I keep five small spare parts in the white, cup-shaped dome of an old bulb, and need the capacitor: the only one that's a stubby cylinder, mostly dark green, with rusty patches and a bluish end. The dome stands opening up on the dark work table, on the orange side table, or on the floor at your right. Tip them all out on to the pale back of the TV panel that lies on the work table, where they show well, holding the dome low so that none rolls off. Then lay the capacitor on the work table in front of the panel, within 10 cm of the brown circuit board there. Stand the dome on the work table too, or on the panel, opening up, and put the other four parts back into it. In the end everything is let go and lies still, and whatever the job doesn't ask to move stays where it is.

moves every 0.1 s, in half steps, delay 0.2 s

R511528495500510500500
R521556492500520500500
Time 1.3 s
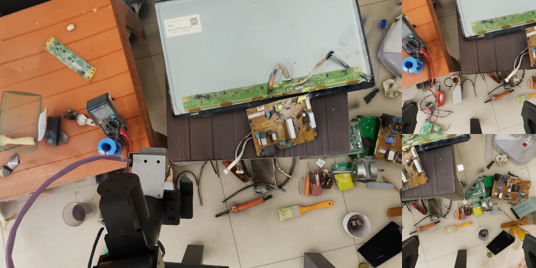C585 R595675235503588547600499495090 L474675242504588548600498496090

R521552492502520500500
R529546495506526497500
R534544502513532495500
R539562496511536495500
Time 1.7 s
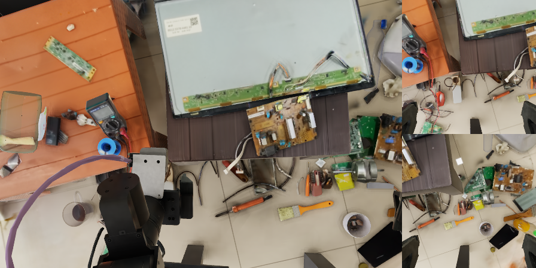C585 R596684232505590543599500489090 L474675242504588548600498496090

R534548500509530495500
R538544504511532495500
R540548506513534495500
R542564499511538495500
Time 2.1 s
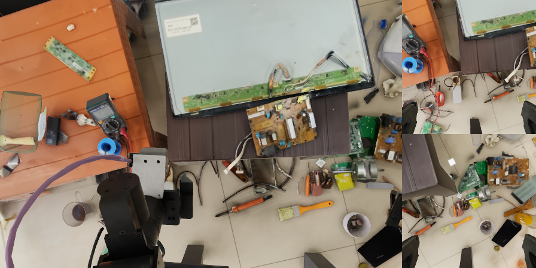C585 R600695230511590542597499475090 L474675242504588548600498496090

R536546500511532495500
R538544504513532493500
R542546507515534494500
R544562499513538493500
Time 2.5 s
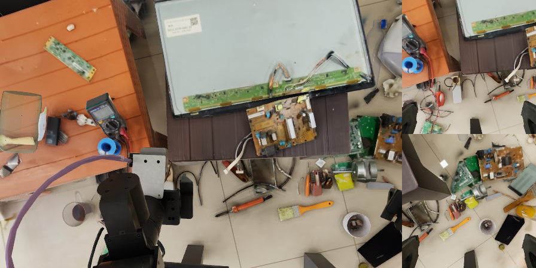C585 R604707228518590539592499461090 L474675242504588548600498496090

R538546502511532495500
R538544504511532493500
R542548507511534493500
R544570499509538493500
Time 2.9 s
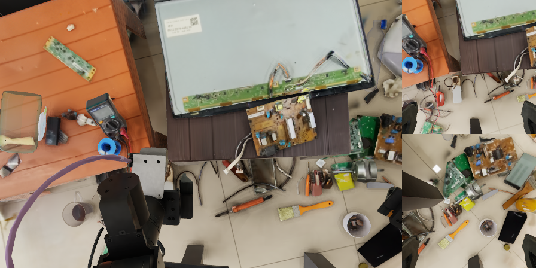C585 R608717227524589537586498448090 L474675242504588548600498496090

R538556498507532495500
R540552503509532493500
R545550507511534493500
R546568499511538493500
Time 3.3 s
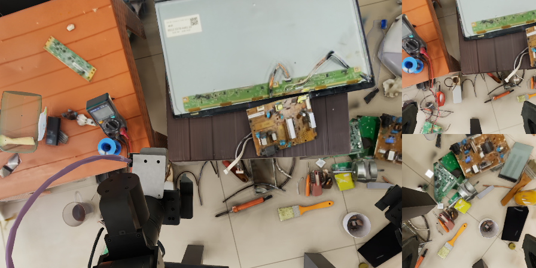C585 R612729225530589533577497437090 L474675242504588548600498496090

R538554498509532493500
R540552501511532491500
R545550507513534491500
R548566499511538491500
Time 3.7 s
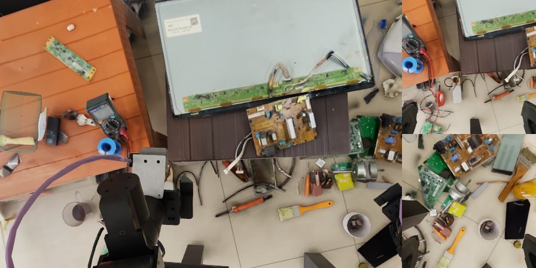C585 R616741223536589528566497425090 L474675242504588548600498496090

R538552498509532493500
R538548500511534491500
R542550503511536489500
R543568493509540489500
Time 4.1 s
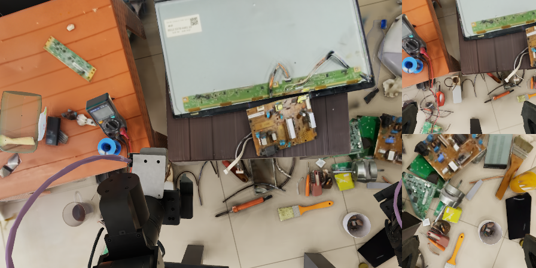C585 R620751221539589523556497417090 L474675242504588548600498496090

R538576484507544491500
R536572484511548489500
R535560490513544487500
R528558485513548487500
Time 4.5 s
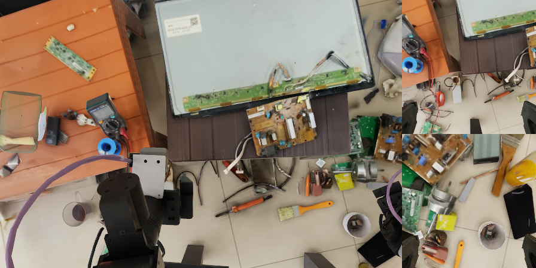C585 R623766218544589514539495408090 L474675242504588548600498496090

R523562476512552487500
R518548480509544489500
R505546474509546489500
R493542471510550487500
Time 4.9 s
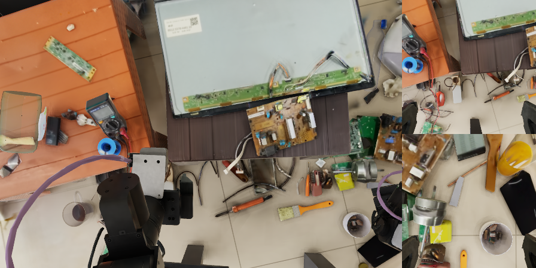C585 R625777214547588506521496402090 L474675242504588548600498496090

R491534475507542489500
R482538462503542490500
R479538455503542488500
R472548448501544490500
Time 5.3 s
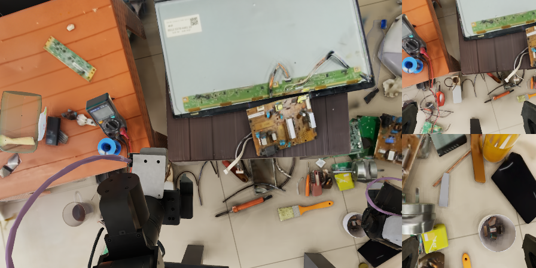C585 R622784210549587499502498400090 L474675242504588548600498496090

R470558444501540492500
R475564451501536490500
R479566455501532490500
R486550466501526490500
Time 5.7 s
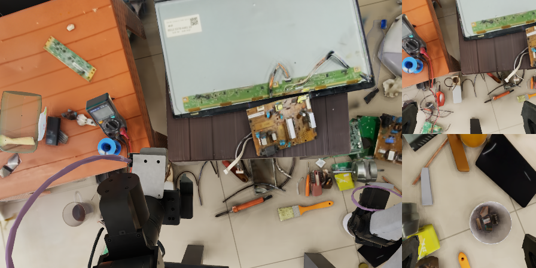C585 R617793204548587491484498401090 L474675242504588548600498496090

R489542471501520490500
R495536473501516490500
R495536473499512492500
R495530471495510493500
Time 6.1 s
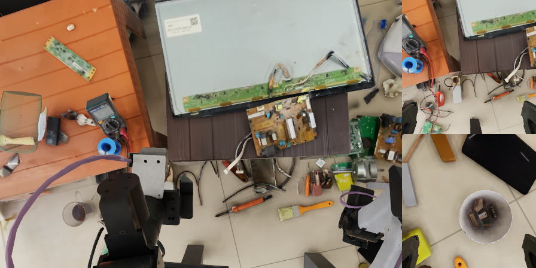C585 R613804201548587488473502404090 L474675242504588548600498496090

R497524475495508493500
R498520478495504493500
R499516474493504493500
R499514472493504493500
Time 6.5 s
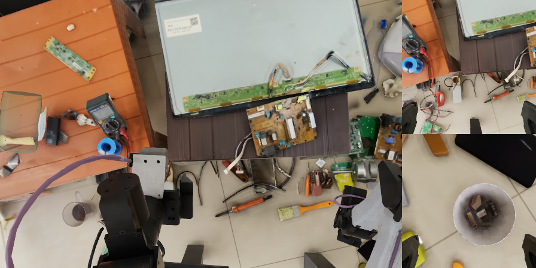C585 R612809200548587487469503405090 L474675242504588548600498496090

R499514474493504493500
R499512474493502495500
R499508474491502495500
R501504474491502495500
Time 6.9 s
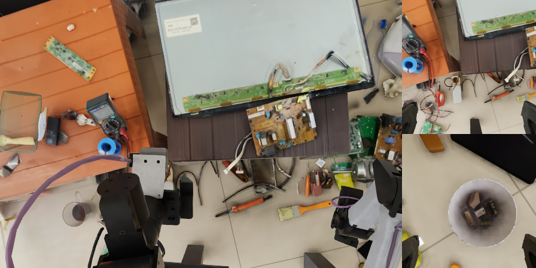C585 R611812199548587487468504405090 L474675242504588548600498496090

R501500476491502495500
R501498472489500495500
R501498472489500495500
R501498472489500495500
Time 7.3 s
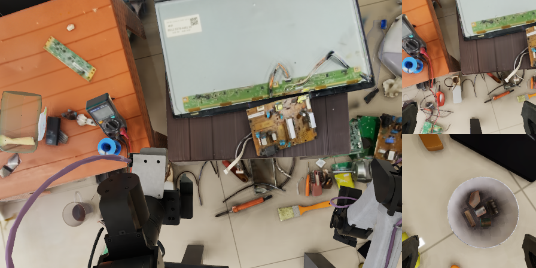C585 R611813199548587487467505406090 L474675242504588548600498496090

R501498474489500495500
R502498480492500497500
R501498488
R503498494
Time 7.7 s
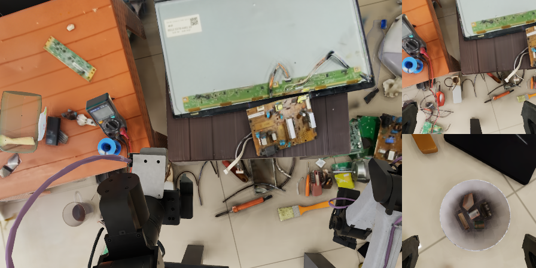C585 R611813196550585484467502406090 L474675242504588548600498496090

R500498496
hold
hold
R509518495
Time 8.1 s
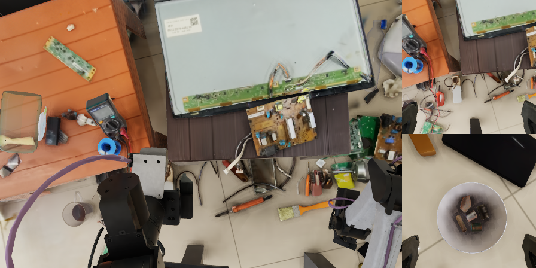C585 R611812196550585484467501406090 L474675242504588548600498496090

R517536492
R525554493
R532560502
R533552514506496499500
R530546518506494499500
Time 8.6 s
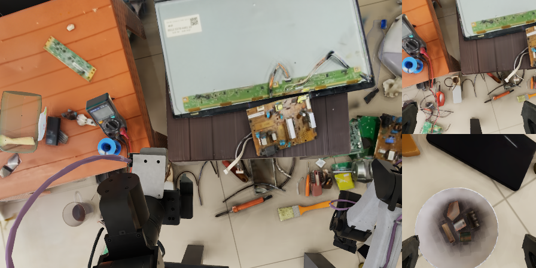C585 R613818192549585480465498406090 L474675242504588548600498496090

R524532523506492499500
R519522524506492499500
R514512522506494499500
R510506519506496499500
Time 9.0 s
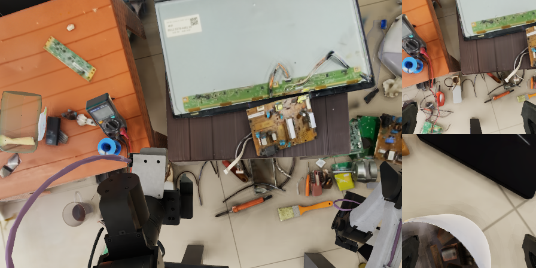C585 R617825191549585480465498406090 L474675242504588548600498496090

R508504517506496499500
R506504515506498499500
R506504515506498499495
R506504515506498499495
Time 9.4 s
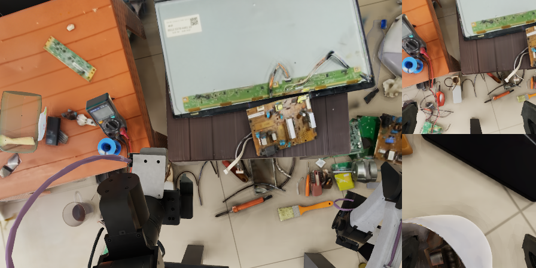C585 R617826192550585481467498406090 L474675242504588548600498496090

R507502513504498498494
R503502510504500498494
R501500506502500500494
R500500504502500500494
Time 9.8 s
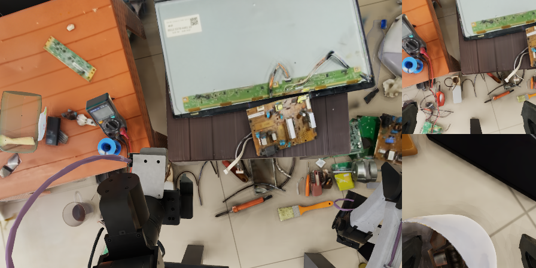C585 R618826193550585483468500405083 L474675242504588548600498496090

R500500502500500500494
R500500500500500500494
R498500500500500500494
R498500500500500500494
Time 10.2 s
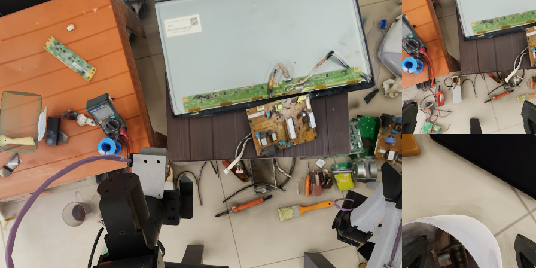C585 R618826194551585484468501405075 L474675242504588548600498496090

R498500500500500500495
hold
hold
hold
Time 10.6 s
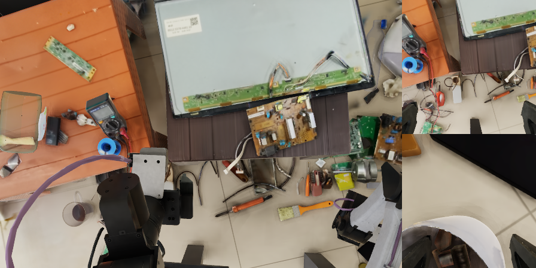C585 R618826194551585484468501405068 L474675242504588548600498496090

hold
R507464513500496500500
R513430528500492500500
R521388545500484500500
R529368568502476500500
R531366568502464500500
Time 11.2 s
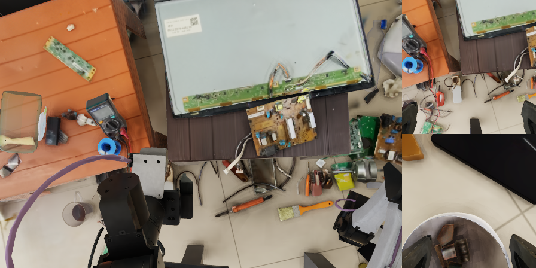C585 R618820194551585484469500405067 L474675242504588548600498496090

R524370555498454502500
R516384538494446503500
R510396533491442505500
R513404542496438504500
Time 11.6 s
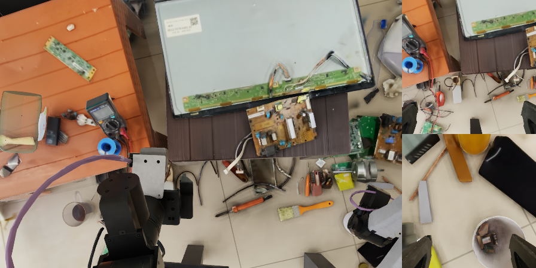C585 R623798204554584494484504401067 L474675242504588548600498496090

R514406550498436502500
R514404552498434502500
R510404551498432502500
R509404545496432502500
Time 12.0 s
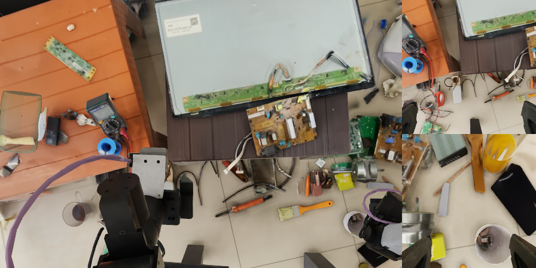C585 R626780209554584509513502401067 L474675242504588548600498496090

R503408541496432504500
R498410538493430505500
R490412535491430505500
R482414538491428505500
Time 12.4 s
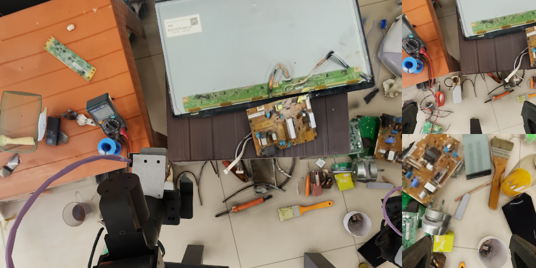C585 R630765215552582523537502407067 L474675242504588548600498496090

R477410544493428505500
R469410545493430505500
R461408546495430506500
R450406547495432506500
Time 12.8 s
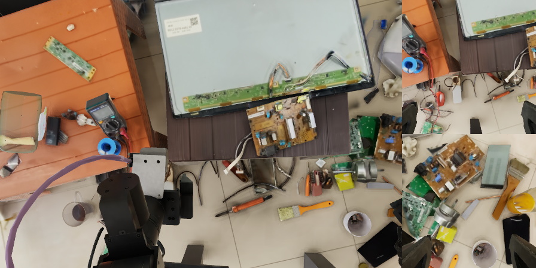C585 R630750220544583535563500422067 L474675242504588548600498496090

R442404548497432506500
R428402552500432504500
R415400555502432504500
R399400559502432504500
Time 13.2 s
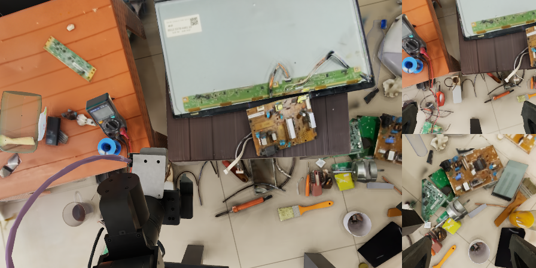C585 R626736227532584543582498443067 L474675242504588548600498496090

R391398558502434504500
R379400559504438502500
R375400556506442503500
R373402554506446505500
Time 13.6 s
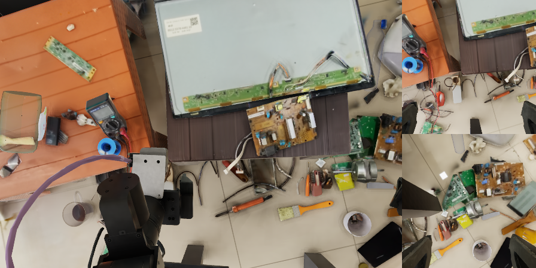C585 R610721237514586550597498476067 L474675242504588548600498496090

R377400555506448505500
R415428539506464505500
R452462519504478504500
R480484502502490504500
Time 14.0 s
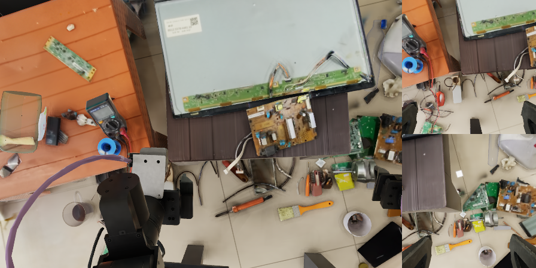C585 R591707246501585553600498502067 L474675242504588548600498496090

R488486503504492504500
R489480509508492503500
R490478513510494503500
R490478513510494503500
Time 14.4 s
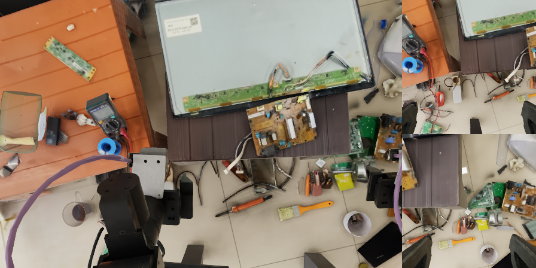C585 R590708245499587550600499504067 L474675242504588548600498496090

R495478511510496503500
R497482510508498501500
R497486508506498501500
R499490506
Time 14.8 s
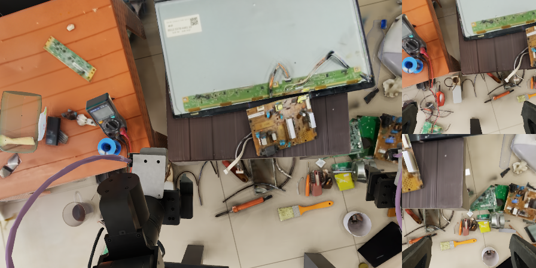C585 R589707246497586551600500506067 L474675242504588548600498496090

R502492504
R502496502
hold
hold
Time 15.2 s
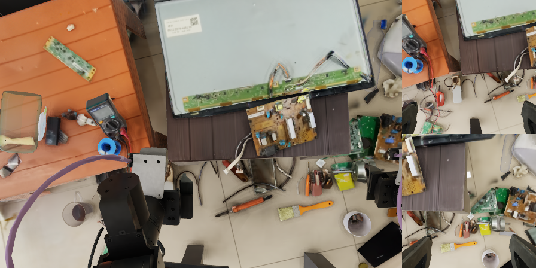C585 R588706246496585553600501507067 L474675242504588548600498496090

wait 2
R509514489500512500500
R518528480500522500500
R530550465498540500500
R539570454496552502500
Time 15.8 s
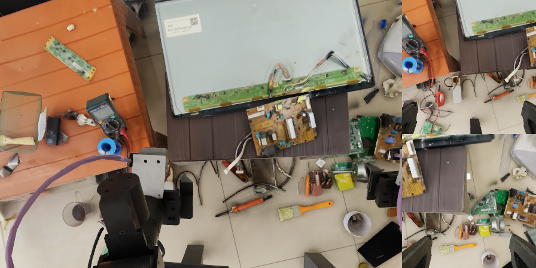C585 R589705246497584555600500505067 L474675242504588548600498496090

R548578453496560502506
R552576453498564500506
R553570456500568500506
R553568456502568498500
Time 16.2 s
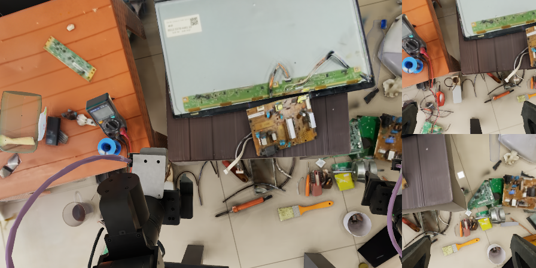C585 R592714240506585553599501486071 L474675242504588548600498496090

R556568454502570498505
R556570452502570498500
R556570450502570498500
R556568450502570498500
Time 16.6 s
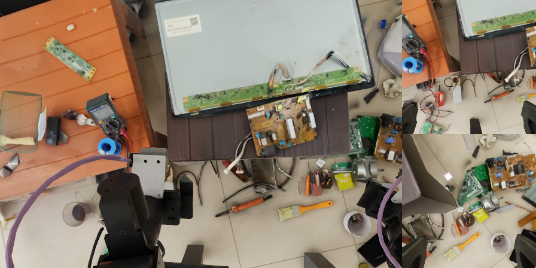C585 R598725233521585548591501459077 L474675242504588548600498496090

R554570450502568498505
R552574448500568496505
R548580445498568496505
R547580443498568496500
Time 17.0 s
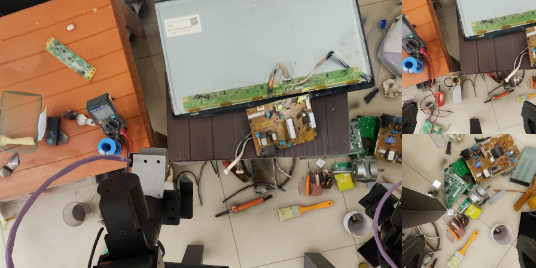C585 R605735226533585540575502434081 L474675242504588548600498496090

R545580443500570496500
R543580442503570494500
R539580444503568494505
R534580446503568492505
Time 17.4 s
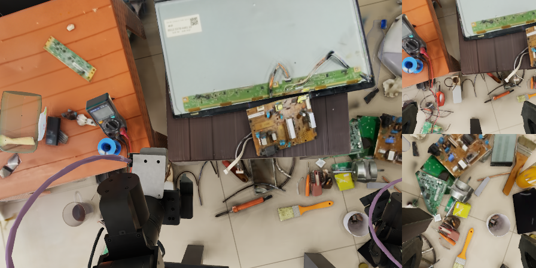C585 R610748219542587527552501415084 L474675242504588548600498496090

R529556459505552491500
R523556458505550491500
R519562456505550491500
R515562453499546492500
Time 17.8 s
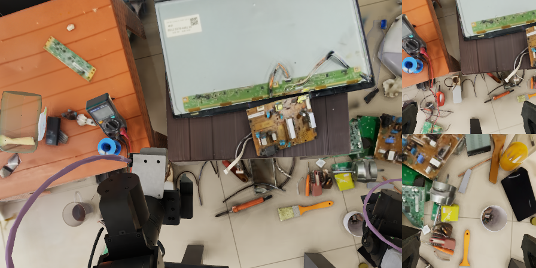C585 R613760214548587514526501403088 L474675242504588548600498496090

R508568451499546492500
R505568456501546490500
R501574458499546490500
R497576459499544490500
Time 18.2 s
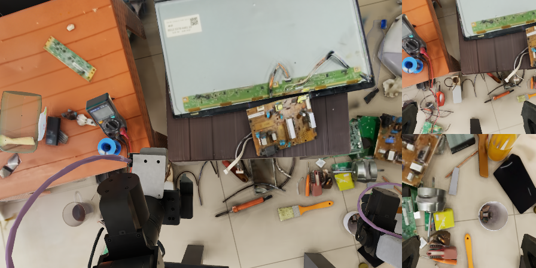C585 R613770209549587505508501400088 L474675242504588548600498496090

R496574461501542490500
R493576453499542490500
R495556453497534490500
R495558453495528489500
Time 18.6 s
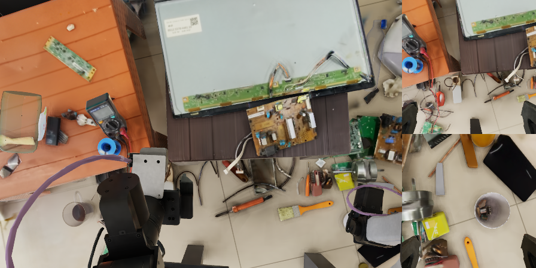C585 R612784207549587496489501401088 L474675242504588548600498496090

R495562451493526489500
R494574445491526491500
R494558443489522491500
R496548445489518491500
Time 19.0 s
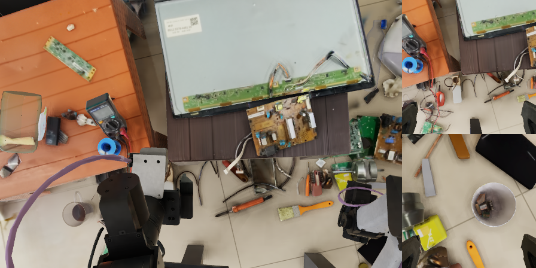C585 R610795206548587492476504403088 L474675242504588548600498496090

R498540447489514493500
R498538445487510492500
R497532441485508492500
R497526441485508492500
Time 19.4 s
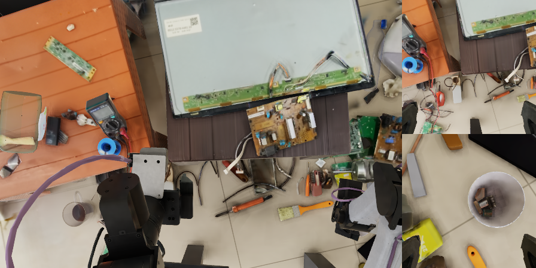C585 R609806206548587489468506405088 L474675242504588548600498496090

R498520443485506494500
R500514444485506494500
R499512441483506494500
R499514441483506494500
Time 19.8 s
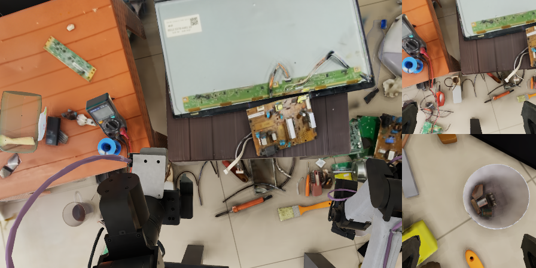C585 R609810205548587489467507406088 L474675242504588548600498496090

R497514439483506494500
R497510437481504494500
R499502439481502494500
R501498442481502494500
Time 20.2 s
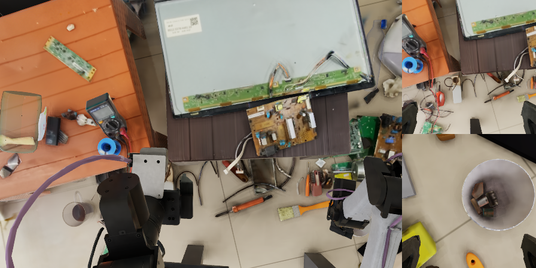C585 R609813205548587489464507407088 L474675242504588548600498496090

R501496440481502494500
R501496440481502494500
R501496440480502496500
R500494444482500496500
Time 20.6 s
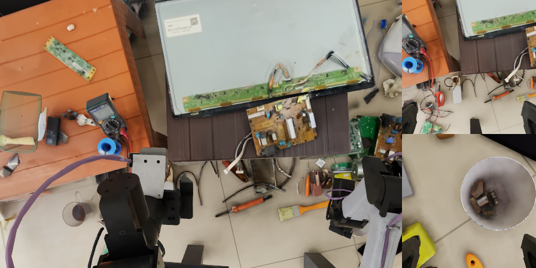C585 R609813205548587489464507407088 L474675242504588548600498496090

R501492456484500496500
R501494472490500497500
R501496488
hold
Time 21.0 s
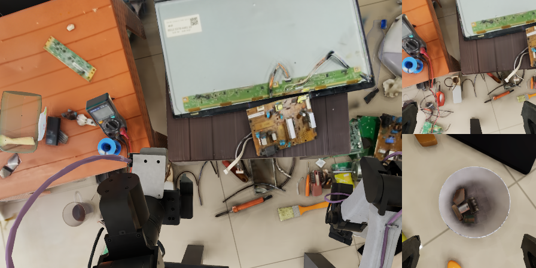C585 R608813199549586482464501407088 L474675242504588548600498496090

hold
hold
hold
hold
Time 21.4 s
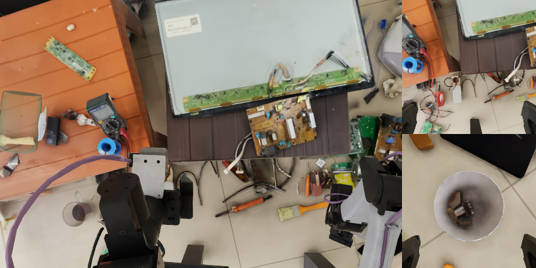C585 R609813198549585481464500407088 L474675242504588548600498496090

R500516502
R502532502
R506546505
R509552511
R516548516506500499500
R523546513506500499500
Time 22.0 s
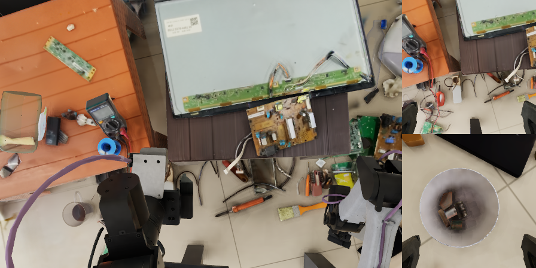C585 R608817195549585479464498407088 L474675242504588548600498496090

R531536510506498499500
R535526508506498499500
R533518512506496499500
R530514518506494499500
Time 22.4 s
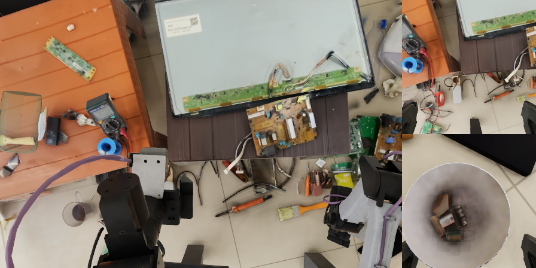C585 R611824194549585478462498407088 L474675242504588548600498496090

R528510519506494499500
R528508517506494499500
R528506515506494499500
R522506515504494498500
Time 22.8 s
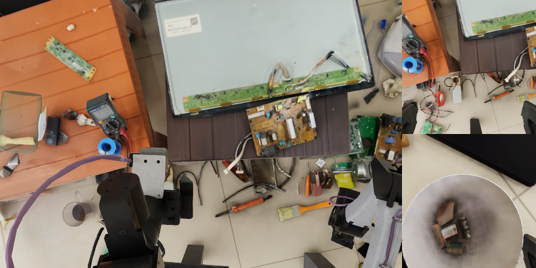C585 R615825193548585479462499407088 L474675242504588548600498496090

R521504514504494498500
R519504512504496498500
R517504512
R513504512
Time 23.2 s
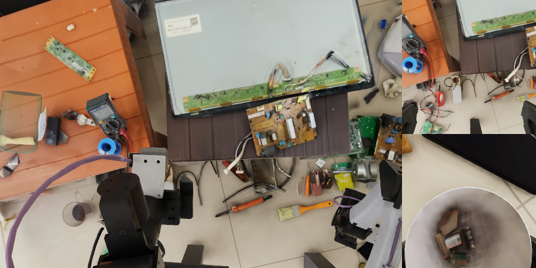C585 R617826193549585480463499407088 L474675242504588548600498496090

R511502513504496498495
R509502513504498496495
R509502513504498496494
R509502511504498498494
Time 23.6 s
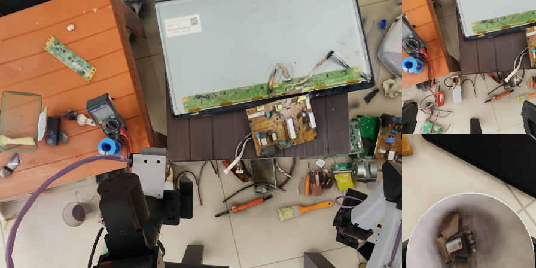C585 R617826193549585480464499407085 L474675242504588548600498496090

R507502511504498498494
R507502511504500498494
R503502508502500498494
R503502506502500500494
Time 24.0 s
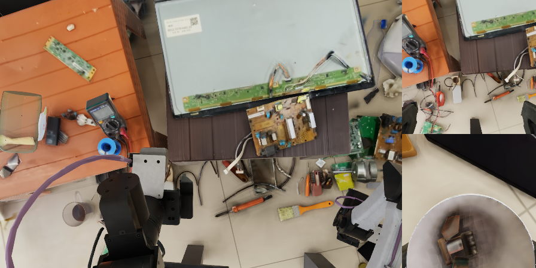C585 R618826194549585481464500407077 L474675242504588548600498496090

R501502506502500500495
R501502506502500500495
R502502504502500500507
R500502504
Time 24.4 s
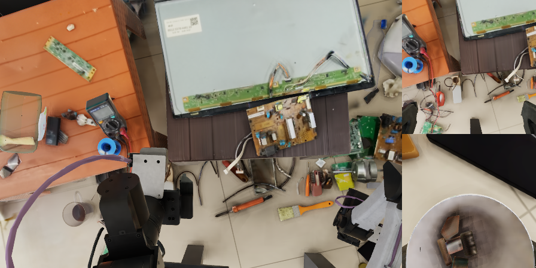C585 R618826194550585481464500407077 L474675242504588548600498496090

R500502504
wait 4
R507476509502498500500
R514452516502494500500
R527408525502488500500
R540372537500482500500
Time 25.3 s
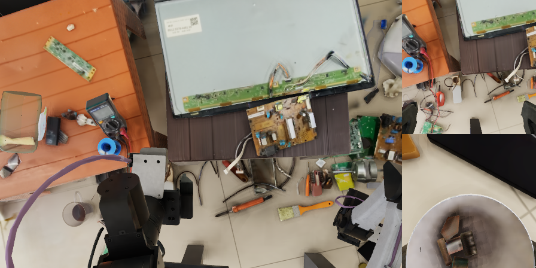C585 R619825194550585482465500406077 L474675242504588548600498496090

R545356543500474500500
R545356545498468500500
R540360535494460501500
R535364526490456503500
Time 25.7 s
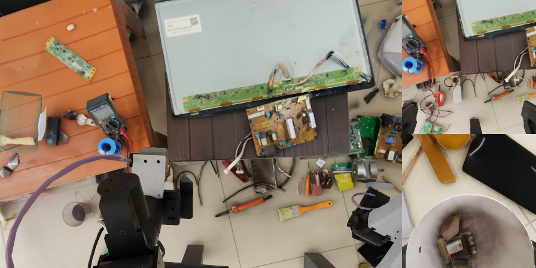C585 R627804202553584490472506404077 L474675242504588548600498496090

R526388519487458505500
R518412516487462505500
R509432511487464507500
R506436505487468507500
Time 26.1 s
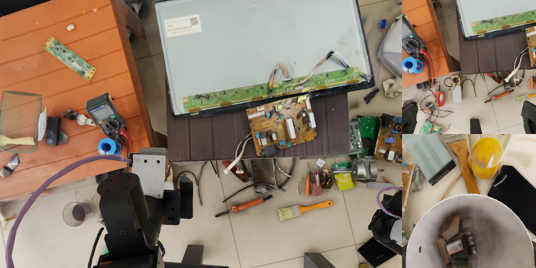C585 R634783208556583499489506401077 L474675242504588548600498496090

R504412515489460505500
R503388527491450505500
R490382533491442505500
R474390531489438505500
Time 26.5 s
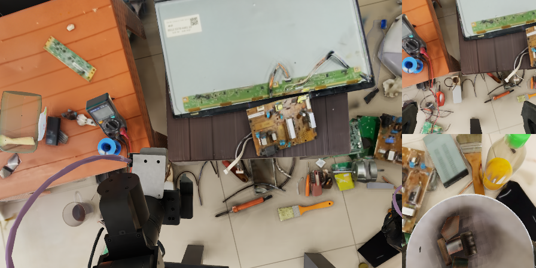C585 R637772211555583505502504400077 L474675242504588548600498496090

R455412527485436506500
R445422528483436508500
R438424535487436507500
R433424541489436505500
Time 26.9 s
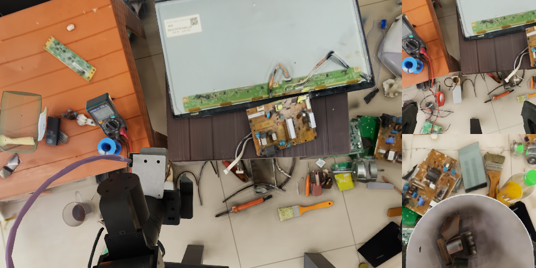C585 R636752218553582521532503405077 L474675242504588548600498496090

R427428540492436503500
R425430540494436503500
R423432540494436503500
R421430541496438504500
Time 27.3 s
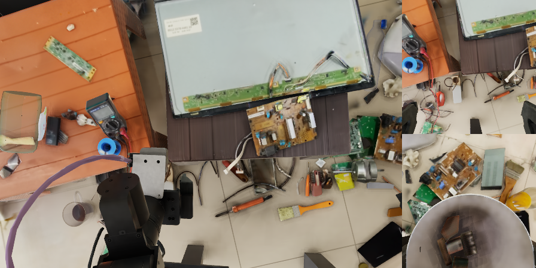C585 R628741224546583531555501417077 L474675242504588548600498496090

R417430541498438502500
R417430541498438502500
R417430539500438502500
R417428539500438502500
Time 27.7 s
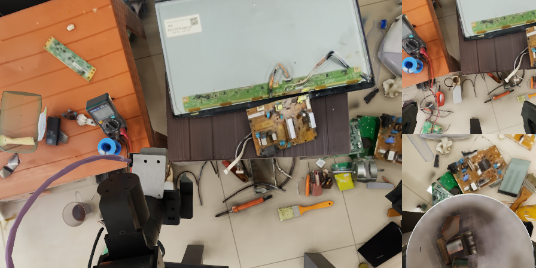C585 R617731231534584541577500437077 L474675242504588548600498496090

R417426539502438502500
R415424539502438500500
R415424539502438500500
R413424536502438500500
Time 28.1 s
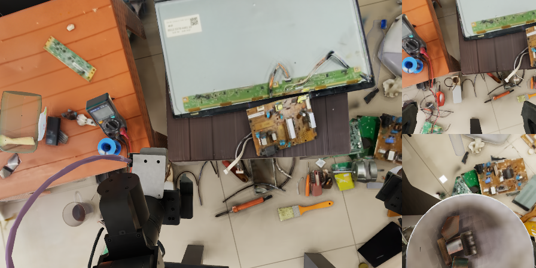C585 R607721238521585548592499461077 L474675242504588548600498496090

R416428535502438502500
R416434533500438502500
R437456519500454504500
R457474505500470504500
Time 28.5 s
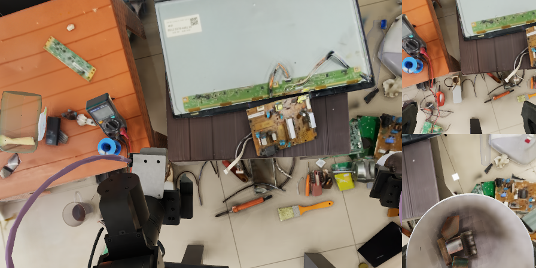C585 R596710245507585553599498489077 L474675242504588548600498496090

R475490493500482504500
R480490496502488502500
R482488500504490502500
R484486502506492503500
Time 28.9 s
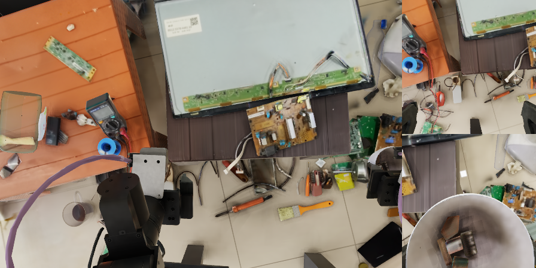C585 R591707246500586551600499502077 L474675242504588548600498496090

R488486503506494503500
R492486503506496501500
R496486504
R498488502
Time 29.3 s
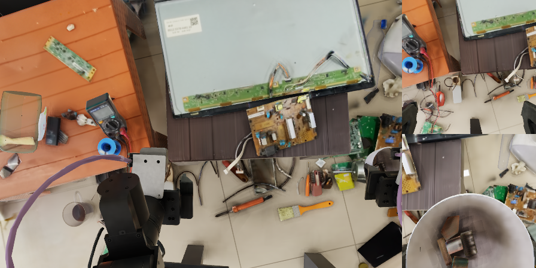C585 R590707246497586551600500505077 L474675242504588548600498496090

R500490502
R502494502
hold
hold
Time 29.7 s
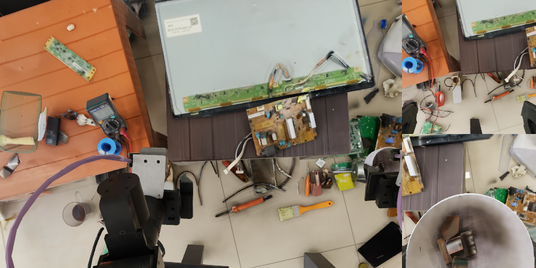C585 R589706246497585553600500506077 L474675242504588548600498496090

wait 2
R471502507500496500500
R442502514500490500500
R421504519500486500500
R421504523500488500500
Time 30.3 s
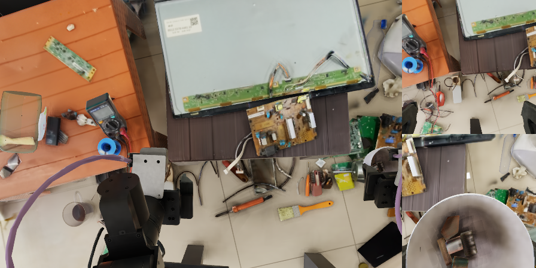C585 R584705247494585553599500511077 L474675242504588548600498496090

R425508526500492500500
R425510526498492500500
R427510526500492500500
R426508528500494500500
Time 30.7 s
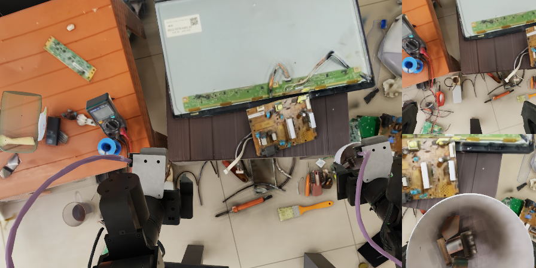C585 R569705249487584552597500524077 L474675242504588548600498496090

R455506521
R453506523500498500500
R447508524500496500500
R426510528500492500500
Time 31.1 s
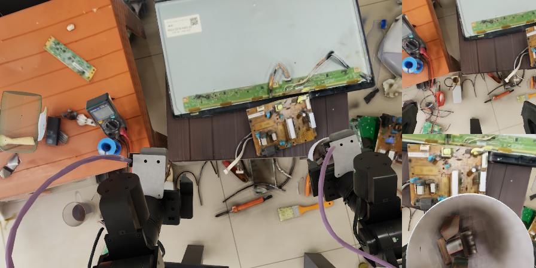C585 R558705251483584551595501530077 L474675242504588548600498496090

R416512527500490500500
R418510527500490500500
R422508529500492500500
R422508529500492498500
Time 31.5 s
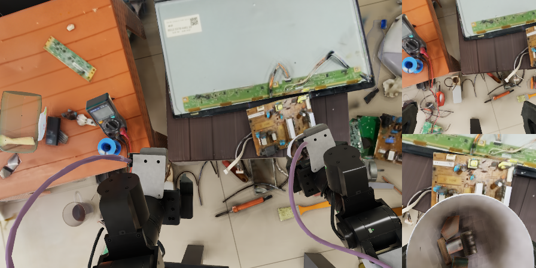C585 R545706254478584549592501539077 L474675242504588548600498496090

R420512529500490498500
R420514527498490498500
R420514527498490498500
R420514527498490498500
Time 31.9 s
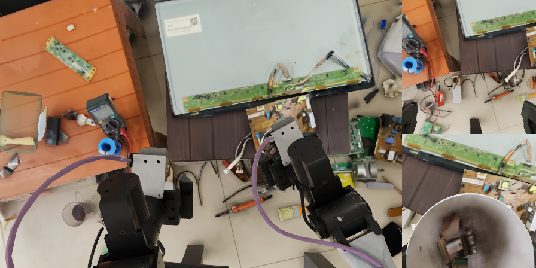C585 R531705258474584547588501548077 L474675242504588548600498496090

R421516523498490498500
R421522519496490498500
R423526520496488496500
R424526518494488495500
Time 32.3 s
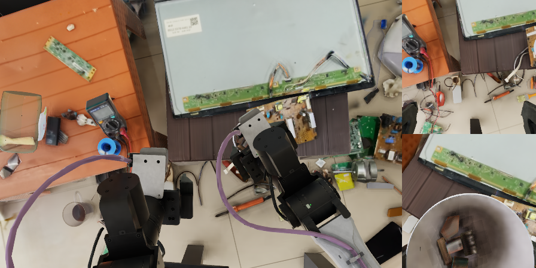C585 R516704262468583546583501556077 L474675242504588548600498496090

R428544516494490495500
R432560514494490495500
R438574511495490493500
R450588514494494495500
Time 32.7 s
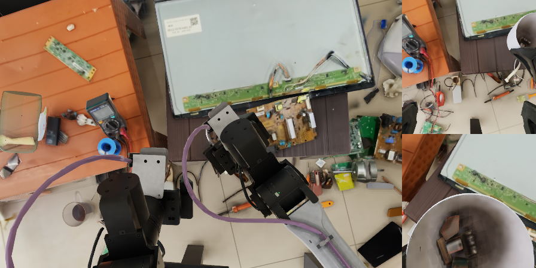C585 R502706265464583544578501562077 L474675242504588548600498496090

R460592516
R468596517
R476604515
R481618508
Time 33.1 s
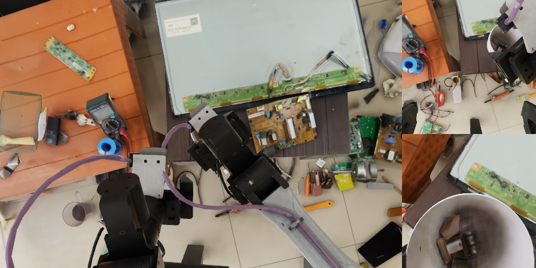C585 R493717267464584541575501566077 L474675242504588548600498496090

R489602505
R496580504
R500556504
R502542504
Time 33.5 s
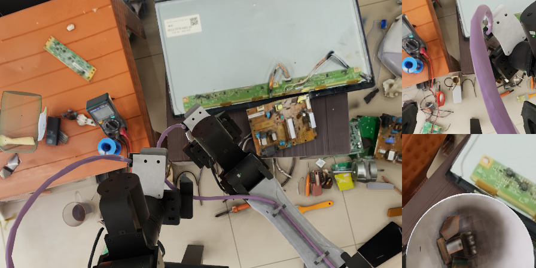C585 R490730267464584539574501567077 L474675242504588548600498496090

R506542501
R508542497496504496514
R509544495494504495514
R511546493495504493509
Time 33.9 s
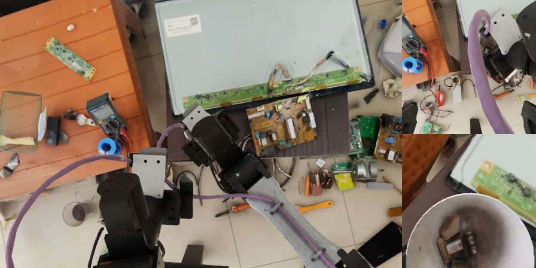C585 R489729268462583542574501567079 L474675242504588548600498496090

R511546491493504493500
R513542491493504493500
R509528495496504496500
R518474484
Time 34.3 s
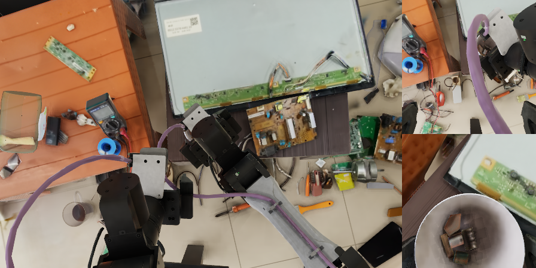C585 R490732268463583541575501566089 L474675242504588548600498496090

R525424475
R541382460
R551342455504502504500
R540370466506502505500
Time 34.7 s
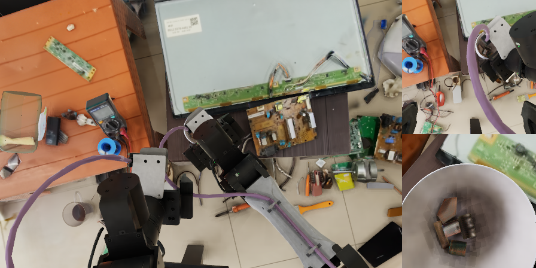C585 R493734265466586538576500565089 L474675242504588548600498496090

R558412470500508500500
R574456470494514495500
R594468466493518495500
R577464479496514498500
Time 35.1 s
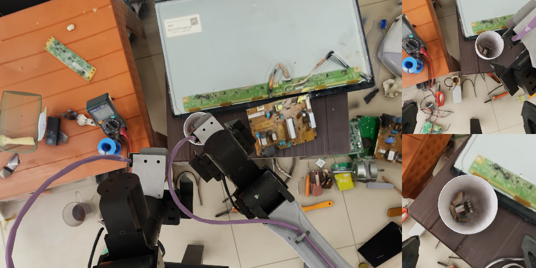C585 R497716260464583542576501565089 L474675242504588548600498496090

R576448486502516500500
R576446486504518502500
R595454479500520500500
R576460482500516500500
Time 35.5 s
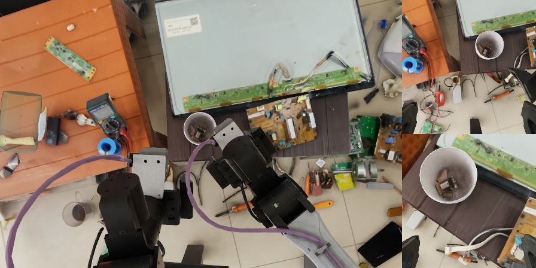C585 R508714257469585542581501559089 L474675242504588548600498496090

R576458484502516500500
R579460481500518500500
R595460475500520500500
R576460482500516500500
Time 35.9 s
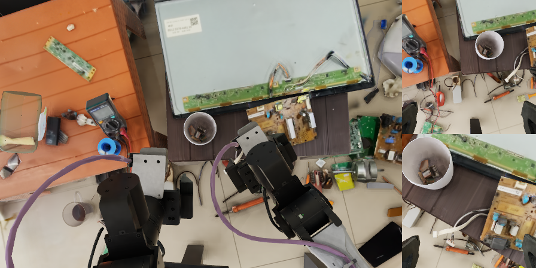C585 R520711254473586544586501551089 L474675242504588548600498496090

R575460480502516500500
R577466477500516500500
R594466470498520500500
R575466476500516500500
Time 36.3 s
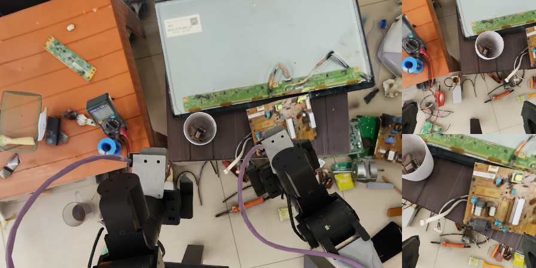C585 R530707253476585547590501544089 L474675242504588548600498496090

R571464476500516500500
R576470472498516500500
R592470468496520500500
R574472472498514500500
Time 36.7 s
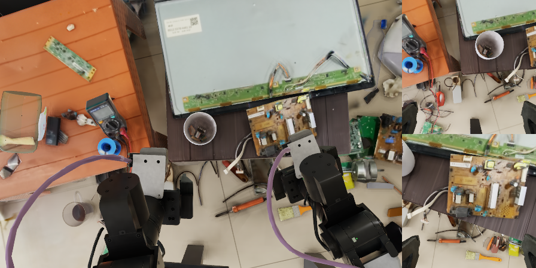C585 R541703251481585549593501536089 L474675242504588548600498496090

R568470469498512500500
R570474466496512500500
R583472463496514500500
R566474467498508498500
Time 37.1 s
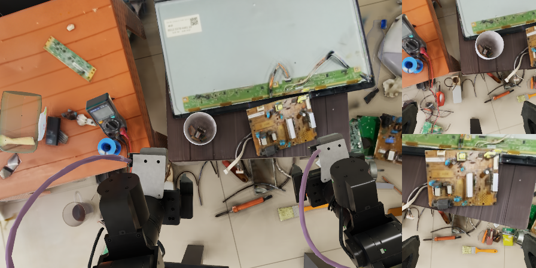C585 R553700249486585550597501526089 L474675242504588548600498496090

R552476468498504498500
R544482469498502500500
R544482471498504500500
R539480474
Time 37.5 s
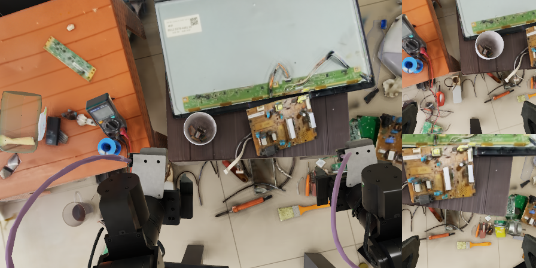C585 R563697246491586551598500517089 L474675242504588548600498496090

R529482475498500500500
R525482479
R520480480500500500500
R518476482
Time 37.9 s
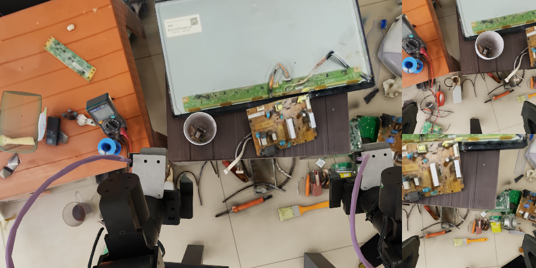C585 R570696244494587549599500513089 L474675242504588548600498496090

R518474482
R520472484504500502500
R514474485
R506476487
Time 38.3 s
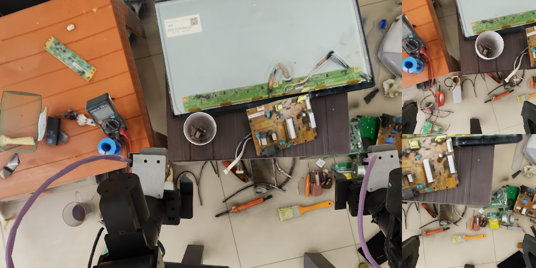C585 R572696243495587549599499511089 L474675242504588548600498496090

R501474488504496500500
R501474490506496501500
R501474490506496501500
R501474492506496501500
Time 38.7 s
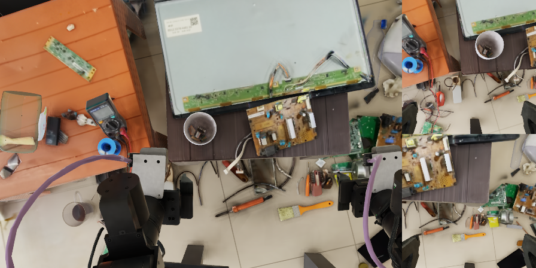C585 R573696243495588548599500510089 L474675242504588548600498496090

R501476492506496501500
R500484496
R500494498
hold
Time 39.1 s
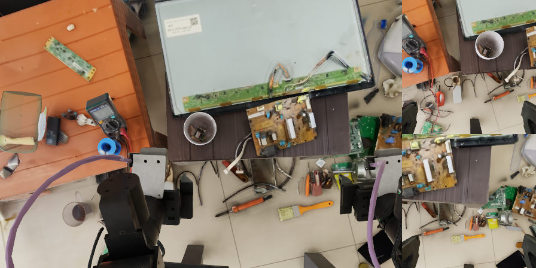C585 R573693242494586550599500512089 L474675242504588548600498496090

hold
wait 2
L509520511510500499500
L518540520520502498500
L525558531530502497500
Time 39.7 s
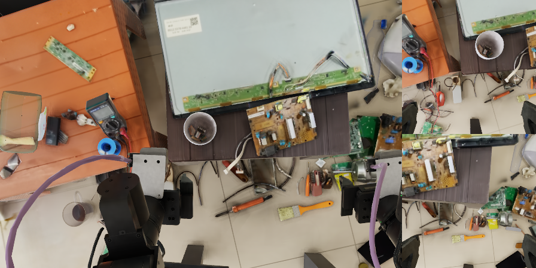C585 R573693241494586550599500512089 L474675242503588548600498496090

L531554546542502499500
L526532555544500499500
L525528563551498498500
L522528569555496498500
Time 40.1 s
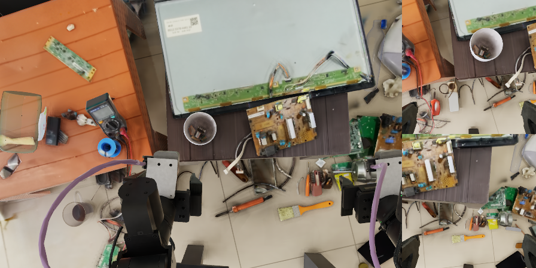C585 R573693241494586550599500512089 L478689242506584554600498493090

L520526559549496497500
L521522561551496498500
L520518569557496498500
L521514561553498498500
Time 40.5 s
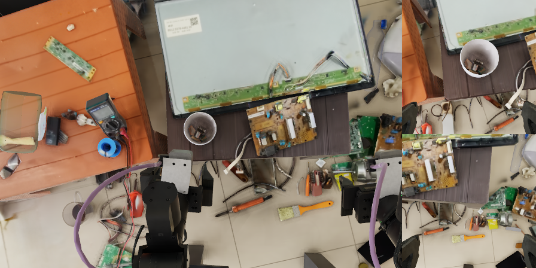C585 R573693241494586550599500512089 L483700247508574567600497491090

L520518559553496498500
L517510560555496496500
L518516556553496496500
L511516549547496495500
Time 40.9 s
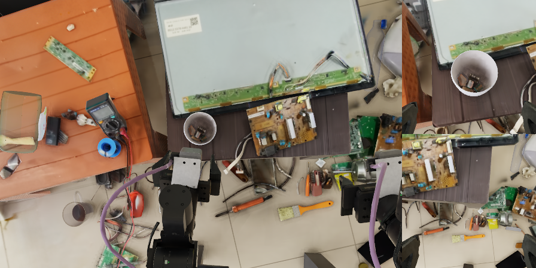C585 R573693241494586550599500512089 L487710253509562578599499490090

L505498545545496497500
L502484538543496497500
L502478532537498496500
L503480527533498496500
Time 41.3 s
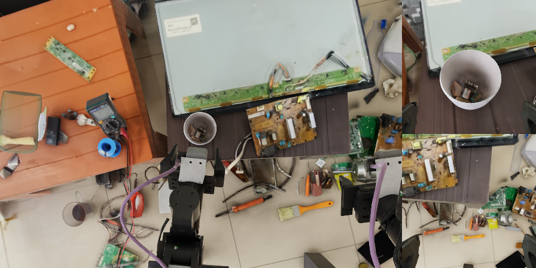C585 R573693241494586550599500512089 L489720256509551585599499490090

L503484523527498497500
L502488516523498497500
L502488514520498498500
L501490512520498498500
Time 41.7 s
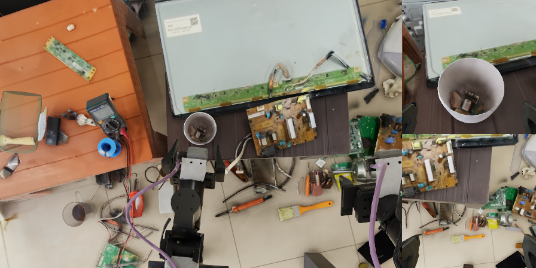C585 R573693242494586550599500512089 L489722259509542590599500490090

L501494510518498498500
L501490508514498498500
L501482508512498497500
L501478506512498497500
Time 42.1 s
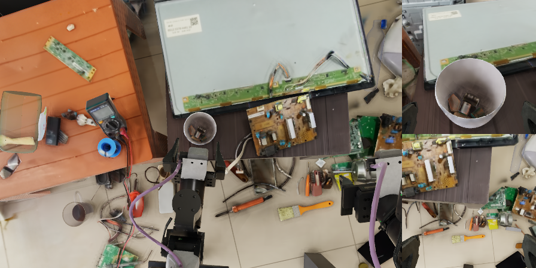C585 R573693242494586550599500512089 L489724260509539592599500490090

L500484504510498499500
L500488504508498499500
L500492502
L500496500
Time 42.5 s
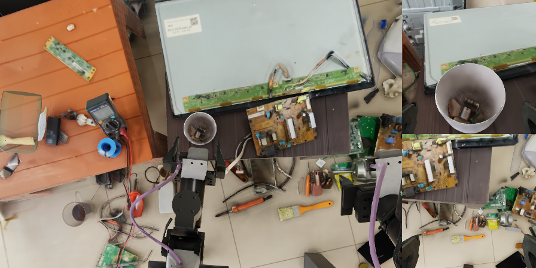C585 R573693242494586550599500512089 L489722261509535593599500490090

hold
hold
hold
hold
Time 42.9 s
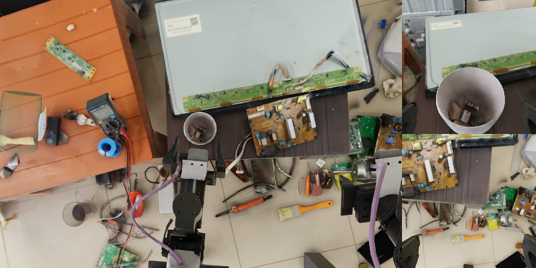C585 R573693242494586550599500512089 L489722261509534594600500491090

hold
hold
L502514514
L505528527
L507540541
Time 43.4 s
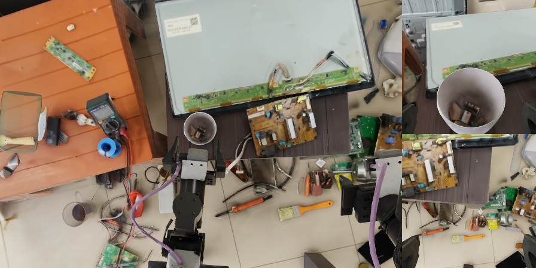C585 R573693242494586550599500512089 L489722261509534594600500491090

L508526555506500499500
L507502561514500498500
L506490557518500498500
L503484545516500498500
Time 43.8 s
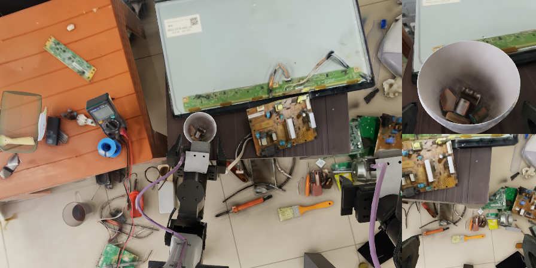C585 R573693242494586550599500512089 L490734264509541591600500491090

L502484534514500500500
L501480526512500499500
L502480520510500499500
L500484516508500499500
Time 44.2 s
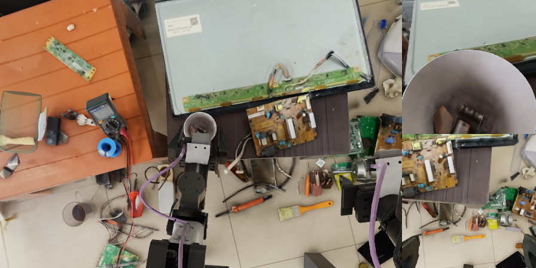C585 R573693242494586550599500512089 L491735269509537592600500491090

L500486514
L501488512504500500495
L501488512504500500495
L499490510502500500494
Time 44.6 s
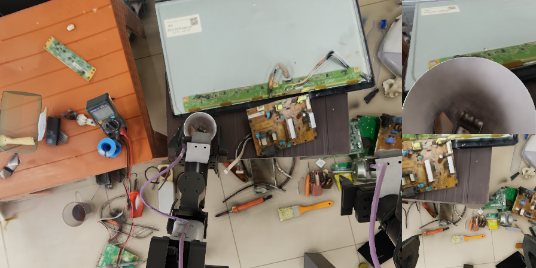C585 R573693242494586550599500512089 L491734270509535593600500491088

L499496506502500500494
L500500502500500500494
L498500500500500500494
L498500500500500500494
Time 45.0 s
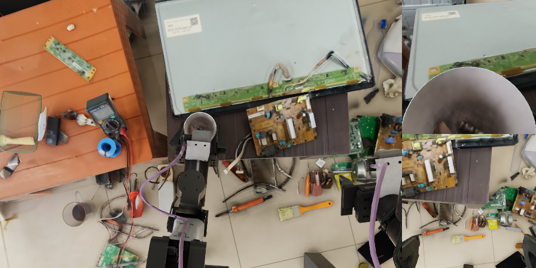C585 R573693242494586550599500512089 L491733271509534594600500491080

L500500500500500500494
L502500500500502500495
L500500500500502500495
L500472502500500500507
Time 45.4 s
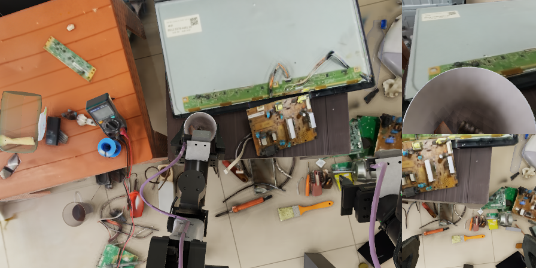C585 R573693242494586550599500512089 L491733271509534594600500491077

L502444504
L503408508
L501390510
L500434504494500501500
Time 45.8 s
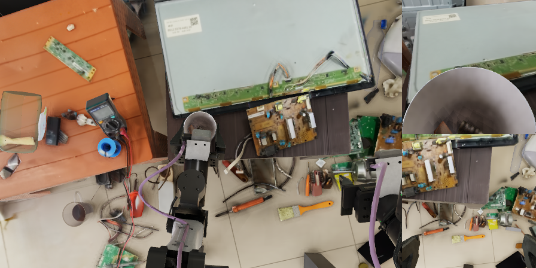C585 R573693242494586550599500512089 L491728272509533594600500491077

L499492494486500502500
L497534488480500502500
L497534488484500502500
L499518492492500501500
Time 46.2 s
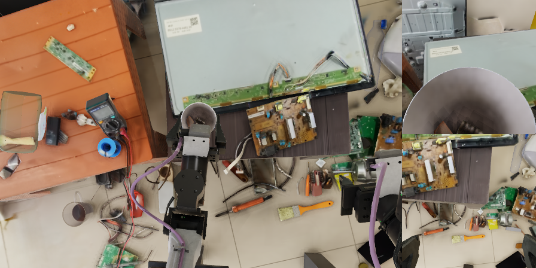C585 R573693242494586550599500512089 L491713274509529595600499490077

L500508496
L500504496
hold
hold
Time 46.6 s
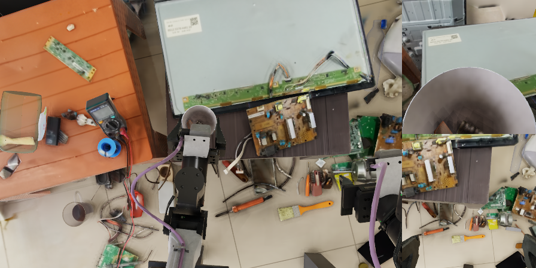C585 R573693242494586550599500512089 L491717273509534594600500491077

hold
L503498508495496491500
L504496521488494483500
L508492539481488472500
L510484553478484463500
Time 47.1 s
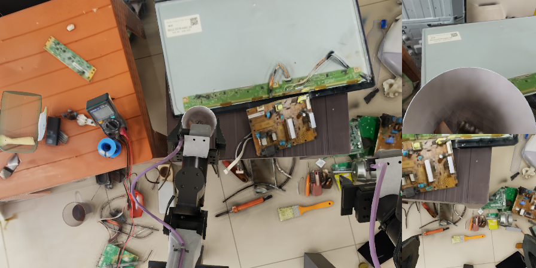C585 R573693242494586550599500512089 L491718273509537593600497491077

L512496558471482456500
L514514554463482454500
L516526552459482453500
L518530552459482453500
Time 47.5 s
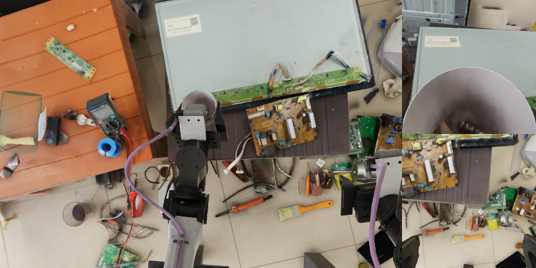C585 R573693242494586550599500512089 L492712284509542590598479500077

L518532552459482451500
L518534550459482451500
L520536551459482451500
L520536551461482451500
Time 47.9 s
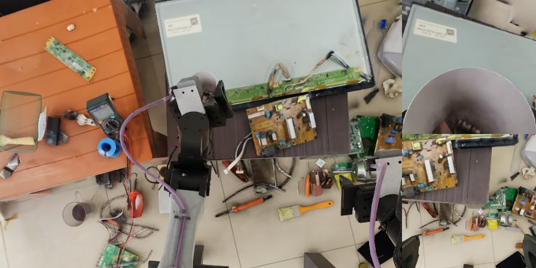C585 R573693242494586550599500512089 L495713294512554583590459514077

L516538550461482451500
L513540548461480451500
L511540546459480451500
L511540542459480449500
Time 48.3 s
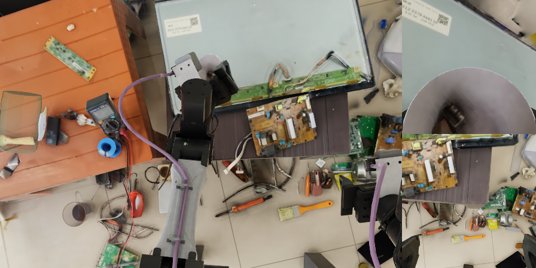C585 R573693242494586550599500512089 L498716303518562576579445526077

L512538538459482449500
L512540534459482449500
L513538530459482451500
L513536526459482451500
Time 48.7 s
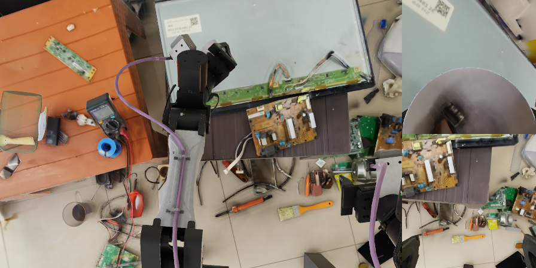C585 R573693242494586550599500512089 L500719313527569567559433544077

L512530517457482451500
L511526513457482449500
L507524505457482449500
L506524499457482451500
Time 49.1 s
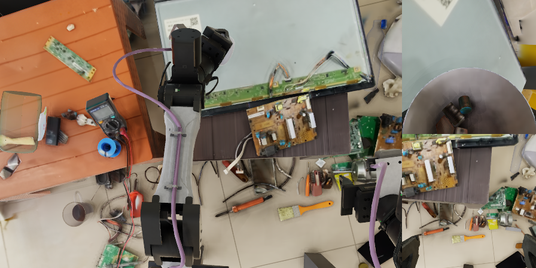C585 R573693242494586550599500512089 L502721318536571560542430558077

L507524489461484455500
L508522483463486458500
L509518473468488464500
L509514473473490469500
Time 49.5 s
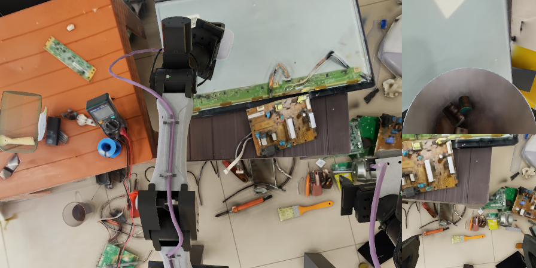C585 R573693242494586550599500512089 L502722320546571553522433571077

L507514473477492473500
L505514470479494475500
L503510470480494478500
L503502472482494478500
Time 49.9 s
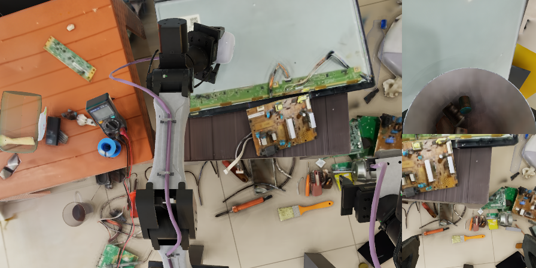C585 R573693242494586550599500512089 L503723317552570549510438578077

L503492472484494480500
L503484474486494478500
L503476474488494479500
L503472474490492479500
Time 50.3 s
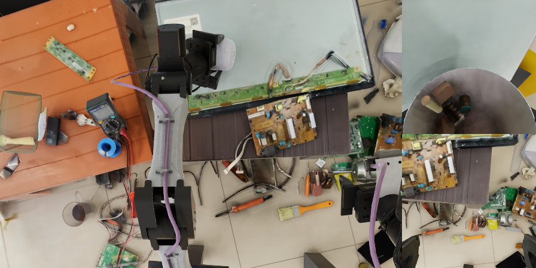C585 R573693242494586550599500512089 L504727314556570544503445583077

L503466476492492479500
L502464478492494479500
L502464480492494479500
L502468478492494479500
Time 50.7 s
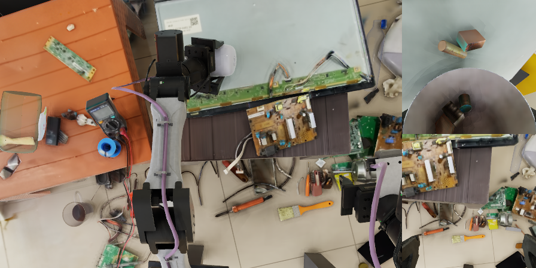C585 R573693242494586550599500512089 L504727310560569542496451587077

L503472476490492479500
L503470476491494477500
L502470480492494479500
L500470482491492475500
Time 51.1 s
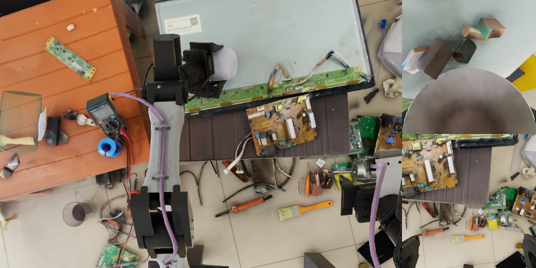C585 R573693242494586550599500512089 L505726308563566541489456589077

L498470482487490470500
L500470486489492475500
L499472490494496483500
L501472492497498488500
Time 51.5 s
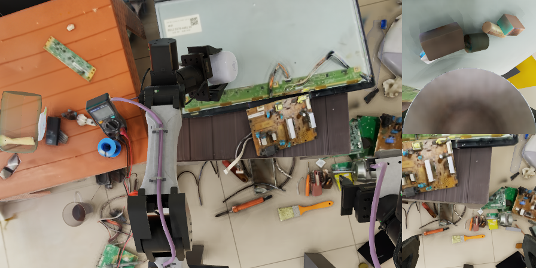C585 R573693242494586550599500512089 L504726306567562540481462591077

L503474492499500490500
L503474492499500492500
L501476492499500494500
L501480492
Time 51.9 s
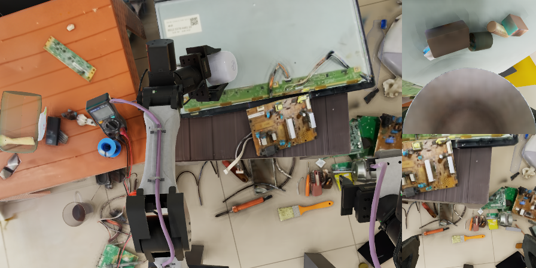C585 R573693242494586550599500512089 L504725306569561540479464591077

L499488492
L499498494
L501506494
L500508496
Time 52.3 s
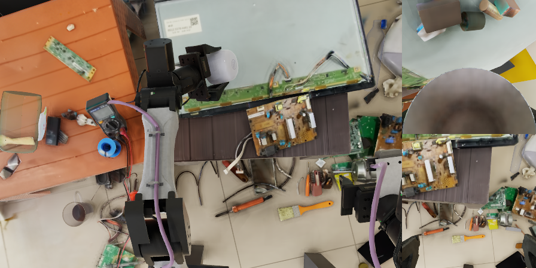C585 R573693242494586550599500512089 L504721305570558541478464590077

L500506498
L500506500
L500504500
L500504502
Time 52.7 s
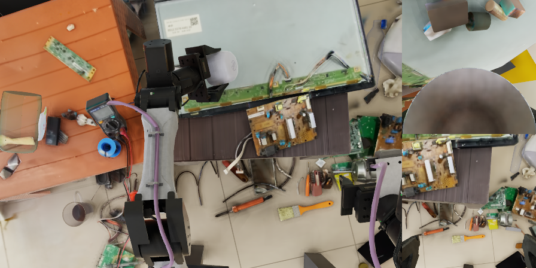C585 R573693242494586550599500512089 L504722305570559540478465591077

L500504502
hold
L500504502
L500504502
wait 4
L511472505513510508500
L523442509525520513500
L550440518534528518500
L572448526540530523500
L572474518532526520500
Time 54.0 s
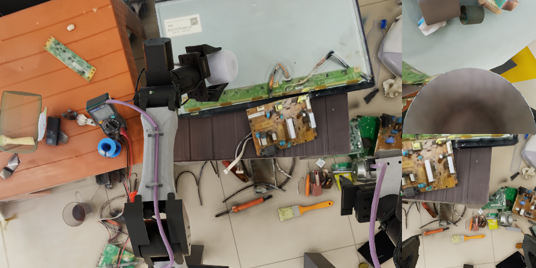C585 R573693242494586550599500512089 L505717306570558540483458589077

L576492519530526521500
L571502528534524522500
L555506532530520519500
L529514525554538534500
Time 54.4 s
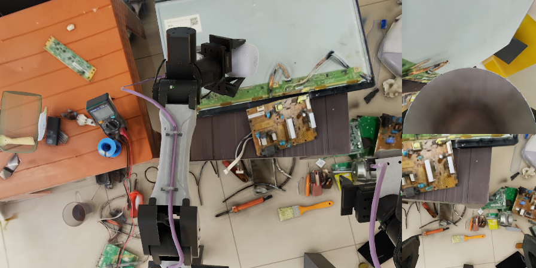C585 R573693242494586550599500512089 L519712308572558539500445583077

L514516518581560549500
L504512517606580560500
L502510516617590568500
L500508516625596570500
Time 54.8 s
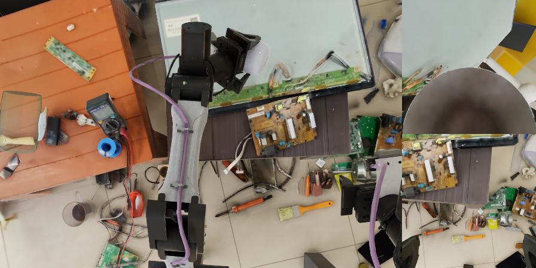C585 R573693242494586550599500512089 L522712309571558538522429567077

L502508514627598573500
L502508514629600573500
L502506514631600573500
L502506514631602573500
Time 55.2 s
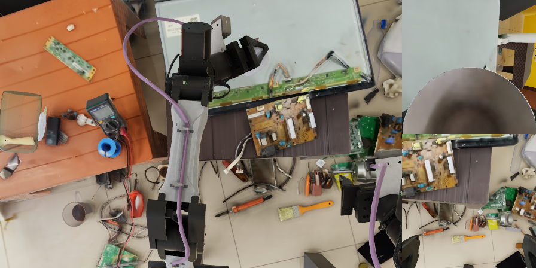C585 R573693242494586550599500512089 L522713309571559539562422504077

L502508514630602575500
L508524517611564555500
L514540520589526530500
L518552518571496510500
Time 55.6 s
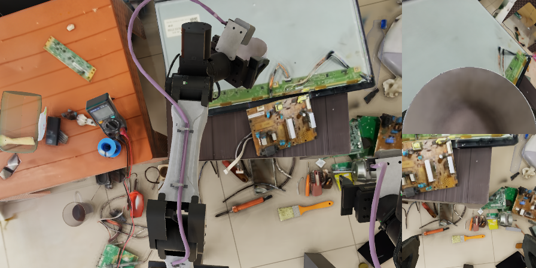C585 R573693242494586550599500512089 L522713309571558539567462436077

L523520531573482498500
L524482551578478491500
L519496548566472489500
L507502541547478491500
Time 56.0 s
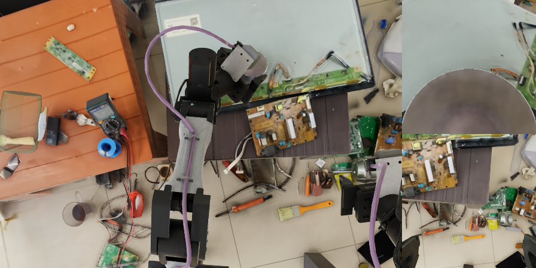C585 R573693242494586550599500512089 L524728307569551551566485426077

L504510533531484493500
L499510524518488498500
L498510514510492499500
L501512508506494501514
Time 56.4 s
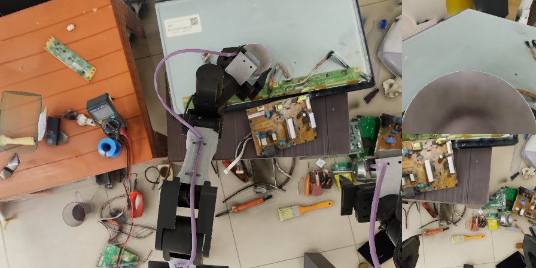C585 R573693242494586550599500512089 L526728311567536565571498429077

L502512504504496500513
L504512502504496500509
L504514502
L504514502
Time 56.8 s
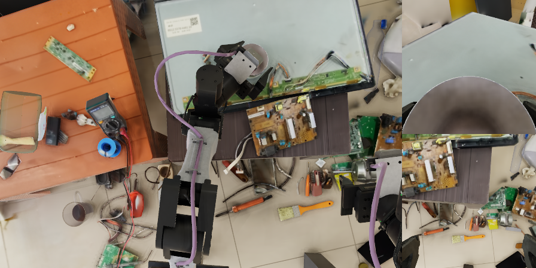C585 R573693242494586550599500512089 L525728312565534567572499431089

L504508500
L480472478489490507500
L459436457481482512500
L436404440470476517500
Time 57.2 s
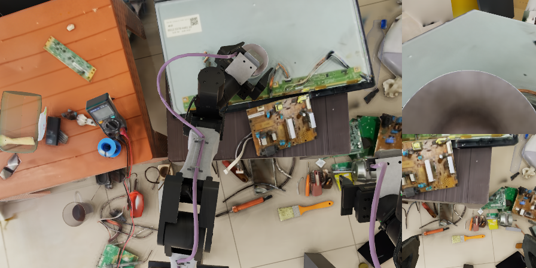C585 R573693242494586550599500512089 L526731312564535569573499432089

L426368441472472519500
L425402453467470522495
L418464463455466523495
L414518476447464524494
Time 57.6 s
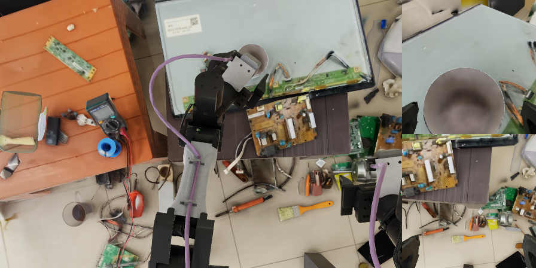C585 R573693242494586550599500512089 L519715304553547571581498441087

L414538478445464526494
L419532483451466525494
L429530484455470521494
L438532483460474518494
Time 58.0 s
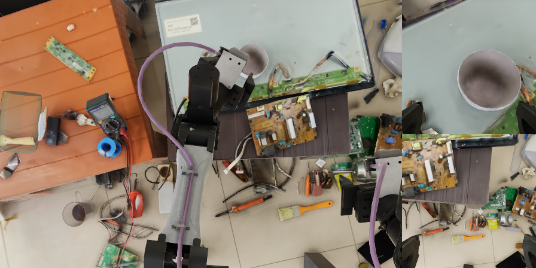C585 R573693242494586550599500512089 L509716303535567566589497455079

L452526480468480513494
L458518483475484511494
L461508486479486510494
L463502492481486508494
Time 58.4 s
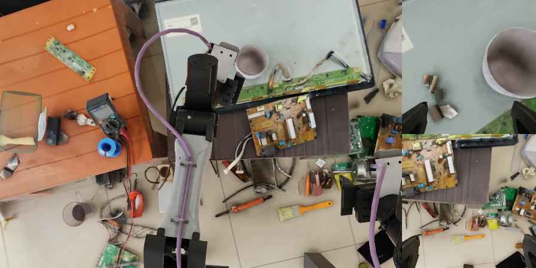C585 R573693242494586550599500512089 L504720302524577559593498464071

L462500494483486508494
L463502492483486506495
L463504490483486508500
L467502490485488506500
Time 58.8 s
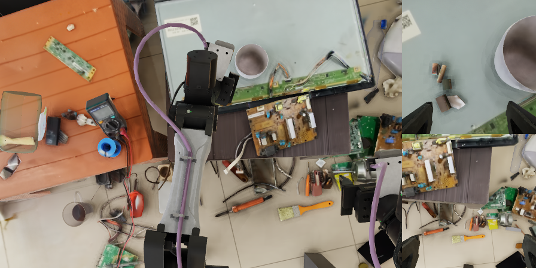C585 R573693242494586550599500512089 L501722302518582554595499469062

L475496491487492505500
L479494494492494501500
L483492494494496501500
L483492494496496502500
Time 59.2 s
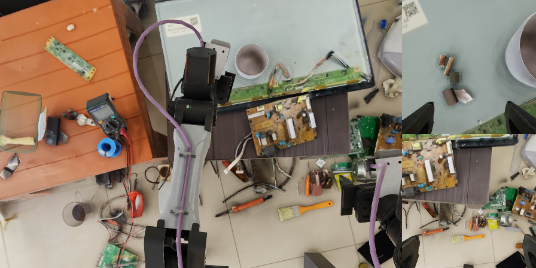C585 R573693242494586550599500512089 L498723301514585550596500473061

L485490494496496500500
L486490496
L492492499
L498494500
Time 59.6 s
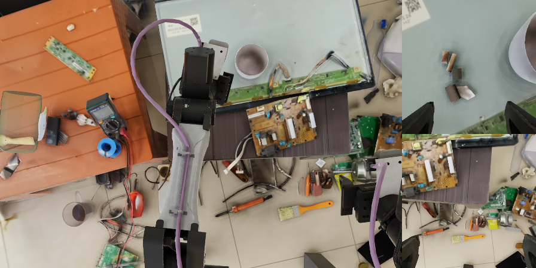C585 R573693242494586550599500512089 L497723301513586549597500474061

L502496498
L504496500
L504496500
L504496502
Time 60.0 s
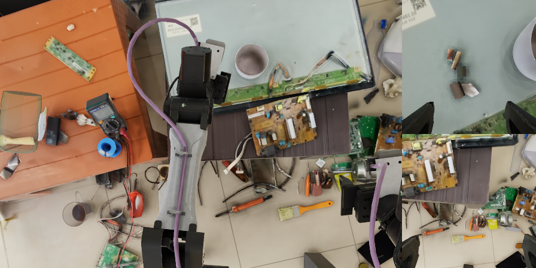C585 R573693242494586550599500512089 L496723301513587548597500475061

L504496502
L502496502
L504496502
L504496502
L502496502
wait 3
L500500500502510502500
L500502502502520502500
L498504502504534502495
L494506503504546504495
L490512503504552504494
L492518501502556504494
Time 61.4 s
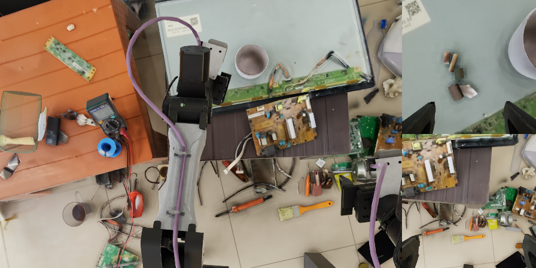C585 R573693242494586550599500512089 L496722301517586549594501465056

L497526494499558506494
L501530490497560506495
L502530486497560506494
L502530486498562504500
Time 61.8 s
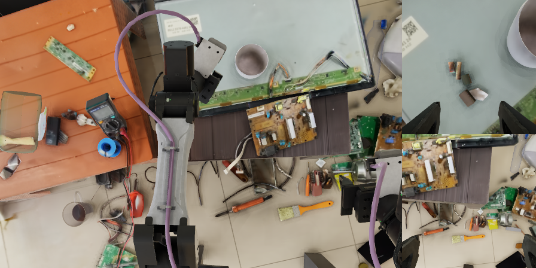C585 R573693242494586550599500512089 L494721303525585547584505447049

L500530484496562504500
L500532482496560504500
L500532480496560504495
L503534476494560501495
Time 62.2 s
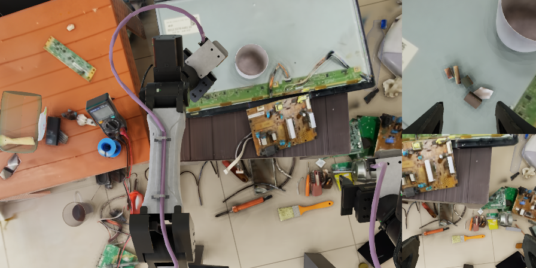C585 R573693242494586550599500512089 L493723304533585541567509427044

L503534476494562501500
L503534472494560501500
L504536468492560501500
L504536466492560499500
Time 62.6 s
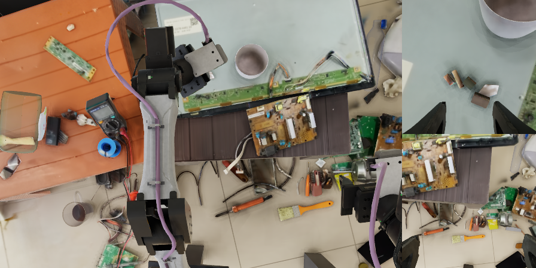C585 R573693242494586550599500512089 L492724306540585534545514412040

L504532466490546497500
L504530462489530495500
L506524462487516494500
L507520471489510493500
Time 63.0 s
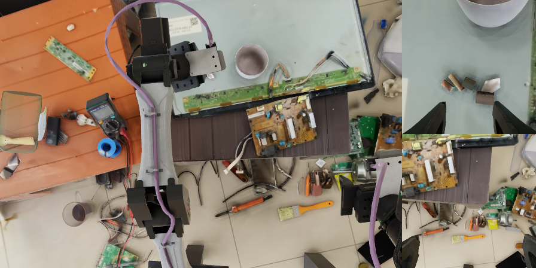C585 R573693242494586550599500512089 L491726306544586525523517404040

L505518474489506493500
L506518479489506493500
L504518480491504495500
L502518486493502495500
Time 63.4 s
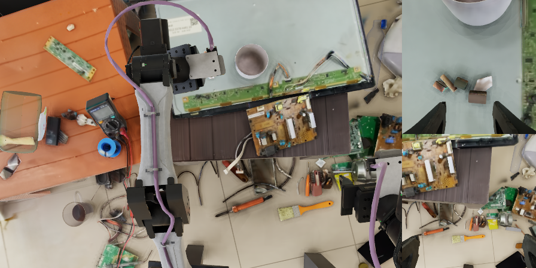C585 R573693242494586550599500512089 L492727304546586522518515403040

L499512492
L499508494
L500506496
L502504498
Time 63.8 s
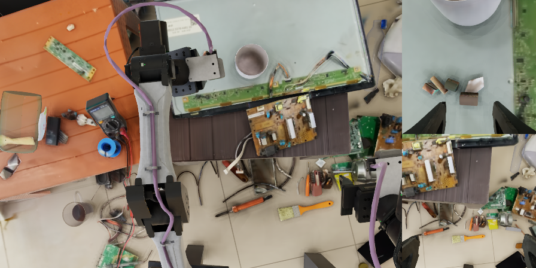C585 R573693242494586550599500512089 L492728302548586519517512402040

hold
hold
L502518502
L504536502
L503544506
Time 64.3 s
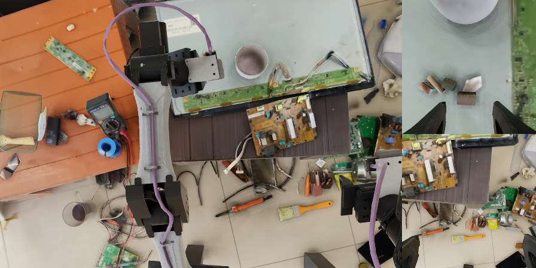C585 R573693242494586550599500512089 L492729301548586518517511402040

L503542512
L502524518
L502512516
L503508512504500502494
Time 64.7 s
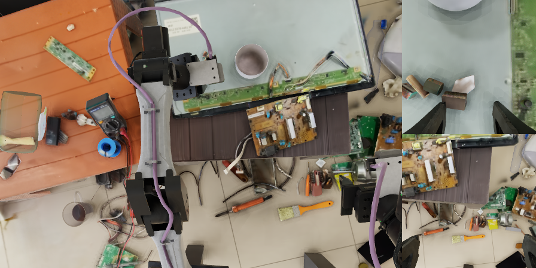C585 R573693242494586550599500512089 L492736301549586517517509402040

L501508508502500502494
L501508506
L501508506
L501508506
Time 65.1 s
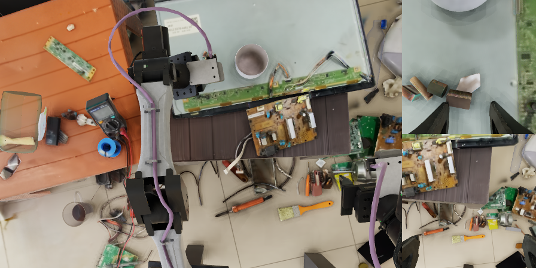C585 R573693242494586550599500512089 L492736301549585517517510402034

L499508506
L497506506502498502494
L497506506502498502494
L497506506502500504488
L496506500498500504488
L496506498498498504488
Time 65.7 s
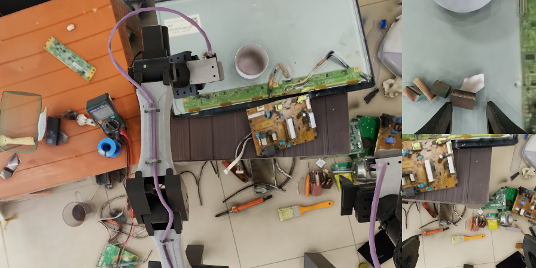C585 R573693242494586550599500512089 L492736302549585519518512402025

L496506498498498504490
L496506496498500504491
L496504496498500502494
L496504496498500502495
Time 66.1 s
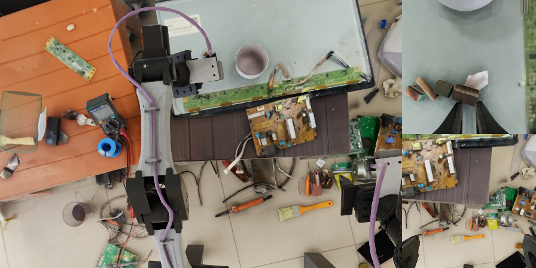C585 R573693242494586550599500512089 L492736303549585519518512402009

L496504496
L498504496
L498504498
L498504498
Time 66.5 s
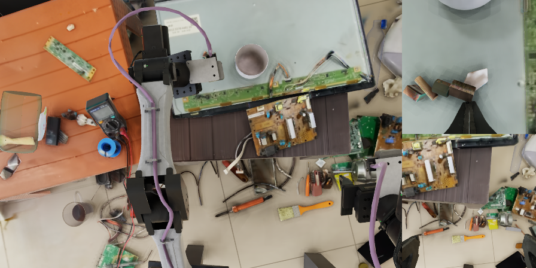C585 R573693242494586550599500512089 L492736303548585519518511402000

L498464498502498500500
L498422498506496499500
L498378500512494499500
L502336500517492496500
L506342505521494494500
L521320506523488491500
L524352503519490492500
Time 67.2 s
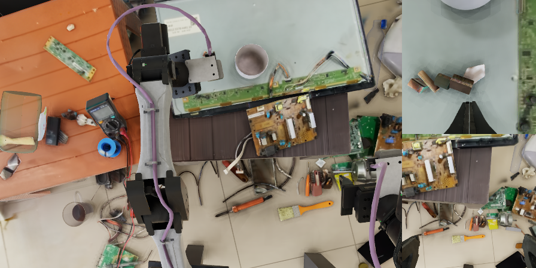C585 R573693242494586550599500512089 L491731302546587518519510402000

L534340506519486490500
L559360511515480488500
L585372514512472485500
L593390515510470483500
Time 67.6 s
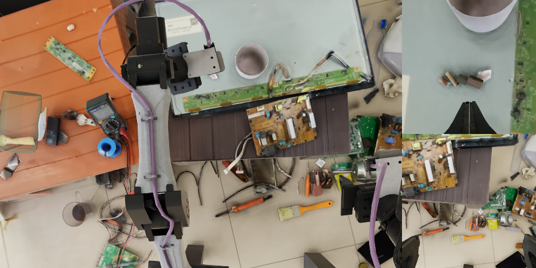C585 R573693242494586550599500512089 L492719304545586525526514404000

L596402521510466483500
L589406528512462481500
L579410529512462483500
L581418529510460483500
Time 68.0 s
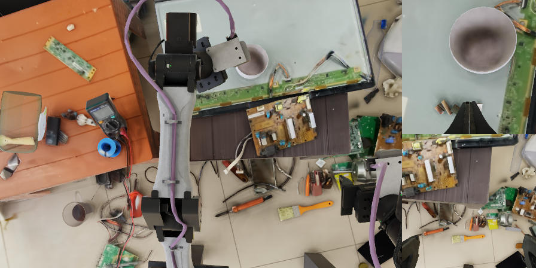C585 R573693242494586550599500512089 L506715305544586527538509408000

L579426529508460483500
L573430532510464483500
L551446530510470485500
L531468528506474487500
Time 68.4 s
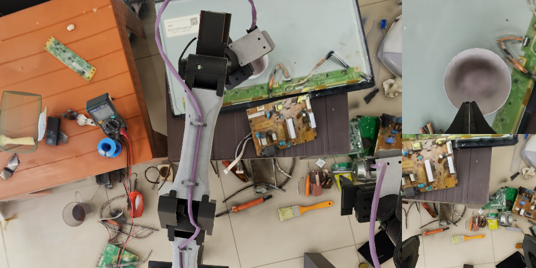C585 R573693242494586550599500512089 L518714307541586531554505416000

L518486520503480488500
L514492518501484490500
L514488516503488490500
L514484516505492491500
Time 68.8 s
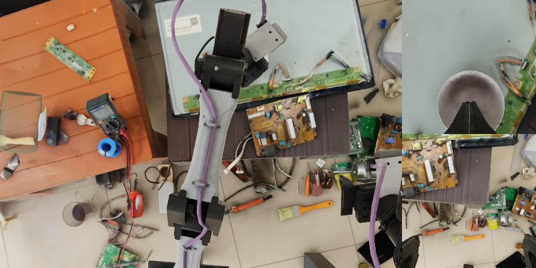C585 R573693242494586550599500512089 L523715309538586534563503423000

L517478514507494491500
L519476512507494491500
L519478510505494493500
L521478510505496493500
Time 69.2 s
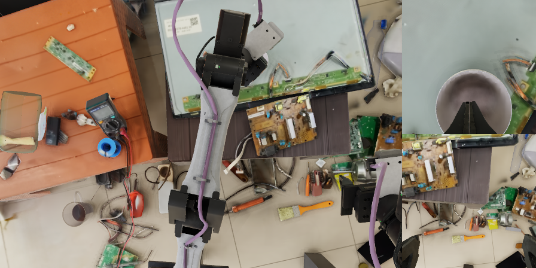C585 R573693242494586550599500512089 L522718310536587534568501426000

L519474510507498493500
L519464510509500491500
L517452512513502491500
L517450512513502491500
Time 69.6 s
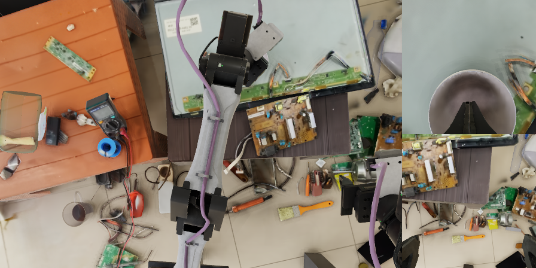C585 R573693242494586550599500512089 L522722310535588532570499428000

L517450512513502491500
L517450512513502489500
L517450510513502491500
L515452508511502491500
L513456506509502493500
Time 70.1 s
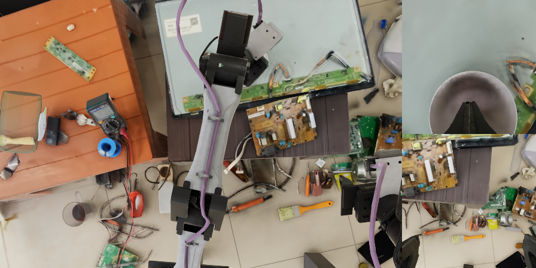C585 R573693242494586550599500512089 L523722311535587533570499428000

L510460503509502493500
L504468500506502497500
L500480498
L498496496
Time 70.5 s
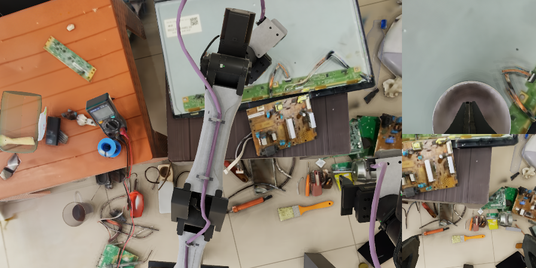C585 R573693242494586550599500512089 L525717312538585537569500428000

L496508496
L496510498
L496510498
L496510498
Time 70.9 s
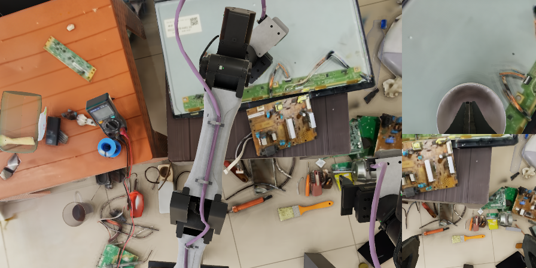C585 R573693242494586550599500512089 L525715311539584537569500428000

L496510498
L496510498
L496510498
L498510498
L498508498
L498508498
L492474499504492498507
L488440499509484495507
L471434493508468497510
L457430493508454497507
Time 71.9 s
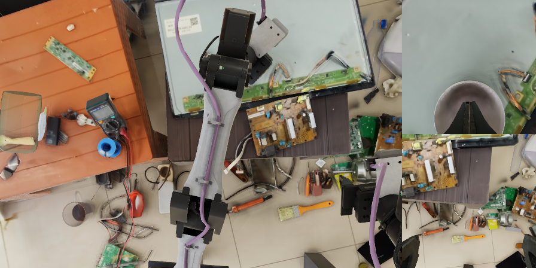C585 R573693242494586550599500512089 L525716310538585536569499428002

L445446492506444499510
L438466495502440498507
L432482496498438500511
L428488496498436500508
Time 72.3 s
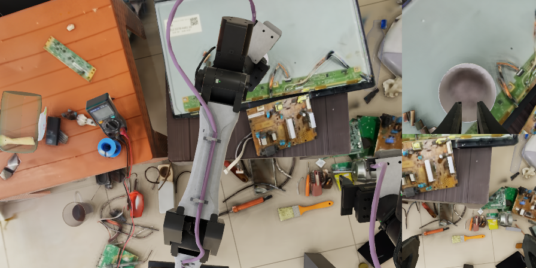C585 R573693242494586550599500512089 L519709305531585542582498443016

L424484495498434500511
L424482493498432500507
L428482496500432502509
L430492492500432502505
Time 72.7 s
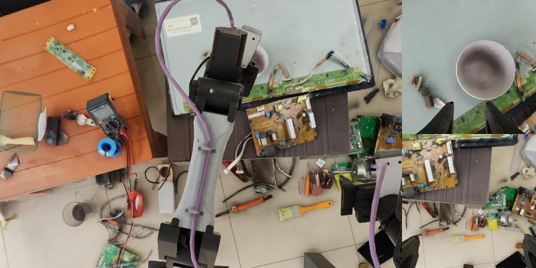C585 R573693242494586550599500512089 L512710303520588543594497465028

L439508491498434502506
L443518491498434502500
L454530499500432502500
L462538502500432502500
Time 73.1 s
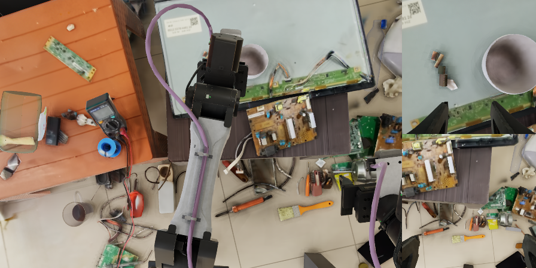C585 R573693242494586550599500512089 L505712300507590543600496492037

L473546507502436502500
L479552512502442504500
L487564511500450504500
L491560509497464506500
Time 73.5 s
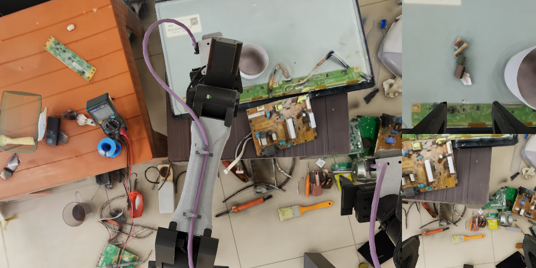C585 R573693242494586550599500512089 L499716299493590542597496525038

L489554507497468506500
L487546507497472506500
L489542507497474506500
L491542507497476506500
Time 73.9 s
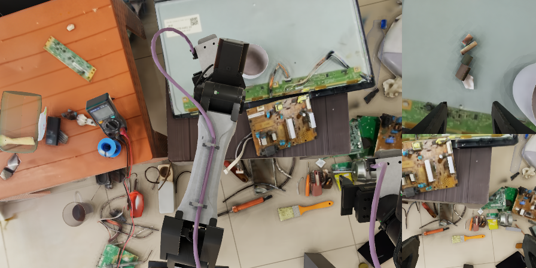C585 R573693242494586550599500512089 L499722299488591539592496538038

L493538507499478506500
L493532507499478506500
L493530507499480506500
L493528509499482508500
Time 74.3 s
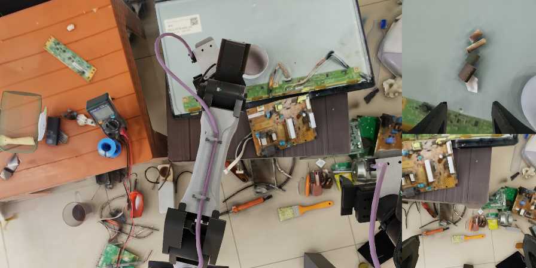C585 R573693242494586550599500512089 L499726299485592536589497545038

L493524507499486508500
L493518507501490508500
L493514505501492508500
L491512505499494508500
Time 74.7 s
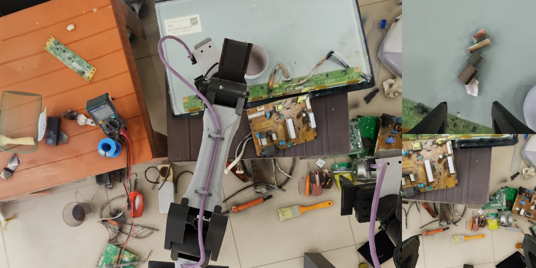C585 R573693242494586550599500512089 L499728299483592535586497550038

L493514505499494508500
L493514505499496506500
L494512503499496506500
L496508502
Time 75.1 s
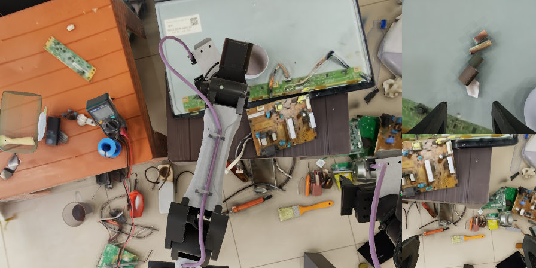C585 R573693242494586550599500512089 L498728300481592535586498551038

L498504502
hold
hold
hold
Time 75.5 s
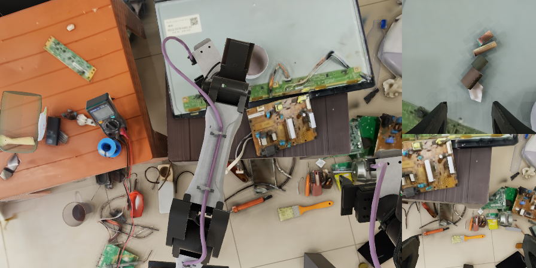C585 R573693242494586550599500512089 L498730300479591535585500553038

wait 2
L506518503500500500494
L510534503500502500494
L509546505500502500494
L508552503
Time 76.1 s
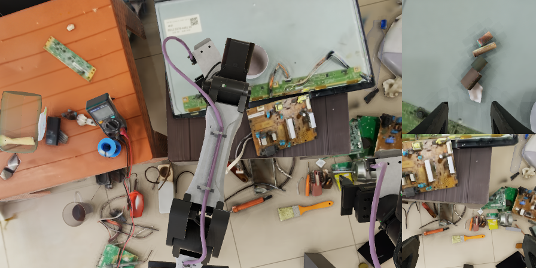C585 R573693242494586550599500512089 L498730300479591535585500553034

L502544498
L500534498
L498520496500500500495
L498514496500500500495
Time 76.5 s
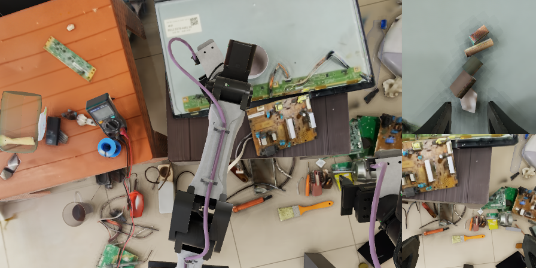C585 R573693242494586550599500512089 L499736301479591535585500552030

L499514494
L499514492
L499514490
L499514490
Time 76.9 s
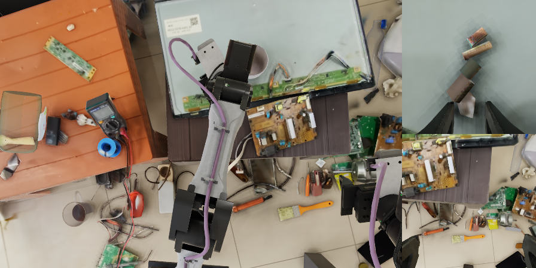C585 R573693242494586550599500512089 L499736302479591537585499552026

L499512488494500497494
L499512488494500497494
L501512488494500497488
L503512488494500495489
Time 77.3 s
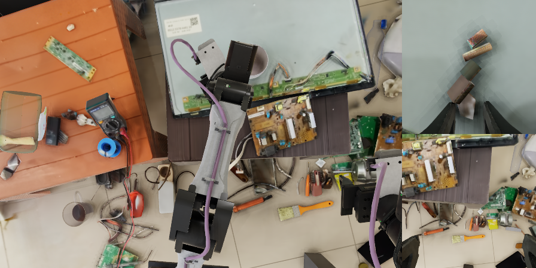C585 R573693242494586550599500512089 L499736302477590538585500552022

L505512491494502495491
L505512491495502493493
L509512491495502493495
L509512491494502495495
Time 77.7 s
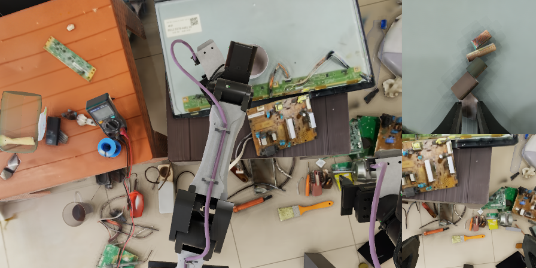C585 R573693242494586550599500512089 L498736302476589538585501553012

L509474489494504495504
L509434489494506495500
L507392491496506496500
L504352496500506498500
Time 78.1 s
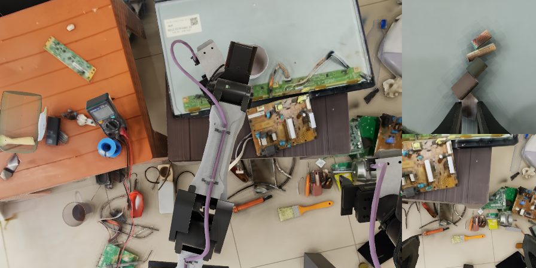C585 R573693242494586550599500512089 L499736302477590537585500553012

L505328507508508501500
L507324505512510503500
L529366509513516506500
L549410514513522508500
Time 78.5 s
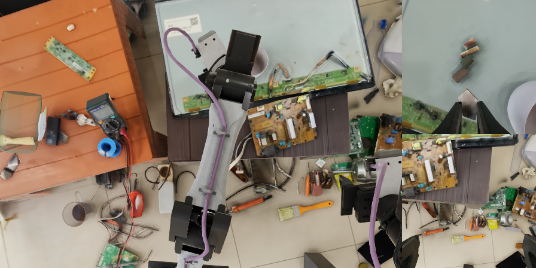C585 R573693242494586550599500512089 L501716303481591538586496551012

L562450519513524510500
L571482530513526512500
L568494538517526512500
L559490545521524510500
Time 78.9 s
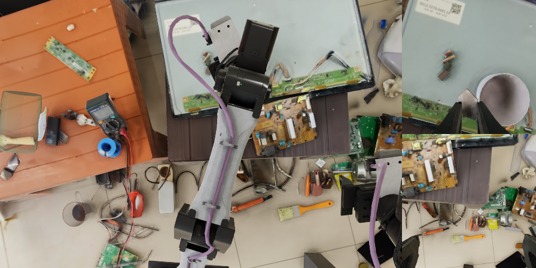C585 R573693242494586550599500512089 L509706305485588545590494543012

L539478543523518509500
L522484539519514508500
L510496533515510510500
L505508529509508509500
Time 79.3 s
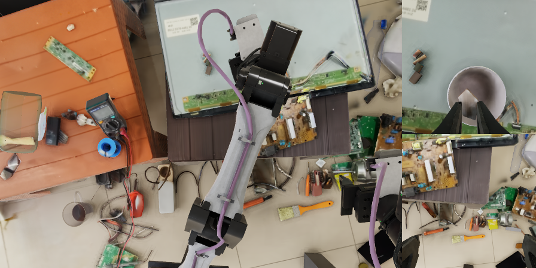C585 R573693242494586550599500512089 L519710308489586549595494531012

L503516523507508511500
L504512521507508511500
L504502519509508509500
L508494521509508507500
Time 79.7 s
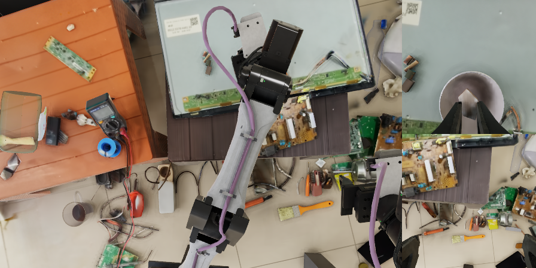C585 R573693242494586550599500512089 L520714310489587549596496528012

L508494521509506507500
L508494521509506507500
L508490521509506507500
L506482521511506505500
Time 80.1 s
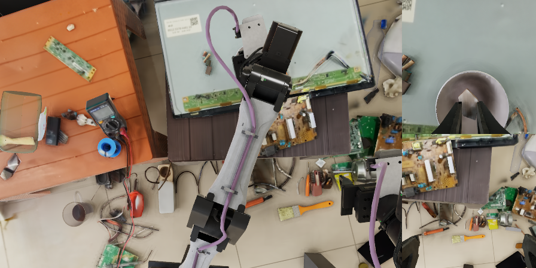C585 R573693242494586550599500512089 L520718310489587547597498526012

L504476521511504505500
L504472521512504503500
L502474518512502503500
L502472518512502503500
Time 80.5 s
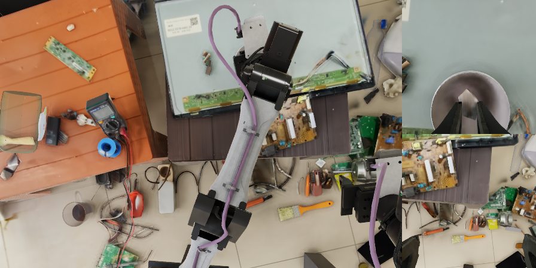C585 R573693242494586550599500512089 L521719310489587547597499525012

L502472518512502503500
L502474516512502503500
L500478514510502503500
L501486508506500503500
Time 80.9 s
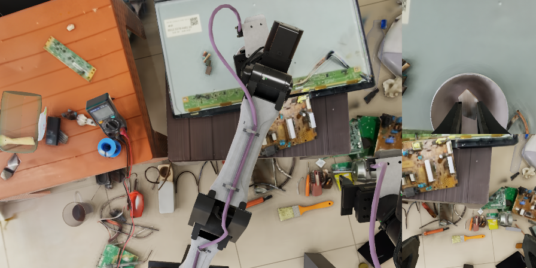C585 R573693242494586550599500512089 L521718311489587549597499524012

L500490504
L498492502
L498502498
L498506496
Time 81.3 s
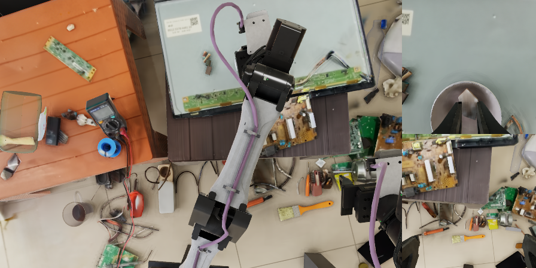C585 R573693242494586550599500512089 L521715313488584553597499524012

L498506496
L498506496
L498506496
L498506496
L498506496
L498506496
L498504496
L498526498
L498546498
L498558502
L503542510506500497500
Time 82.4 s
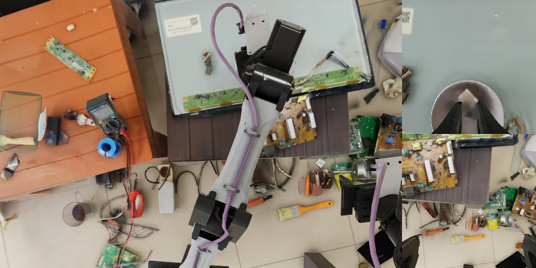C585 R573693242494586550599500512089 L521719312487585550597501524012

L506514521513500493500
L507500523515500494500
L506486521515500494514
L504478517513500495509
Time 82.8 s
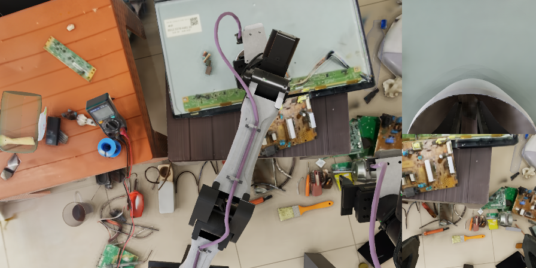C585 R573693242494586550599500512089 L520731310486587547597503523012

L503476510509500495505
L501482508506500497500
L499482508506500497500
L501482506506500497500
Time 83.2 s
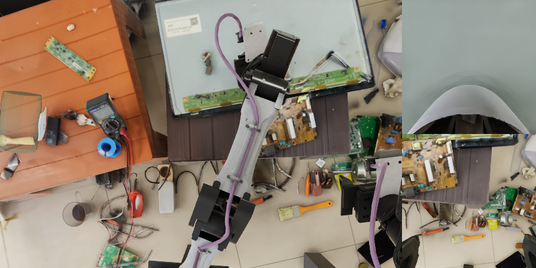C585 R573693242494586550599500512089 L521731312487586550597501523021

L501440508509500495500
L501398508513500495500
L491356507515504496500
L481326504515508494500
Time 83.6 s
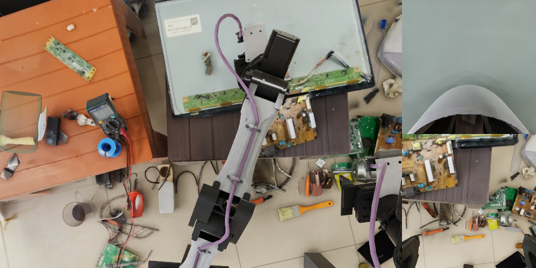C585 R573693242494586550599500512089 L521730312487586550597501523021

L482358496511506495500
L454404481502514498500
L429456466490522501500
L412484456483530504500
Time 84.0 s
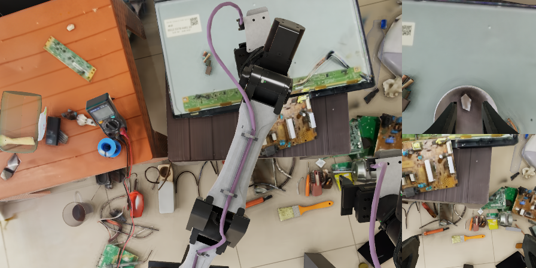C585 R573693242494586550599500512089 L520709314491581558598496520021

L434482474490524501500
L444480478492528499507
L450480478494534499507
L443486469492540499500
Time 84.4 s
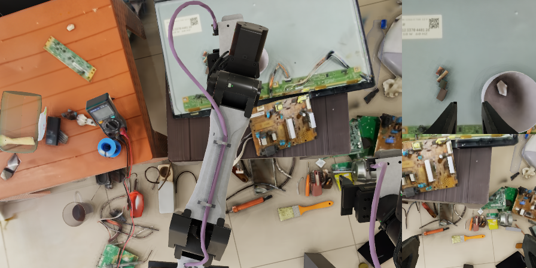C585 R573693242494586550599500512089 L506710309492586550599501514022

L450508476492540499500
L461528488496540498500
L483544494496540496500
L502528498500532496500
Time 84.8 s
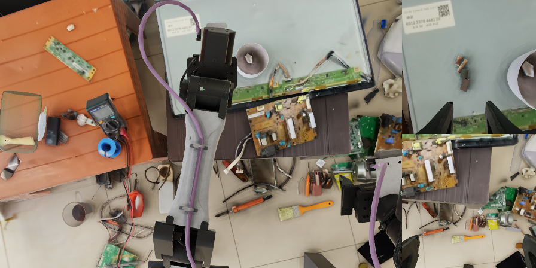C585 R573693242494586550599500512089 L497714304498590544600503499027

L509516509505526494500
L509516513507520495500
L507522511505518494500
L503526508502514496500
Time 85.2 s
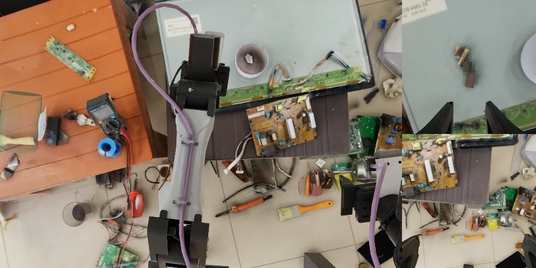C585 R573693242494586550599500512089 L495721302504591540599502485027

L503522510502512496500
L503522510500510496500
L501526506499510494500
L499530506496508496500
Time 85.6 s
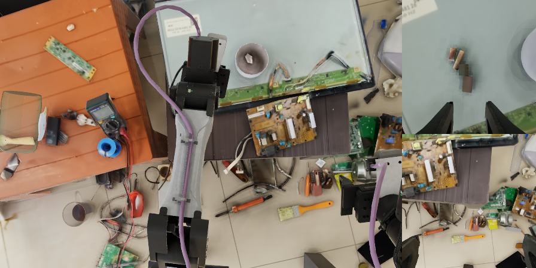C585 R573693242494586550599500512089 L496724302507591541598502479027

L500536502496508496500
L502538502496508496500
L502534502496506496500
L502524504496504496500
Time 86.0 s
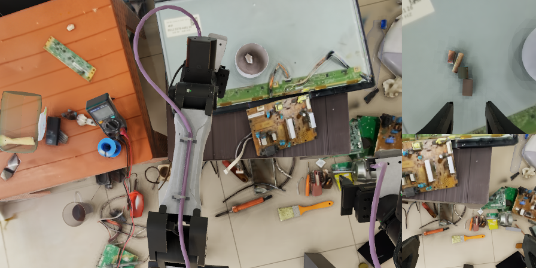C585 R573693242494586550599500512089 L496726303508591541597502476027

L501520506496504496500
L500518504496502496500
L500516504496502496500
L500514504496502496500
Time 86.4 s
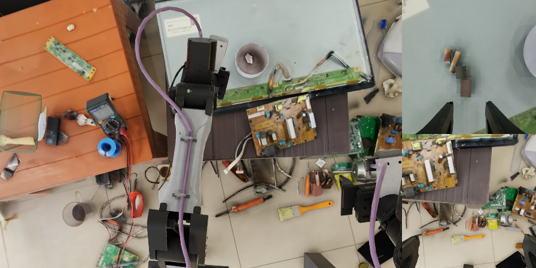C585 R573693242494586550599500512089 L496728302509591541597502474027

L500512504
L502504504
L503494506
L503488506
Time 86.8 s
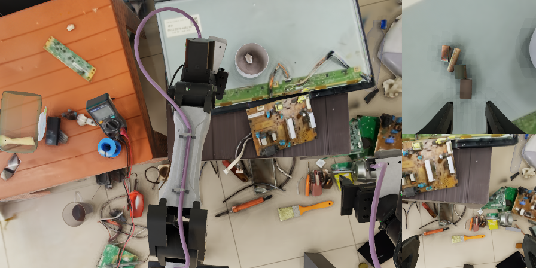C585 R573693242494586550599500512089 L496731302510592539597500474027

L502492502
hold
L498504496
L498502496
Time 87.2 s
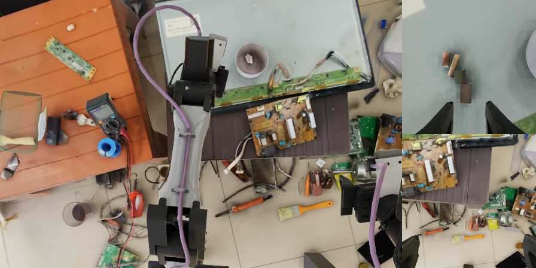C585 R573693242494586550599500512089 L496729304511591540596500474027

L498502496
L498502496
hold
hold
hold
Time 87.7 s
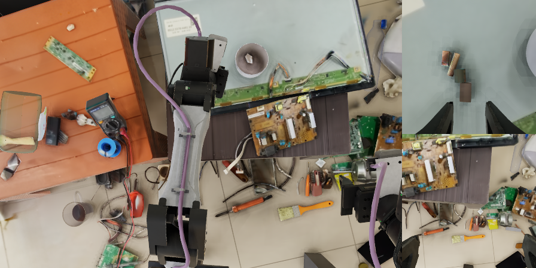C585 R573693242494586550599500512089 L496730303511591539596500473027

L496518502
L491536505
L491546507
L493556507
L497544506
L499528506
L501512508
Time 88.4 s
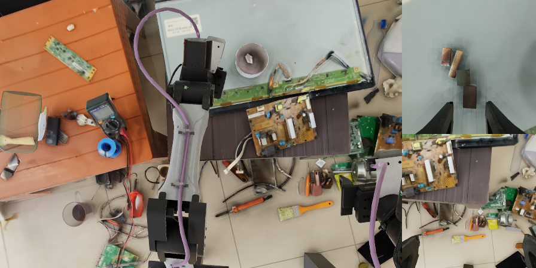C585 R573693242494586550599500512089 L495735303510592538596500474027

L501510506
L500512502
L500512502
L500512500
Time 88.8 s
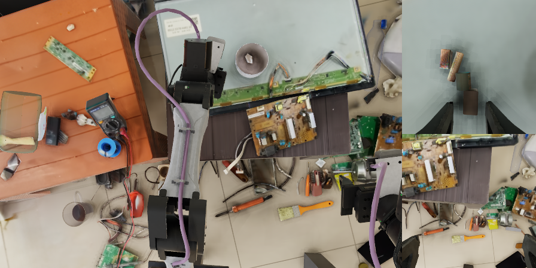C585 R573693242494586550599500512089 L495736304511591539596500474027

L500510500500498500494
L500510498498498500494
L498510496498498500488
L499508494496498500488
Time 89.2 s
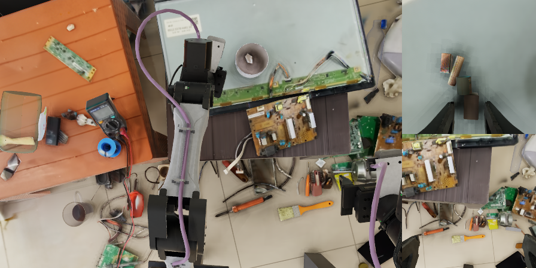C585 R573693242494586550599500512089 L495736305511591541596500474024

L499508492496498500490
L501508490496500500493
L501508490496500500493
L501508490496500500495
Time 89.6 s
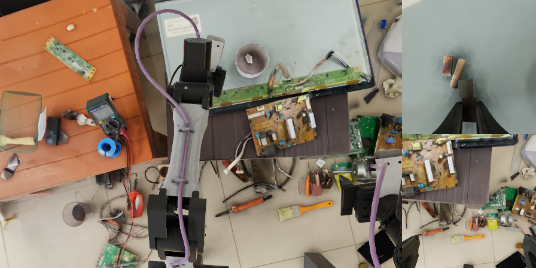C585 R573693242494586550599500512089 L495736305511590542597501474011

L501508490496500500495
L501468490496500500504
L501426490
L501380490
L502338498
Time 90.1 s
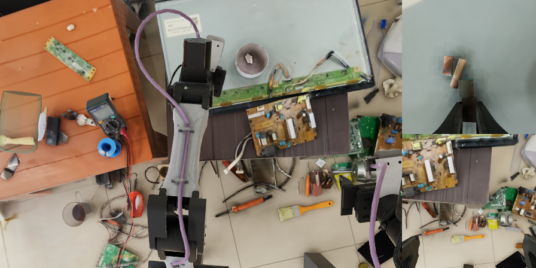C585 R573693242494586550599500512089 L495736305511591540597500474011

L517320508510500497500
L532324504510500497500
L558372501510500497500
L580422503510500497500
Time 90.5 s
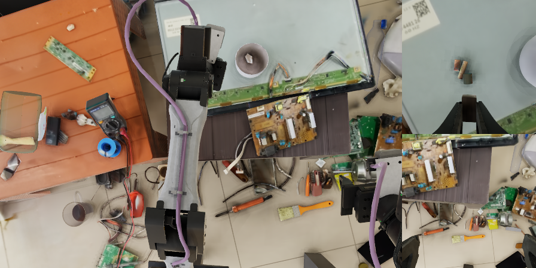C585 R573693242494586550599500512089 L495714307511591541597500474011

L598470503506500497500
L570484506
L562476521512496497500
L563466529518494498500
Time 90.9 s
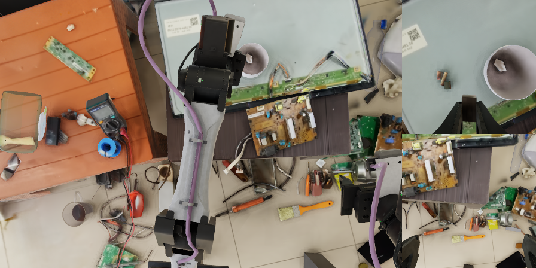C585 R573693242494586550599500512089 L507709307514590542596499472011

L568460536523492497500
L561460533523494497500
L549476528516496498500
L529484527514496500500
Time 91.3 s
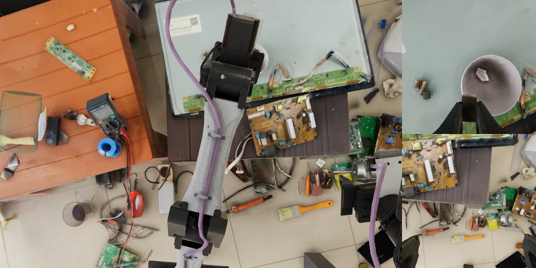C585 R573693242494586550599500512089 L517711308514589543596498473011

L517488528512496499500
L511488525512496499500
L511482523514496500500
L511474523514496500500
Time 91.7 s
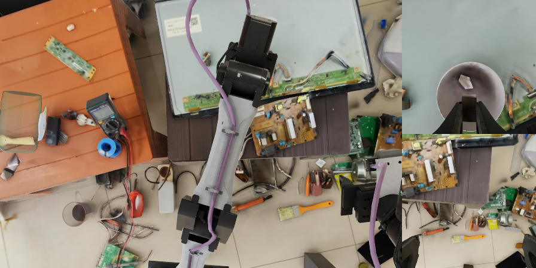C585 R573693242494586550599500512089 L521717309513590541596498472011

L512476521514496500500
L512484519510498499500
L514484520512498499500
L516484518512498499500
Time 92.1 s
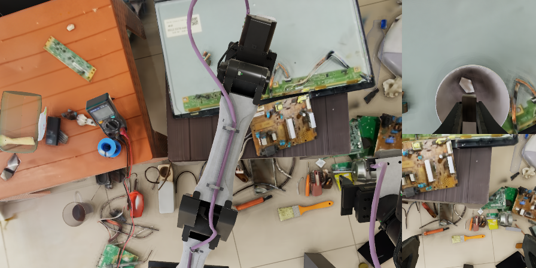C585 R573693242494586550599500512089 L521718310513590541596499474011

L514474518512498499500
L514470516512498499500
L512470515512498499500
L510466515512498499500
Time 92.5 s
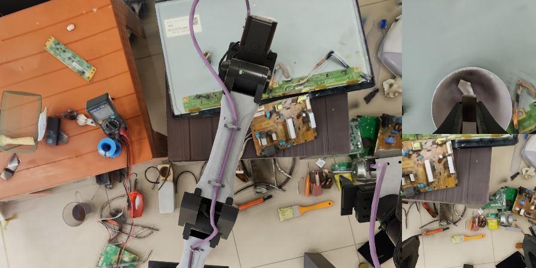C585 R573693242494586550599500512089 L522720310512590541597499474011

L510462515514500500500
L512462515514500500500
L510462515512500497500
L509464513512500497500
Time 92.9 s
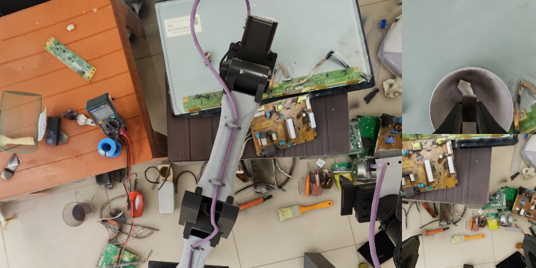C585 R573693242494586550599500512089 L522721310512590541597499474011

L503472510508500497500
L500484504
L498486500
L498486500
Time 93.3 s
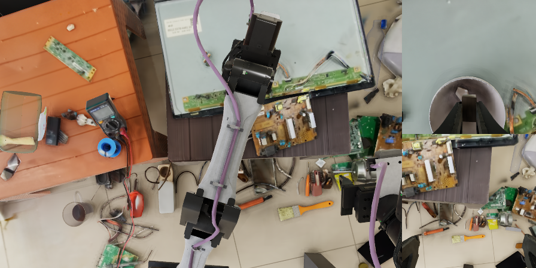C585 R573693242494586550599500512090 L523718312512589544597499474011

L498486500
L498488500
L498490500
L498492498
L500492498
L500492498
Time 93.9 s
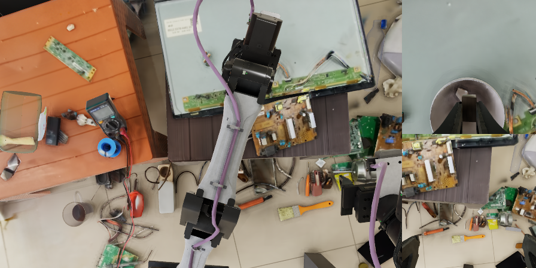C585 R573693242494586550599500512090 L523717312513588545597499474011

L500494498
L498496496
L498498496
hold
hold
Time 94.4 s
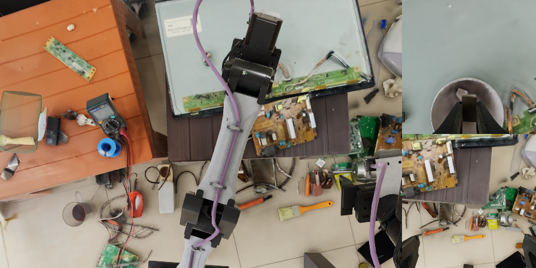C585 R573693242494586550599500512090 L523716312513588546597499474011

L500508498
L500512498
L500512498
L500512498
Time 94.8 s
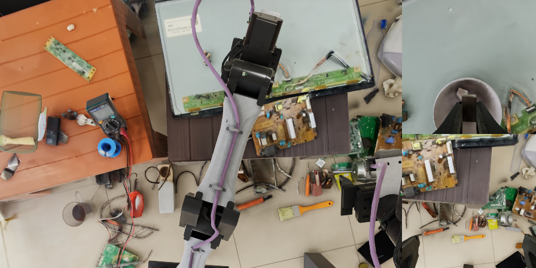C585 R573693242494586550599500512090 L523715312513588546597499474011

L500512498
L500532502
L499548506
L501560508
L503558512
L504540517508500499500
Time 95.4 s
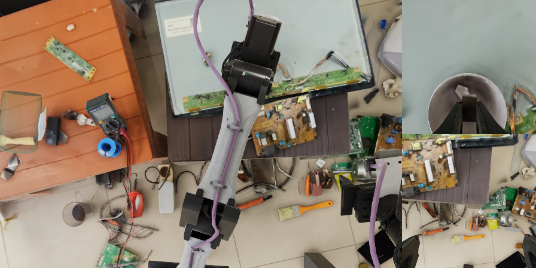C585 R573693242494586550599500512090 L523721311512589543597500474011

L506520521510500497500
L507498523512500497514
L506490519510500497509
L505492513508500499505
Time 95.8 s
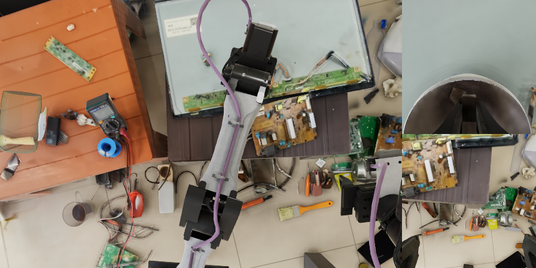C585 R573693242494586550599500512090 L523730311512590542597500474012

L503494508
L501494508
L501492508
L501492506
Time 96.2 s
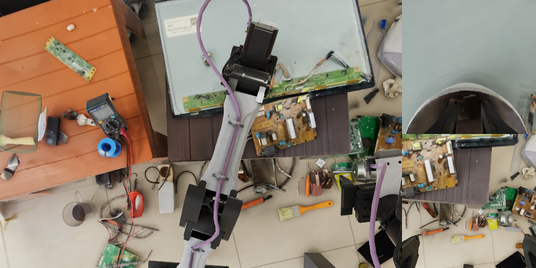C585 R573693242494586550599500512090 L523730312512589544597499474020

L501452506506500499500
L501412506508500497500
L489374505512498497500
L477352503513496495500
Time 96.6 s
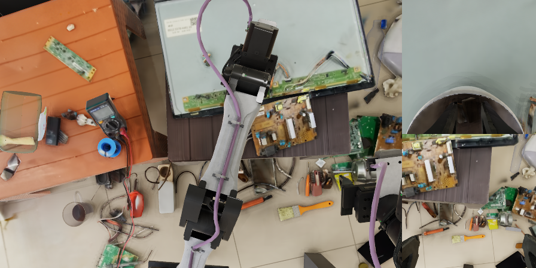C585 R573693242494586550599500512090 L523728313513588545597499474020

L449394486504492498505
L420444475494490501505
L397494466483486504500
L393520468479486506505
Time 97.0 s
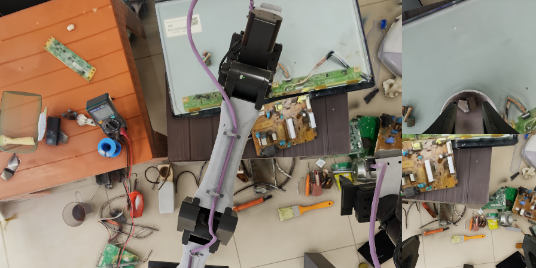C585 R573693242494586550599500512090 L522707314514583553597499475023

L401530469479488504505
L411524468481490504500
L431540472484492502500
L448554478488492501500
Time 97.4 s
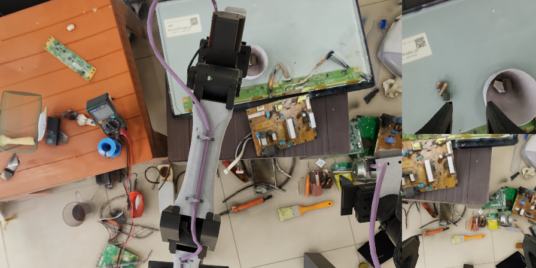C585 R573693242494586550599500512090 L505708311507587548599500485029

L464568484490492499500
L480552496496494500500
L489540507
L494530513504494498500
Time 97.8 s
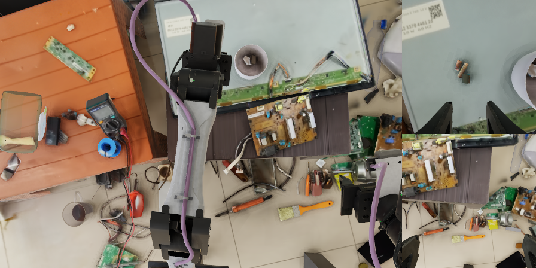C585 R573693242494586550599500512090 L496718306504591540599500490029

L495532509502494498500
L495530509502494498500
L495532507500494498500
L495530506500494498500
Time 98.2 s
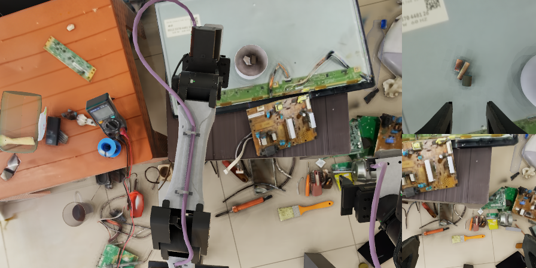C585 R573693242494586550599500512090 L496723306504591541600500491029

L493528505500494500500
L494530503498494500500
L494530501498494500500
L494532501498494500500
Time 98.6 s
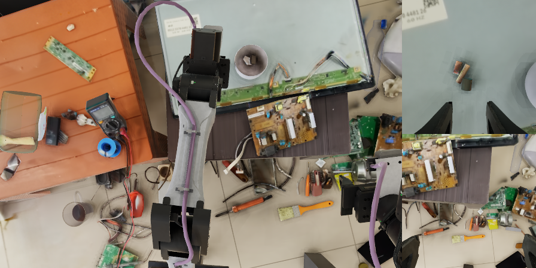C585 R573693242494586550599500512090 L496726307504591542600500492029

L494530501496494500500
L494522501496496500500
L496518504
L496518502
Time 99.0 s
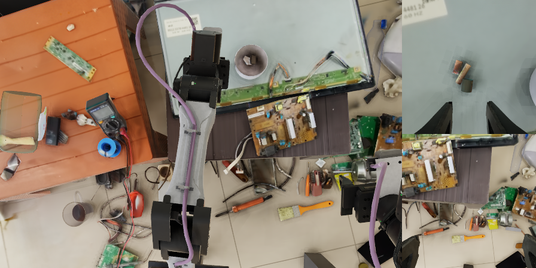C585 R573693242494586550599500512090 L496728307503591542600499493029

L496518502
L496518502
L496518502
L496518502
L496516502
L496514502
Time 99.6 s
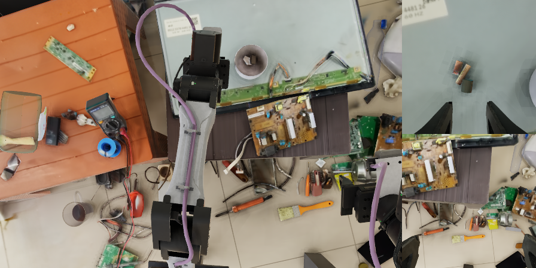C585 R573693242494586550599500512090 L496728307503591542600499494029

L496508502
L496500504
L498496504
hold
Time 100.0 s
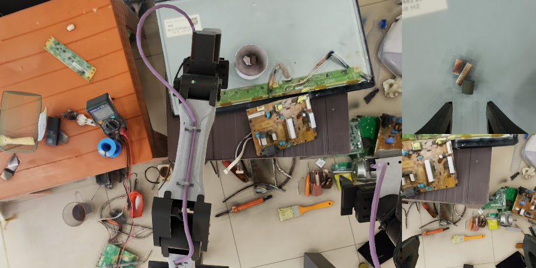C585 R573693242494586550599500512090 L495730307503591540600499494029

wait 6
L502518502
L501534506
L501544508
L501546506
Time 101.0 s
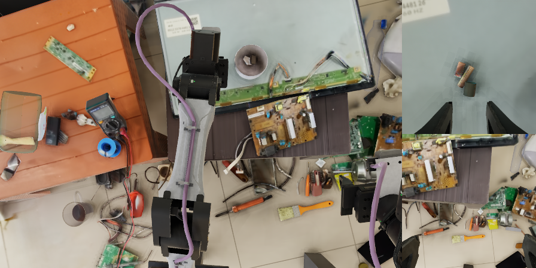C585 R573693242494586550599500512090 L495730308503591541600499495029

L500534502
L500522500
L500514500502500500495
L500510498500500500495
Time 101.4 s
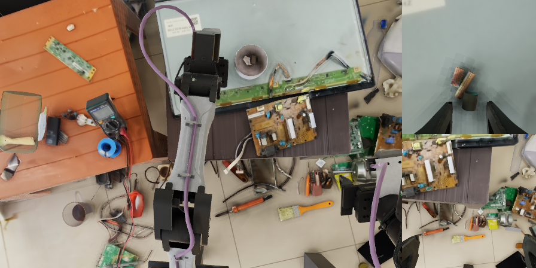C585 R573693242494586550599500512090 L495736309503591541600499495029

L499512494
L499510494
L499510494
L499508494
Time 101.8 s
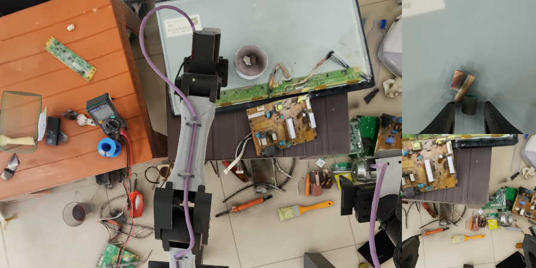C585 R573693242494586550599500512090 L495736309503591541600499495025

L499508494498500502494
L499508492498500502494
L501508492496500500488
L503508490496500500490
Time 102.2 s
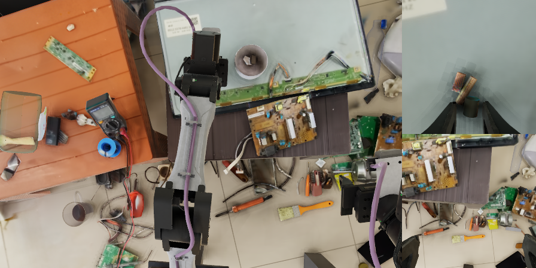C585 R573693242494586550599500512090 L495736310502591542600500495020

L503506490496500500492
L503508488496500500494
L505508489494502499495
L505508489494500499495
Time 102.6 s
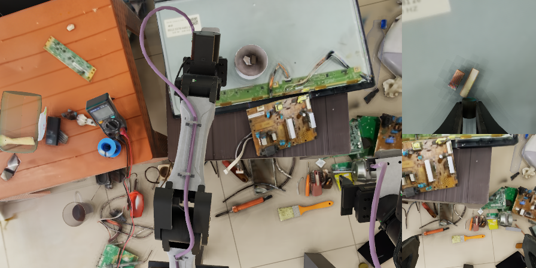C585 R573693242494586550599500512090 L494736310501590543600501496010

L505466489494502499504
L505424491494500499500
L514394467492500499500
L525370459498500498500
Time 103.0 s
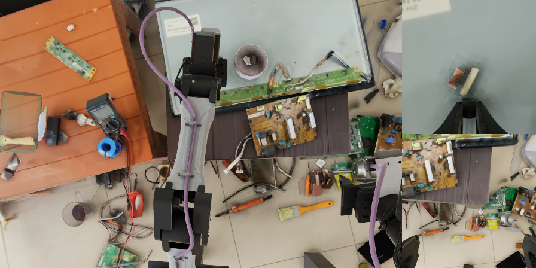C585 R573693242494586550599500512090 L494736308501591541600501496010

L533398437500500498500
L542414430504502498500
L547434427506500499500
L533448461510500499500
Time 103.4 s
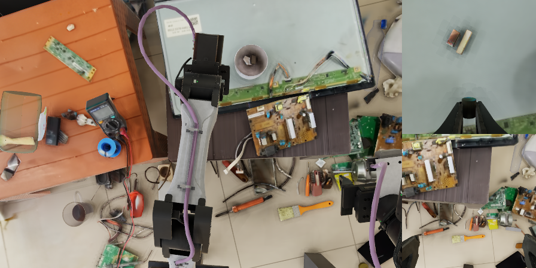C585 R573693242494586550599500512090 L496728299501595531600500496010

L530456467510498499500
L528458467512496497500
L531458455512496499500
L529450475518498498500
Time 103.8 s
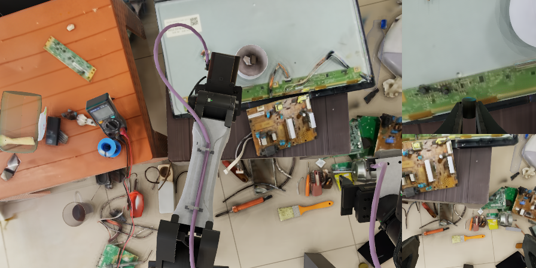C585 R573693242494586550599500512090 L502729284501597523600500495010

L529450493522498498500
L522456500522498498500
L518462502520498498500
L520462504520498498500
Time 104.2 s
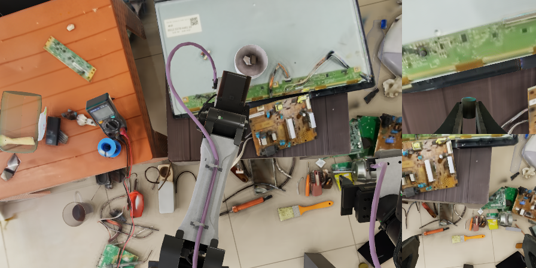C585 R573693242494586550599500512090 L506730276501598520600500494010

L517458510522498498500
L516456516523498497500
L514454518523498497500
L514454520523498497500
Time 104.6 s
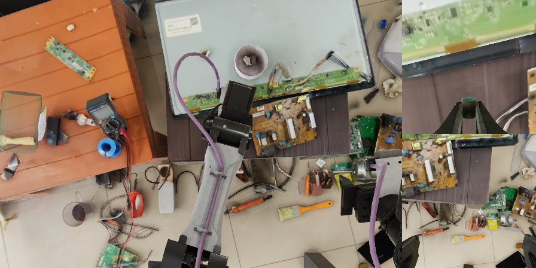C585 R573693242494586550599500512090 L508732271501598518600500495010

L514456518522498498500
L516456518520500498500
L514454522522500498500
L511452527522500498500
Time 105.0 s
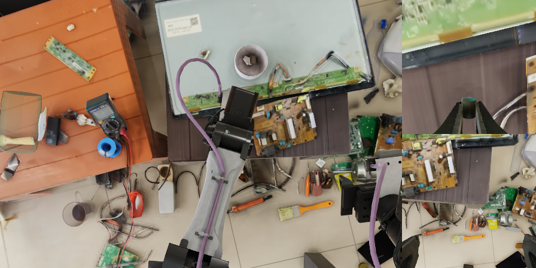C585 R573693242494586550599500512090 L509733268501598518600500495010

L507450529522498498500
L506450533523498497500
L508450533523500497500
L506450533523500497500
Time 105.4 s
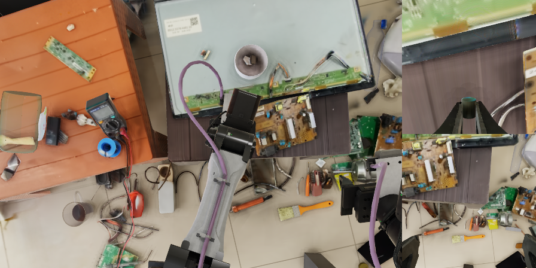C585 R573693242494586550599500512090 L509734267500598518600500495010

L507456529518500498500
L506470521512500499500
L504484515506500501500
L503492510
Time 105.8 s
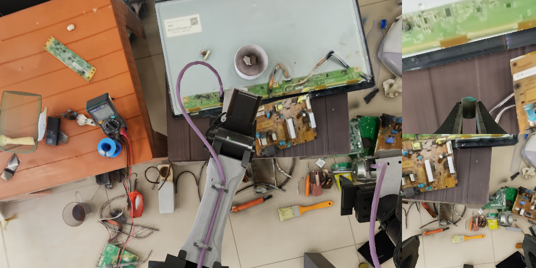C585 R573693242494586550599500512090 L510729270501597525600500496010

L501496506
hold
hold
hold
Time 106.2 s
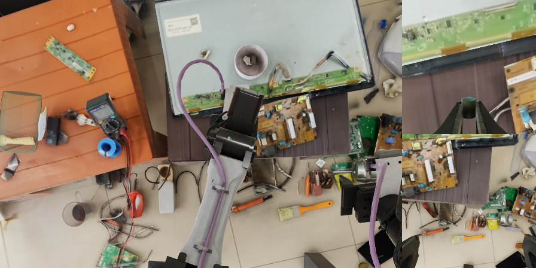C585 R573693242494586550599500512090 L510727272501596528600500496010

L500504498
L500504498
L500504498
L500504498
L500506498
L500506498
L500526496
L500544496
L499572494
L497596490
L499592492
L500572498
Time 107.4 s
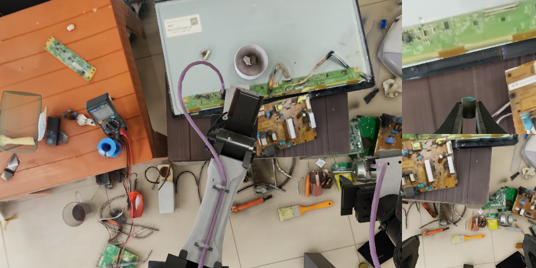C585 R573693242494586550599500512090 L510733271501596528600500496010

L502542504
L502524504
L500520498502500498514
L499522494498500500509
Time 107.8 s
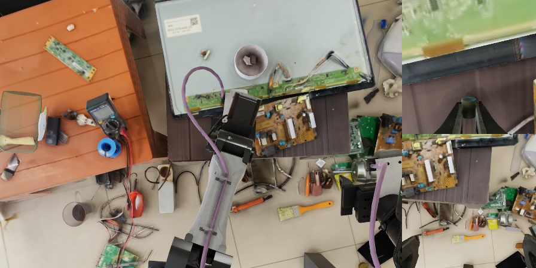C585 R573693242494586550599500512090 L510739271501596528600500496010

L497522490496500500505
L497520490
L497518490
L497516492
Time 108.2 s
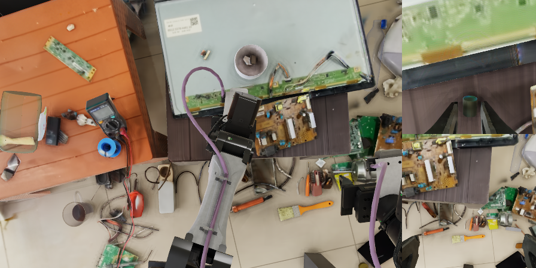C585 R573693242494586550599500512090 L510740272502596529600499496019

L498510496
L498468496498502500500
L499426494
L496382500500506500500
L494342513506510499500
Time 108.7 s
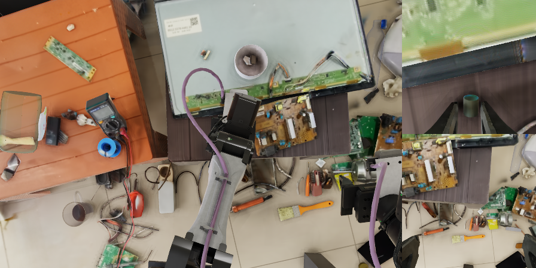C585 R573693242494586550599500512090 L510740271501596528600500496019

L482358536510518497500
L468396549508526497500
L453442557504528498500
L449476563502530500500
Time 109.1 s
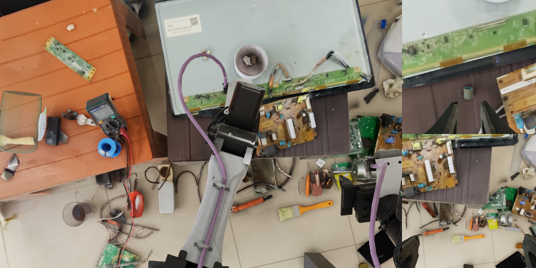C585 R573693242494586550599500512090 L510723276503595531600500491019

L458496568502534500500
L464502570504536498500
L478492552504530498500
L478492556508530497505
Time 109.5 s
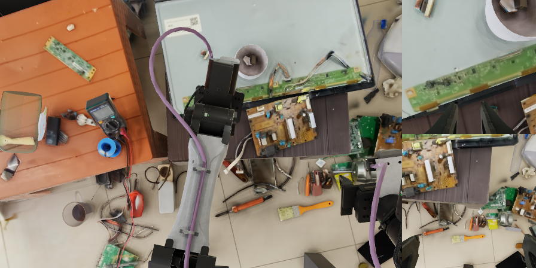C585 R573693242494586550599500512090 L502720287506594533598500481019

L475494562508532497505
L470500571508532497500
L471500557506526497500
L480508538504522496500
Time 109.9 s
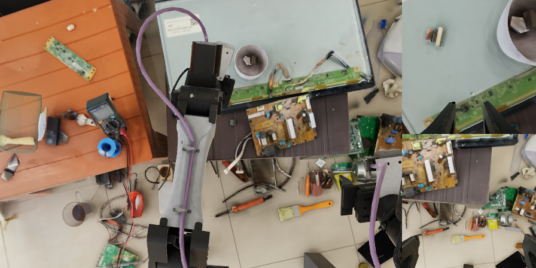C585 R573693242494586550599500512090 L498721297511593535595500470023

L491512525504520496500
L493512525506518497500
L491512529506516497500
L488504531508512497500
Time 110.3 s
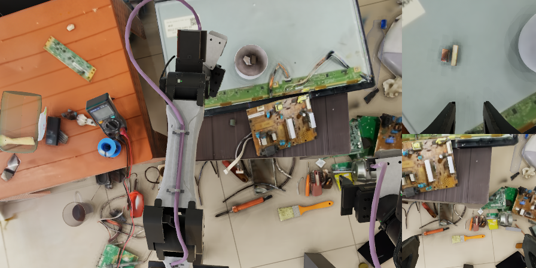C585 R573693242494586550599500512090 L494725303514593534593500462023

L490496533510510497500
L493492529511510495500
L493492529511510495500
L493494527509510495500
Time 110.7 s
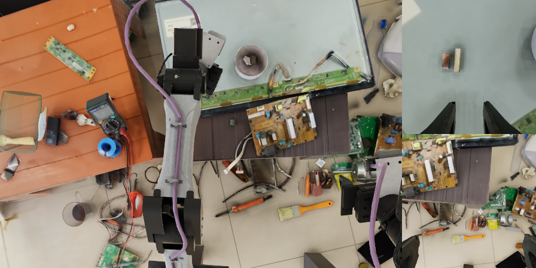C585 R573693242494586550599500512090 L493730305515593533591500458023

L491496527508508497500
L493492523508506497500
L496488518506506497500
L496484516506506497500
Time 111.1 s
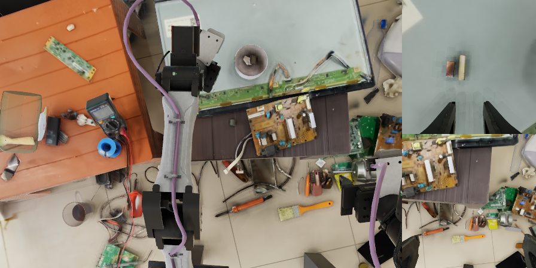C585 R573693242494586550599500512090 L492731307516593534590500456023

L496484516506504497500
L497484512506504497500
L497486512504504496500
L497486510504504496500
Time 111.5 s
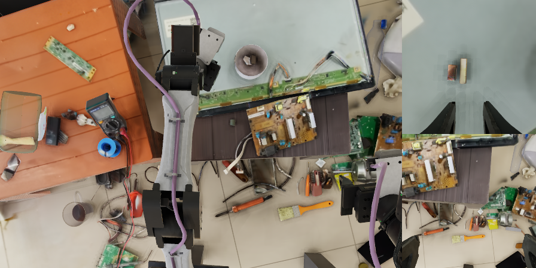C585 R573693242494586550599500512090 L492731308517592535590500456023

L497490508
hold
hold
hold
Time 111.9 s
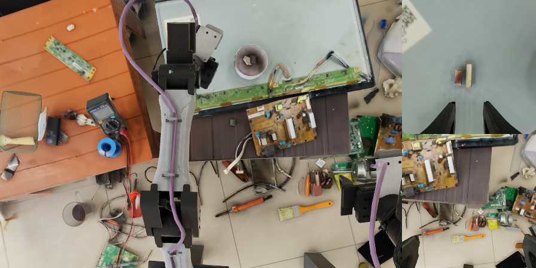C585 R573693242494586550599500512090 L492730310519591537589500454023

hold
hold
L502518500500500500494
L504534504500500500494
L505546507
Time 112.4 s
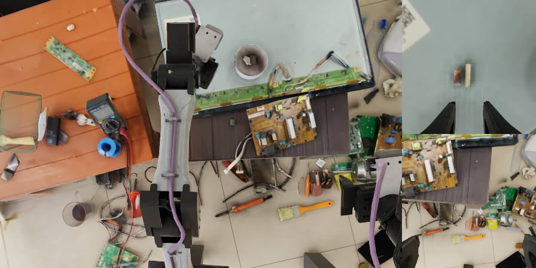C585 R573693242494586550599500512090 L492730309519591536589500454022

L504558504
L504548500
L504532500
L505518507
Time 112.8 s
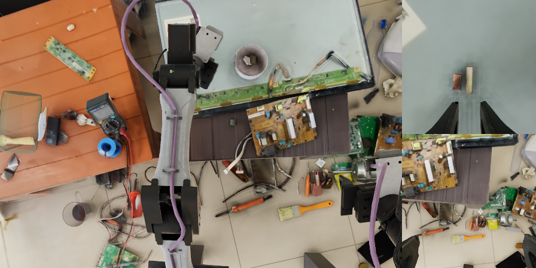C585 R573693242494586550599500512090 L492735310519591536589500454018

L509518509
L511518511
L513518513
L511516513
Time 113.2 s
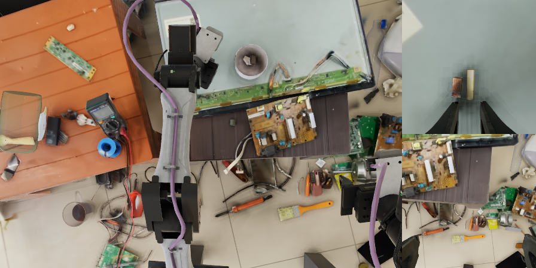C585 R573693242494586550599500512090 L492736311519591537589500454018

L511516509
L508514501
L509512495
L507512493494498501500
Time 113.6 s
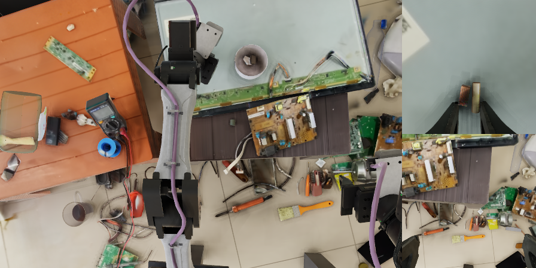C585 R573693242494586550599500512090 L492736315520590539589501454018

L509512493494498501500
L509512493
L509512493
L509512493
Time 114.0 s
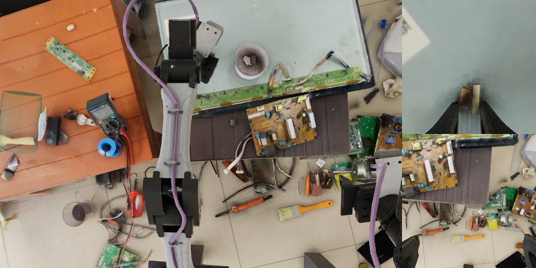C585 R573693242494586550599500512090 L492736314519590538589500454018

L507512493496498502494
L507512493496498502494
L507512493496498502491
L505512493496498502493
L503512492496500500493
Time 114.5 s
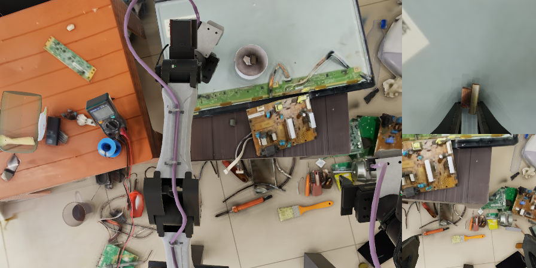C585 R573693242494586550599500512090 L493736315519590538589501454013

L501512492496500500495
L501512492496500500495
L501470492500500500504
L499430492504500498500
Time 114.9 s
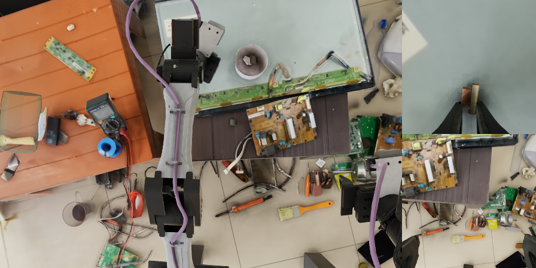C585 R573693242494586550599500512090 L493736315519591538589501455012

L499386492508500499500
L500342496514500498500
L497348506518500498500
L513328512527500497500
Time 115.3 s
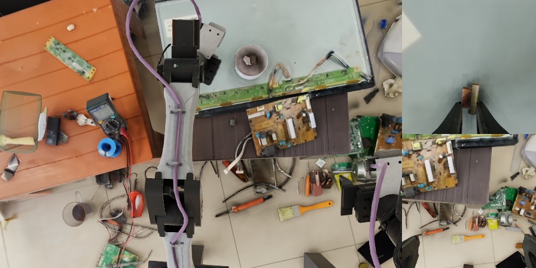C585 R573693242494586550599500512090 L494734312519592533589498455012

L511360507523500497500
L526344505525500497500
L548360503525500495500
L568374506525498495500
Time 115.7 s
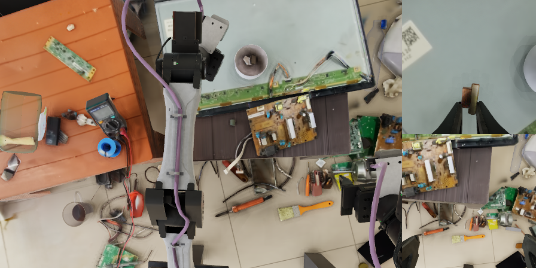C585 R573693242494586550599500512090 L496723312519591536589499454012

L580400501523498495500
L582414503523496495500
L576418509523494493500
L565418515525492493500
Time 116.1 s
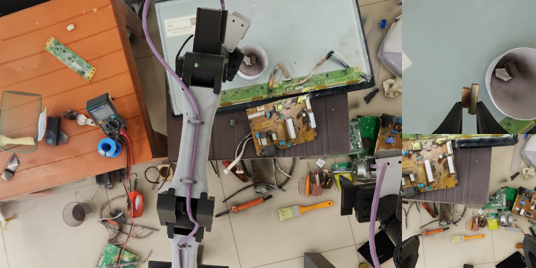C585 R573693242494586550599500512090 L508717311521590537588499452012

L540420521525492493500
L523434525525492495500
L509448527523494495500
L505458529521494496500
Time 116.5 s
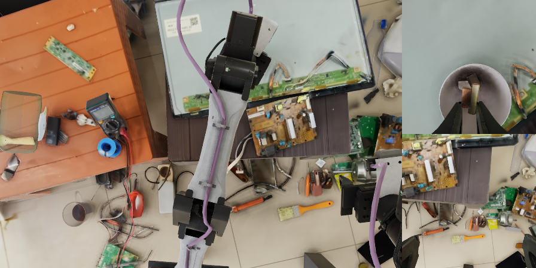C585 R573693242494586550599500512090 L522717309523590537588498452012

L501462526519494496500
L503458527521496496500
L503464525519498496500
L503464523519498496500
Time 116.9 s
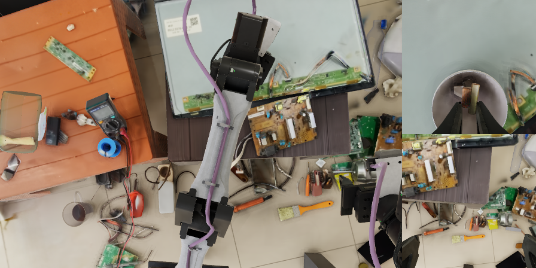C585 R573693242494586550599500512090 L522719310522590538589498454012

L503460525519498496500
L503460525519498496500
L503456525519498496500
L501456524519498496500
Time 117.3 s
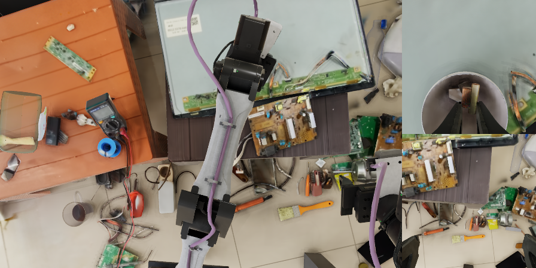C585 R573693242494586550599500512090 L523722309522590537589498454012

L497454524519498496500
L495452524519498496500
L495448524519498496500
L495446524519498496500
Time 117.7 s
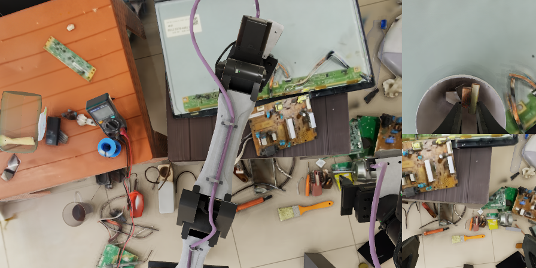C585 R573693242494586550599500512090 L524723309522590538588498453012

L495444524519498496500
L496446522517498496500
L496450516514498498500
L497454512512498497500
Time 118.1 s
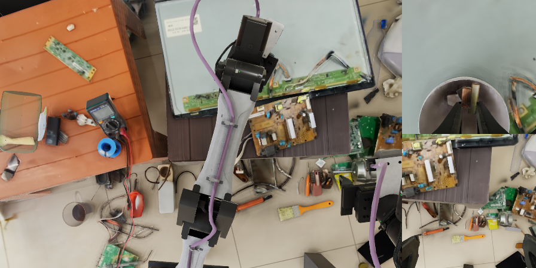C585 R573693242494586550599500512090 L524722311523589540589498454012

L499460508510498497500
L499476506
L500496502
L500510500
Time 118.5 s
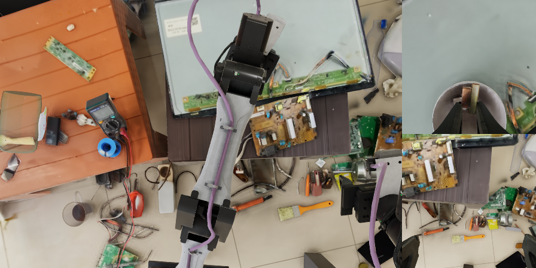C585 R573693242494586550599500512090 L525716312524586545589500454012

L498512498
L498512498
L498512498
L498512498
L498512498
L500512498
L500512498
L498510498
L495514489494500503500
L492518481491500505500
L490530479487500507500
L490542479483502508500
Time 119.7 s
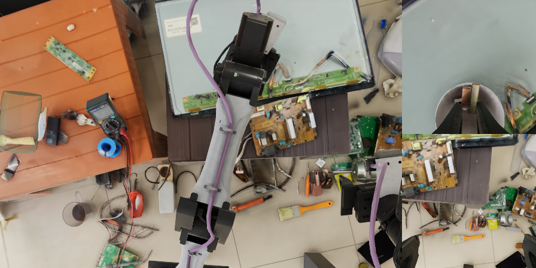C585 R573693242494586550599500512090 L525715312524586546589500454012

L494544485483502508500
L497550492483502508500
L497552494485502508500
L497544492487502507500
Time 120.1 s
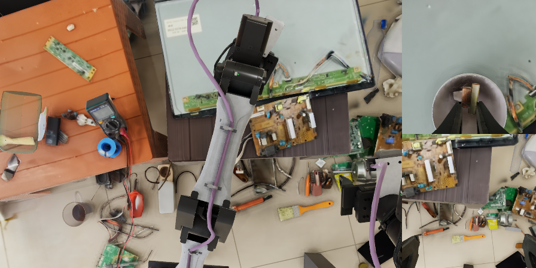C585 R573693242494586550599500512090 L524718310521589541589500455012

L499536492489502505500
L500528496491502505500
L502530498493502505500
L502534498491502505500
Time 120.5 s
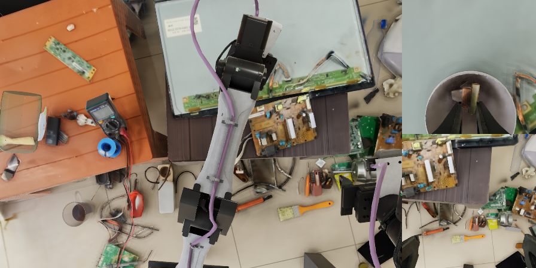C585 R573693242494586550599500512090 L523723310519591537589499455012

L500536496491502505500
L500536496494502503500
L501528494494502503514
L501524494494502503508
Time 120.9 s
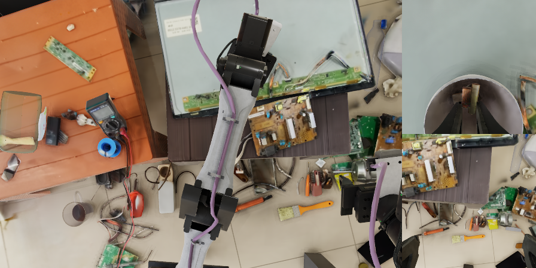C585 R573693242494586550599500512090 L523725311518591536589500455012

L500520496
L500520496
L500520496
L501520494
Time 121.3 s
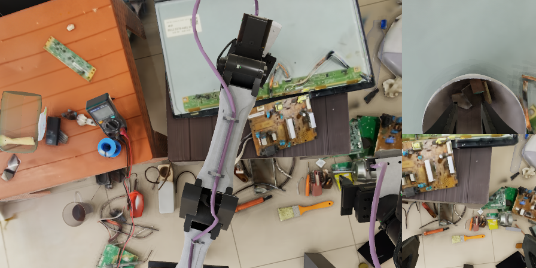C585 R573693242494586550599500512090 L523726311518592536590500455020

L500516496
L500510496
L500504498
hold
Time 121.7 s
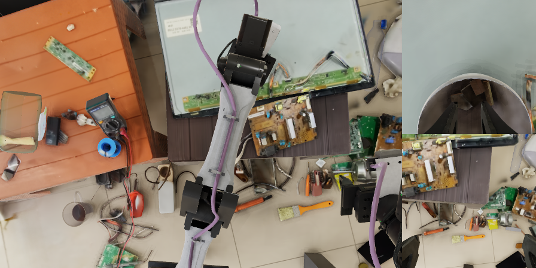C585 R573693242494586550599500512090 L523728310517593534590500455020

hold
hold
L502468504506500497500
L503438506513500493500
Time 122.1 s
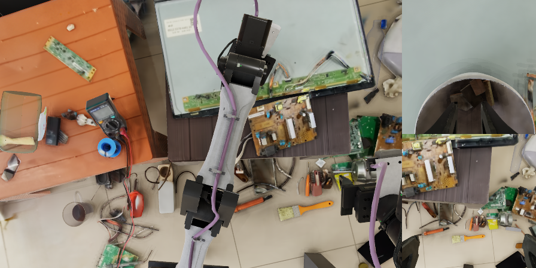C585 R573693242494586550599500512090 L523729310517593533589500455020

L504394504521500488509
L504350500530502485509
L504356500528502485540
L499378488524502487540
L493422477515502490540
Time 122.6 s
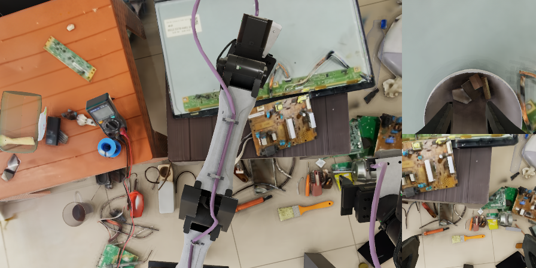C585 R573693242494586550599500512090 L523721310518591537589500455036

L488456466507502493525
L485458474507500493514
L488450485511500493500
L489444489513500491500
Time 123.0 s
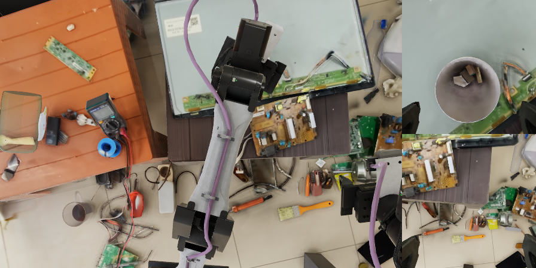C585 R573693242494586550599500512090 L522714305520590540589500454087

L491444489513500491500
L491448489513500491500
L491450489511500493500
L491452489511500493500
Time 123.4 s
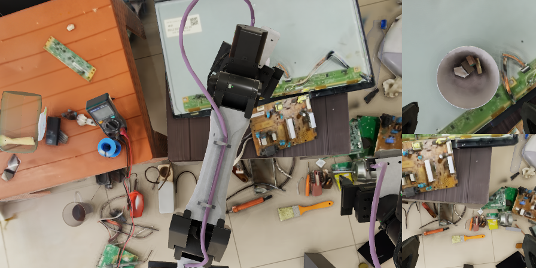C585 R573693242494586550599500512090 L520712302520589540589500454089

L493454493511500493500
L494458495511500493500
L496458500511500493500
L498460500511500493500
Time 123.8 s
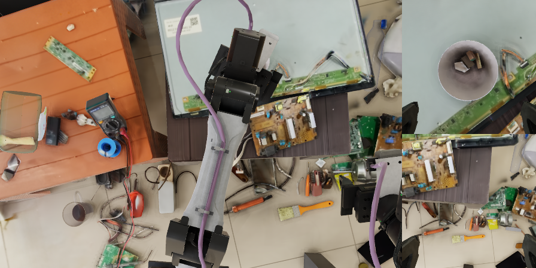C585 R573693242494586550599500512090 L519711301520589540589500454089

L498460500511500493500
L498460500511500493500
L498462502509500493500
L500472504507500495500
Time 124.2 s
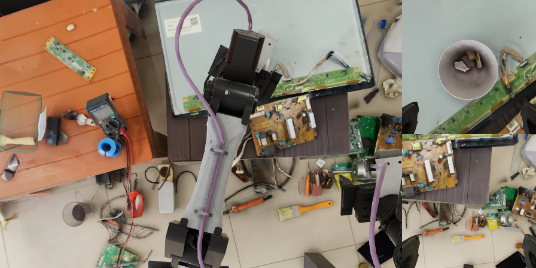C585 R573693242494586550599500512090 L519709300521588542589500454089

L502492502
L502504500
L502506500
L502506500
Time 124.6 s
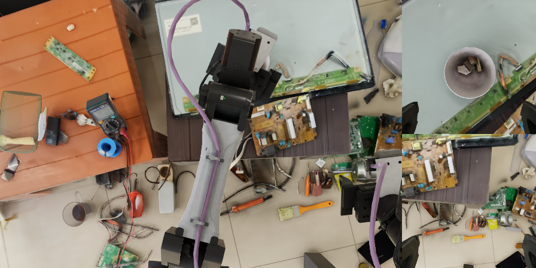C585 R573693242494586550599500512090 L519705301523586545589500454089

L500506500
L500506500
L500506500
L500506500
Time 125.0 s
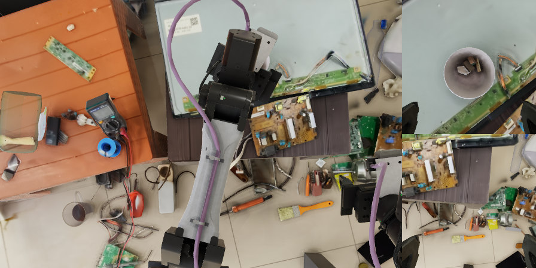C585 R573693242494586550599500512090 L519705301524586545589500454089

L500506500
L500506500
L500506500
L500504500
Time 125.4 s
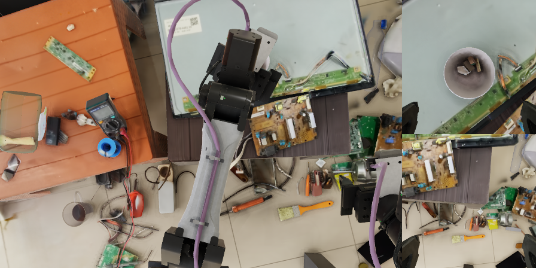C585 R573693242494586550599500512090 L519705301524586545589500454089

L500506500
L500506500
L500506500
L500504500
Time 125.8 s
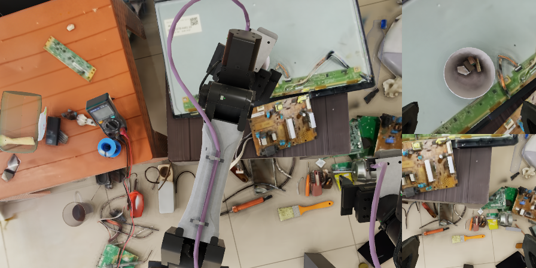C585 R573693242494586550599500512090 L519705301524586545589500454089

L500504500
L500504500
L500504500
L500504500
L500504500
done
